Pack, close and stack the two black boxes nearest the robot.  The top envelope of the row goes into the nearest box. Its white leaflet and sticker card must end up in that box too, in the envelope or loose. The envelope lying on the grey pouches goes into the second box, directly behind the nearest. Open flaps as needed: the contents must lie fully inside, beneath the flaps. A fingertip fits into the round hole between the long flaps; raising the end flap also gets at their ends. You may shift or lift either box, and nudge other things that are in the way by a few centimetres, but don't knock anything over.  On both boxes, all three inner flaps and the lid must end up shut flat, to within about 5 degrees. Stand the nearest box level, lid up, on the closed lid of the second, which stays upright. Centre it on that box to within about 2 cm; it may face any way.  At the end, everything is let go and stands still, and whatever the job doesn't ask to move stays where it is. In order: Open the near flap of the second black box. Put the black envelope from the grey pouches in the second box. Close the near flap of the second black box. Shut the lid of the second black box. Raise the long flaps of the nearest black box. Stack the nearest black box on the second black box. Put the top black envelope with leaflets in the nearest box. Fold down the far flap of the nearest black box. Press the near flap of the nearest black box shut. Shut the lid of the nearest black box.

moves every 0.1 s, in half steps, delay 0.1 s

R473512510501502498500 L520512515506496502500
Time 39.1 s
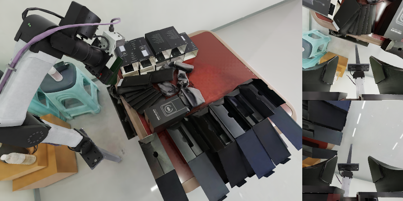C563 R586614207532588534570502429087 L458611330535587536571501429087

R449524519501504496500 L541526528510492501500
R426530526504508495500 L557536544516490503500
R446510518507510492500 L549528544516488501500
R454506517508516488494 L549524554518486502500
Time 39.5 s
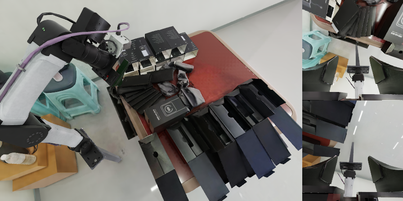C563 R576619211528590534573503432087 L463615332533587537571503429087

R456514519508518488494 L553524557521482501500
R440526522506518489500 L564532561523482501500
R456514517506518489500 L550528552518484502500
R461512517508522488500 L549526554521484501500
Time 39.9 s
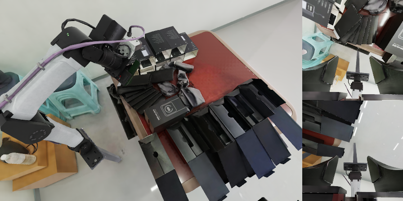C563 R565623215531588535572502431082 L471621338530584545574509433087

R460516520508524488500 L553524557523482501500
R444526522508522490500 L562530561525482502500
R461514517508520490500 L551526551521486501500
R465514516510524489494 L548528552521484501500
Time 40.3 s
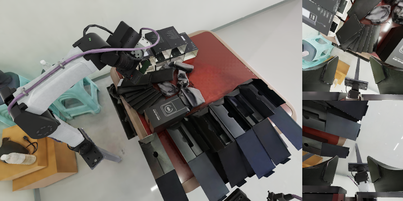C563 R555628219533587535571501430082 L479626344526581552577515438087

R460516518510526489494 L549524554523484501500
R444524522510524489500 L562528561525482502500
R461516515509522490500 L551524549521486501500
R467518516510524489500 L551518551523484499500
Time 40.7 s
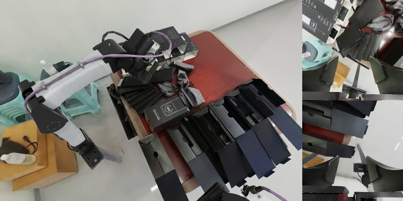C563 R545632222536586535569501428077 L486632349522578558579521442087

R462520519510526489500 L554510554526484498500
R448530525508522488500 L564518561528482499500
R464526520506520489500 L554514552522484499500
R468526519506524489494 L554508552524484497500
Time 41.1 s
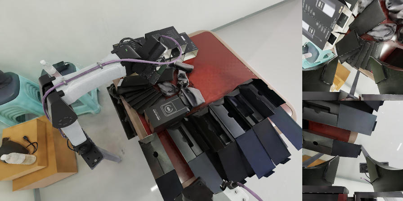C563 R534635226539584536566501425077 L494639355517575564581527448087

R461526521508524488494 L558498555527484496500
R448530525506522487500 L568502561531484496500
R463524517506518487500 L555504550525486496500
R467522516506520487500 L549508544524486497500
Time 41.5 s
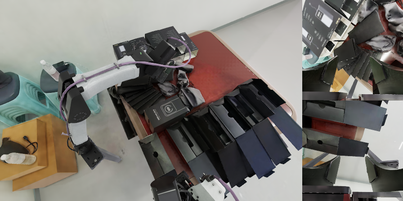C563 R524641230542583536563501422071 L502643361513569571583532454087

R465520518509520486500 L551504544524484497500
R450526523507518485500 L560506549527484496500
R464516520506516487500 L548506539520486496500
R465508524510518489493 L541514530518488497500
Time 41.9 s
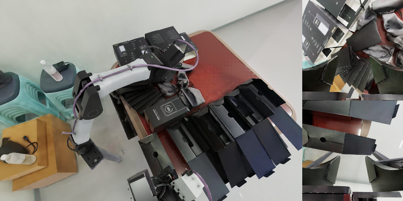C563 R514647233546582534560500420071 L510648366509564576584536459087

R460504525510518489493 L539510528518488497500
R449510527509516486500 L547512528518488497500
R465510516505512485500 L541510524516490497500
R471512511505514485500 L538516519513492498500
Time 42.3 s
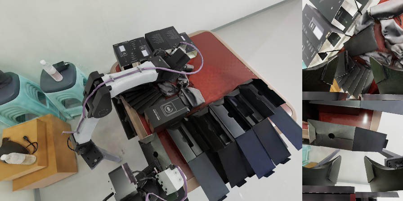C563 R503651239548581534556503417065 L515652369507561579585538463087

R468510515506514483500 L534518518513492498500
R454514523506514483500 L542520520516490497500
R468510513504510482500 L535514516513492498500
R481520513502510482500 L540522513513492498500
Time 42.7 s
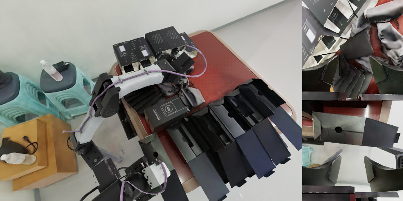C563 R493656243550580534552504415065 L520657371505559580585539465087

R488528517502510482500 L546528515513490498500
R492526518502508482500 L541524516513490498500
R503542518501504484500 L524518510511492499500
R511550525503502486500 L504508506508494503500
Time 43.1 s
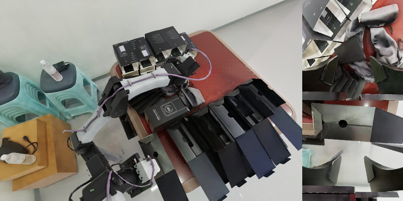C563 R488663246553579532549502413065 L527662372505557582586539468087

R515538524504502487500 L500492506508494501500
R522556524501502485500 L499492508508494501500
R531568527499502485500 L500492506508494501500
R547556530499500485500 L500492506508494501500
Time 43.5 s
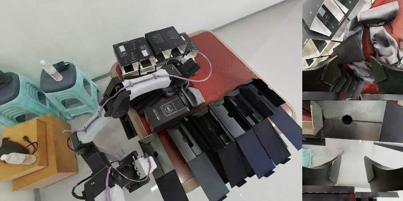C563 R486670249553578533548504413065 L527663372505557582586540468087

R556538529499500485500 L500492506508494501500
R559514524501498485500 L500492506508494501500
R556504521499496485500 L500492506508494501500
R556500514497494484500 L503494505506494500500
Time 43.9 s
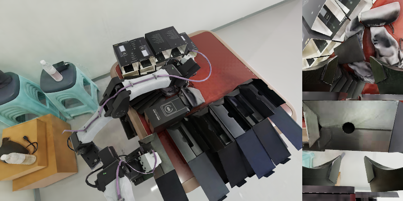C563 R491676254553578532546505411065 L527662373503556583586540469087

R555494512499494485500 L503498503
R556492510499496485500 L502504501
R556486510501496485500 L498508499
R555480512502496488500 L501508498
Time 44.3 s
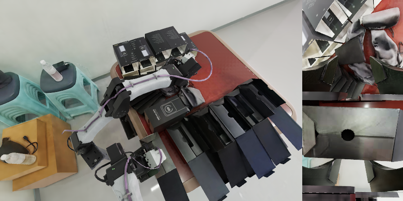C563 R496679256554578531547503412065 L527661373502553584587540472087

R555478512502498488500 L501508498
R546474509502498488500 L499510497
R535474503502498488500 L499510497
R517468493502496488500 L499510497
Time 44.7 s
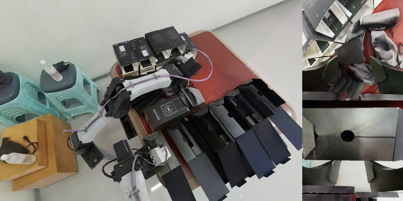C563 R500679259554578531547503412065 L527660374502553585587540472087

R507460485502498488500 L499510497
R501440484502494488500 L499510497
R498420480501492490500 L499510497
R503394486501488490500 L497508497
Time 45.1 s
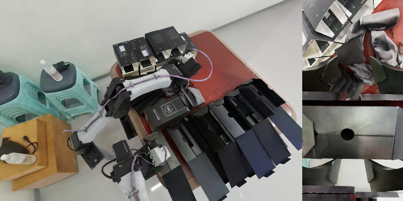C563 R499678258554578531549502413065 L527661374502553585587540472087

R512376489501484492500 L497506497
R521398488497486489500 L497502497
R530410485493478489500 L497502497
R537422485489472488500 L497502497
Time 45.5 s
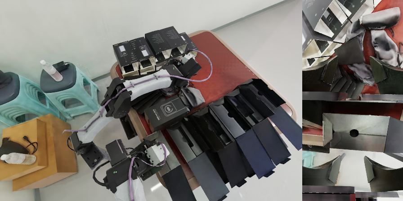C563 R497665259550578538554506416065 L528661374502553585587540472087

R545436492486460491500 L497502497
R552446501487452496500 L497502497
R554462508486446497500 L497502497
R549478510485440499500 L497502497
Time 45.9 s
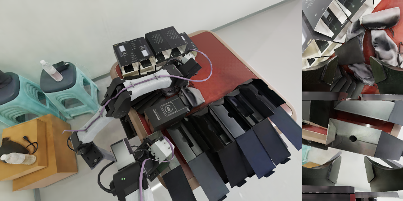C563 R503657259545579542567502426065 L528661374502553585587540472087

R540486513487436500505 L497502497
R537486516489436503505 L497502497
R534480520491434503506 L497502497
R533478521492434504500 L497502497
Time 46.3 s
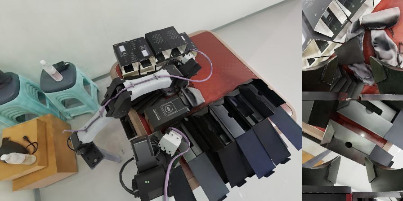C563 R511656261532583546584498446069 L528661373502553585587540472087

R532480519494434506505 L496502499
R530480516494434506500
R528480516494434506505
R528476518494432506500
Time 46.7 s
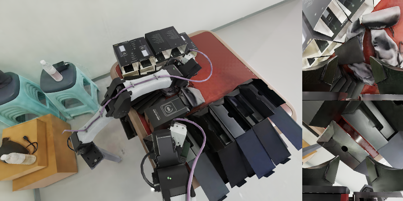C563 R518656264516587547596499471075 L527662373502554584587541472087

R524472523496432507505
R525468527497432509500
R527482521491432508505
R526496511485432508500
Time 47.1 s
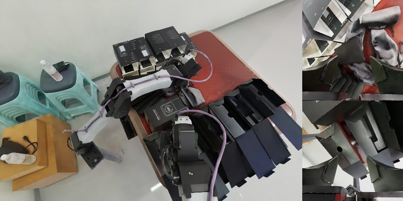C563 R525651268500587549600501498080 L527662373502554584587541472087

R527510507483434507500
R526516504485436508500
R515516499487450508500
R509518497489460507500
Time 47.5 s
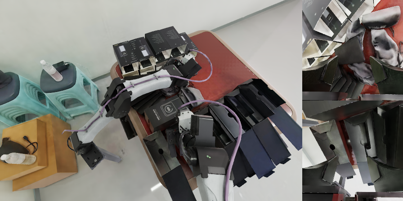C563 R531653272486589542597504524082 L527662373502554584587541472087

R503516497491466508500
R504514499494472506500
R506514500494478506500
R507512498494482506500
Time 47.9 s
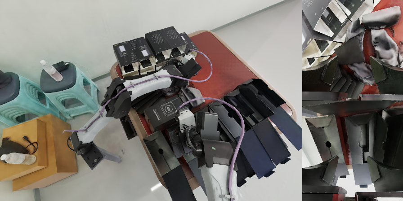C563 R533656273479590537592506538082 L527662373502554584587541472087

R506510500494482506500
R506512500494484506500
R507512498494484506500
R502510494494488506500
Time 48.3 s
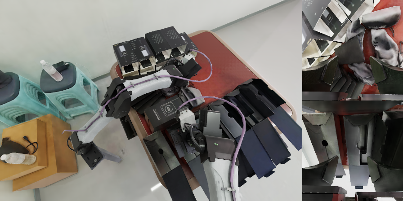C563 R535658274476591535590507544082 L527662373502554584587541472087

R498504493496490507500
R496500494496494507500
R496498494496494507500
R496500494496496507500
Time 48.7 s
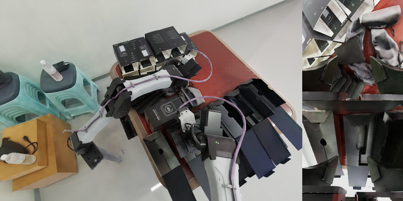C563 R536658274475591534588507547082 L527662373502554584587541472087

R496500492494496506500
R496502492494498506500
R496502492494498504500
R496502494494498504500
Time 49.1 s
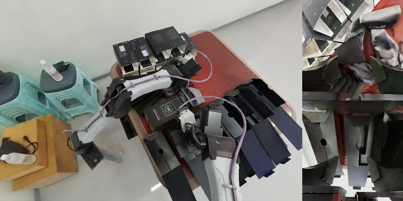C563 R536658274474591534588507547082 L527662373502554584587541472087

R496502492494498504500
R498502493494498504500
R496502492494498504500
R496502494494498504500
R496502492494498504500
R496502492494498504500
R496502492494498504500
R496502492494498504500
R496502492494498504500
R497500495496498505500
R497500497496498505500
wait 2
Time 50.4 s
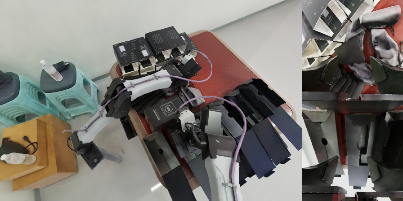C563 R535658274473591532588509547082 L527662373502554584587541472087

hold
hold
hold
hold
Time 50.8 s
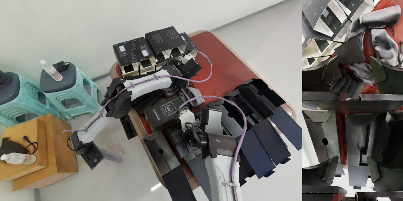C563 R535658274472591532587510548082 L527662373502554584587541472087

hold
hold
R497518497499500504500 L500516506500498494500
R492538493497500508500 L499532515500494487500
R487554487494500511500 L498540518499494485494
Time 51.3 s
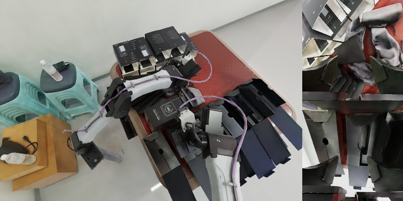C563 R535658274471590532587511548082 L526664373501555584586542472087

R484568484492498512500 L504528527501494479494
R484558492494500513500 L504520531502496482500
R484552497496500513500 L504516531501498484500
R484534497499500510500 L508516528502500488500
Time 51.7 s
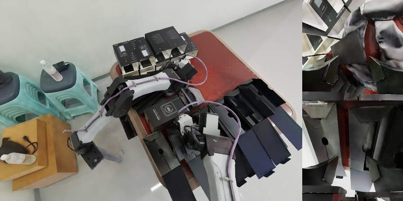C563 R533666271466590527586519547082 L524671374499557582587541473082

R481522494499500508500 L509520524501502490500
R478514489 L508524521501502492500
R474510483 L504532520499502496500
R472506478 L510518520502500494500
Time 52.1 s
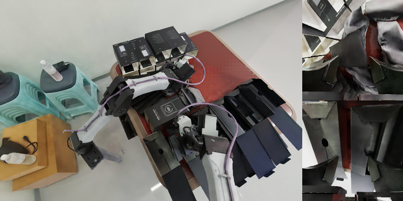C563 R532669270463589525585522547082 L523674375499557582588540473082

R470494477 L517504518503500492500
R465484478506502500500 L518504515503500492500
R460484474 L518504515503500492500
R465472478 L516506514502500494500
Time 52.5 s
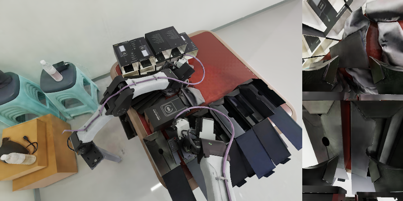C563 R529671267462589524585523548082 L523674376499557582588539474082

R470462482504504499500 L516508514502500494500
R473452485504506499500 L515508513
R472446482504506499500 L513510513
R469444479 L513510513
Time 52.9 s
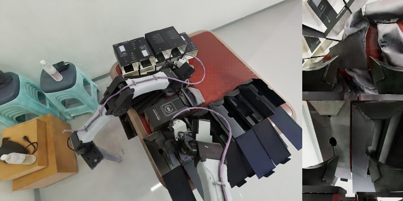C563 R526669266461589525585523548082 L523673376499556583588539474082

R466444474 L513510513
R463448471 L513510513
R461452470 L513510513
R460460468 L513510513
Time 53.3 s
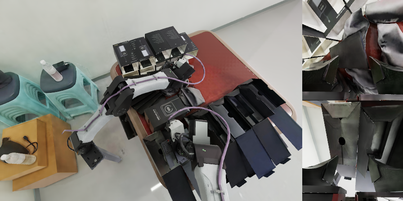C563 R521664264461588526584524548082 L524673376500556583588539474082

R461470466501504496500 L510508509
R468482464499506496500 L508504509
R475490467499506496500 L506498508
R489488475499508496500 L508494507
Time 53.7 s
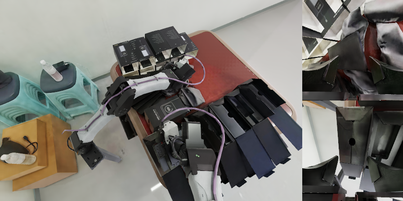C563 R515660261460588525583524549082 L524675377499557582588539474082

R499484483500508494500 L506496506
R516462495503506492500 L506496506
R530442504503506491500 L506496506
R551442519509506484495 L506496506
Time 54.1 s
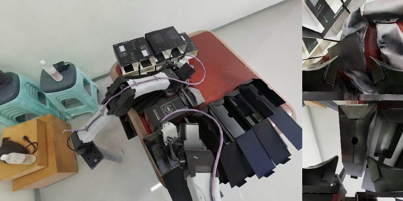C563 R515659260460588524584525548082 L524675377499557583588539474082

R567464526511504478495 L506496506
R571494519506504475500 L506496506
R552508509501502477500 L506496506
R543508510502500480492 L504498506
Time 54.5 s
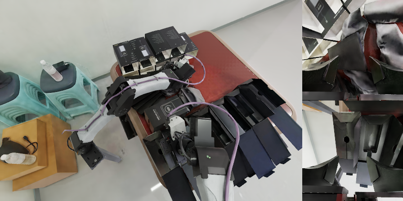C563 R522652265465588531586517548078 L524675377500556583588539474082

R540502511504500480492 L503500505
R543498516506502481495 L503500503
R541500516506502481500
R537500514506502483500
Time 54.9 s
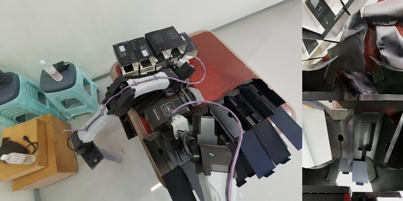C563 R526652267469590532586512549071 L525674378500556583589538474082

R534502513506502483500
R533500515506502483500
R532498517506502483500
R532498519507502485500
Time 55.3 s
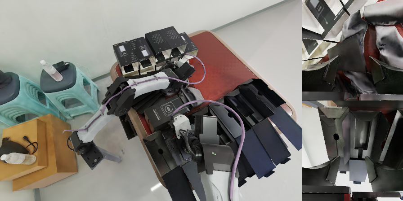C563 R529653267473590533587508549071 L525675378500556583589538474082

R527498513506502487500
R522498509506504489500
R518498510506504489500
R516498509506502489500
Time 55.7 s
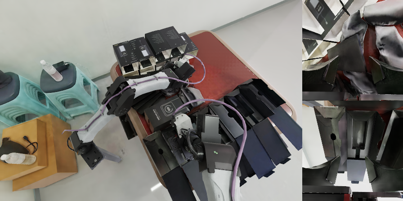C563 R531653268474591533587506549071 L525675378501556583589537474082

R514498509505502491500
R514498509505502491500
R514498509505504491500
R514498509505504491500
R514498509505504491500
R514498509505504491500
R514498509505504491500
R511498510504502493500
R508498507504502495500
R504498506
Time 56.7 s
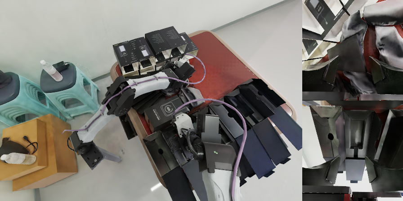C563 R532653269477591534587503549071 L525675378501556583589537474082

R503498503
R501498503
hold
hold
R516492478513500504500 L503502499500500500484
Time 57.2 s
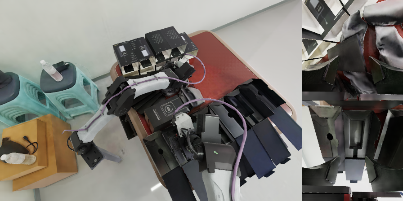C563 R533653269478591535587503549071 L525675378501556583589537474082

R530486453525502513500 L504506499500500500484
R530482449527500513500 L504506499502500501491
R526458452541498518500 L505506497502498501485
R519452462550492521500 L505504497502498501486
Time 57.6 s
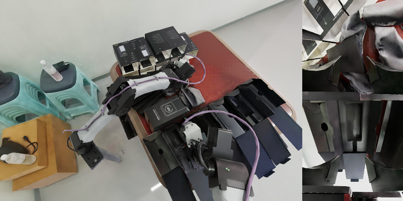C563 R540654261478589540590503544071 L525675378501556583589537474063

R508466463539490521500 L505502497502498501491
R513466460541490522505 L499504496499498502490
R511466460547488524505 L496506494499498504490
R503472459539488521500 L496508492499500504493
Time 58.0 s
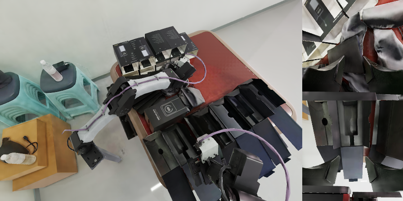C563 R545651253472579555590502543073 L526674379501555584590536475048

R508464456544488521500 L496508488496500505490
R508458456548484520500 L494502487496500505490
R499470458542484520500 L494502485494502504491
R503466453544484521500 L495498484492502504488
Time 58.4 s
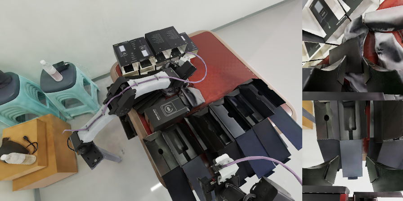C563 R552649244467566568591503541075 L526672380500553585590537477042

R500464449547482522500 L496490482492502504489
R494468454542484520500 L496490480492504504490
R493468445541484522505 L497486478491504503482
R487466437544482525505 L499476477491504503483
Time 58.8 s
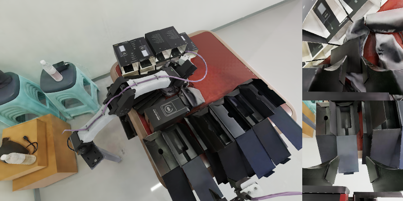C563 R560646237465552578591500541076 L526670380499552585590538478036

R482470446540484526500 L499474477491504501484
R471476467528486524500 L502470473490504499476
R460470493522486516500 L503468472490504499480
R461466502519488513500 L506450468493504496473
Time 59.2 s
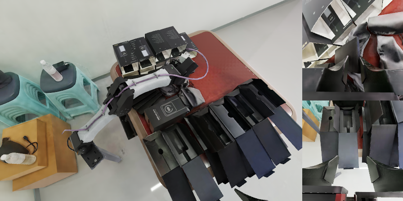C563 R563646229460540582590500544079 L525665380497551586589540479028

R469468504515492513500 L509442465494504492475
R473470506513494513500 L511436460497504491478
R475474504510496514500 L517418455501506485479
R477474505508496513500 L520400447504506480481
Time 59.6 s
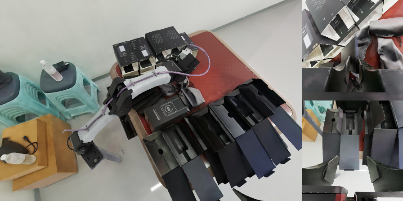C563 R561645229457537582588498547079 L525659380497550586589540480020

R475476504508498513500 L521382442506506475483
R475476504508498513500 L517402449505504478486
R478476503508498515500 L514408446503506478492
R478476503508498513500 L502404448506504483493
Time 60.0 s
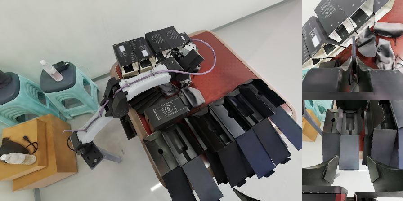C563 R561645229457537582588498547079 L529648375503547588592533479009

R478476503508498513500 L494402456505502485493
R475476504508498515500 L482386454502506480493
R475476504508498515500 L470384450499512477493
R478476503508498513500 L456390448490522472493
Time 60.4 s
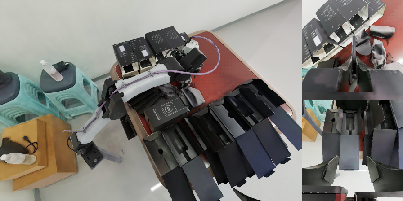C563 R561645229457537582588498547079 L530641371508546588594527478009

R478476503508498513500 L455390451487528464493
R478476503508498513500 L461394458485534457493
R476476503508498513500 L458404467482536454493
R475476504508498513500 L458416469479538455493
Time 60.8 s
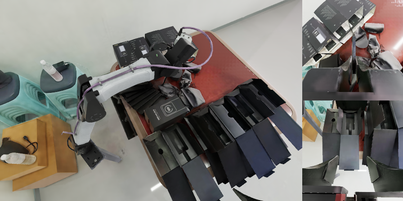C563 R561645229457537583588498547079 L523629364525551582593512464009

R478478503506498513500 L462420462478540457493
R480480502506498513500 L466418455478544457493
R480480502506498513500 L469418448478546457493
R480480502506498513500 L468416445478546457493
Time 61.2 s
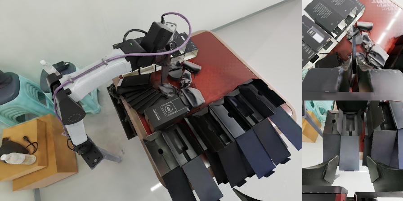C563 R561644229457536583588498547079 L515621362546555570587490451009

R480482502504498512500 L464416442478546457493
R482482503505498510500 L464420436478548457493
R482482503505498510500 L464426429478550459493
R482482503505498510500 L474434413478550463493
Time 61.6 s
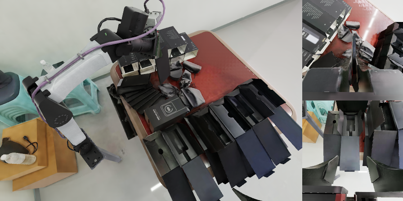C563 R561644229457535583588499547079 L508612360566551555574469440009

R482482503505498510500 L484440396479550468493
R482482503505498510500 L501452376483546475493
R485484501506498508500 L509460364487542481493
R489486501504498506500 L507468376490534486493
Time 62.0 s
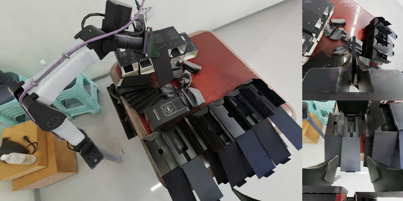C563 R560643229455533583588500547079 L506605352581545537556455431009

R494490500 L514474374492532491493
R496494501 L518478375496530494493
R497496501 L519486372495528496493
L507488395495522496493
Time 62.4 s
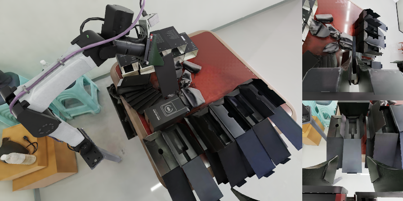C563 R559642229454532583588502547079 L511603338587543525545451425009

L504486398497520497493
L504486398497520497493
L511488384499522497493
L502488406499518497493
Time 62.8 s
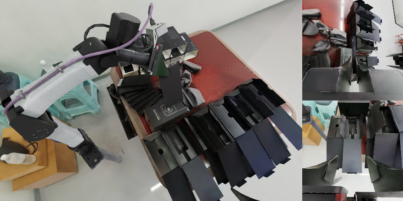C563 R559642229454531583588502548079 L515604325589543515537451421009

L501492414503516497493
L502500417507518498493
L504502417509518499493
L511504415516522497493
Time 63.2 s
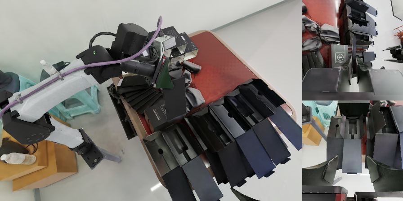C563 R558642229454531583588502548079 L519606313589545506530451419009

L508506431520520496493
L507506441523520495493
L501494460521514492493
L500490468522514490493
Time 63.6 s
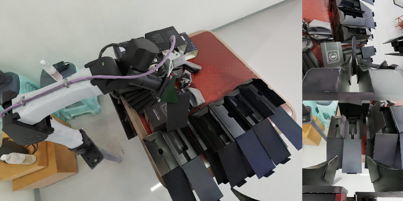C563 R558642229454531583588502548079 L522611303588548498523455414009

L499492472520512490493
L498494468520514492493
L498492468517512493493
L497488472516512490493
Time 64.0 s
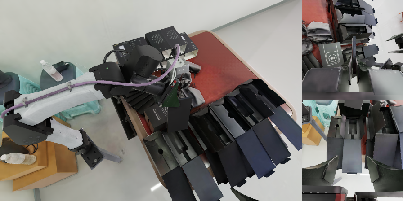C563 R558642229454531583588502548079 L524613300588548497519460410009

L496490473515510492493
L496494475515510492493
L496492473515510492493
L495492477513508494493
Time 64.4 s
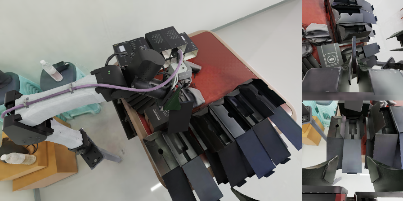C563 R558642229454531583588501548079 L525615298587548496515464408009

L494488481509506492493
L492486487509506492493
L492486487507504492493
L492486487507504492493
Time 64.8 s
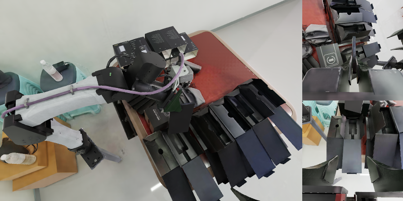C563 R558642229454531583588501548079 L525615297587548495514466407009

L492486487506504494493
L490486486506504494493
L490484486506504494493
L490484486506506494493
L490484486506506494493
L490484486504504493493
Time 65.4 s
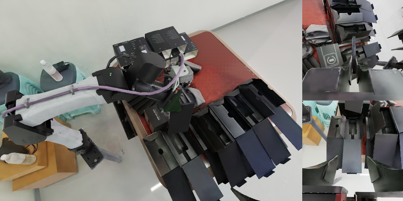C563 R558642229454531583588501548079 L525615297587548496514466407009

L490484486504504493493
L490484486504504493493
L490484486504504493493
L490484486504504493493
L490484486504504493493
L490484486504504493493
L493482489504504493493
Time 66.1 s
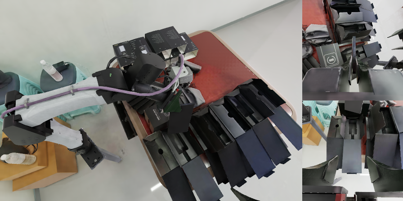C563 R558642229454531583588501548079 L525616296587548495513467407009

L496484494504502493493
L499492497
L499496497
L499494497
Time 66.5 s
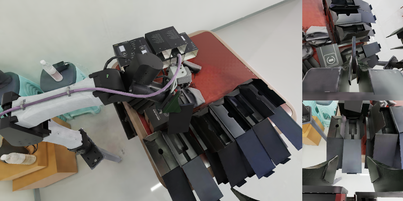C563 R558642229454531583588501548079 L524614296588546495512467406009

L497494497
L497494497
L497494497
L497494497
L502508488510508501493
L508522477518514502493
L506522470532514500493
L501520471539510498493
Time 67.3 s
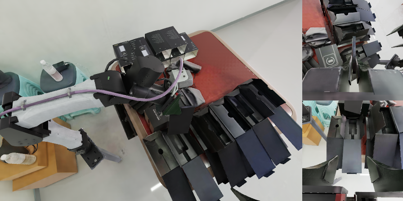C563 R558642229454531583588501548079 L525616293588547493508472404009

L496514473544504496493
L497508476545500492493
L501512479542498493493
L504520482538496494493
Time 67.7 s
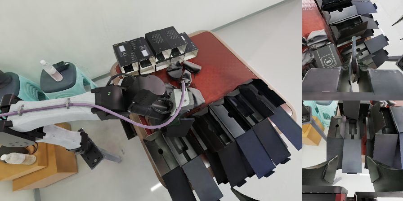C563 R558642229454531583588501548079 L524621285587548496501490400009

L505524491531494496493
L505524497522492497493
L505518504516490495493
L505516504515490494493
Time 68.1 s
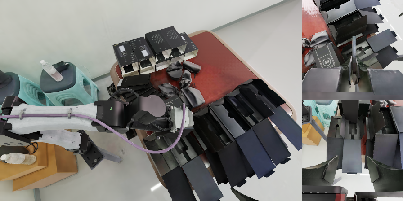C563 R558642229454531583588501548079 L524627281587549502500504400009

L503520503515488494493
L503522505512486496493
L507518511509470499493
L510518514504456501493
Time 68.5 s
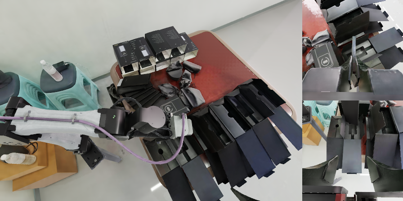C563 R558642229454531583588501548079 L525632279587548508503510401009

L510518516501444503493
L511518516499436504493
L512518515496434505493
L508520513498436506493
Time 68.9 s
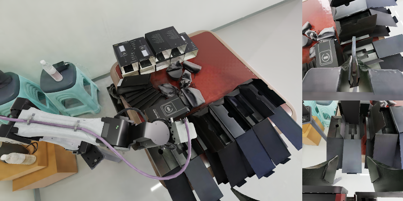C563 R558642229454531583588501548079 L526632278584547527523513404009

L502514513499448508514
L499510510501458509513
L499518502504470518521
L502534494508478528510
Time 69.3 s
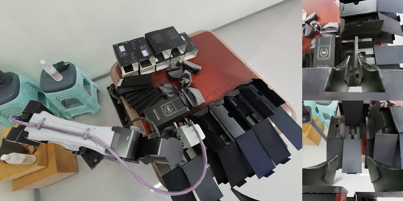C563 R558642229454531583588501548079 L529632277577547542542512410022

L503548491510484535516
L500500500500500500510
L500500500500500500507
L497492503
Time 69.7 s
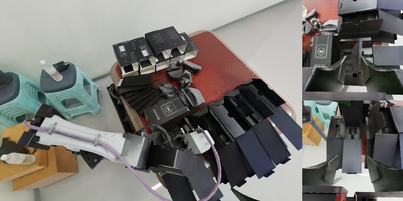C563 R558642229454531583588501548079 L531634274573551545544515411040

L504490499
L505492504
L505492504
L505492504
L505492504
L505492504
L505494504
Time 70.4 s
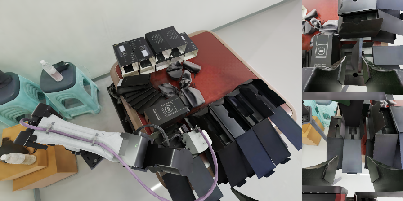C563 R558642229454531583588501548079 L531633274574550545544515411040

L503498503
L499504502
L499508502
L499508504
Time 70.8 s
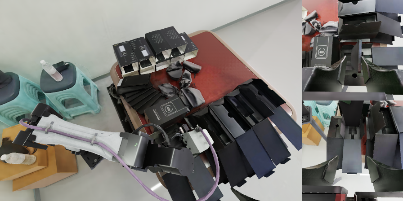C563 R558642229454531583588501548079 L532632273575549545544514411040

L494530504504492518500
L490554505510486535500
L491570501513484544512
L484590499515484551512
L478588497515486549518
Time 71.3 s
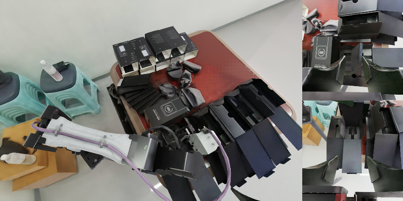C563 R558642229454531583588501548079 L535634273569554548546519413048

L478576497515488545511
L479572499507488536514
L481572500501488534508
L480576502498488533511
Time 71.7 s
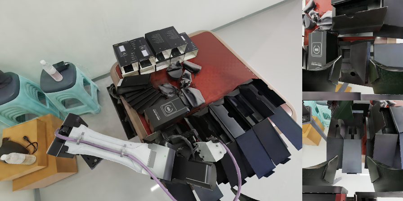C563 R558642229454531583588501548079 L536642271559563551545528415068

L482578503496488532507
L481580506494490532508
L481580506494490532500
L480584508496492526500
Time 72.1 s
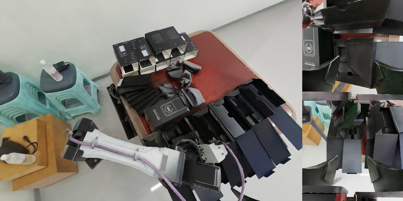C563 R558642229454531583588501548079 L537649269552568551545529415079

L478588510499492523500
L474586508502492520500
L474586508504494520500
L487560494506494515500
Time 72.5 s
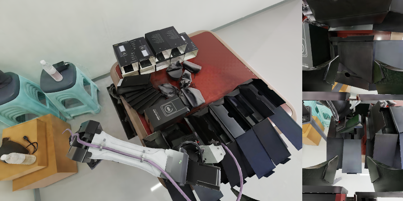C563 R558642229454531583588501548079 L537655268548572550545529416080

L499528478510496509500
L506510470511498506500
L504496463511500504500
L487476481511500506500
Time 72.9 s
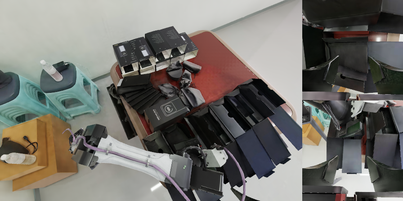C563 R558642229454531583588501548079 L541656264550571550545528415080

L477462505512498508500
L472456520512496508500
L463448536509500511500
L454440550506502515500
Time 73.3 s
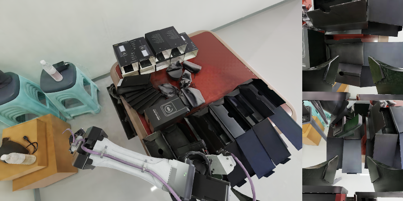C563 R558642229454531583588501548079 L542649261554568549545527414080

L453448546506504515500
L448444561501506515500
L442448573498508518500
L436458578497510522500
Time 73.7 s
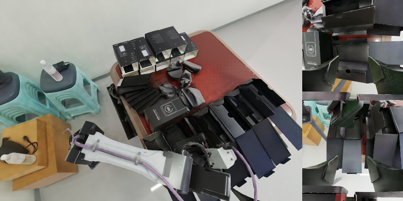C563 R558642229454531583588501548079 L540641266554569548542527414080

R499502504498500499500 L428470584498512527500
R497502509494500498500 L423482580496516530500
R497502514493502496500 L420492575496518532500
R499506534487504487483 L420500575494518532494
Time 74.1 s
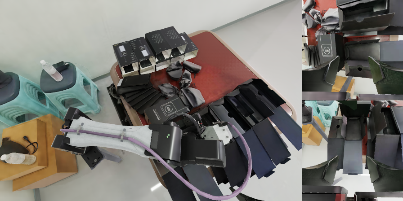C563 R557641230453531582587503549079 L534632279554572544538526411080

R502512551479506480483 L419506574494518532494
R503520566472508476489 L419510574492518529495
R512524571468512475484 L419514572493518527493
R524522573469518473484 L419518572493518527493
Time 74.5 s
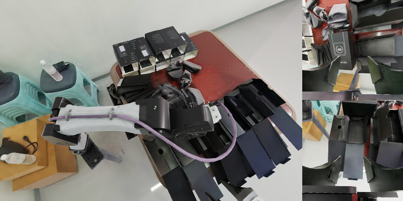C563 R551641237451541577585502553060 L527630292551577539532526409073

R533514578472520470490 L422518569492518525500
R539516561478520476500 L439518545493516521500
R539518561478520476485 L439520543491516520493
R535518566477518473485 L439520545491516520493
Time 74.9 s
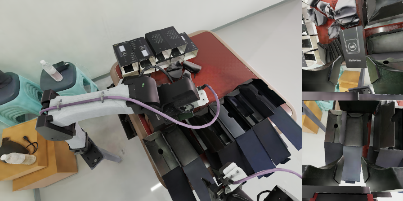C563 R549642246456555571585500553045 L519629305548580536526526407066

R530514580475516468490 L429520561491516522500
R528514562481516475500 L436518546491512520500
R529520554478518476484 L436518540489514520493
R526522555475518475484 L434518539489516522493
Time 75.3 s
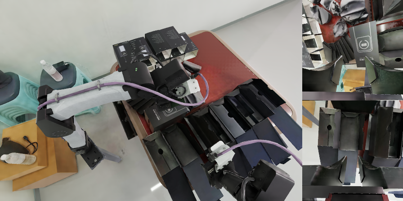C563 R548643256462566565585497552030 L514630316546582533523525406060

R525520570471516472490 L429516550487518521495
R520522553478514476500 L436514540490512518500
R523526544476516477490 L441512537489514515494
R523528544475518475490 L446510537489516515494
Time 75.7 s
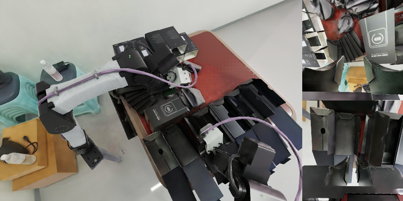C563 R547643265469575558585494552015 L507631326542586530518524405053

R523524563473516472495 L442510548486518516500
R517538558475514475496 L437522563485514518495
R520548547474514477500 L442544561482516522495
R527552534478516478500 L449564546480518523500
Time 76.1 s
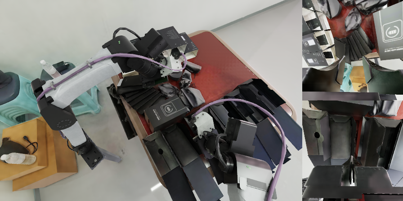C563 R546644274477583551585492552000 L500628337543586528514524404046

R527554532482514479500 L453576539478520522500
R525556533485512480500 L456578538479518520500
R525554533487512483500 L460576533481516519500
R525542527492512485500 L463588530479516518500
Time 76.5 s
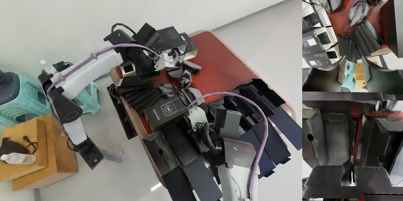C563 R546650278483588544586492551000 L494635348538589523508522403044

R526530517496510488500 L468596527480516516500
R526518511497510489500 L471600524480514515500
R523516512499510489500 L477588513481510513500
R523516512499510489500 L482582511484510511500
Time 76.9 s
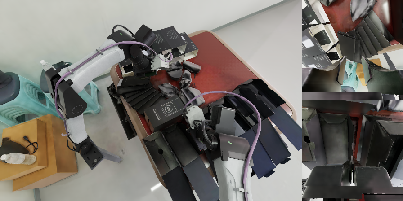C563 R546653279484589542586492551000 L489643354534592518502519402044

R523518512499508489500 L485574508484508510500
R523516512499508489500 L483574507484508510500
R523516512499508489500 L482574504482506509500
R523516512499508489500 L483570501482506509500
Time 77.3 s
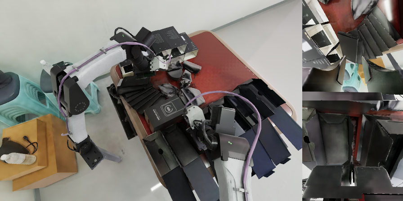C563 R547653279484589542586492550000 L488648358533593517499518402044

R522516511499508489500 L484564497483504507500
R522516511499508489500 L485562495483504507500
R519516513499506491500 L484562492482504509500
R517516512500506494500 L483564494482504509500
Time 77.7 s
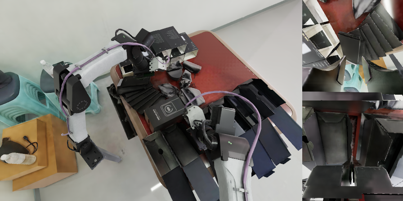C563 R547653279486590542586491550000 L488651360533593516497518402044

R515516513500506494500 L482564492482502509500
R515516513500506494500 L483556488482502509500
R515516513500506494500 L484552484483502507500
R515516513500506494500 L487548483483502507500
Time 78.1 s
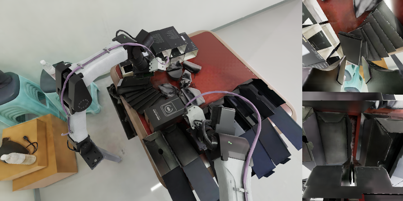C563 R547653279486590542586491549000 L487653362532593516496518402044

R515516513500506494500 L487548483483502507500
R513512513502504494500 L485546482483500507500
R511506512504502495500 L485546482483500507500
R507498511 L485546482483500507500
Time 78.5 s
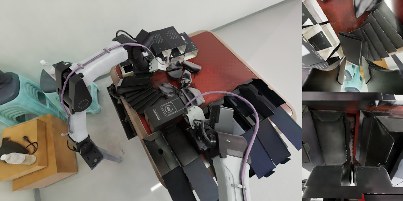C563 R549655280488591540587490548000 L487653362532593516496518402044

R504498508 L485548480481500506500
R503500505 L485548480481500506500
R503500505 L487542483483500507500
R503500505 L489534484485500506500
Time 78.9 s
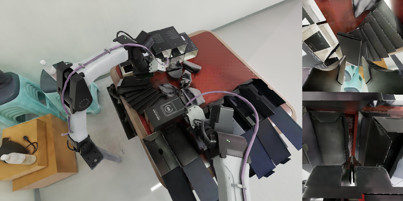C563 R549655280489591541587489548000 L487655361532594514496516401044

R503500505 L489530484487502506500
R503500505 L489528484487502506500
R503500505 L489528484487500506500
R503500505 L489528484487500506500
R503500505 L489528484487500506500
R503500505 L489528484487500506500
R501500503 L489528484487500506500
L489528484487500506500
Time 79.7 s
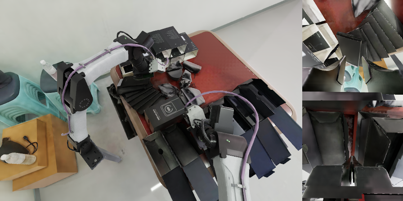C563 R549655280489590542587488547000 L487656361532594514496516401044

L489526484487500506500
L488520485490500505500
L489512488492500504500
L489506490495500503500
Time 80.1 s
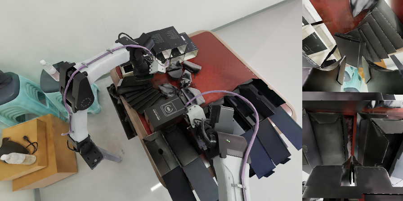C563 R549655281490590542587488547000 L487658361531594511496513401044

L490506491
L490504491
L492502491
L494500492
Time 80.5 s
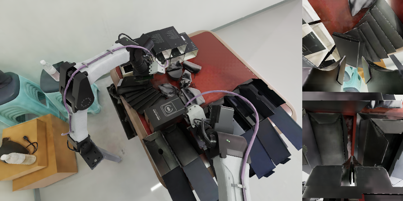C563 R549655281490590543587488547000 L486659361530595510496512401044

L494500492
L494498492
L494498492
L494498492
R495490471491502501514 L494498494
R488484441483502501509 L494498494
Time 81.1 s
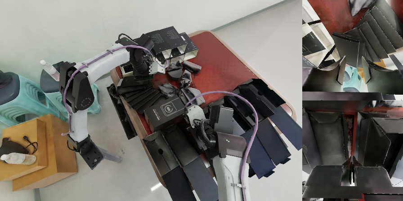C563 R549655281490590542587488547001 L486659361530595510496512401044

R487484439481502500508 L494498494
R480474420477502501507 L494498494
R478464406476504503508 L494498494
R482466416478504501506 L494498494
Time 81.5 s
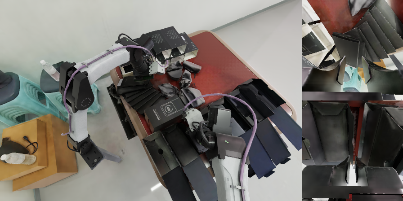C563 R548656274490593534587492548015 L486659360530595510496512401044

R482464408476506503510 L494498494
R480468403472506503510 L496498494
R480474413476506503506 L496496494
R485492419478504503500 L497496497
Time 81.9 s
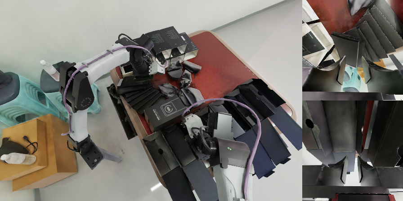C563 R546652265490596527588496548027 L486660360530595510496511401044

R488508429482504503500 L497496497
R492530441485504501500 L499496497
R497542457491504501500 L499496497
R501526477 L499496497
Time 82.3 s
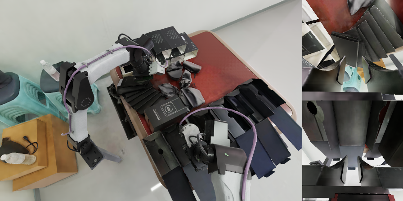C563 R544657255488598516588502548027 L486660360530595509496511401044

R504520493504504499500 L499496497
R506514500509504499500 L499496497
R505516497507504498500 L499496497
R505510497504504499500 L499496497
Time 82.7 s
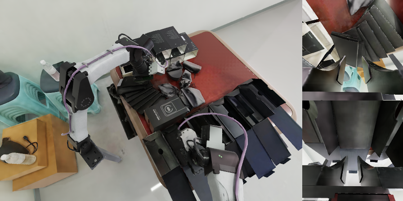C563 R543664253488598514588504548027 L486660360530595509496511401044

R504504501507502498500 L499496497
R504502501506502500500 L498496499
R503504497 L498496499
R503500499 L498496499
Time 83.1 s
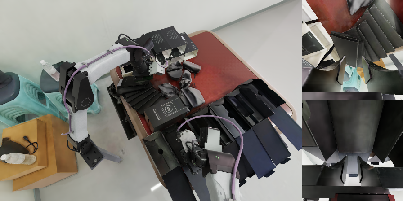C563 R544668253488598515588503548027 L486660360530595509496511401044

R502500501 L499496497
R500502500 L501496498
R500502500 L500494500
L500494500
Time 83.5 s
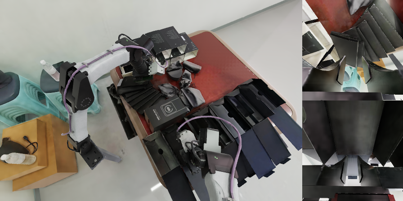C563 R544670254489598517588502548027 L486660360529595509496511401044

R501494496 L500494500
R499494496 L500494500
R500494494 L500494500
R500494494 L500494500
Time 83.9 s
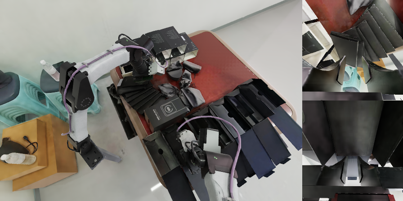C563 R544670254489598518588501548027 L485660360529595509496511401044

R501494492 L500494500
R501494492 L500494500
R501494492 L500494500
R501494492 L500494500
R499494491 L500494500
R498494493 L500494500
R498494493 L500494500
R498494493 L500494500
R498494493 L502494501
R498494493 L502494501
R500494494 L502494501
R499494496 L502494501
R499494496 L502494501
R501494496 L502494501
R501494496 L502494501
R501494496 L502494501
R501494496 L502494501
R501494496 L502494501
R501494496 L502494501
R501494496 L502494501
R501496496 L502494501
R501498496 L502494501
L502496501
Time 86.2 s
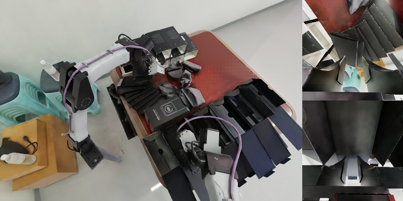C563 R544670254489598518588501547027 L485660360529595509496510401044

L502496501
L502496501
R499498502 L502496501
R496498505503502499500 L502496501
R494496511 L502496501
R493496515 L502496501
R492496518507500498500 L501496503
R492496523507498498500 L502496501
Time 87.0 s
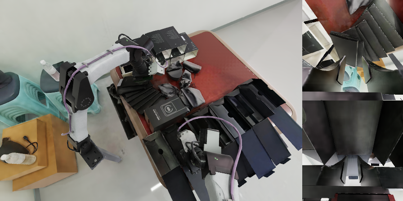C563 R543669254489598518589502546027 L485660360529595509496510401044

R492496525509498497500 L502496501
R489496528509498497500 L501496503
R489496528511498497500 L501496503
R490494530511498497500 L502496501
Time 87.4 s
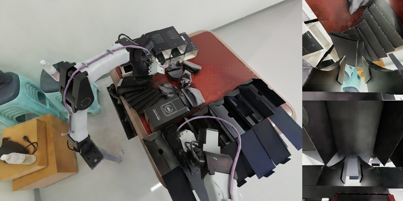C563 R543669254489598518589502546027 L485660360529595509496510401044

R493496534513498498500 L502496501
R491496533514498496500 L502496501
R491494533511498497500 L502496501
R493496527511498497500 L502496501
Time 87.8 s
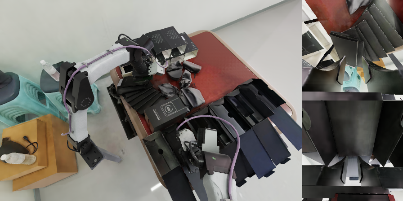C563 R542669255489597519589501545027 L485660360529595509496510401044

R496496526509498497500 L502496501
R496496526509498497500
R496496524509498497500
R496496524509496497500
R496496524509496497500
R496496524509496497500
R496496524509496497500
R496496524509496497500
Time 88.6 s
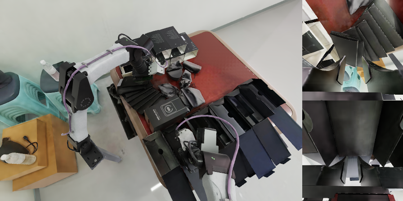C563 R542669256489597520589501545027 L485660360529595509496511401044

R497496522509498499500
R499496516507498498500
R501498511
R502498507
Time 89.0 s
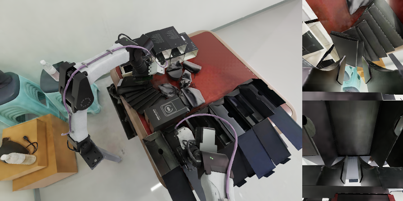C563 R541669258490597523589498546027 L485660360529595509496511401044

R501498504
hold
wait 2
R501476504496500501500
R500454506489500503500
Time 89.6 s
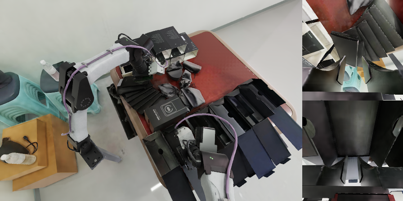C563 R541669258490597524589498546027 L485659360530595509496511401044

R498440512501500511490
R494452506509498518490
R490476492513498525484
R487464496526496530489
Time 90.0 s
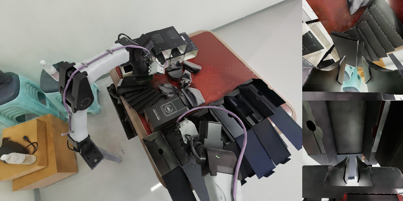C563 R542659263489595531589496546015 L485659360530595509496511401044

R498466518527496521488
R508472547523494512495
R517492569514494503500
R524500573508494496500
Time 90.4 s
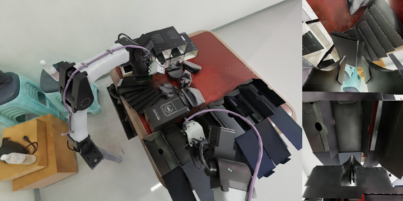C563 R542653264484590541589496544000 L485659360530595509496511401044

R528514568502494494500
R523522544497496495500
R525522533496498494500
R525520527496498494500
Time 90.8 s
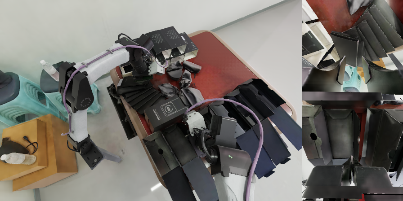C563 R544651273484588544589493546000 L485659360530595509496511401044

R527520528494498494500
R525524521492498493500
R522528516491498495500
R521528513489498494500
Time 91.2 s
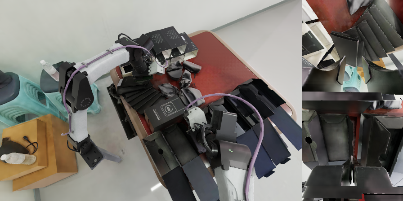C563 R547651278487588546588489546000 L485659360530595509496511401044

R521528513489498494500
R520528515491500495500
R516528508491500497500
R512528502490498499500
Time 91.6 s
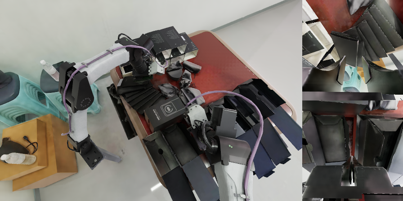C563 R548651280490588546588486546000 L485659360530595509496511401044

R510528501489498501500
R510528501489498501500
R508530501489498501500
R509530499489498501500
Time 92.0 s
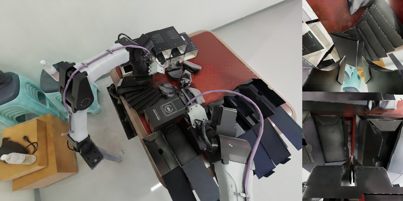C563 R549650280490588546588486545000 L485659360530595509496511401044

R509530499491498501500
R509530499491498501500
R508530501491498501500
R508530501491498501500
R508530501491498501500
R508530501491498501500
R508528501491498501500
R509526499492498499500
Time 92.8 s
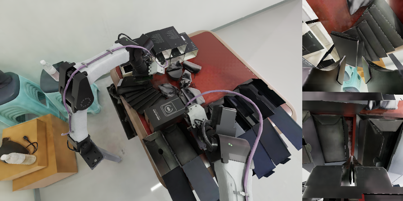C563 R549652280490589545588487546000 L485659360530595509496511401044

R507514498
R507504498
R505504497
R505504497
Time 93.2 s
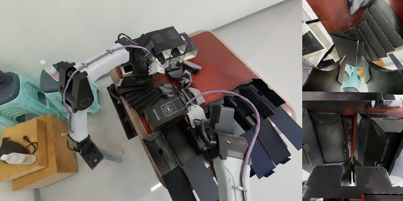C563 R549654280490590543587488547000 L485659360530595509496511401044

R505504497
R505504497
R505504497
R504504499
R504504499
R504504501
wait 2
R503512503
R505522504
R503536503
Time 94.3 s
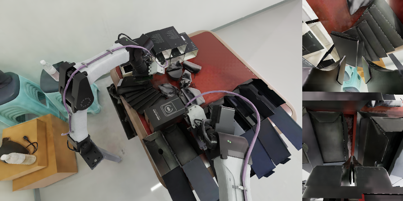C563 R550654280490590542587488547000 L485659360530595509496511401044

R501548503
R494552498
R486544497
R476520496
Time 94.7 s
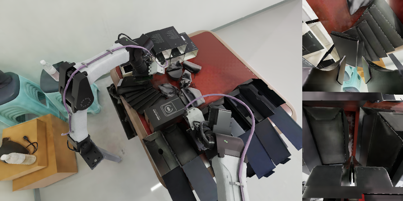C563 R550660279490591539588490547000 L485659360530595509496511401044

R463498492506498500500
R450490486508498501500
R437484479510500501500
R438492477509502503500
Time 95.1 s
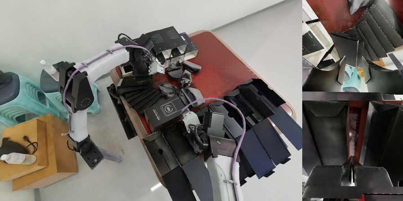C563 R546665276489592537587490549000 L485659360530595509496511401044

R443504481511504506500
R458516488503506518500
R468520494495506528500
R470468501498506527500
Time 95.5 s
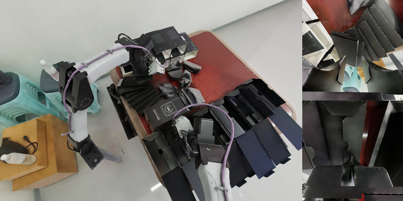C563 R540667272488593536586492550000 L485659360530595509496511401044

R469428498499504523500
R465398491499504516500
R458388480497502514500
R434422457494502513500
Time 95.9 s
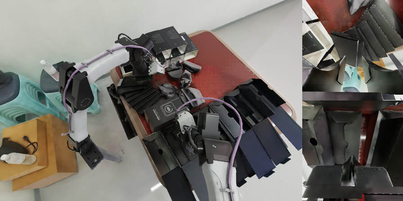C563 R539658275484591538588495548000 L485659360530595509496511401044

R415454440494502513500
R409476438494500511500
R408484436495502509500
R416486443499506508500
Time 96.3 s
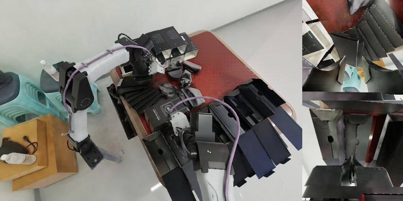C563 R529651270481592535587499550000 L485659360530595509496511401044

R425490446500508506500
R434502457503508505500
R442514470508508503500
R465536484508508503500
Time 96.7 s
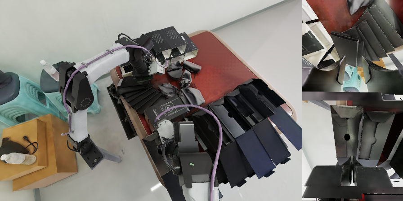C563 R518653261479593531586503550000 L485659360530595509496511401044

R482548496509508503500
R504540514511508504500
R516530527514506503500
R532510536514506503500
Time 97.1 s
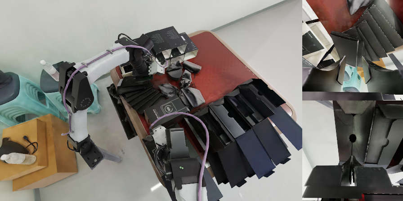C563 R515661259479593530587504550000 L485659360530595509496511401044

R544506538511504504500
R544502533506500502500
R539494536506498502500
R534492539507494504500
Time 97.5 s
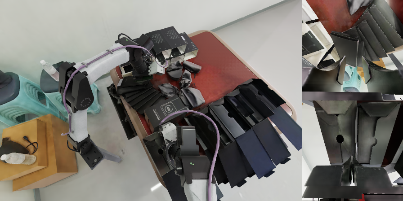C563 R523662263482592534589501545000 L485659360530595509496511401044

R536498531504494506500
R536516525500494506514
R533530521500494506507
R522530518500494506517
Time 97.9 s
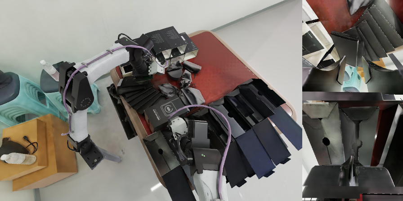C563 R532663269483592536589499545006 L485659360530595509496511401044

R513522519502494507510
R501522522506494506513
R495524522508494507505
R490528518508494507500
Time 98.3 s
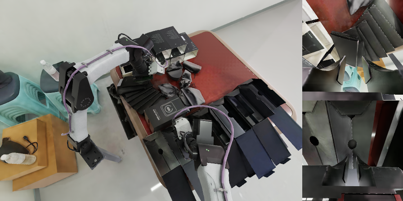C563 R536668270483593533589500545022 L485659360530595509496511401044

R487534513506494508500
R486534504504496508500
R487528502501496509500
R493490489503508516500
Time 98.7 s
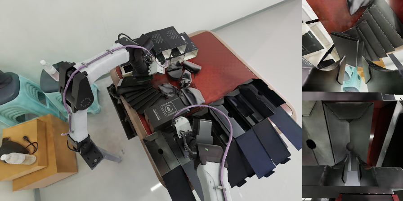C563 R536669272483592535589499546023 L485659360530595509496511401044

R499456478507518523500
R507436460509528530500
R509418446511538535500
R506430432514540540509
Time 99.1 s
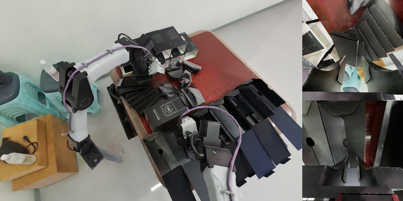C563 R540666270481590539592503538023 L485659360530595509496511401044

R501456427513542544509
R501482427512542546511
R503488440515542545506
R506482449520542542509
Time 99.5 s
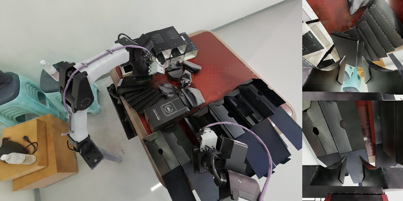C563 R545661256477586546597518516035 L485659360530595509496511401044

R506474456525540540506
R506472456527540540509
R506474456527540540506
R508476456525538540509
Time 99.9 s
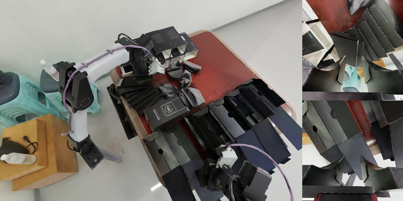C563 R550661246476579556594533494045 L485659360530595509496511401044

R508476456525538540506
R509476454525538538509
R508476452525536538506
R506476451525536538508
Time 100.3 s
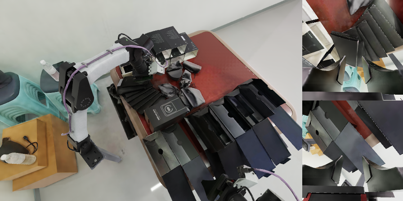C563 R556661236479572566584548474056 L485659360530595509496511401044

R507478454525536538505
R506480451525534538509
R506480451525534538506
R504480451525534538509
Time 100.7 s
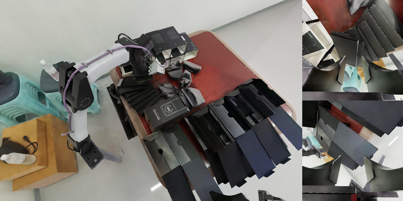C563 R562660226487564575568561460065 L485659360530595509496511401044

R499482451525532538506
R483484469522520530500
R478494478519518532500
R476502484520518530500
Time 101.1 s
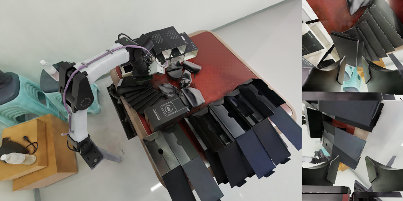C563 R568660218495558581551571452072 L485659360530595509496511401044

R478506484520520530500
R482508492519518525500
R485504501519514519500
R487504506518510515500
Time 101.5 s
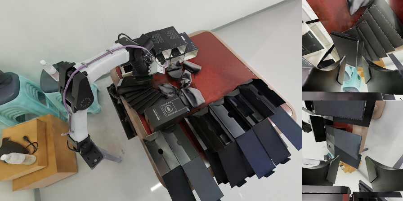C563 R567663214497556583536578449072 L485659360530595509496511401044

R487504506517510512500
R489504507517510512500
R487506506517510512500
R490504505517510512500
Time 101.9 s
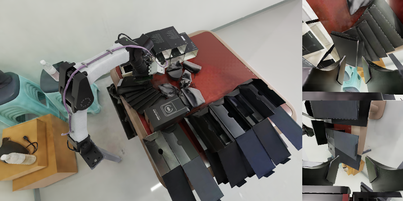C563 R567666213501554584530580448072 L485659360530595509496511401044

R489500507516506509500
R489494509515502507500
R486492510515498507500
R482492509515498507500
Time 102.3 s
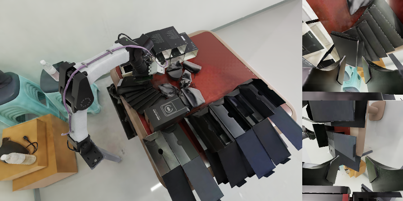C563 R568667213503553585526581448072 L485659360530595509496511401044

R482492509515498507500
R482490509513498506500
R482492509513498506500
R482492509513498506500
R482492509513498506500
R482492509513498506500
R482492509513498506500
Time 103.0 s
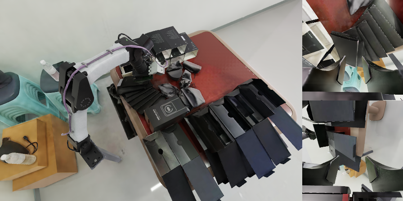C563 R568667213503552585526582449072 L485659360530595509496511401044

R485492508511498506500
R489492507508498503500
R494492504
R495494503
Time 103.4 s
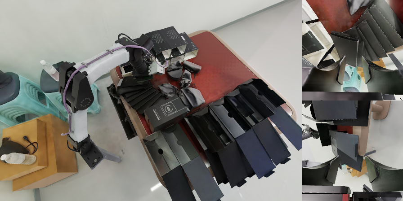C563 R566666214501549587523585452072 L485659360530595509496511401044

R495496503
R495496503
R496496501
R496496501
R496496501
R496496501
R496496501
R496496501
R496498501
hold
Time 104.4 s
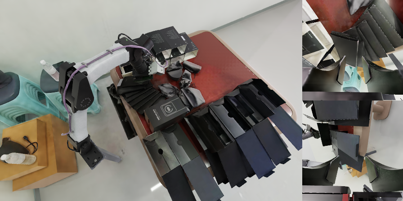C563 R566666214501548588524585453072 L485659360530595509496511401044

hold
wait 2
R489510520
R479522537
R474530553
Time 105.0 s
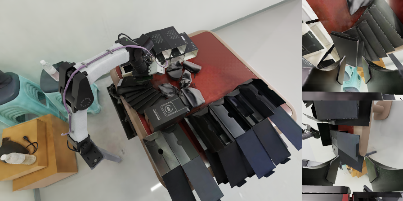C563 R564667215500547588524586454072 L485659360530595509496511401044

R485532558
R504526552497508495500
R516518547496510492500
R527508532496512492500
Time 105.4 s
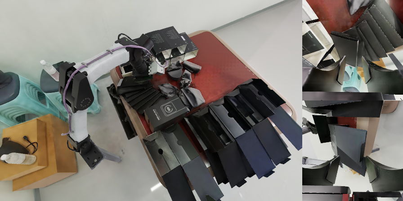C563 R556671223494546588523587456072 L485659360530595509496511401044

R527506521496512494500
R524504510496512494500
R519500506495510496500
R518480502494510494500
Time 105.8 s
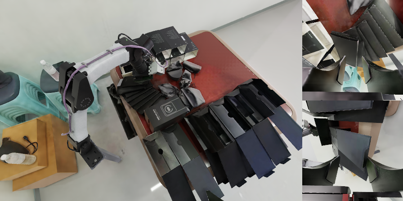C563 R557671226496546589523587456072 L485659360530595509496511401044

R519458500492510491500
R520440498492508491493
R522430499492508493493
R516426501489508496489
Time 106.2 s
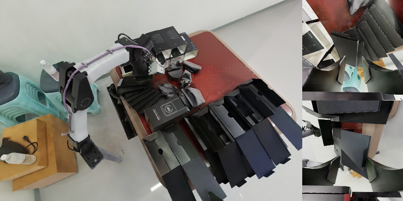C563 R558664226499545589526586456069 L485659360530595509496511401044

R510424501484508497493
R506420508482508496490
R502418513482508498493
R495422522480510498492
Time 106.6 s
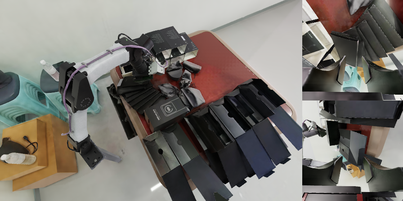C563 R558651227500547588529584455056 L485659360530595509496511401044

R492422529478512495500
R486420544479516493500
R484418556480520491500
R482426568480522489500
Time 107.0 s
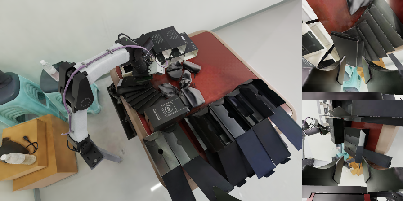C563 R552638234499553585532581451051 L485659360530595509496511401044

R485434577481526487500
R494456580482528490500
R501468578487530489500
R509476568489532488500
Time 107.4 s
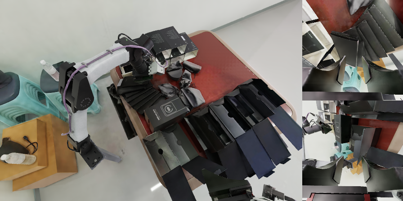C563 R543628246499558581536576446051 L485659360530595509496511401044

R506480571492530487500
R503480579496528486500
R504482577498526487500
R503488581499522485500
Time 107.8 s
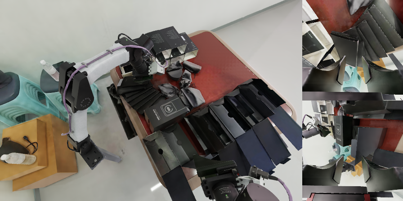C563 R537627255504563577535572440051 L485659360530595509496511401044

R501488587502520482500
R501488587504518480500
R498496588503510478500
R497498592504504474500
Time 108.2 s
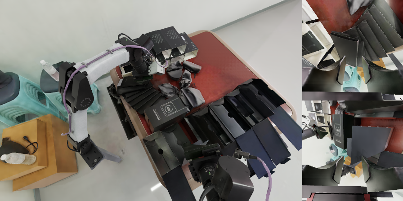C563 R531631265506568573537566435051 L485659360530595509496511401044

R501494587506502475500
R497506585506492470493
R495514585503482465493
R501506574506484468495
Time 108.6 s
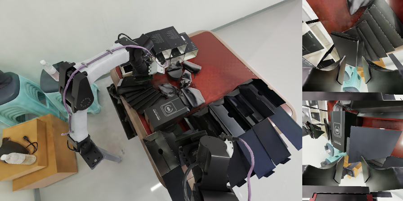C563 R527635274506571570545561435046 L485659360530595509496511401044

R500520570503478465490
R501530568499474464490
R500542570496466463484
R499558565490462465489
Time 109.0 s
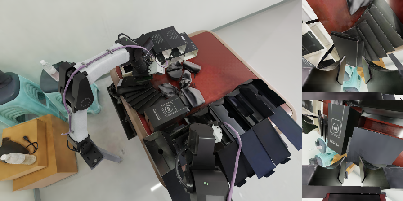C563 R524642281503573568560553440033 L485659360530595509496511401044

R505566550487458468483
R508568540485458470489
R508566532484458473488
R506562525485458476493
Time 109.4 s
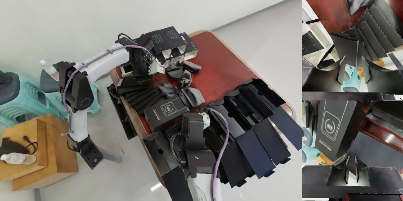C563 R523653287498579562576541450014 L485659360530595509496511401044

R508558520487456477494
R512556515487454475500
R516552514490452473500
R517548512492450474500
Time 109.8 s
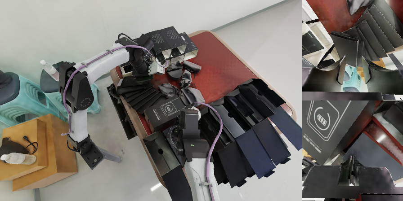C563 R522662288492583555588532466003 L485659360530595509496511401044

R520546509492448472500
R521546507492446472500
R521544507494450475496
R520546504493454477500
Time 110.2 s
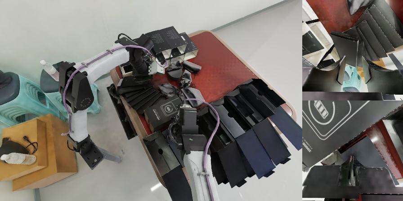C563 R522667288486585550597523488002 L485659360530595509496511401044

R519536506494468481500
R520534504492480485500
R519524500492486487500
R518514496492488487500
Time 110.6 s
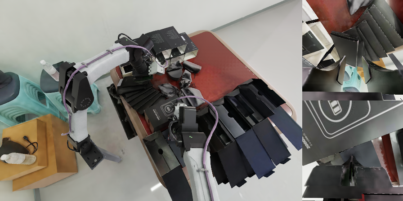C563 R522668288482586548598518504000 L485659360530595509496511401044

R511484478490476484500
R504452463491464482500
R483448448494456481500
R466450436497454482500
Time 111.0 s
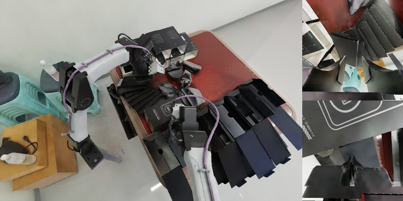C563 R522666285480588542598515514000 L485659360530595509496511401044

R463456439501460484500
R458470437501462485500
R466484444498466487500
R475496449498470487500
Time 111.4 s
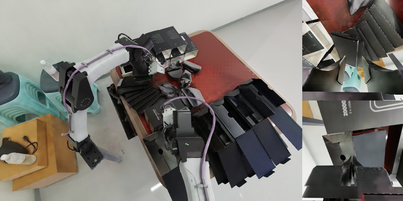C563 R516660277477589539594510533000 L485659360530595509496511401044

R479496455498474487500
R487492468499482489500
R494496481501488490500
R499504485503492492500
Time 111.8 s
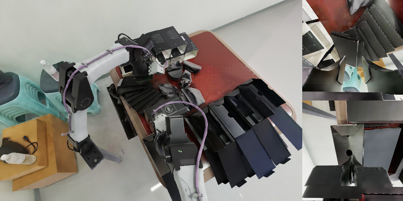C563 R512660271475590535590508543000 L485659360530595509496511401044

R501512485501494492500
R498510493504494493500
R497502503508494494500
R496502505511494493500
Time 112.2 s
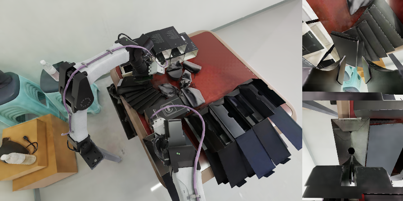C563 R511664267475592531589510545000 L485659360530595509496511401044

R498500506511496493500
R499494508511496493500
R502490513511496493500
R503486516511498493500
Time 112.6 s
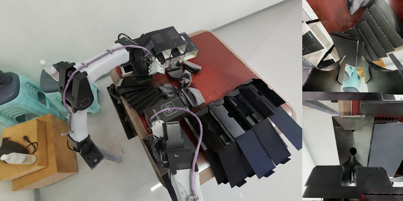C563 R510665266475592530589509546000 L485659360530595509496511401044

R504488514509498492500
R504488512508498494500
R504488512508498494500
R504488512508498494500
R504488512508498494500
R504488512508498494500
R504488512508498494500
R503490509506498494500
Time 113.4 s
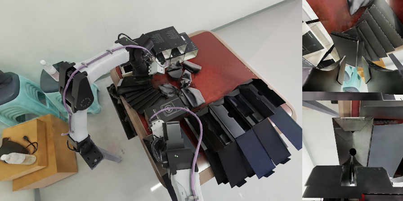C563 R510665266474591532588509546000 L485659360530595509496511401044

R504492508506500494500
R506494506504500495500
R506496506504500495500
R509496505502502494500
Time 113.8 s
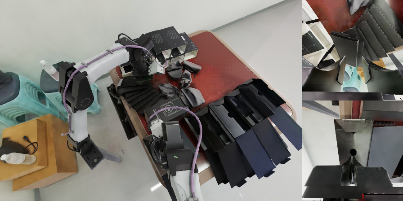C563 R510664267474591533588508547000 L485659360530595509496511401044

R509498505502502494500
R509498505502502494500
R509498505502502494500
R509498505502502494500
R509496505502502494500
R507496504
R505496504
R503496505
R503496503
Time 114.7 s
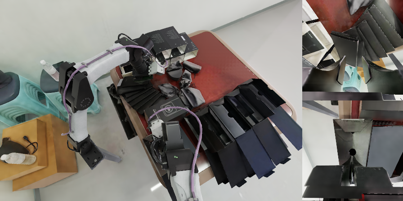C563 R510664267475591533588507547000 L485659360530595509496511401044

R503496503
R500504506505500497500 L504508501
R499512510505500497500 L510516501501498498500
R496520511507500498500 L515524501501498496500
R497526509507500498500 L516532503
R498524506 L516528503
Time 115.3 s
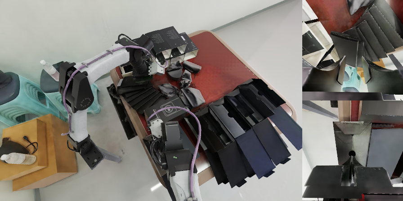C563 R509665268475590535588506548000 L485660360530595509496511401044

R500514506 L520524504504498495500
R500506506 L520526502504500495500
R501504503 L519530500
R502504501 L519524500
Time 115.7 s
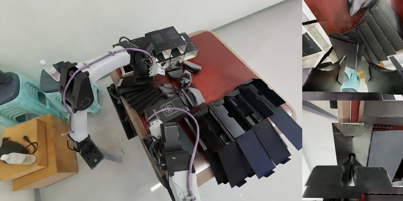C563 R509667269475589537588505548000 L486663360530595510497511401044

R503506499 L519524500
R503506499 L515522499
R503506499 L513518500
R503506499 L512512502
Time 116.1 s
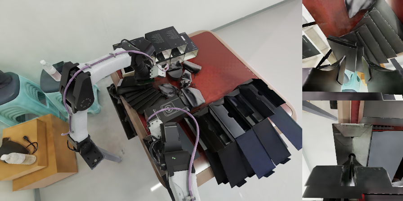C563 R509667269475589537587505548000 L487665359531595510497512401044

R503506499 L510512501
R503506497 L510512501
R503506497 L509512499
R503506499 L509512499
R503506497 L509512499
R503506497 L509512499
R503506499 L509512499
R503506497 L509512499
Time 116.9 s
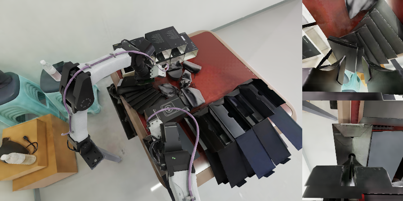C563 R509667269475589537587505548000 L488665360531594511497512401044

R503506497 L506510500
R503506497 L506508502
R503506497 L506508502
R503506497 L504508499
R503504499 L504508501
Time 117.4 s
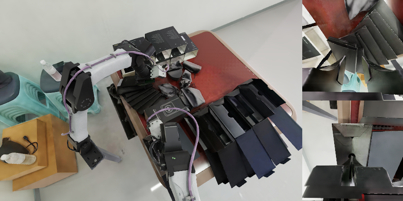C563 R509667269475589537588505548000 L488666359531594511497512401044

L504508499
L504508499
L504508501
L504508499
L504508499
L504508501
L504508501
L504508499
L506506500
L504508501
R498504499 L508510501502498501493
R497508497 L513514500504496501494
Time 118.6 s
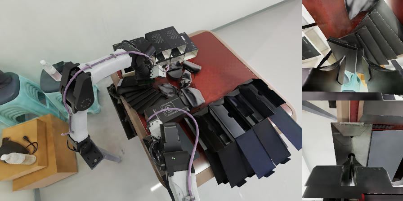C563 R509668269476590537588504548000 L488666359532594511497512401043

R497514497 L514514503512494502492
R497518495 L511516506518492502500
R499518496 L506512508525490500493
R501518498 L503498516530488497500
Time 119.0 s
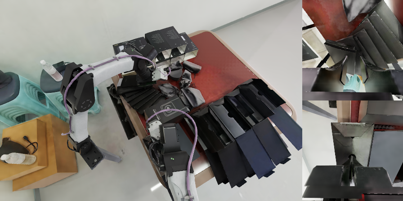C563 R509669269476590537587504548000 L490669359530594515498516401033

R501518498 L504498514531488496494
R501516498 L504498514533486496500
R501514498499502502514 L506498515535486497495
R501514498499502502506 L504498514535486497500
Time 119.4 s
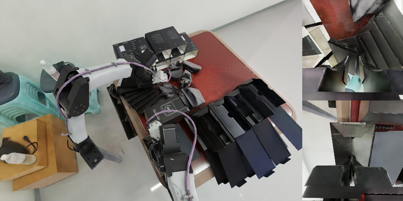C563 R509671269476589538587503548001 L490669359530591530502530405027

R501510498499502502508 L504498514535486497500
R501506496499502502505 L504496514535486495500
R501498496497502501506 L504496514535486495500
R501490496496502501506 L506496515536486493500
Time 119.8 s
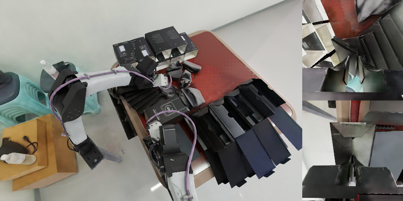C563 R509671269476589538587503548005 L490670360528585545506545411024

R501482498496502501510 L506496515536486493500
R501476498496502501510 L506498515538484494500
R501470498496502501515 L506498515539484492495
R501468498496502501515 L506498515537486491495
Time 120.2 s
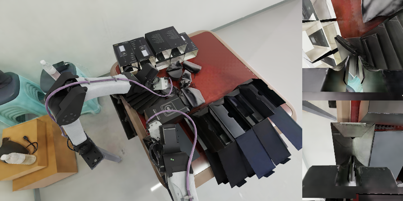C563 R509670269476589538587503548007 L490670360526576560510559420023

R503472499496502501521 L506496513528488492500
R502484494491502501515 L505496510517492493500
R501492492489502501518 L506496506510496495500
R501494490489502501513 L506498506506496494500
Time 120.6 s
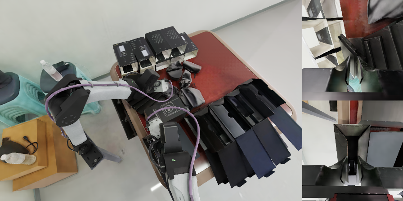C563 R509664270476589540588502548030 L490670361524569569514568428019

R503494491489502501519 L504498506506496496500
R501496490489502501512 L505498504506496496500
R503496491489502501518 L505498504506498496500
R503496491489502501512 L505498504506498496500
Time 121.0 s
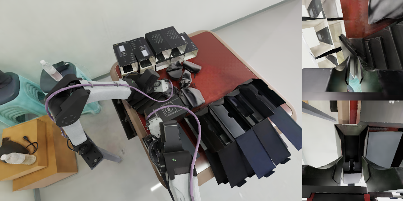C563 R509661270476589540588502548053 L490670361524568569514568428019

R503496491489502501517 L505498504506498496500
R503496491489502501510 L505498504506498496500
R503494492491502501510 L505498504506498496500
R503490492491502501505 L505498504506498496500
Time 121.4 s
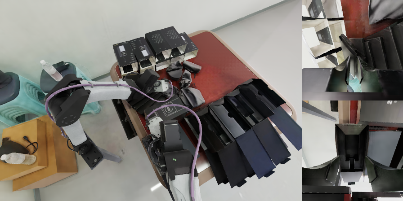C563 R509660270477589539588502548072 L490670361524568570515568428019

R502474488487502496488 L505498504
R501454484484502491486 L505498504
R490456472482502490483 L504498501
R483480456480502491492 L504500501
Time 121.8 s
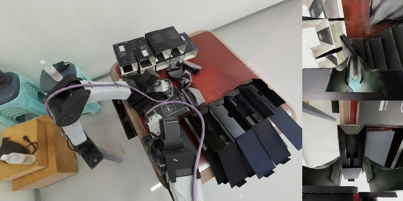C563 R509652270478589540588500548060 L490670362525567570516569429019

R487510451475504492495 L504500501
R490512453478506495500
R492506461486506497500
R489504465490506499500
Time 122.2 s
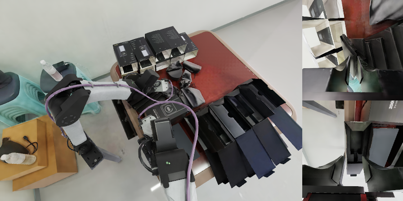C563 R505650266480591535587500549054 L490670362525567570516569429019

R489502465490504499500
R494502468490504499500
R498508474492506499500
R500516475490506499500
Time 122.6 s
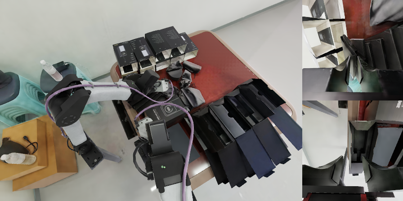C563 R503650264480592535587501549054 L491669362525566571517570430019

R498520474492504497500
R494518479494504498500
R495514484
R498506493
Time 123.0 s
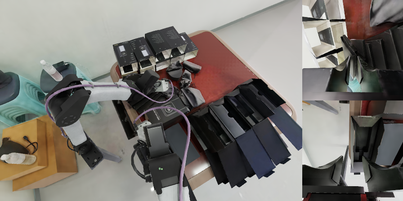C563 R502653260481593531587501549054 L491669362525565571517570430019

hold
hold
R503502497
R503502497
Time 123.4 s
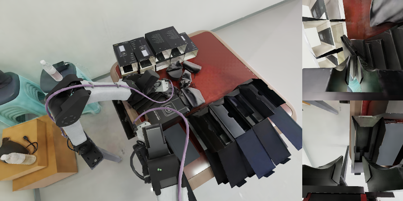C563 R501653260481593532588501548054 L491669362525565571517570430019

hold
hold
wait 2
R503524499498500499492
R504546499498500499492
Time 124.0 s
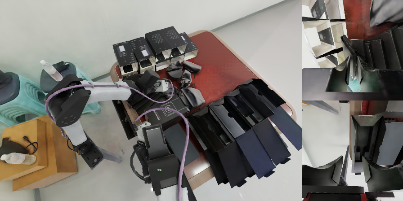C563 R501653260481593532588501547053 L491669362525565571517570430019

R503566499498500499487
R501566504502500501492
R496546511506500502495
R494536517506500502490
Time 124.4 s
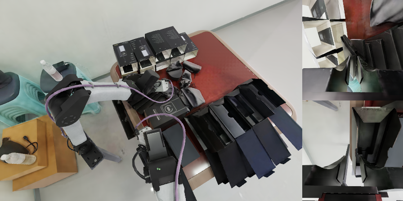C563 R502663257482594529588502547039 L491669362525565571517570430019

R494530519508500503490
R496534513504500501494
R497532508
R496524507500500500487 L500498500506500502488
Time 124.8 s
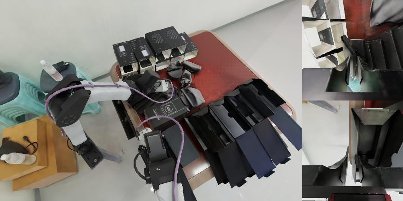C563 R502668259482593531588502547030 L491669362525565571517570430019

R494524506500500500487 L501496498515498501488
R495528503498500499487 L501496498516498501487
R494532500498500499495 L503494497517500499488
R494530500 L505492497513500500488
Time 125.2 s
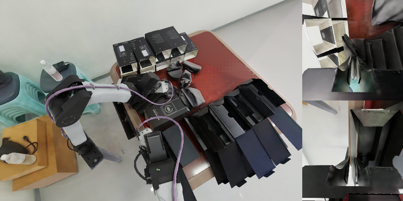C563 R502669259481593533588501547015 L490670362524561575518573435013

R493526502 L506490500511500499489
R495522503 L506490500511500499490
R495516503496498499493 L506488500511500499490
R494516500496498499493 L506488502511500499490
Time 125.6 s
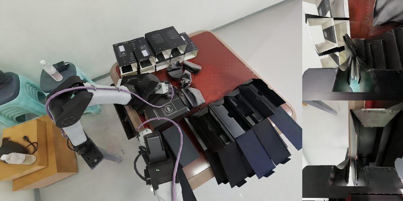C563 R501671259481592534589501546011 L490669361523558578519576438013

R494516498494498498492 L506484502509500499490
R496514499 L506484502506500500490
R498514499 L506486502506502500490
R498514499 L506486502
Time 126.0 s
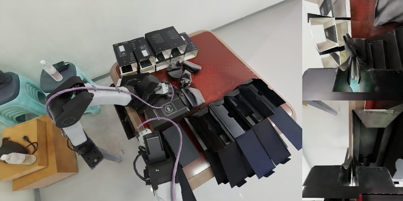C563 R501671259481592534588501547003 L490669361522556580519578440012

R498514499 L506486502
R498514499 L506488500
R498514499 L506488500
R498514499 L506488500
R498514499 L506488500
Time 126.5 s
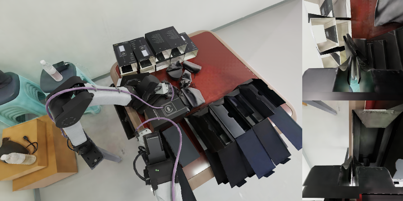C563 R501671259481592533588501547003 L490669361522556580519578440012

R500512500 L506488502
R503512499 L506488500
R503512499 L504490501
R503512499 L504490501
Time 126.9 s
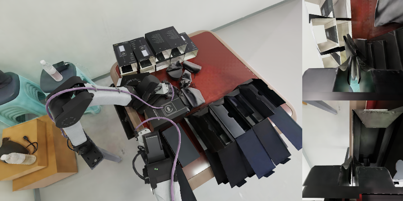C563 R500671259481593533588501547003 L490668361523555580519578441012

R503512499 L504490501
R503512499 L504490501
R503512499 L504490501
R503512499 L504490501
R503512499 L504490501
R503512499 L504492501
R503512499 L502492501
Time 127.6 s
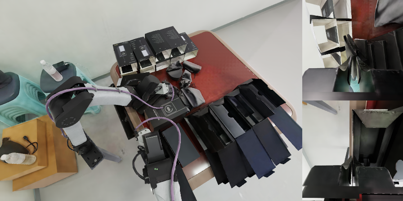C563 R500671259481593533588501547003 L491668362523555580518579441012

R503512499 L502494501
R503512499 L500494500
R503512499 L500494500
R503512499 L500494500
R503512499 L500494500
R503512499 L500494500
R503512499 L500494500
R503514499498500499514 L501484498506498500490
R503516499498500499511 L501472498511498499490
R503516499498500499508 L502456494521496501490
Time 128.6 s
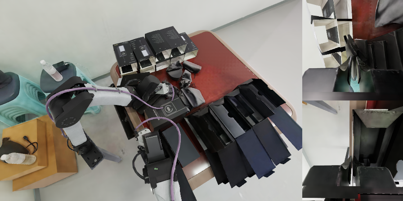C563 R500671259481593532588501547009 L491668361523554581518579442012

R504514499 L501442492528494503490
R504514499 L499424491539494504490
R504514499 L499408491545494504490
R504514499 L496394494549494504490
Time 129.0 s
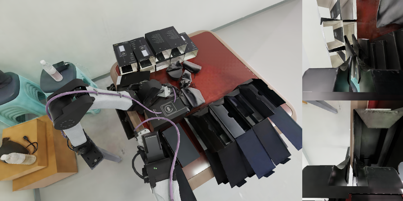C563 R500672259481593531588502547013 L492663359521545587514587452012

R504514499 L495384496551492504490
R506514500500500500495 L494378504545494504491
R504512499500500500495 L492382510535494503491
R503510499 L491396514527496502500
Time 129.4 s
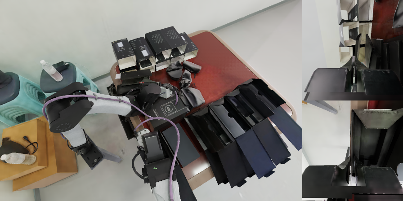C563 R500672259481593532588501547008 L492651358518526595509595472001

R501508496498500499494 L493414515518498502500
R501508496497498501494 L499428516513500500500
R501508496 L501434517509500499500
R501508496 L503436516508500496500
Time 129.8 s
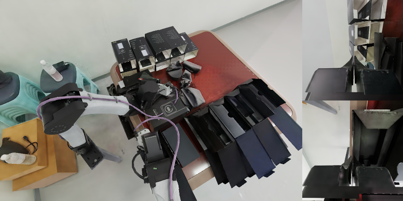C563 R500672259482593532588501547003 L492643359517520597505598479000

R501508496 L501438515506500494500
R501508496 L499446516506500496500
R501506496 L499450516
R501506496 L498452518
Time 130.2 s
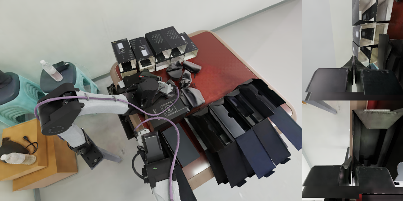C563 R500672259482593532588501547003 L492638359518517597505598482000

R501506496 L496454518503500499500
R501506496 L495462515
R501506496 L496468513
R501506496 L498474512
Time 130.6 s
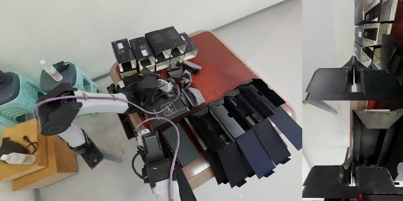C563 R500672259482593532588501547003 L492636360517516597505598483000

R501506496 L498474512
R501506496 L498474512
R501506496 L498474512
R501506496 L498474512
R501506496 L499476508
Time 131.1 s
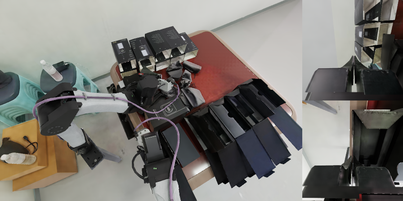C563 R500672259482593532588501547003 L492635361517516597505598483000

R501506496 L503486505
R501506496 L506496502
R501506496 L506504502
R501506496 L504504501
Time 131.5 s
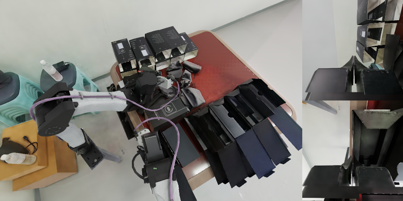C563 R500672259482593532588501547003 L491632361517515597506599484000

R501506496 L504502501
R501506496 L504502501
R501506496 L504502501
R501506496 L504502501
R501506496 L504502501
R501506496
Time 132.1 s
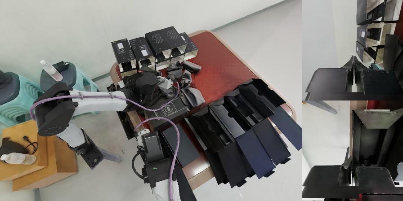C563 R500672259482593532588501547003 L492632362517515597506598483000

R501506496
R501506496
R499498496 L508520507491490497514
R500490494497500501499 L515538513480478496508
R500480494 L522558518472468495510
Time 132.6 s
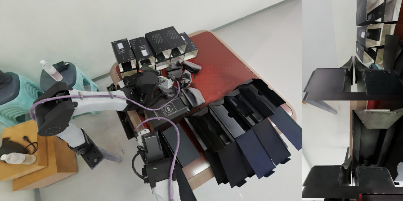C563 R500672259482593532588501547003 L493631362517516597507598482006

R501472492 L518592516464462501500
R501464492500500500499 L509618511457460509509
R499458491 L500622506456458511507
R498458493 L495618503457456509510
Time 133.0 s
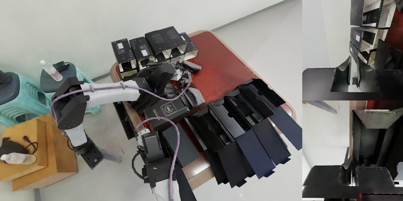C563 R500672259482593532588501547003 L500635367506529595517594470016

R499460496 L489616503459454510507
R501462498 L485616501458454511510
R501462498 L482616498460454514506
R499464502 L475614494465462518506
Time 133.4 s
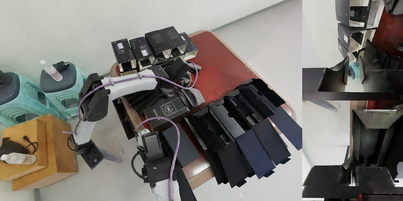C563 R501671258483594530588501547003 L505644371491546588528586458028

R499466502506500502499 L468612487468472519500
R498466506508500503499 L464594482477482520500
R498466506508500503499 L471582486484488518500
R500466506508500503499 L479574493489492515500
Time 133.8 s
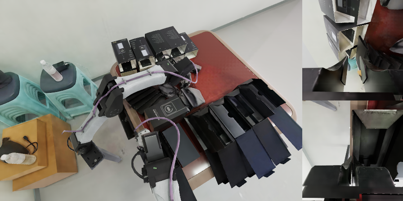C563 R501671258483594529588501547003 L504653371480556580533581452032

R498466506508500503499 L484574497493494515500
R498466506508500503499 L486572497493496515500
R498466506508500503499 L486572497493496515500
R498466506508500503499 L486576497495496515500
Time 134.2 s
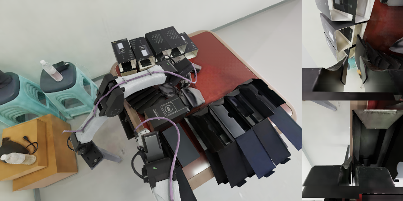C563 R501671258483594529588501547003 L503655371478557579533581451032

R498466506508500503499 L487580500496496513500
R498468506508500503499 L487584502496496513500
R498474506508500503499 L489582503496496513500
R499482504 L489576503496496511500
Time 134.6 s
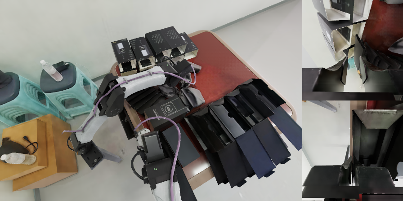C563 R501668258483594531588501547003 L502658371478557579533580451032

R499494502 L490572499496498513500
L491566497496498513500
L491562497496498513500
L491560497496498513500
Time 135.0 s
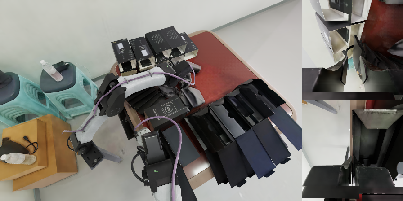C563 R500667258482593532588501547003 L502659372478558579533580451032

L491560497496498513500
L489560496496498513500
L489560496496498513500
L489560496496498513500
L489558496496498513500
L489558496496498513500
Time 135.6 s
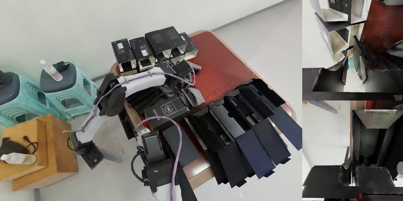C563 R500667258482593532588501547003 L502660372478558579534580451032

L489558496495498515500
L489558496495498515500
L489556496495498515500
L487556496495498515500
L487556496495498515500
L487556496495498515500
L487556496495498515500
L487556496495496515500
L489552496496498513500
L491536497499498510500
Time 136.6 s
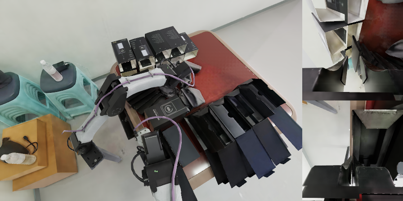C563 R500667258482593532588501547003 L502663372477558578532580449032

L491518497502498507500
L496510501
L496508501
L496506501
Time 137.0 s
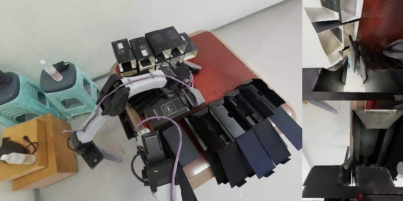C563 R500667258482593532588501547003 L501666371476559577530580448032

L496506501
R499472496 L492514504
R499442491 L491520508503496505500
R501416484 L490524511503496505500
R504402474 L487524515503496505500
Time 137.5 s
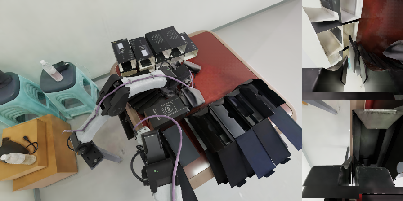C563 R500663259482592533588500547003 L501667372475559577530580449032

R508414465 L489522513503498505500
R527430469492502497499 L489522513
R546444477491502497499 L489524513502500507500
R568470493489502496499 L489524513502500507500
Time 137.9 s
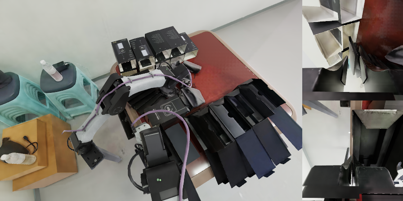C563 R501649259481591537588499547003 L500668374475558577531580449032

R585488509491500497499 L491522514500500506500
R578508513488498498499 L492522512500500506500
R563520514487492500499 L493520508500500506500
R548528514487490500499 L496518505
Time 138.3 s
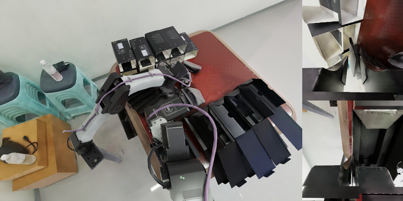C563 R514643263485591539591497542003 L499669376474558577532581450032

R539528511487490500499 L497518501
R533522509489492501499 L496518499500500506500
R527518509491492503499 L496518499500500506500
R520520504491492503499 L496518499500500506500
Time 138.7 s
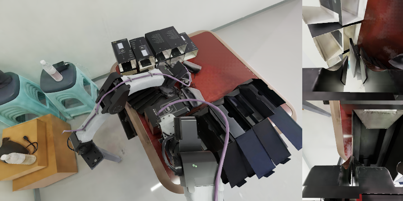C563 R521644266485592537590497543003 L499669376474558577532581450032

R513526500489494503499 L496518499500500506500
R508532496489494503499 L496518499500500506500
R506534496489494503499 L496516499500500506500
R508536496491494503499 L496512499
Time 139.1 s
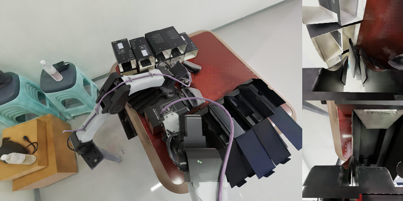C563 R523645267485592537590497544003 L499670376474558577532581450032

R509542497491496503499 L496510499
R507542498491496503499 L496510499
R503542497491496503499 L498506499
R499538497491496503499 L498506499
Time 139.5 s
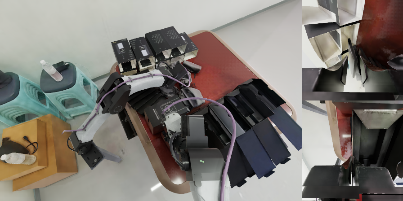C563 R525645267485592537590497544003 L499671376474558577531581450032

R499538497491496503499 L498504499
R499538496491496503499 L498504499
R499538496491496503499
R499538496491496503499
R499536496491496503499 L498504499
R499536497491496503499 L498504499
R499532497491496503499
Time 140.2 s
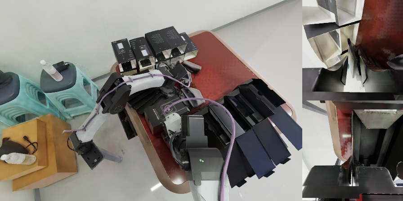C563 R525647267484592536589498545003 L499671376474558577531581450032

R499526497493498502499
R501522498493498502499
R501520496493498502499
R501520496493498502499
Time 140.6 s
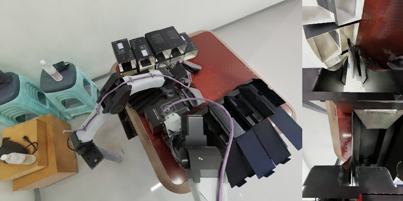C563 R524648267484592535589498545003 L498672376473557577530581450032

R501520496493498502499
R501520496493498502499
R499520496493498502499
R499518496495498503499
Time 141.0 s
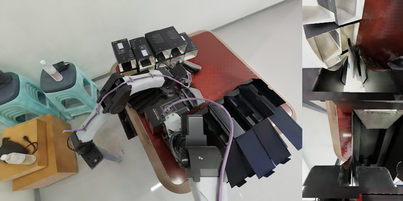C563 R525648267484592535589499545003 L498672376473557577530582450032

R499512496
R499508496
R499506496
R499506497
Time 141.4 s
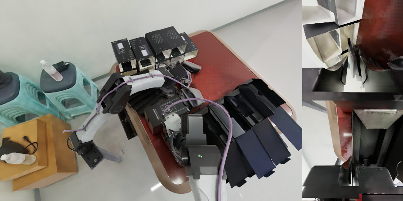C563 R525649267483593534589500546003 L498672376473557577530582450032

R499506496
R499506496
R499506496
R499506497
R499516496 L502498501498500499493
R499524496 L504496501498500499493
R501530496 L503494503500500500484
R501526498 L503492503500500500488
R501514504 L503486503500500500485
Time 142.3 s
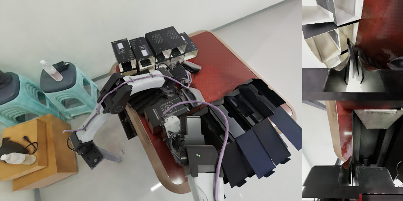C563 R525653266483593531589501546003 L498672376472557577529582450018

R499510502 L503484503501500498492
R499508502503500499514 L503478503499500497489
R499508502501500498509 L506478502497500495490
R500508500501500498518 L508474503496500492491
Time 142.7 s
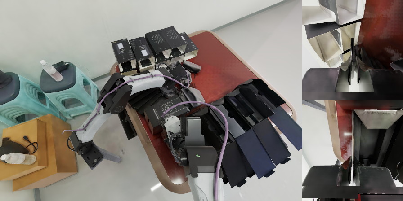C563 R524654266482593533589501546008 L498671377471555578526583451010

R503506499501502498510 L508472503496500492492
R503476499501502498511 L509470497496500492493
R504446499499502496505 L509472490496500492493
R504430499 L509474486496500492493
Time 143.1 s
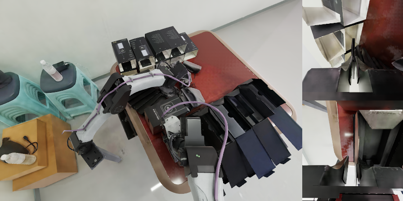C563 R524654267481593533589502546024 L498669377472555579527583452009

R504410499501502496505 L508472482496500494493
R504412487495502496500 L509468478496500492493
R505426478491502497500 L512464477498500493493
R526448492490502499505 L516458472498500493493
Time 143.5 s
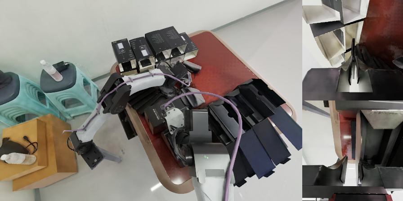C563 R524639270481591538589499546029 L498668376471556578527583451009

R542470499491502501505 L516452470501500492493
R547486505491502501500 L515452473501500492493
R535506503493500502500 L510446476506498496493
R516516501495496503500 L509438480510498495493
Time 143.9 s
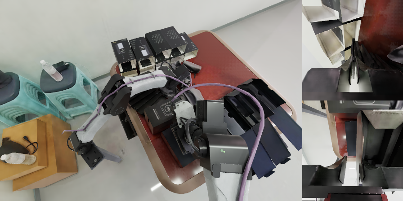C563 R531634273482591538590500544034 L500667373471556577526582450009

R508518503497494503500 L508432484514498496493
R507520504 L503434484513498498493
R505520504 L500432487513496498493
R503518503 L497428489515496499493
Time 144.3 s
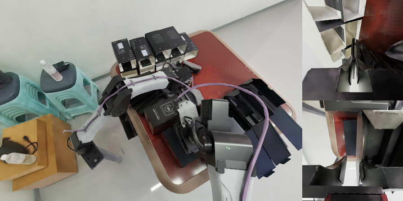C563 R533635273481591537589501545034 L501665371471554579525584452009

R499514502 L499426489516496497493
R499512502 L502426488516496497493
R497512501 L502426488516496497493
R497512501 L502426488514498496493
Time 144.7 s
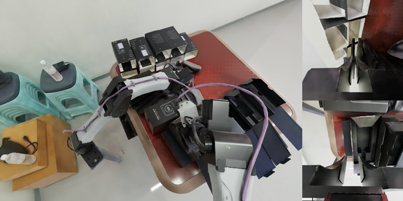C563 R533636273481591537589500546034 L501662370469549581524587456009

R497512501 L499436491511498497493
R498512499 L496444492508498496493
R498512499 L496446492506498496493
R498512499 L498446493506498494493
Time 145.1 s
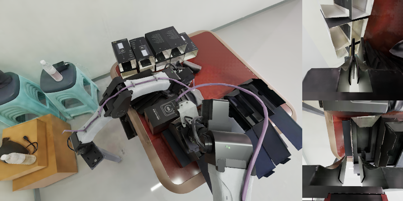C563 R533636274481591537589500546034 L502661370468547582523588459009

R498512499 L498446493506498494493
R498512499 L500446494506498494493
R498510499 L500446494506498494493
R497508501 L500448494506498494493
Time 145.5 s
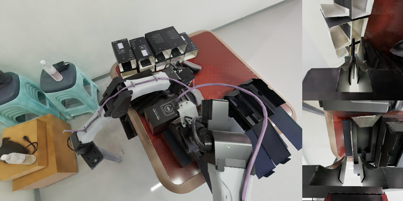C563 R533637273481591536589501546034 L501660370468547582523588459009

R499504502 L498452493506498494493
L498452493506500494493
L498454493506500496493
L498454493506500496493
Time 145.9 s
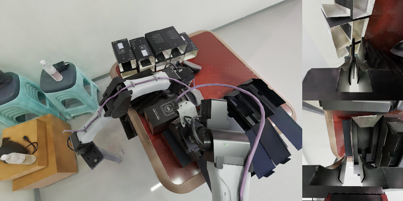C563 R533638274480591535589501546034 L501660370468547582523588459009

L498454493506498496493
L498454493506498496493
L498454493506500494493
L500454494506500494493
L500454494506500496493
R500496500 L498454493506500496493
L498454493506500496493
L498454493506500494493
L498454493506500496493
R500496500 L498454493506500496493
L498454493506500496493
L498454493506500496493
L498454493506500496493
L500454494504500493493
L499458496504500493493
L497466497
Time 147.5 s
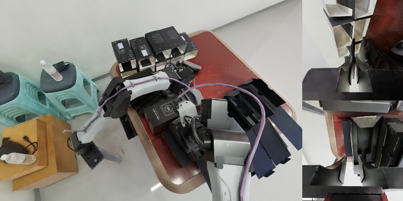C563 R533637274480591536589501546034 L502658369469546583524589460009

L496478499
L496486499
L496488499
L496488499
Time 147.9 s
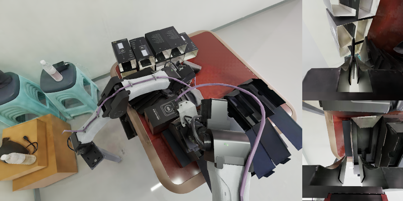C563 R533637274480591536589501546034 L502656369469545584525589461009

R500514494494494498505 L496458499506500506493
R499528491489488494505 L494430498513504513493
R499546491489488494500 L492402497518506516493
R499560491491492497500 L492386499519510519493
R498560493494494498488 L479384506520514517493
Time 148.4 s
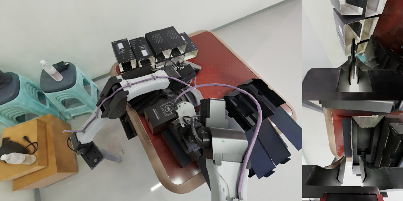C563 R533641273480592532587502549038 L501648369468540586519592465009

R498546499501496498488 L473396512518520515493
R499518508508498496492 L479420518516520509493
R499500508509498497486 L490426518515528501493
R498492506509498497486 L492430516514534496493
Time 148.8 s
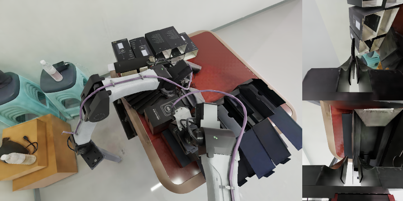C563 R533649272479594527586505550024 L496634367474531591507595469009

R497490501508498496479 L491446501511544493493
R498490499507500498487 L500448494509550486493
R497488497505500497500 L508454488509556480493
R496486494 L516458484507560479493
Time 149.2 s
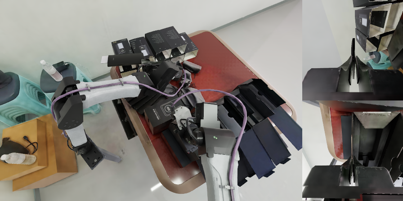C563 R533649273479594528586504550002 L489627364490529595499596471009

R489484490505502497500 L520464479505562478493
R480484485505502497500 L523464476505564478493
R475484479505504497499 L523462474505564478493
R471484473505506497499 L521462473507564479493
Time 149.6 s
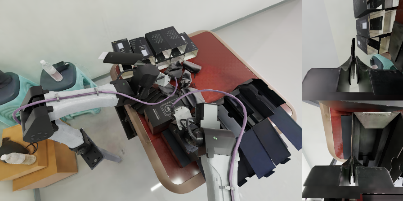C563 R533649273479594529586504551002 L486624357516529594497596471009

R467484472505508497499 L520462471506564481493
R469484473505510497499 L521462469506566481493
R472484476505512497499 L522462465506568481493
R474484477506512496499 L521460461506568481493
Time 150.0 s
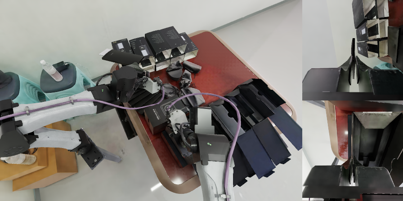C563 R528649270479593529586504550002 L482621352540528587496596471009

R479484480506512496499 L523460455506570481493
R482484484506512496499 L525462451506570483493
R491484489506510496499 L532474462506556489493
R497484491506508496499 L536488474504542495493
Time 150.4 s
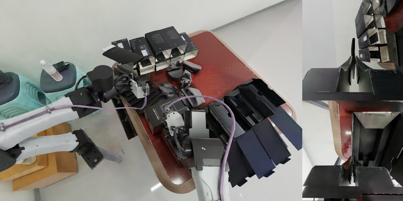C563 R525649268479593529587505548002 L479615347562522575498597474009

R499484491506508496514 L539500483503530499493
R499484491506506494514 L530504491501522498493
R499484491506506494511 L523502495501516498493
R499484491506506494500 L520498498503514499493
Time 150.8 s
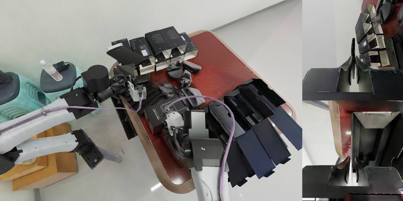C563 R525649268479593529588505547014 L481615344569521569496597474009

R499484491506506494500 L519498500503512497493
R501484492506506496500 L519496500503512497493
R501484492506506496515 L519496500503512497493
R501484492506506496515 L519494500503512497493
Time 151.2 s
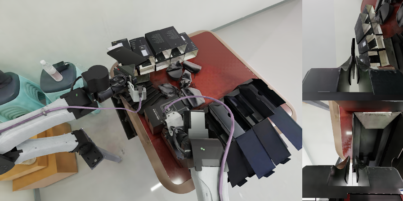C563 R525649268479593529588505547017 L482615344570522568495596474009

R501484492506506494509 L519494500503512497493
R501484492506506494500 L519494500503512497493
R501484492506506494500 L519494500503512497493
R501484492506504494500 L519494500503512497493
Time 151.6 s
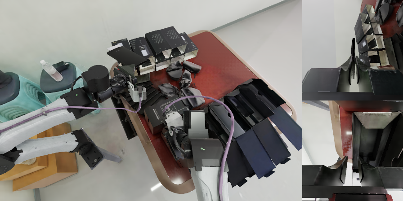C563 R525649268479593529588505547029 L482615344570522568495596474009

R501462492508504494506 L516494501503510497493
R502440494508504496506 L515494501504508495493
R503416497509504497505 L512492502504506495493
R505396497509504497500 L509492503504504495493
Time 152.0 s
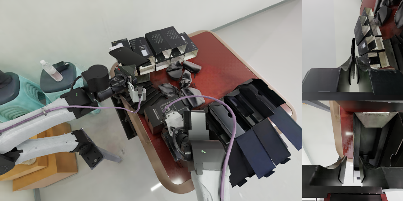C563 R524645268480593532588503547034 L483616344572523566493596474009

R504420489503504497500 L509490505504502495493
R504452480495504496500 L509490505504502495493
R503482478486504497500 L507490504504502495493
R513502487486504497500 L507490504504502495493
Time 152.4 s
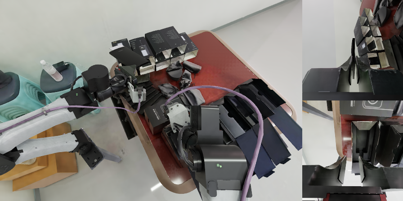C563 R524629269480589540588499547035 L483616343572523565493596474009

R519514500488504498500 L507490504504502495493
R532524511492504499500 L507490504504502495493
R544524521494504498500 L507490504504502495493
R546522526498502499500 L507490504504502495493
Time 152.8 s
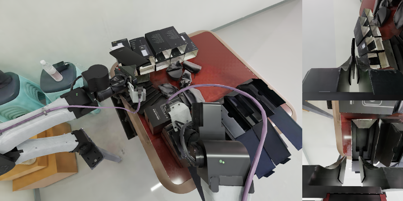C563 R526629269480590538589500546035 L483616343573523565493596474009

R533516521 L507490504504500495493
R518522515 L507490504504500495493
R506524513497494501500 L507490504504500495493
R504528514497496503500 L507490504504500495493
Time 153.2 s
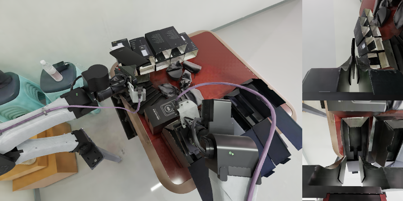C563 R532631272482591538590499544035 L483616343573523565493596474009

R503532516 L507490504504500495493
R505538516 L507490504504500495493
R505540516 L505490504
R505542516 L504492501
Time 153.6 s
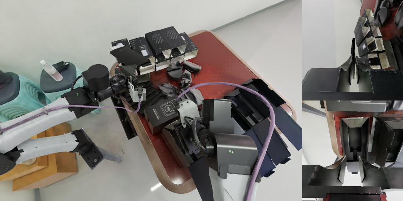C563 R532633272482591537590500544035 L483615344573522565494597474009

R505532516 L502494501
R504526514
R502522513
R501522511
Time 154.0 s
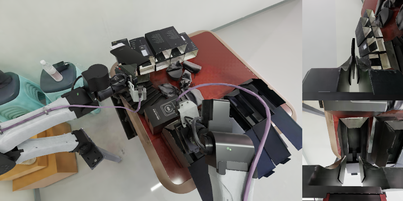C563 R533634273482591537590500544035 L484615344573521565495597475009

R501522509
R501522509
R499522508
R499522508
R501522509
R501522509
R501522509
R501522509
R499522508
R500522506
R501516504
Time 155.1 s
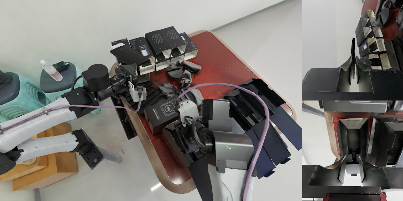C563 R533636274481591537589500545035 L484614344573520565495597475009

R501508504
R501506504
R501506504
R501506504
R501506503
R501506503
R501506503
R499506502
R499506502
R499506502
R497526508497496501508
R496548511497494501508
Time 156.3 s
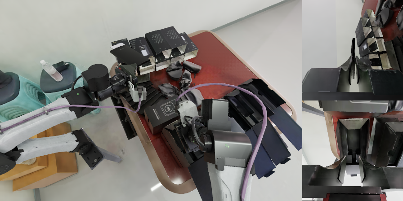C563 R533637274481591537589501545036 L484614344573520565495597475009

R498556512497494501520
R500548513500496500516
R503530516504498499525
R503524516506498500516
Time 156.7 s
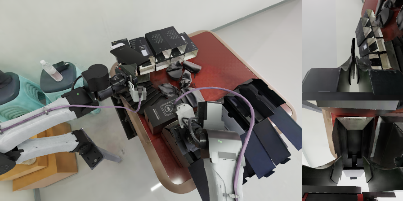C563 R533645274480592533588503547060 L484614344573520565495597475009

R503526511506498500515
R502530507504498499506
R503522505506500500506
R502512507508500501500
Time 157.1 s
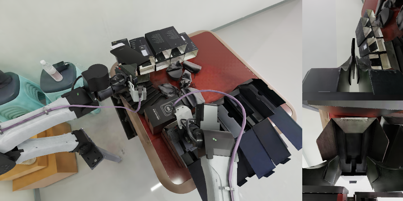C563 R533651275479592533588503547078 L484614344573520565495597475009

R499494508
R499476510
R499450510
R497424509504500499500
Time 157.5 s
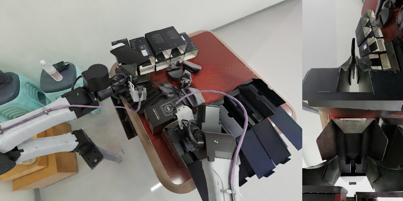C563 R533649276478591536588502547080 L484614344573520565495597475009

R501418490506500502500 L515500473500504500493
R504426470506500506500 L528502446501506498493
R508436456505500510500 L538502424501510498493
R523432444513498511500 L533502418499506497493
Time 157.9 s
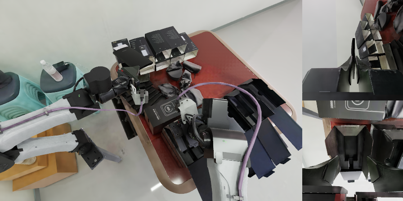C563 R534640278478589540588501547080 L488615339576521561493597476009

R531424432523498512500 L521496425499500496493
R533426425529496514500 L518494426499498496493
R523438451528496511500 L504498451499494496493
R523448463530494510500 L503500453501494498493
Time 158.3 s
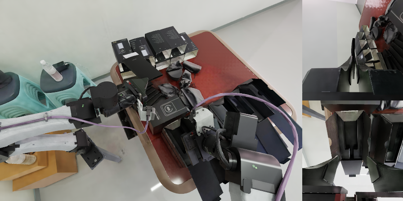C563 R541634268473585546590504544080 L496615325581520555492597477009

R525458462530492510500 L506500449501494496493
R534460448532494513500 L518498432499498496493
R528454461531494508500 L512500451
R523446461535492508500 L513504456499496497493
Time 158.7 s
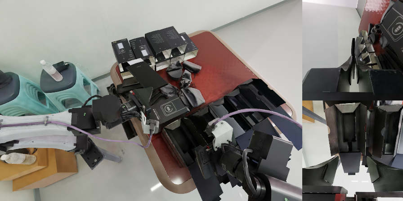C563 R548631260469579554590506543080 L501615314583519552492597478009

R522450459535490509500 L518504453499496497493
R528454446536490512500 L528500435499500496493
R522458459531492508500 L521498450
R516456457531490508500 L520490454500496494493
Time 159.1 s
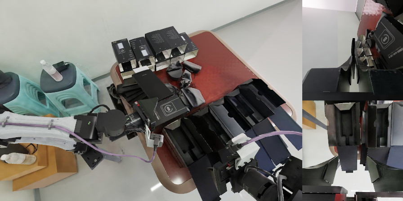C563 R556628252466569563590505543080 L505617303585520548490597478009

R515456454532488511500 L523484451500496494493
R522456440534488513500 L532482435499498491493
R509462446526490511500 L525476451499498491493
R499462445525488513500 L523474455497496489493
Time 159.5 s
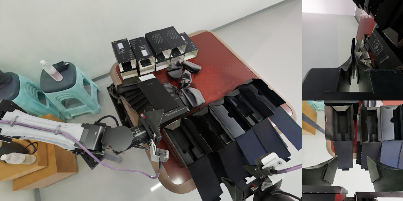C563 R565624246464559572590502543080 L511619293587520545488597480009

R497460440527488515500 L525474451497494491493
R506458430528488518500 L537478434497498491493
R501462446523490514500 L527482450498496493493
R481468475517488512500 L526484454498494493493
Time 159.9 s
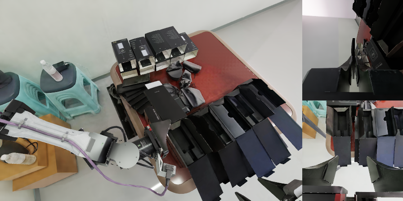C563 R571621237462549578590500543080 L516619283589519542489597480009

R469474492511488510500 L529484451498492493493
R467474498508492509500 L538484435499496491493
R473478499506494508500 L528488453498496493493
R477478499504496508500 L526490454498494493493
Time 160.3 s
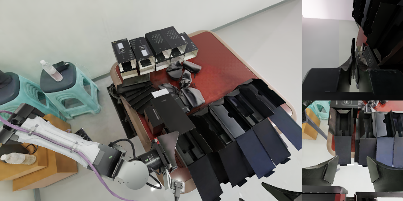C563 R571620235459546579589500546080 L522620273589518541489598481009

R477480499504496508500 L531488451496492492493
R477480499504496508500 L541490434496492492493
R477480499504496508500 L532494449497492495493
R479480499504498508500 L528498453499492497493
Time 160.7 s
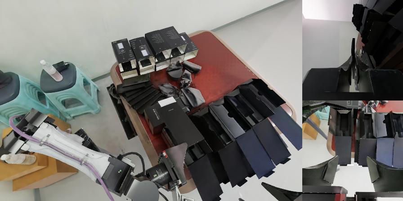C563 R571620235459545579588499547080 L529621263590517541490598481009

R479480499503498509500 L531496451499492497493
R479480499503498509500 L540498435497492497493
R477480499503498509500 L530502449498494499493
R477480499501498509500 L524508453500492500493
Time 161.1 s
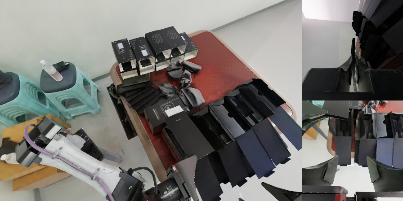C563 R571620235459545579588499547080 L535621253590515541493598480009

R477480499501496509500 L521508461501492503493
R479480499501498509500 L525506458501492503493
R479480499501498509500 L520510458503494505493
R479482499501498509500 L511512472504494506493
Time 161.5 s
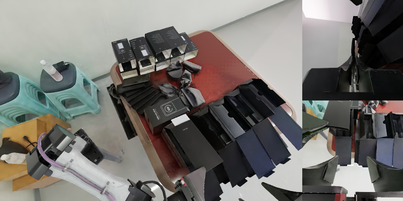C563 R571620235459545579588499547080 L540621246590514541495597478009

R479482499501498509500 L507512479506494508493
R480482498501498509500 L504514482506494508493
R482482498501498509500 L504510482506494508493
R479482499501498509500 L504512482506494508493
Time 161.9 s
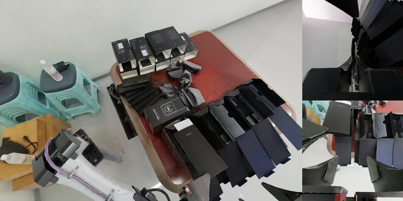C563 R571620235458545579588499547080 L543622242590513541496597477009

R479482499502498507500 L503514484508494509493
R479482499502498507500 L503514484508494509493
R482482498502498507500 L501516484507496511493
R482482498502498507500 L500514487507496511493
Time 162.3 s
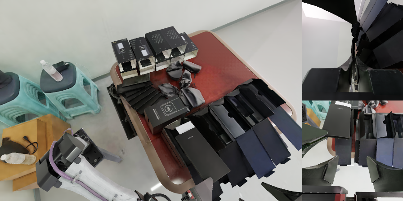C563 R571620235458545579588499547080 L544622239590513542497597477009

R481482500502498507500 L496512492508496509493
R479482499502498507500 L494512498508496509493
R479482499502498507500 L494512498508496509493
R482482498502498507500 L496512499508496509493
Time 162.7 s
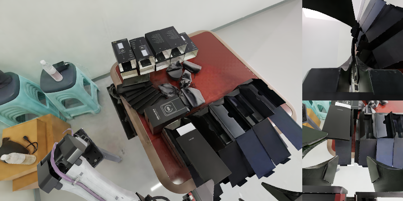C563 R571620235458545579588499547080 L545622238590513542496597477009

R482482498502498507500 L496512499508496509493
R482482498502498507500 L496512499508496509493
R479482499502498507500 L496512499508496509493
R479482499502498507500 L494512498508496509493
R482484498502498507500 L494512500506496508493
R482484498502498507500 L496508501504496508493
R484484499502498507500 L497506501503498505493
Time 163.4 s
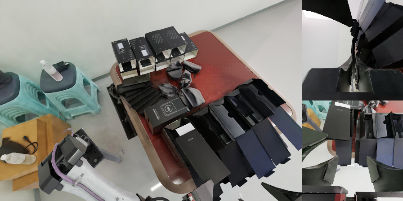C563 R570619235458545579588500547080 L545623238589514543494598479009

R484484499502498507500 L497504501
R485484501503498505500 L497506501
R485484501503498505500 L497506501
R485484501503498505500 L497506501
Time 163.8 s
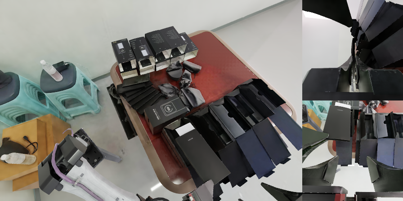C563 R570619235458545579588500547080 L545623238589515543494598479009

R485484499503498505500 L497506501
R485484499503498505500 L497506501
R485486501503498505500 L497506501
R485486501503498505500 L498504499
R485486499503498505500
R485486499503498505500
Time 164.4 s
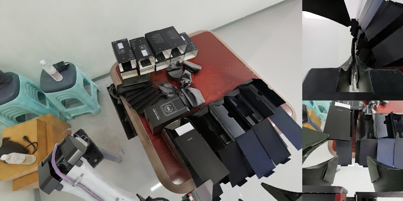C563 R570619235458545579588500547080 L544624238589515543493598480009

R485486501503498505500
R485486501503498505500
R485486501503498505500
R485486499503498505500
R485486499503498505500
R487486500
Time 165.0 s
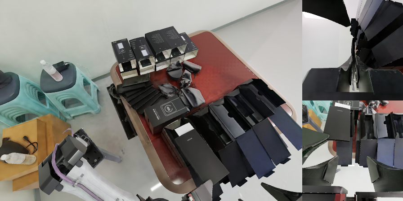C563 R570619235458544579588500547080 L544624238589516543493598480009

R487488500
R489488501
R489490501
R489490501
R489490501 L508512490492502497493
R489490501 L515524482484506497493
R489490501 L515548482485506499493
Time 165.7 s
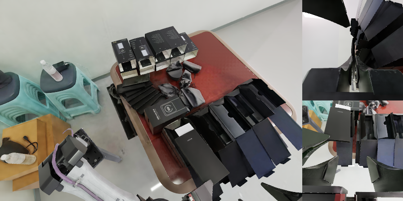C563 R570619235457544579588501547080 L545624237589516544493597478009

R489492501 L511564487489508501493
R492494499 L506552489493508502493
R494496498 L505554491496508501493
R496496499 L505554491496506501493
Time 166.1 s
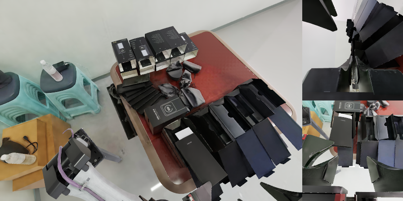C563 R569618235456543579588501548080 L546631236589518543492596475009

L504546493496506499493
L504546495496506499493
L504540495497506497493
L504532495497506497493
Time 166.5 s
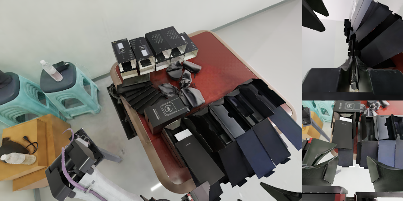C563 R569618235456543579588502548080 L546636236589519542492596475009

L503532497499506497493
L501532498
L500530500501506498493
L503518499501504498493
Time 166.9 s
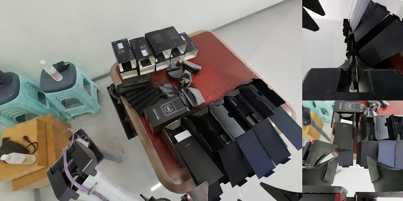C563 R568617235456543579588502548080 L546639236589518542493596474009

L503502497499504496493
hold
hold
hold
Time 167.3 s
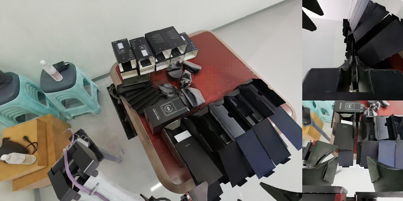C563 R568617235456543579588502548080 L546640236589518542493596474009

hold
hold
L500506500
L500506500
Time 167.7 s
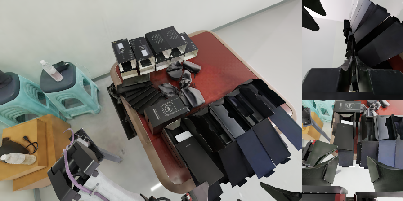C563 R568617235456543579588502548080 L546639236589516542495596474009

L500504500
hold
hold
hold
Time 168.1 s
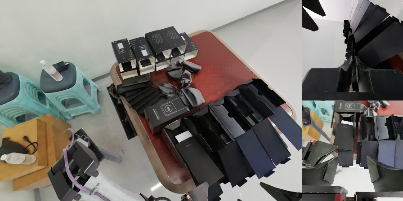C563 R568617235456543579588502548080 L546639236590516541495596474009

L501510503
L503516505503500499493
L506518508505498497493
L507520511506496496493
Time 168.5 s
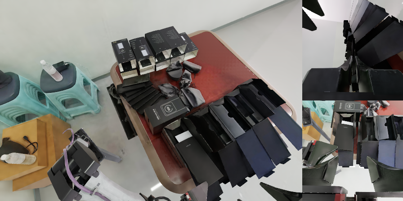C563 R568617235456543579588502548080 L546640236590516541495597474009

L504518512506496494493
L502514513506494489493
L500506513506494487493
L499504515505492485493
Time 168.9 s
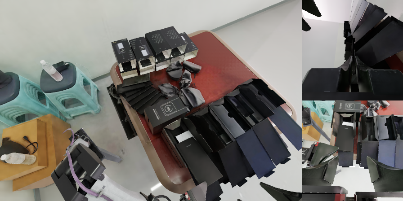C563 R568617235456543579588502548080 L547643235591512540497597478009

L497504514504492487493
L497506516504492487493
L496508520506492489493
L492510523507492492493
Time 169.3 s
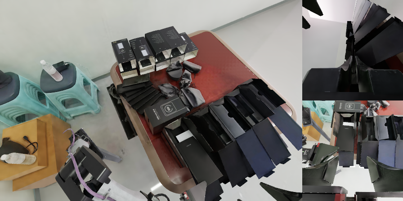C563 R568617235456543579588502548080 L547644236591505541503598480009

L491508528506492494493
L487506532506494496493
L489502534503494497493
L491500535503494497493
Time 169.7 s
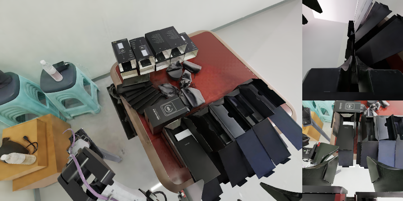C563 R568617235456543579588502548080 L545646237591502541505599484009

L494492532499494496493
L494488532497494495493
L494484532497496497493
L494484532497496497493
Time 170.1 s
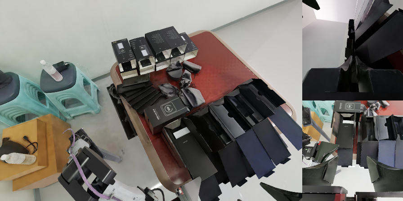C563 R568617235456543579588502548080 L544647239591501542505599487009

L495486528497494497493
L496486524495492496493
L497486522495494496493
L497486522495494496493
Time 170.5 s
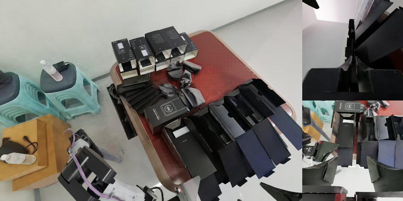C563 R568617235456543579588502548080 L543648240591501541505599488009

L497486522495494496493
L498486520495494496493
L498486520495494496493
L498486520495494496493
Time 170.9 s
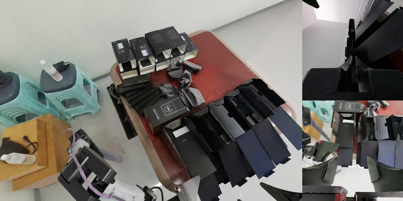C563 R568617235456543579588502548080 L543648240591500542505599488009

L498486520495494496493
L498486518495494496493
L498486518495494496493
L498486518495494496493
L498486518495494496493
L498486518495494496493
L499486516495494496493
L496486511495496496493
L496488505
L498490499
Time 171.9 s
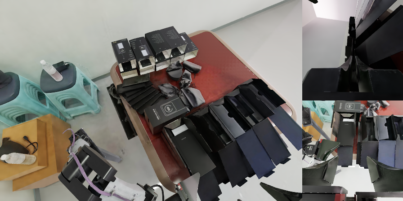C563 R568617235456543579588502548080 L543647243590500544506599487009

L498490499
L498490499
L498490499
L498490499
L498490499
L499490497
L499494497
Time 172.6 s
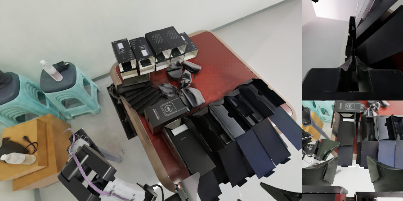C563 R568617235456543579588502548080 L543647243590500544507599486009

L501496498
L501498496
L501498496
L501498496502500501514
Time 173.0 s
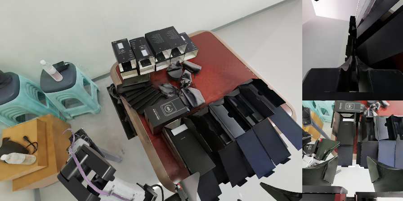C563 R568617235456543579588502548080 L543646243590500544507599486009

L501498496
L501498496502500501513
L501496496
R485528499491500495484 L500496494502502501511
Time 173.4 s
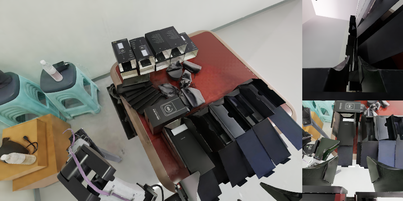C563 R568617235456543579588502548080 L542646243589500545507599486022

R470556501480502489484 L498496493502502501510
R470566501477502488490 L496496492502502501506
R479580499470506482482 L485498487
R493592502467510479483 L473498479
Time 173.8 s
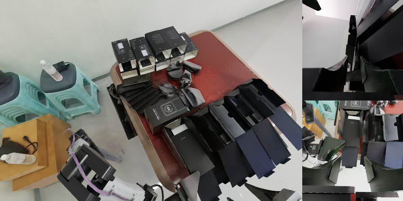C563 R560621235454548575586503551061 L542646244589500545507599486032

R496596501465512480489 L470496477
R496596505466512476484 L464494469
R498596506465514473484 L459492465
R503586505470514475490 L464492469
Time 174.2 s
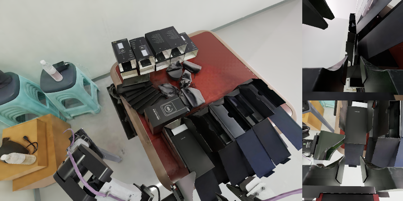C563 R553633235457561566586505551037 L538647243589501546506599487032

R512572515476514477500 L453474470
R521560526482516479500 L440458472
R521550526485514482500 L442454472
R517550531486512485500 L437450481
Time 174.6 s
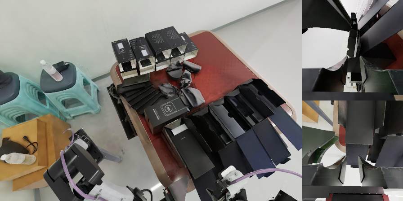C563 R550641236461570560586504551032 L531644240589500545508599485032

R516554533485514487500 L433458493504498501500
R517556531485512487500 L441472499506498506500
R522552522487512489500 L444476517508496507500
R529542514490512491500 L446484537510494508500
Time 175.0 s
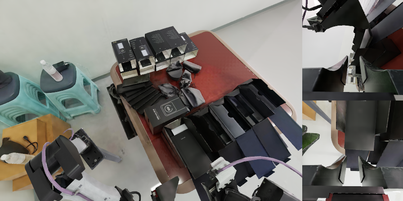C563 R547644240464574557586504550032 L521635240588498547512598482032

R529534508492512491500 L443490551511492510500
R527534507494510492500 L446490556510490508500
R525534506494510494500 L449488559508490507500
R523534506494508494500 L451490564510490508500
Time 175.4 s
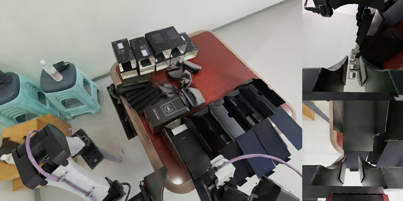C563 R548644241465574557587503549032 L511632248586498551512598483032

R523532506494508494500 L467494550508492507500
R524532504494508494500 L468494553510492508500
R524532504494508494500 L465494554510492509500
R523532506494508494500 L455494565510492509500
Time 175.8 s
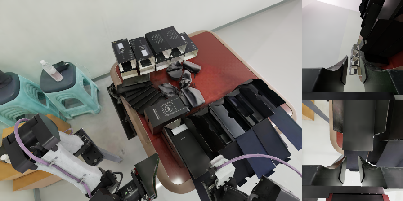C563 R548644241465574557587503549032 L504629258583498555514598483032

R523532506494508494500 L467494550510492509500
R523532506494508494500 L467498550511494512500
R524532504494508494500 L468504553512492515500
R523532506494508494500 L460504565514492515500
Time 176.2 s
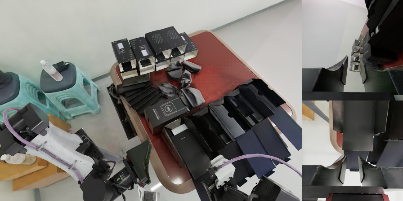C563 R548644241465574557587503549032 L497626268580497560516597482032

R523532506494508494500 L472502547512494515500
R523532506494508494500 L472502546512496515500
R523532506494508494500 L471504549513496517500
R523532506494508494500 L463504561513494517500
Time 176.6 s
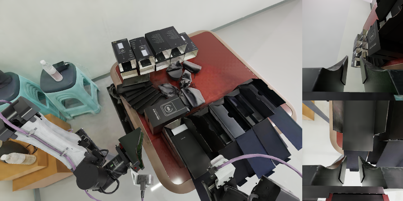C563 R548645241465574557587503549032 L490624279575497566518597483032

R520528504494506494500 L475504544511498516500
R516518503496506494500 L478504541511500516500
R510506501 L479508544513502519500
R506502500 L474508553513500519500
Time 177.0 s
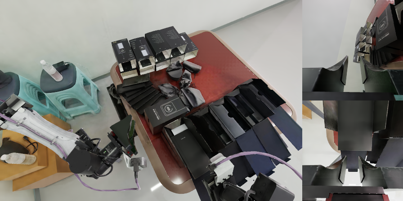C563 R550648242468577556589503546032 L482621290570497571520597485032

R504502499 L485508539511502518500
L492510529510504520500
L501516523510508522500
L499514521510508520500
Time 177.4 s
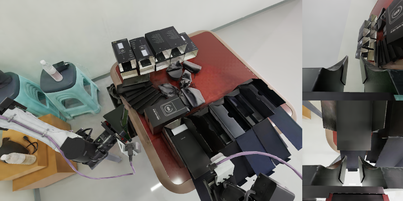C563 R551648242469577556589502546032 L475619299566496575521597486032

L503514518509508518500
L508516509508508520500
L511516506506508519500
L511516504507510517500
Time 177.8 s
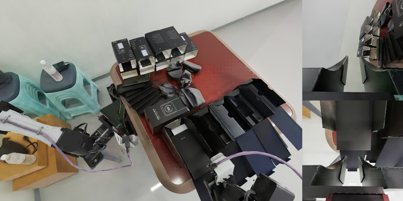C563 R551648242469577556589502546032 L472619304564497577520597488032

L511512506506510515500
L511512506506508515500
L513514504506508515500
L515514499504510514500
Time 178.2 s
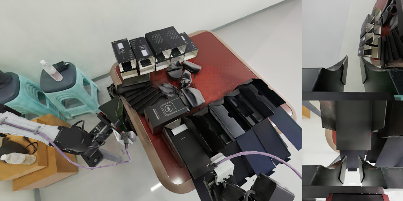C563 R551648242470577556589502546032 L470618306563496578520597489032

L516514495504510514500
L520516492504510514500
L520514492504510514500
L520514492504510514500
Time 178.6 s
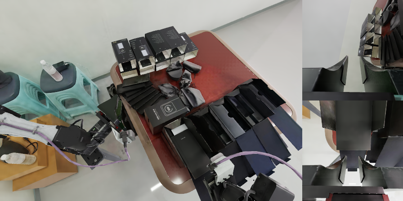C563 R551648242470577556589502545032 L469618307563496577520597489032

L520514492504508512500
L520512492503508511500
L518512491503508511500
L520512492503508511500
L518510491503508511500
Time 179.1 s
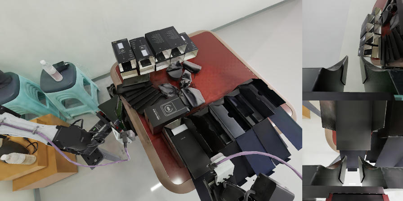C563 R551648242470577556589502545032 L470618307564497577519598488032

L518510491503508511500
L518510491504508512500
L518508491503508509500
L518508491503508509500
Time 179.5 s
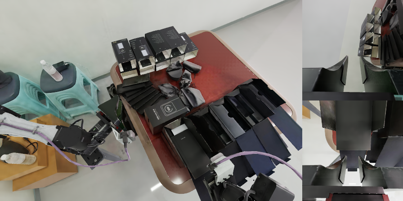C563 R551648242470577556589502545032 L470619307564497577518598488032

L518508491503508509500
L518508491503508509500
L518508491503508509500
L517508493503508509500
L515508494503506509500
L512506496504504508500
L507504498503502505500
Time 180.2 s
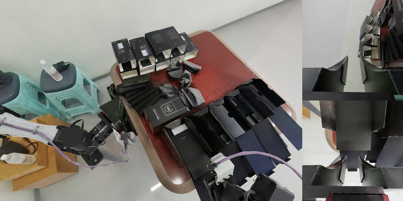C563 R551648242470577556589502545032 L471619306566498575516598489032

L505502497
L504502499
L504502499
L504502499
L504502499
R494502513 L504502499
R488502523
R484504535
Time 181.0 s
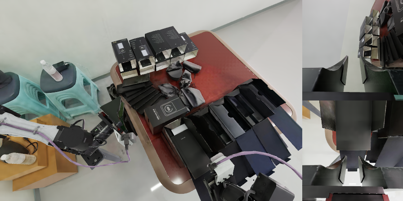C563 R551648242470577556589502545032 L472620306566498575515598489032

R482506541
R487506544
R491500547
R494494549
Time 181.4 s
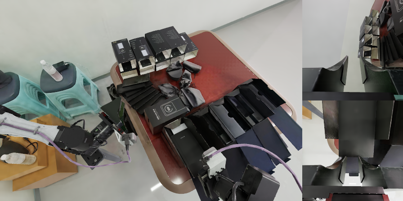C563 R546650246468578554589504546032 L472620306566499575514598489032

R496488549505502497500
R497482547506502496500
R498482544506502496500
R499482542506502496500
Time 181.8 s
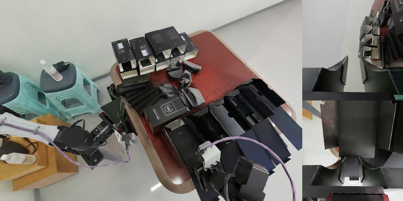C563 R544651250468578554589504546032 L472620306566499575514598489032

R499484542505502497500
R499486542505502497500
R497488541505500497500
R499492535507500498500
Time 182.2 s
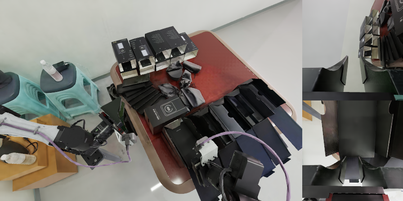C563 R543651253469578554589504546032 L472620306566499575514598489032

R502496532508500496500
R503498528508500496500
R502502526
R504498520
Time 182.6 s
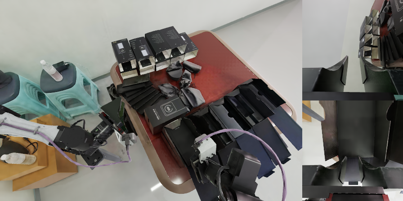C563 R542651256469577555589503546032 L472620306566499575514598489032

R504492514
R504474514499500497493
R505454516495500496493
R499426527488500492478
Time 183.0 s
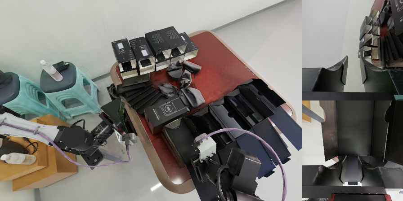C563 R543649257469577556589502546028 L472620306566499575514598489032

R494414532478500489482
R500438538475502485483
R515470537473504485494
R530504531474506483500
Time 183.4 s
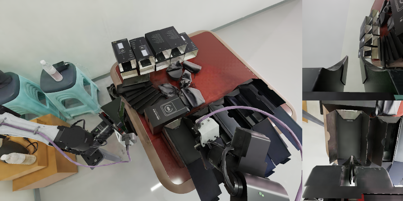C563 R543634267474579555588496547000 L472620306566499575514598489032

R534514530476506484500
R531514527482504484500
R520506515487500487500
R515504511491500489500
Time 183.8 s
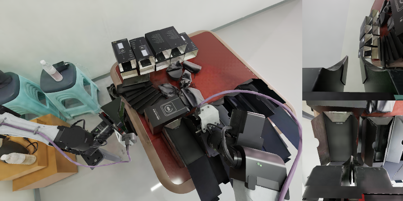C563 R547635274481585549589494544000 L472620306566499575514598489032

R515502513493498489500
R515504520495498490500
R515508518493498489500
R512508515493496489500
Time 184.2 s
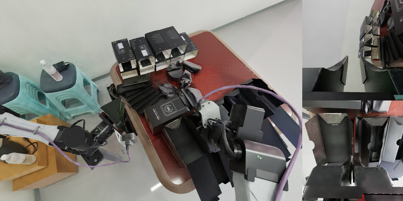C563 R549635277484586549590492543000 L472620306566499575514598489032

R512506515495496490500
R512504515495496490500
R512506515494496492500
R510506509494496492500
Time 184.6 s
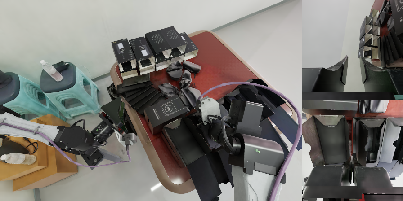C563 R551634279486586549590490543000 L472620306566499575514598489032

R506510502494494494500
R503508499494494494500
R502506501496494494500
R502506501496494494500
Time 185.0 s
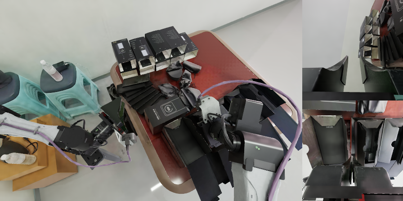C563 R551635280487587548590489543000 L472620306566499575514598489032

R502506501495494496500
R502506501495496496500
R502506501495496496500
R502508501496496494500
R501506503495496496500
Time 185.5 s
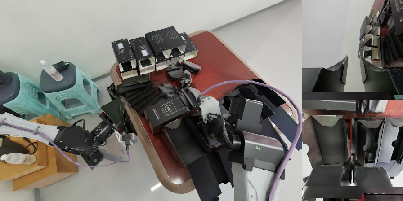C563 R551635280487587548590489543000 L472620306566499575514598489032

R501506503495496496500
R501506503495496496500
R502508501495496496500
R502508501495496496500
R502508501497496497500
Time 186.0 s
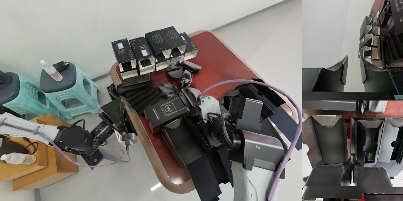C563 R551635280487587548589489543000 L472620306566499575514598489032

R502506501497496497500
R502504501497496497500
R502504501497496495500
R502504501
R502506501
R502506501
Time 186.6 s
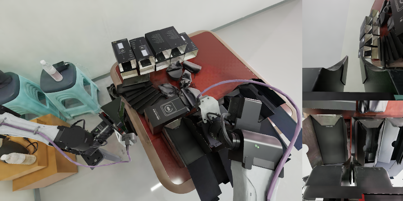C563 R551635280488587547589489544000 L472620306566499575514598489032

R502504501
R502504501
R502504501
R502504501
R502518501 L487490515500496500500
R504530499 L473480531500492500500
R503544499 L461470542500490500500
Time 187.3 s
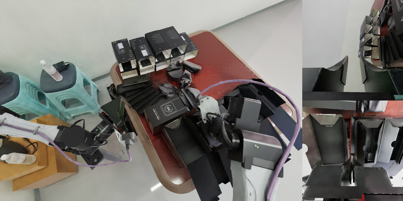C563 R552636280488588546589489544000 L471619308565499576514598490032

R502546501 L458468543501490504500
R493522502509498499500 L460472539500494506500
R487498502514498496500 L464480539499494508500
R473468498518498497500 L482498523498500512500
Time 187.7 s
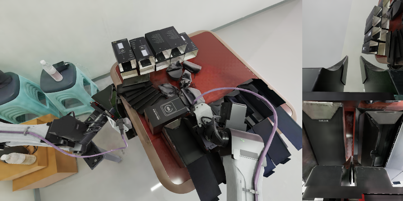C563 R551648278487591539589493546000 L463612316557496582520598492032

R463452492518498496500 L496508507499504510500
R454460485516500497500 L504512495497508509500
R451476477513504498500 L502510494498506506500
R455500477508506503500 L499508496499504504500
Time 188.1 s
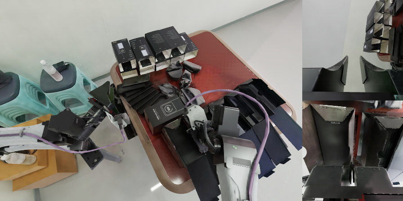C563 R545646276487590542587490549000 L462612318557497582516598492032

R460516480502508507500 L497504495
R475514492493508515500 L497504495
R484508497487508521500 L497504495
R488470498489508520500 L497504497
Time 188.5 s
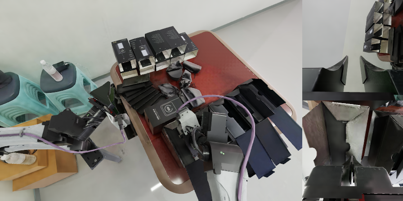C563 R539649273486591539587492549000 L462612318557498582516598492032

R481444494490506518500 L497504497
R482432484493506515500 L497504497
R477422473494504513500 L497504495
R469428467490504511500 L497504495
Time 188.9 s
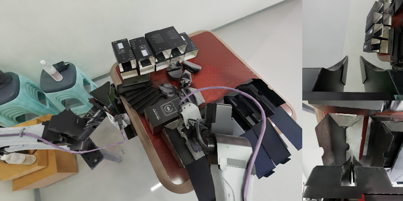C563 R539640275484590540588495548000 L462612318557498582516598492032

R471452467487504513500 L497504497
R449480456485504512500 L497504497
R426504444485502512500 L497504497
R421508444489502509500 L497504495
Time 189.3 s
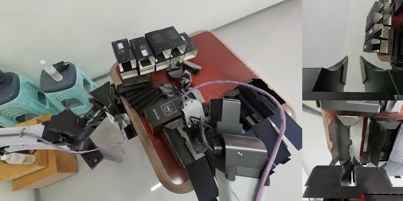C563 R535632272483591539588497547000 L462612318557498582516598492032

R421492444497504508500 L497504495
R428472455507508504500 L497504495
R439470463511510504500 L497504497
R444492471509510503500 L497504497
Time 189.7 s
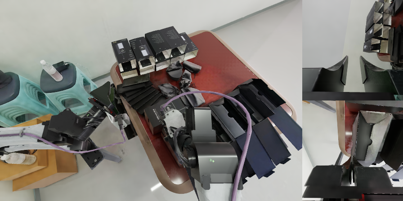C563 R521634263479593531587503550000 L462612318557498582516598492032

R455514477508510503500 L497506497
R477536488508512501500 L499506497
R493544502510510501500 L499506497
R515536518514510503500 L499506497
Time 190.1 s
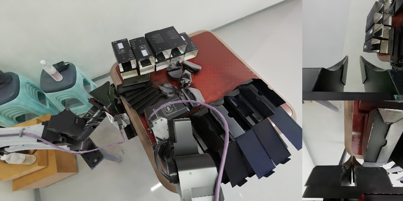C563 R514640258479593529587504550000 L462612318557497582516598492032

R528524530516508503500 L499506497
R542502537516508503500 L499506497
R554490539514506503500 L499506497
R555484537512502502500 L499506497
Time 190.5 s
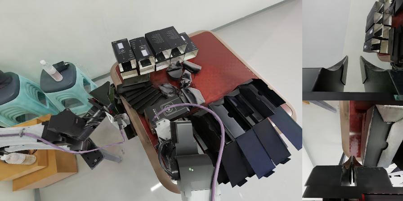C563 R518645260480593532588503546000 L462612318557497582516598492032

R546478539510498501500 L499506497
R542484537508496503500 L499506497
R544494532503496505500 L499506496
R547514524498496506514 L499506497
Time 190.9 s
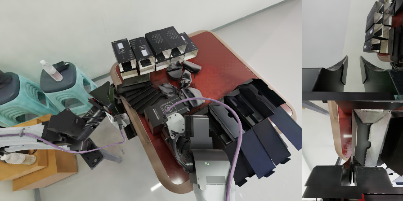C563 R526643266482591537589499545000 L462612318557497582516598492032

R547526522498496506506 L499506497
R539528517498496506514 L499506497
R530522518502496507508 L499506496
R517522518504496506515 L499506496
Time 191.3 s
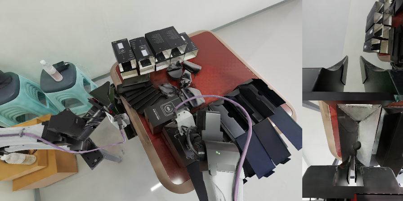C563 R534647269483592534590500545012 L462612318557497582516598492032

R511524518506496506508 L499506497
R503532516506496506506 L497506497
R501544511502498507500 L497506497
R500536506502498507500 L499506497
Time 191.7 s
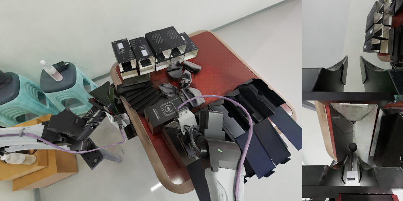C563 R536650270483592535589499546024 L462612318557497582516598492032

R500526506502498507500 L499506497
R504502499504506512500 L499506497
R507478492506512519500 L499506497
R514454477510522528500 L499506497
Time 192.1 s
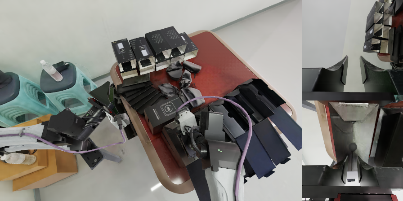C563 R536651270481591536589501545024 L462612318557497582516598492032

R518430464511532535500 L499506497
R508432465511526531500 L499506497
R501450454512528534506 L499504497
R497480444510530539506 L498504499
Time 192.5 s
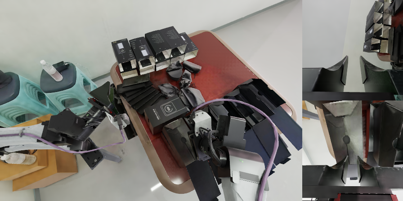C563 R541644268477588543594508534025 L462612318557498582516598492032

R504504438512534546509 L499504497
R517502449518540546506 L499504497
R515496461525540544509 L499504497
R511490468530538544505 L499504497
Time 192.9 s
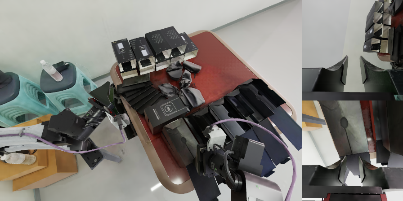C563 R544649255471584546596525516035 L462612318557498582516598492032

R510490470530536544508 L499504497
R514490469530536544506 L499504497
R514490469530536544509 L499504497
R513492466530536544505 L499504497
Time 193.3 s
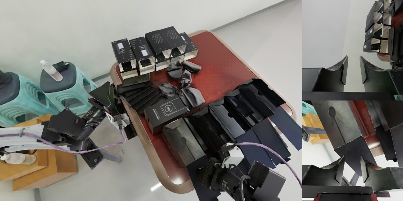C563 R548653247468574559591541497045 L462612318557498582516598492032

R513490466530536544508 L499504497
R513490466530534542506 L499504497
R516490465529534541509
R514492463529534541505
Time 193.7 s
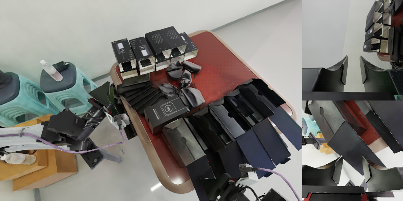C563 R553657239470564571579558482055 L461612318557498582515598492032

R514492463529532539508
R513492460529532539506
R515492461530532537509
R516492459530532537505
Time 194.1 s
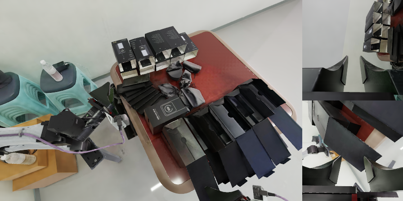C563 R557661231475554581562573470064 L462612318557499582515598491032

R516492459530532537508
R516494459530530537505
R504486476525518525500
R499496483523516525500
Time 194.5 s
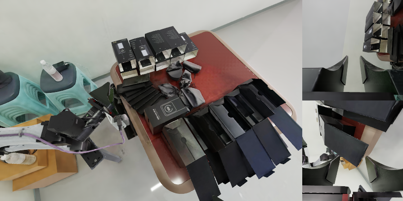C563 R562663223485544589542584465073 L462612318557499582515598491032

R496504486523516527500
R497512484522518528500
R500510487519518525500
R500502494519514519500
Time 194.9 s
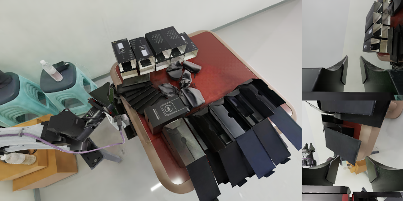C563 R563667220490538592528590466073 L462612318557499582515598491032

R499500497518510516500
R497500497518510515500
R495500496516508514500
R495500496516508514500
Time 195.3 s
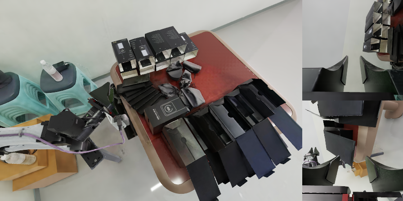C563 R564670219495535593520592466073 L462612318557499582515598491032

R497498497516508514500
R492494497515504511500
R492488499515502507500
R491484501513500504500
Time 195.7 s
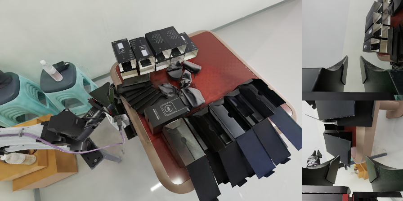C563 R564672218498534594514593467073 L462612318557499582515598491032

R487484500513498504500
R485486499511498506500
R485486499511498506500
R485486499511498506500
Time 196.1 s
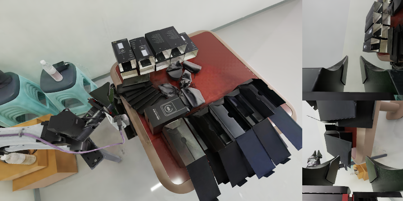C563 R565672218498533594515594468073 L462612318558499582515598491032

R485486499511498506500
R485486499511498506500
R485486499511498506500
R484486499511496504500
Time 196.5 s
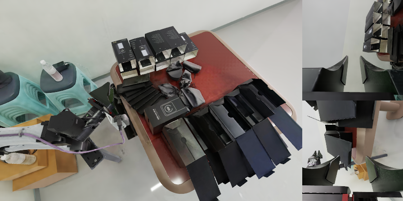C563 R565672218498533594514594468073 L462612318558499582515598491032

R484486499511496504500
R484486499511496504500
R484486499511496506500
R484486499511496506500
R484486499511496506500
R484486499511496506500
R484486499511498506500
R486490497509498505500
R490492499508498503500
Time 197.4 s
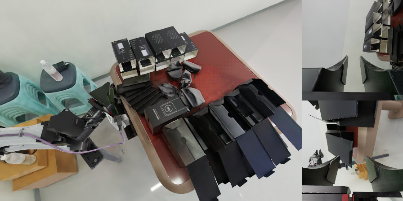C563 R564671218497531595513594470073 L462612318558499582515598491032

R496490499506498500500
R496492499
R496494499
R496494499
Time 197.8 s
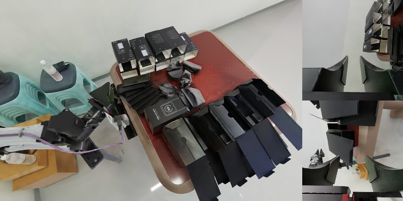C563 R564671218497530595513595471073 L462612318558499582515598491032

R496494499
R480486515503494503500
R465478530501488504500
R457482547500484506500
R460490556498482506500
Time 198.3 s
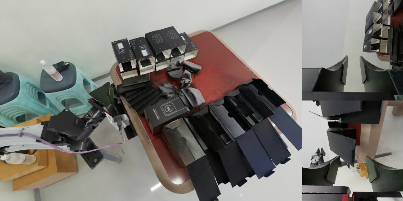C563 R560669221491529595512595472073 L462612318558499582515598491032

R477502549496488505500
R488508542497494503500
R503504528
R509498518
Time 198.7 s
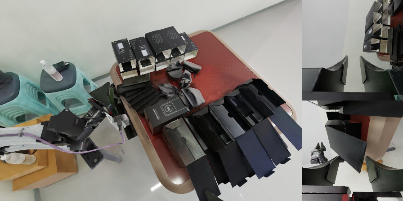C563 R554669228480529594511596473073 L462612318558499582515598491032

R512492508497508497500
R509488503497508497500
R513470494498514493500
R516452484499520491500
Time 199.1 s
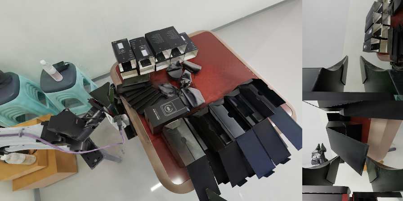C563 R555668229481529594511596473073 L462612318558499582515598491032

R515444475499526491500
R514446471497528497500
R509448472495524503494
R509446473493522508494
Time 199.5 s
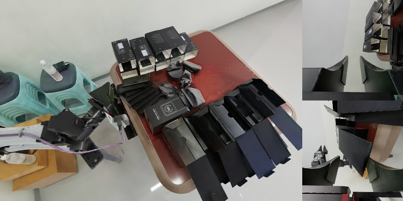C563 R557657226493526596518595475072 L462612318558499582515598491032

R511434478491518508491
R516416484492514504495
R511408491491510501492
R504412495489506501495
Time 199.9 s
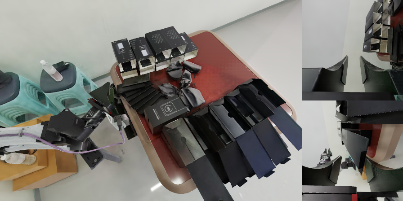C563 R558646223499527596515595473062 L462612318558499582515598491032

R496412507484506497492
R489410515477506492495
R479408533469506486493
R475406542463510484500
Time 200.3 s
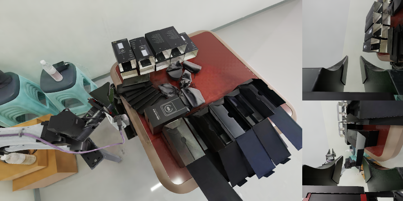C563 R558630225500533594518593468054 L462612318558499582515598491032

R474416553459514482500
R480430559457522484500
R484448566456528486500
R487456570461532485500
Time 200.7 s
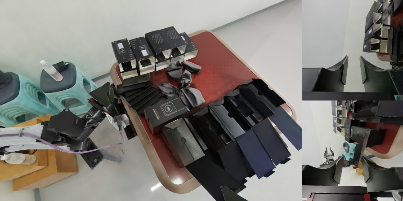C563 R549614236499547588530584455051 L462612318558499582515598491032

R494464568472534484500
R501472566480534485500
R508476553487532487500
R506478559494530487500
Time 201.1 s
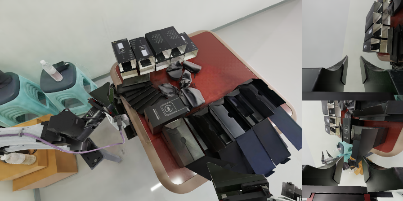C563 R541610249504560580533574442051 L462612318558499582515598491032

R499476565498526487500
R497476566500524487500
R495480572502522488500
R494486574502522488500
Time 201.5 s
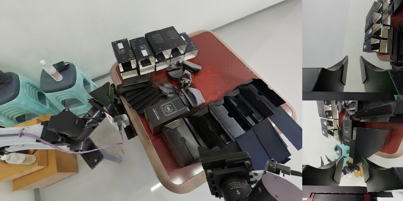C563 R537610259509565576533570437051 L462612318558499582515598491032

R496488570504520487500
R493496571503512484500
R490500575502504480500
R491496573505498478500
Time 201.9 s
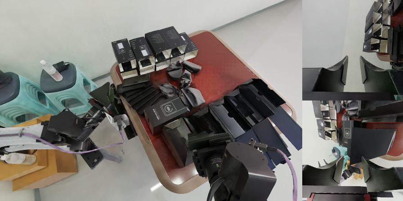C563 R532613269512568572535565433051 L462612318558499582515598491032

R489506572504490474491
R487512570504480470491
R494502563508482471495
R493510565506476470492
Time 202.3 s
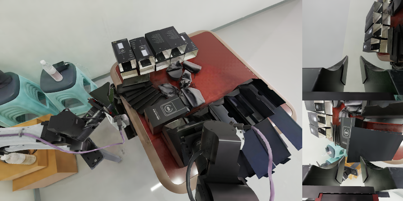C563 R527620277511572569546558433042 L462612318558499582515598491032

R491520565504470470492
R492532563500464468485
R492546556493458470489
R496552545490458473484
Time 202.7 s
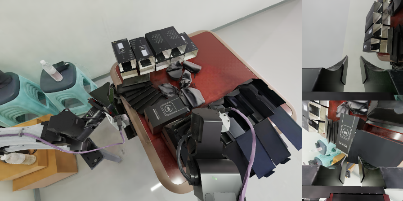C563 R525628284508574567562549438029 L462612318558499582515598491032

R498552537489456477490
R498550525488458479487
R500548519487458481493
R504544514490456480494
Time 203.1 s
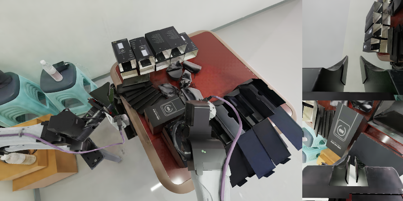C563 R524639289502580560578537449010 L462612318558499582515598491032

R506544513492454480500
R510540508494452479500
R510536508494450479500
R513532506497448478500
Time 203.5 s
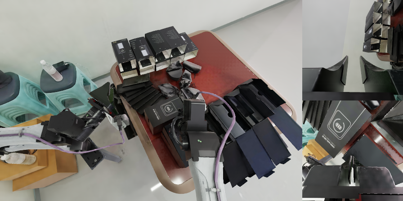C563 R523647289494583555590528466003 L462612318558499582515598491032

R513534506497446478500
R513532504497448478496
R514540503495452477500
R512538502493466483500
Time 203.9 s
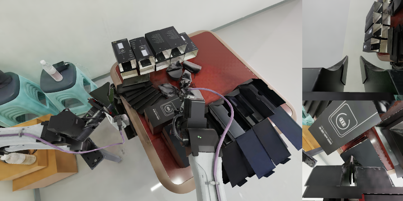C563 R523649290487584553597521490000 L462612318558499582515598491032

R515538501492480487500
R516532497490490491500
R515524494492496493500
R513492479492496491500
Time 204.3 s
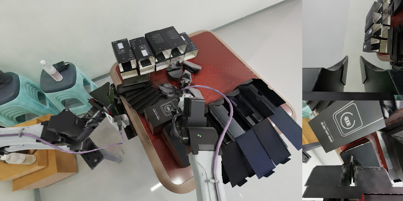C563 R523649290485584552598517501000 L462612318558499582515598491032

R512460464491494489500
R509448446494484479500
R505440441501476471500
R501436433508468463500
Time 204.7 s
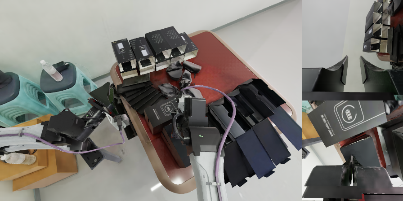C563 R524647286484586548599515505000 L462612318558499582515598491032

R499430428514462458500
R501432429515460454500
R507440433516460453500
R511446436514462452500
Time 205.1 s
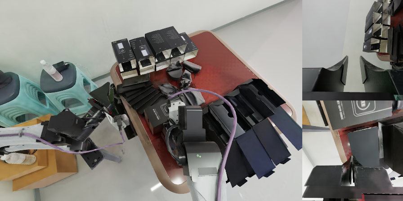C563 R521639276487586549597500525000 L462612318558499582515598491032

R513450437514462452500
R514460456511474461500
R519470475509486472500
R522480490506496481500
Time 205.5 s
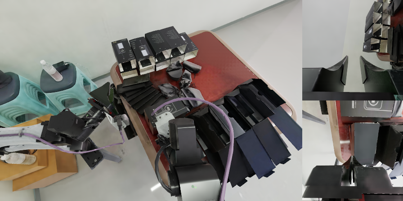C563 R519633267491585551589484542000 L462612318558499582515598491032

R521490494505500485500
R519488494504502487500
R516488495504504489500
R516486495506504489500
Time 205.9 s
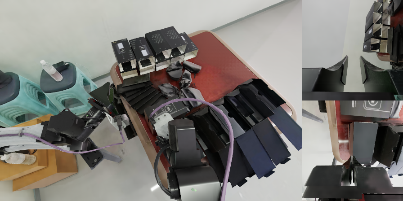C563 R520633267493585551588481544000 L462612318558499582515598491032

R516486495506504489500
R516486497506504489500
R516486497506504489500
R514486496505502491500
R514486496505502491500
R514486496505502491500
R514486496505504491500
R514486496505504491500
R512486496505504491500
R512486496504502493500
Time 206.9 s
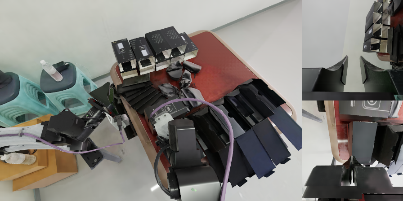C563 R521633267494586551588480544000 L462612318558499582515598491032

R510486495504502493500
R510486495504502493500
R510486495504502493500
R510486495504502493500
R510486495504502493500
R510486495504502493500
R508488496504502495500
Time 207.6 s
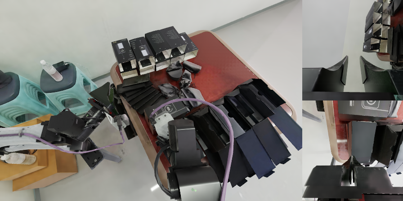C563 R521633267495585552587479544000 L462612318558499582515598491032

R506490496
R503496497
hold
hold
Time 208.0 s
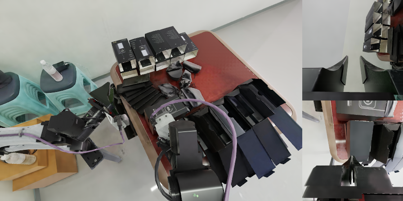C563 R522631267497585553587476543000 L462612318558499582515598491032

hold
L523504520487500494500
L543510542477498488500
L551510544473498487500
L563500546469500479492
L567492545466502470492
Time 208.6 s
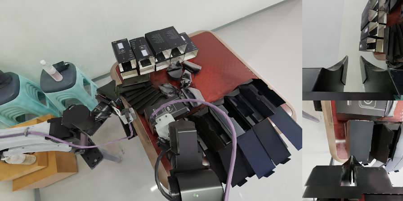C563 R522631267497585553587476543000 L466617323554507584515597483031

L557486544470500471495
L561492545468500470495
L566496547464500469500
L557492544470498471500
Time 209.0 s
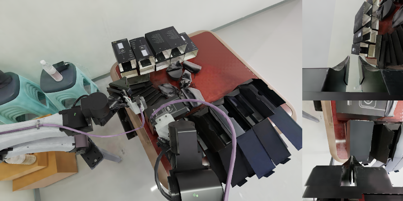C563 R522631267497585553587476543000 L476619331554515583523592468022

L560496547467498472500
L562504548464498475500
L554502545467498479500
L556508548463498477492
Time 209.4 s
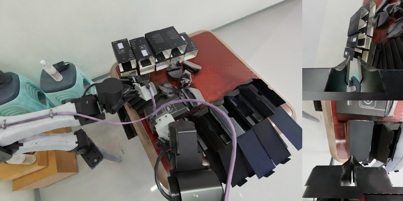C563 R522631267497585553587476543000 L485619339554521582535583456020

L560514549461496479492
L554512547464496482495
L556516546462496481500
L556520548460496480500
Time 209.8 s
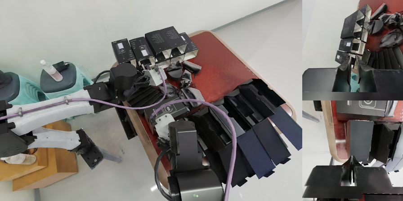C563 R522631267497585553587476543000 L494620346555528579544571444013

L550516546463496484500
L553524549463496484495
L553530549461496485495
L548526545465496486500
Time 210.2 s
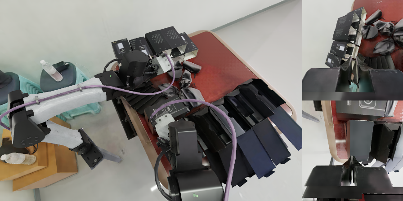C563 R522631267497585553587476543000 L503622354556535575551557436007

L548534545465496486500
L550540546465496486500
L544536544468496487500
L543546548468496489496
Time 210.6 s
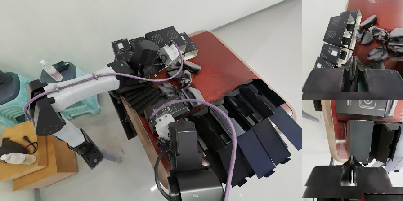C563 R522631267497585553587476543000 L512626361558541571556543429005

L545552549468496489500
L542544545472496491500
L542554545472496491500
L540560545472496491500
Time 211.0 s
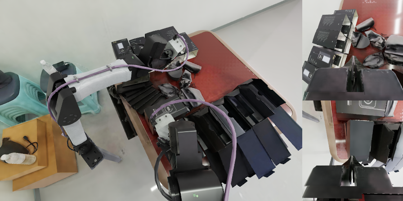C563 R522631267497585553587476543000 L519632368559546567559531426000

L537556546475496492500
L537564548475496492500
L539568549475496492500
L535560547477496492500
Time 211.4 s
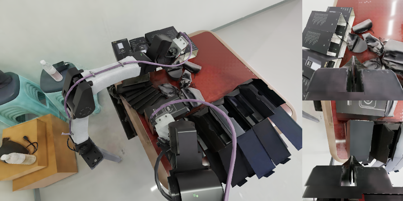C563 R522631267497585553587476543000 L526639374561549563562521424000

L536566550477496494500
L535566547477496494500
L534564545477496494500
L517556531480496498500
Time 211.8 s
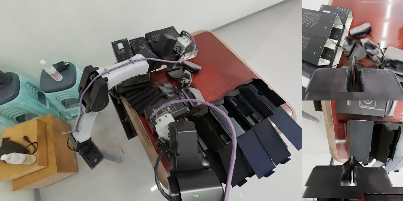C563 R522631267497585553587476543000 L534646381562550560563513424000

L511552525480498498500
L509544524482498498500
L510540528484498497500
L506546525484496499500
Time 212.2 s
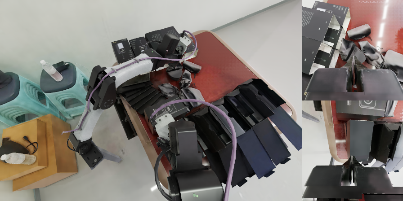C563 R522631267497585553587476543000 L538650385564551558564507423000

L502550520484496503500
L501546517484498503500
L499544516487498502500
L498542518487498502500
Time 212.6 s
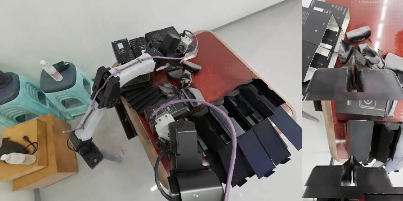C563 R522631267497585553587476543000 L540653387564552557564504424000

L498544520487496502500
L496540518487496502500
L492540512488498504500
L489536509488498504500
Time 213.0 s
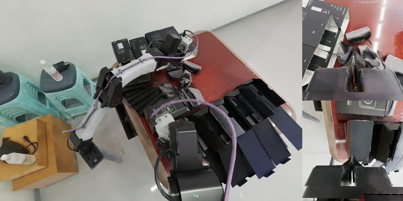C563 R522631267497585553587476543000 L541654388564552556565502424000

L488530511491498503500
L488530511491498503500
L488530511491498503500
L488530511491498503500
L488530511491498503500
L488530511491498503500
L488530511491496503500
L488530511492496504500
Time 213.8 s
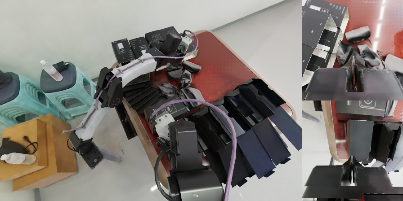C563 R522631267497585553587476543000 L541655388565552555564501424000

L488530511492496504500
L488532511492498506500
L488532511492498506500
L488530511492498504500
L488532511492498504500
L488532511492498504500
L488532511492498504500
L488532511492496504500
L491532510492498504500
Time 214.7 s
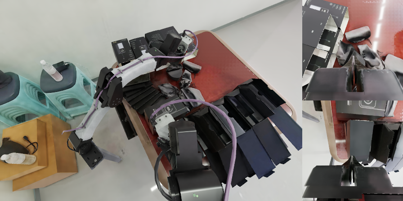C563 R522631267497585553587476543000 L541655388565553555565501424000

L494524506492498504500
L497512501
hold
hold
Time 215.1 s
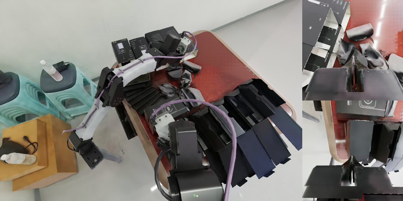C563 R522631267497585553587476543000 L540658389563555555565500424000

L498504499
hold
L500504500
L498504499
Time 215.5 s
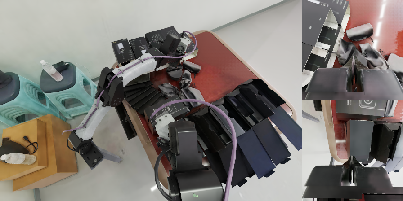C563 R522631267497585553587476543000 L540658389563555554565500424000

L499504502
L499504502
L499504502
L497506501
L497508501
L498510499
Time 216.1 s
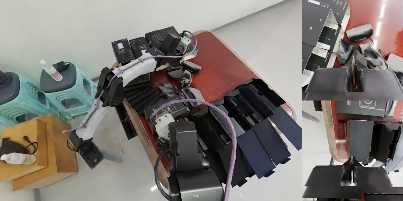C563 R522631267497585553587476543000 L540657389563555554565500424000

L517524506501500498514
L534538511504502493508
L549550516508502490509
L559550518511504487500
L552536515511502487500
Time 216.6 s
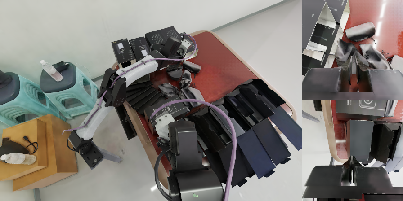C563 R522631267497585553587476543000 L542665391563555554565499424010

L545518511511502487500
L539510504510502489500
L534524501506502494500
L530538497
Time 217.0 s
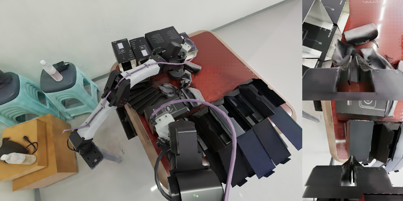C563 R522631267497585553587476543000 L545670394565552556565499424011

L525550494
L520554490
L517558487
L511556485496502505500
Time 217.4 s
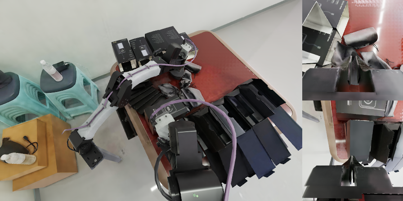C563 R522631267497585553587476543000 L548671395567547557565499424011

L508554482494502506500
L497554478493502508500
L487554477493502508500
L477556473493502508500
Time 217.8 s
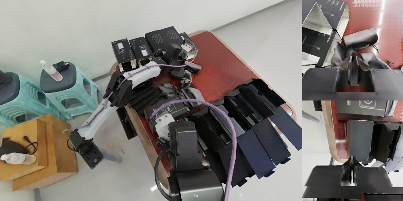C563 R522631267497585553587476543000 L548671396568546558565500424011

L466554468490502511500
L459554465487502513500
L458554463487502515500
L453556465486502516500
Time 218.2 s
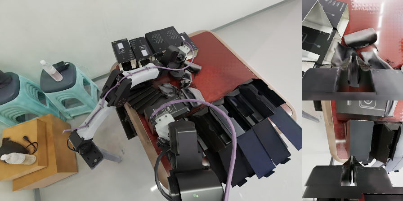C563 R522631267497585553587476543000 L547671394569542559565500424011

L449558468486502516500
L451558471486502516500
L449558475485502518500
L457552477485500518500
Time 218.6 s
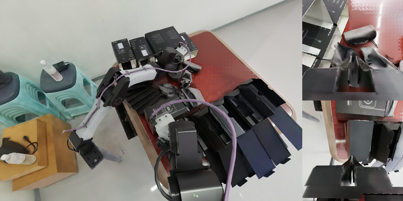C563 R522631267497585553587476543000 L544671392570541558564499423011

L462546481485500518500
L466522480485500518500
L468498481485500518500
L470474482485500518500
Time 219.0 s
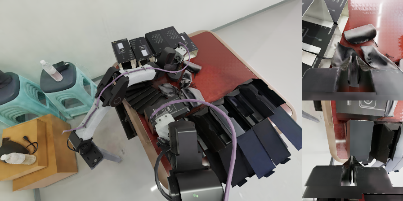C563 R522631267497585553587476543000 L543671392570542558564499423011

L474450483488500517500
L477444486491500514500
L482436490495500509500
L496434499504500499500
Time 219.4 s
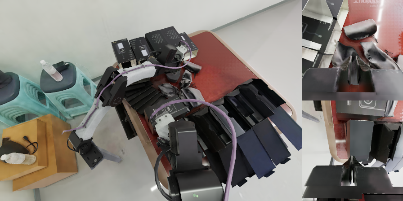C563 R522631267497585553587476543000 L541670390567551554564498423011

L509432505511500493500
L510434508511500491500
L518432510515500488500
L522432511515500486500
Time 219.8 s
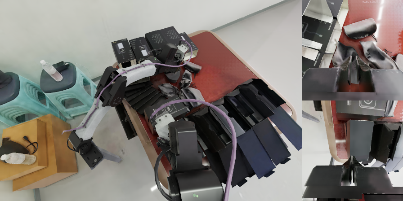C563 R522631267497585553587476543000 L541669390566552554564498423011

L525436513518500485500
L529434514518500483500
L532436517518500483500
L532440517518498483500
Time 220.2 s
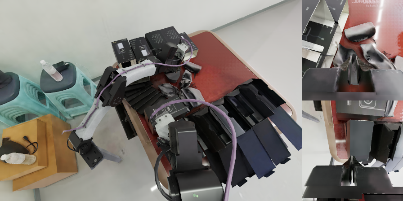C563 R522631267497585553587476543000 L542667391568549555564498423011

L528450516518498485500
L522468511512498489500
L519480506509500492500
L517482506509500492500
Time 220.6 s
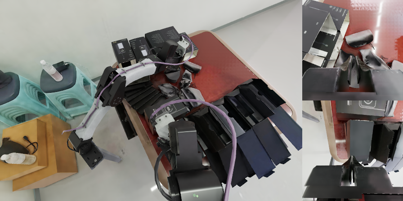C563 R522631267497585553587476543000 L544662393570543557564498423011

L515486505508500494500
L516486503508500494500
L516488503508498494500
L516488503506498494500
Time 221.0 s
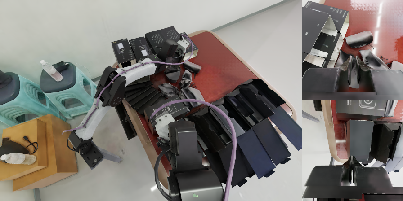C563 R522631267497585553587476543000 L544661393570542558564498423011

L514488503506500496500
L514490503506500496500
L514490503506500496500
L514490503506498496500
L514490503506498496500
L514490503506500496500
L514490503506500496500
L514490503506500496500
L514490503506498496500
L514490503506498496500
L514490503506500496500
L512488502506500496500
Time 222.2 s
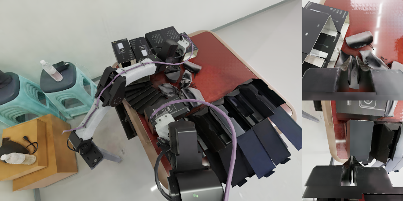C563 R522631267497585553587476543000 L544661393570542558564498423011

L512488502506500496500
L512488502506500496500
L512488502506500496500
L512488502506500496500
L513490500506500496500
L509492499
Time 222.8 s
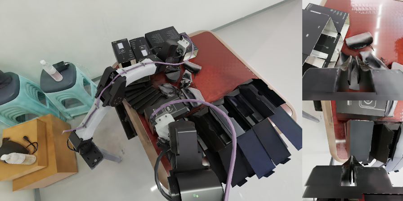C563 R522631267497585553587476543000 L545661394571541558564499423011

L507496498
hold
hold
hold
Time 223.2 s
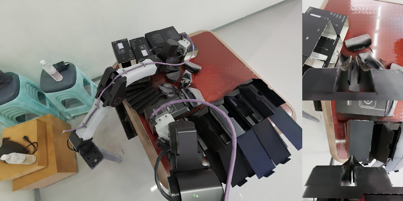C563 R522631267497585553587476543000 L546660393571539558564499423011

hold
R506494487500500500516 L489476490
R515488475500500500516 L478450478
R518484470500500500514 L473440474
R523478463500500500517 L465408467
R528480461500500500516 L462372462
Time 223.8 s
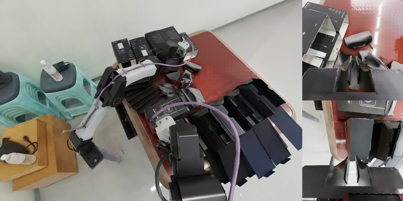C563 R523630264497584554587476543019 L545661392571541558564499423011

R528488461497500501510 L462372462
R528490459496498501517 L451380458500498500506
R526488458496498501517 L437404454496498505506
R521492463496496501510 L435436453492498510500
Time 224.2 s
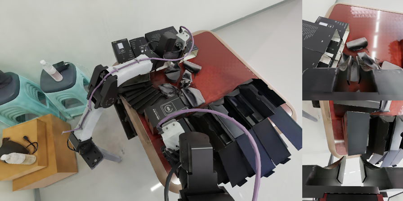C563 R527626259499583555588474541043 L542644389572536559564499423015

R519490462495496503517 L423446453489496513512
R517490461495496503516 L409450455487496515512
R519492462494496504510 L399454456487494515507
R518490459494496504517 L393450454487494515513
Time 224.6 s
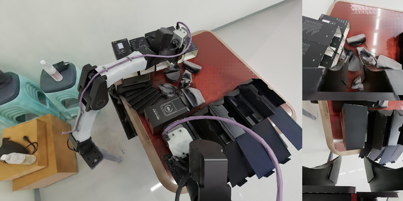C563 R531623254500583555587473540064 L535638383570540558564499423028

R518490459496494505516 L383450459487494515513
R518492459494494504510 L379456460486494516509
R510496470496494505500 L377462457484494518514
R502502480494494504500 L381468452484496518513
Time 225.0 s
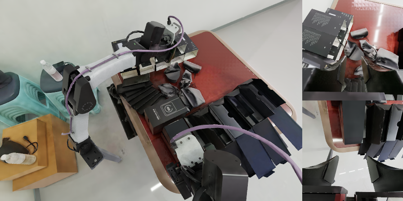C563 R535621249500583555588473540080 L522631379566546559567499426044

R495506490494494504500 L383472446483498520508
R496508492496496505500 L382474444483500520514
R496506494496496505500 L382474442481500519513
R495506496496496505500 L387476441482502517508
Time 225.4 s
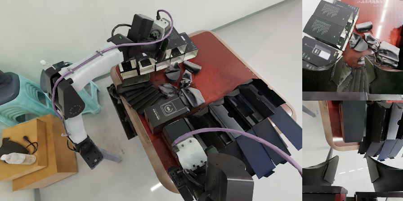C563 R535620248500584555587473541080 L509625376561552559570499429063

R497506497 L409486444484502516500
R497506497 L419490446485504514513
R497506497 L427496446485504514513
R497504497 L428496451485504512508
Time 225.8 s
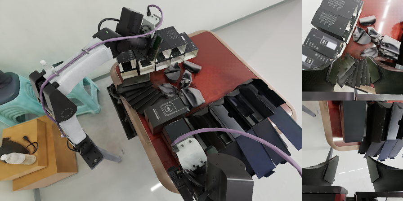C563 R535620248500584554587474541080 L499621372558557558571500430076

R497504497 L431492454486504510500
R497504497 L439488455489504509500
R499504497 L446488455489504507500
R499504497 L449486456492504506500
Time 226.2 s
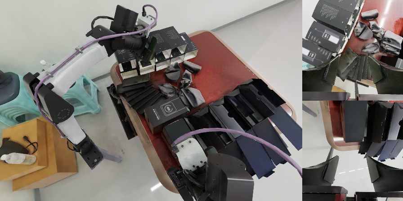C563 R535621248499584554587474542080 L494621371555561556572499430080

R499504497 L451482458492504506500
R499504497 L450482460492504506500
R499504497 L452484461492504506500
L458482463494504504500
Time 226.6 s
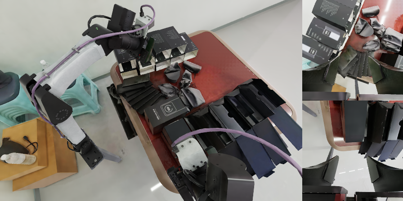C563 R535621247498584554587475542080 L491621369554564555572499430080

L463478465
L467474466
L468476468
L470478469
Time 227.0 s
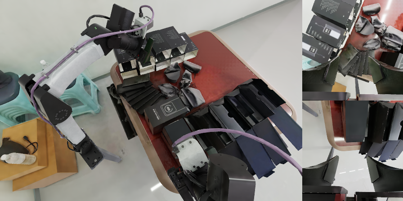C563 R534621247497584554587476543080 L490621369553565555572499430080

L470478469
L470478469
L470478469
L470478469
L470478469
L470478469
L473480472
L482490479
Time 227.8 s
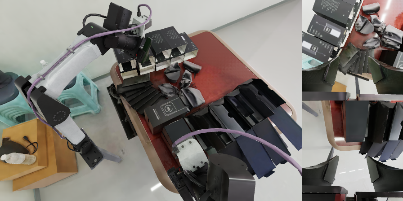C563 R534621247497585553587476543080 L488619367554564554571499430080

L493508489
L499520496495500503500
L500520500
L499520502
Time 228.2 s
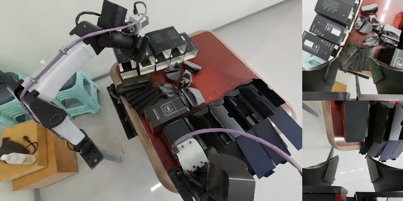C563 R534621247497585553587476543080 L486616365555564554571499429080

L501516503
L501516503
L501516503
L501514503
L501516503
L501514503
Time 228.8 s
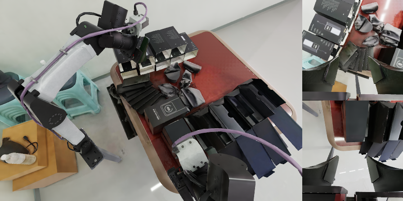C563 R534621247497585553587476543080 L486617364555564554571499429080

L501512503
L501510503
L501510503
L501510503
L501510503
L501510503
L501510503
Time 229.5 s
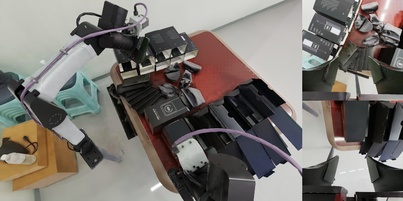C563 R534621247497585553587476543080 L486617364555565553571499429080

L501508503
L503504505
L503502505
L503500505
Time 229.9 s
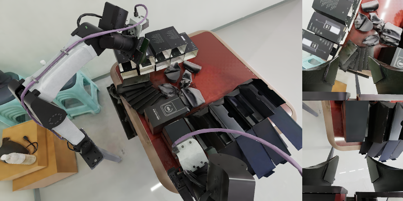C563 R534621247497585553587476543080 L486618364554565553571499429080

L503502505
L503500505
L503500505
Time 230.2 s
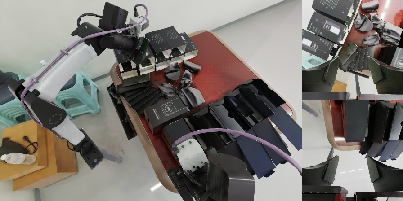C563 R534621247497585553587476543080 L486618364554565553571499429080

done
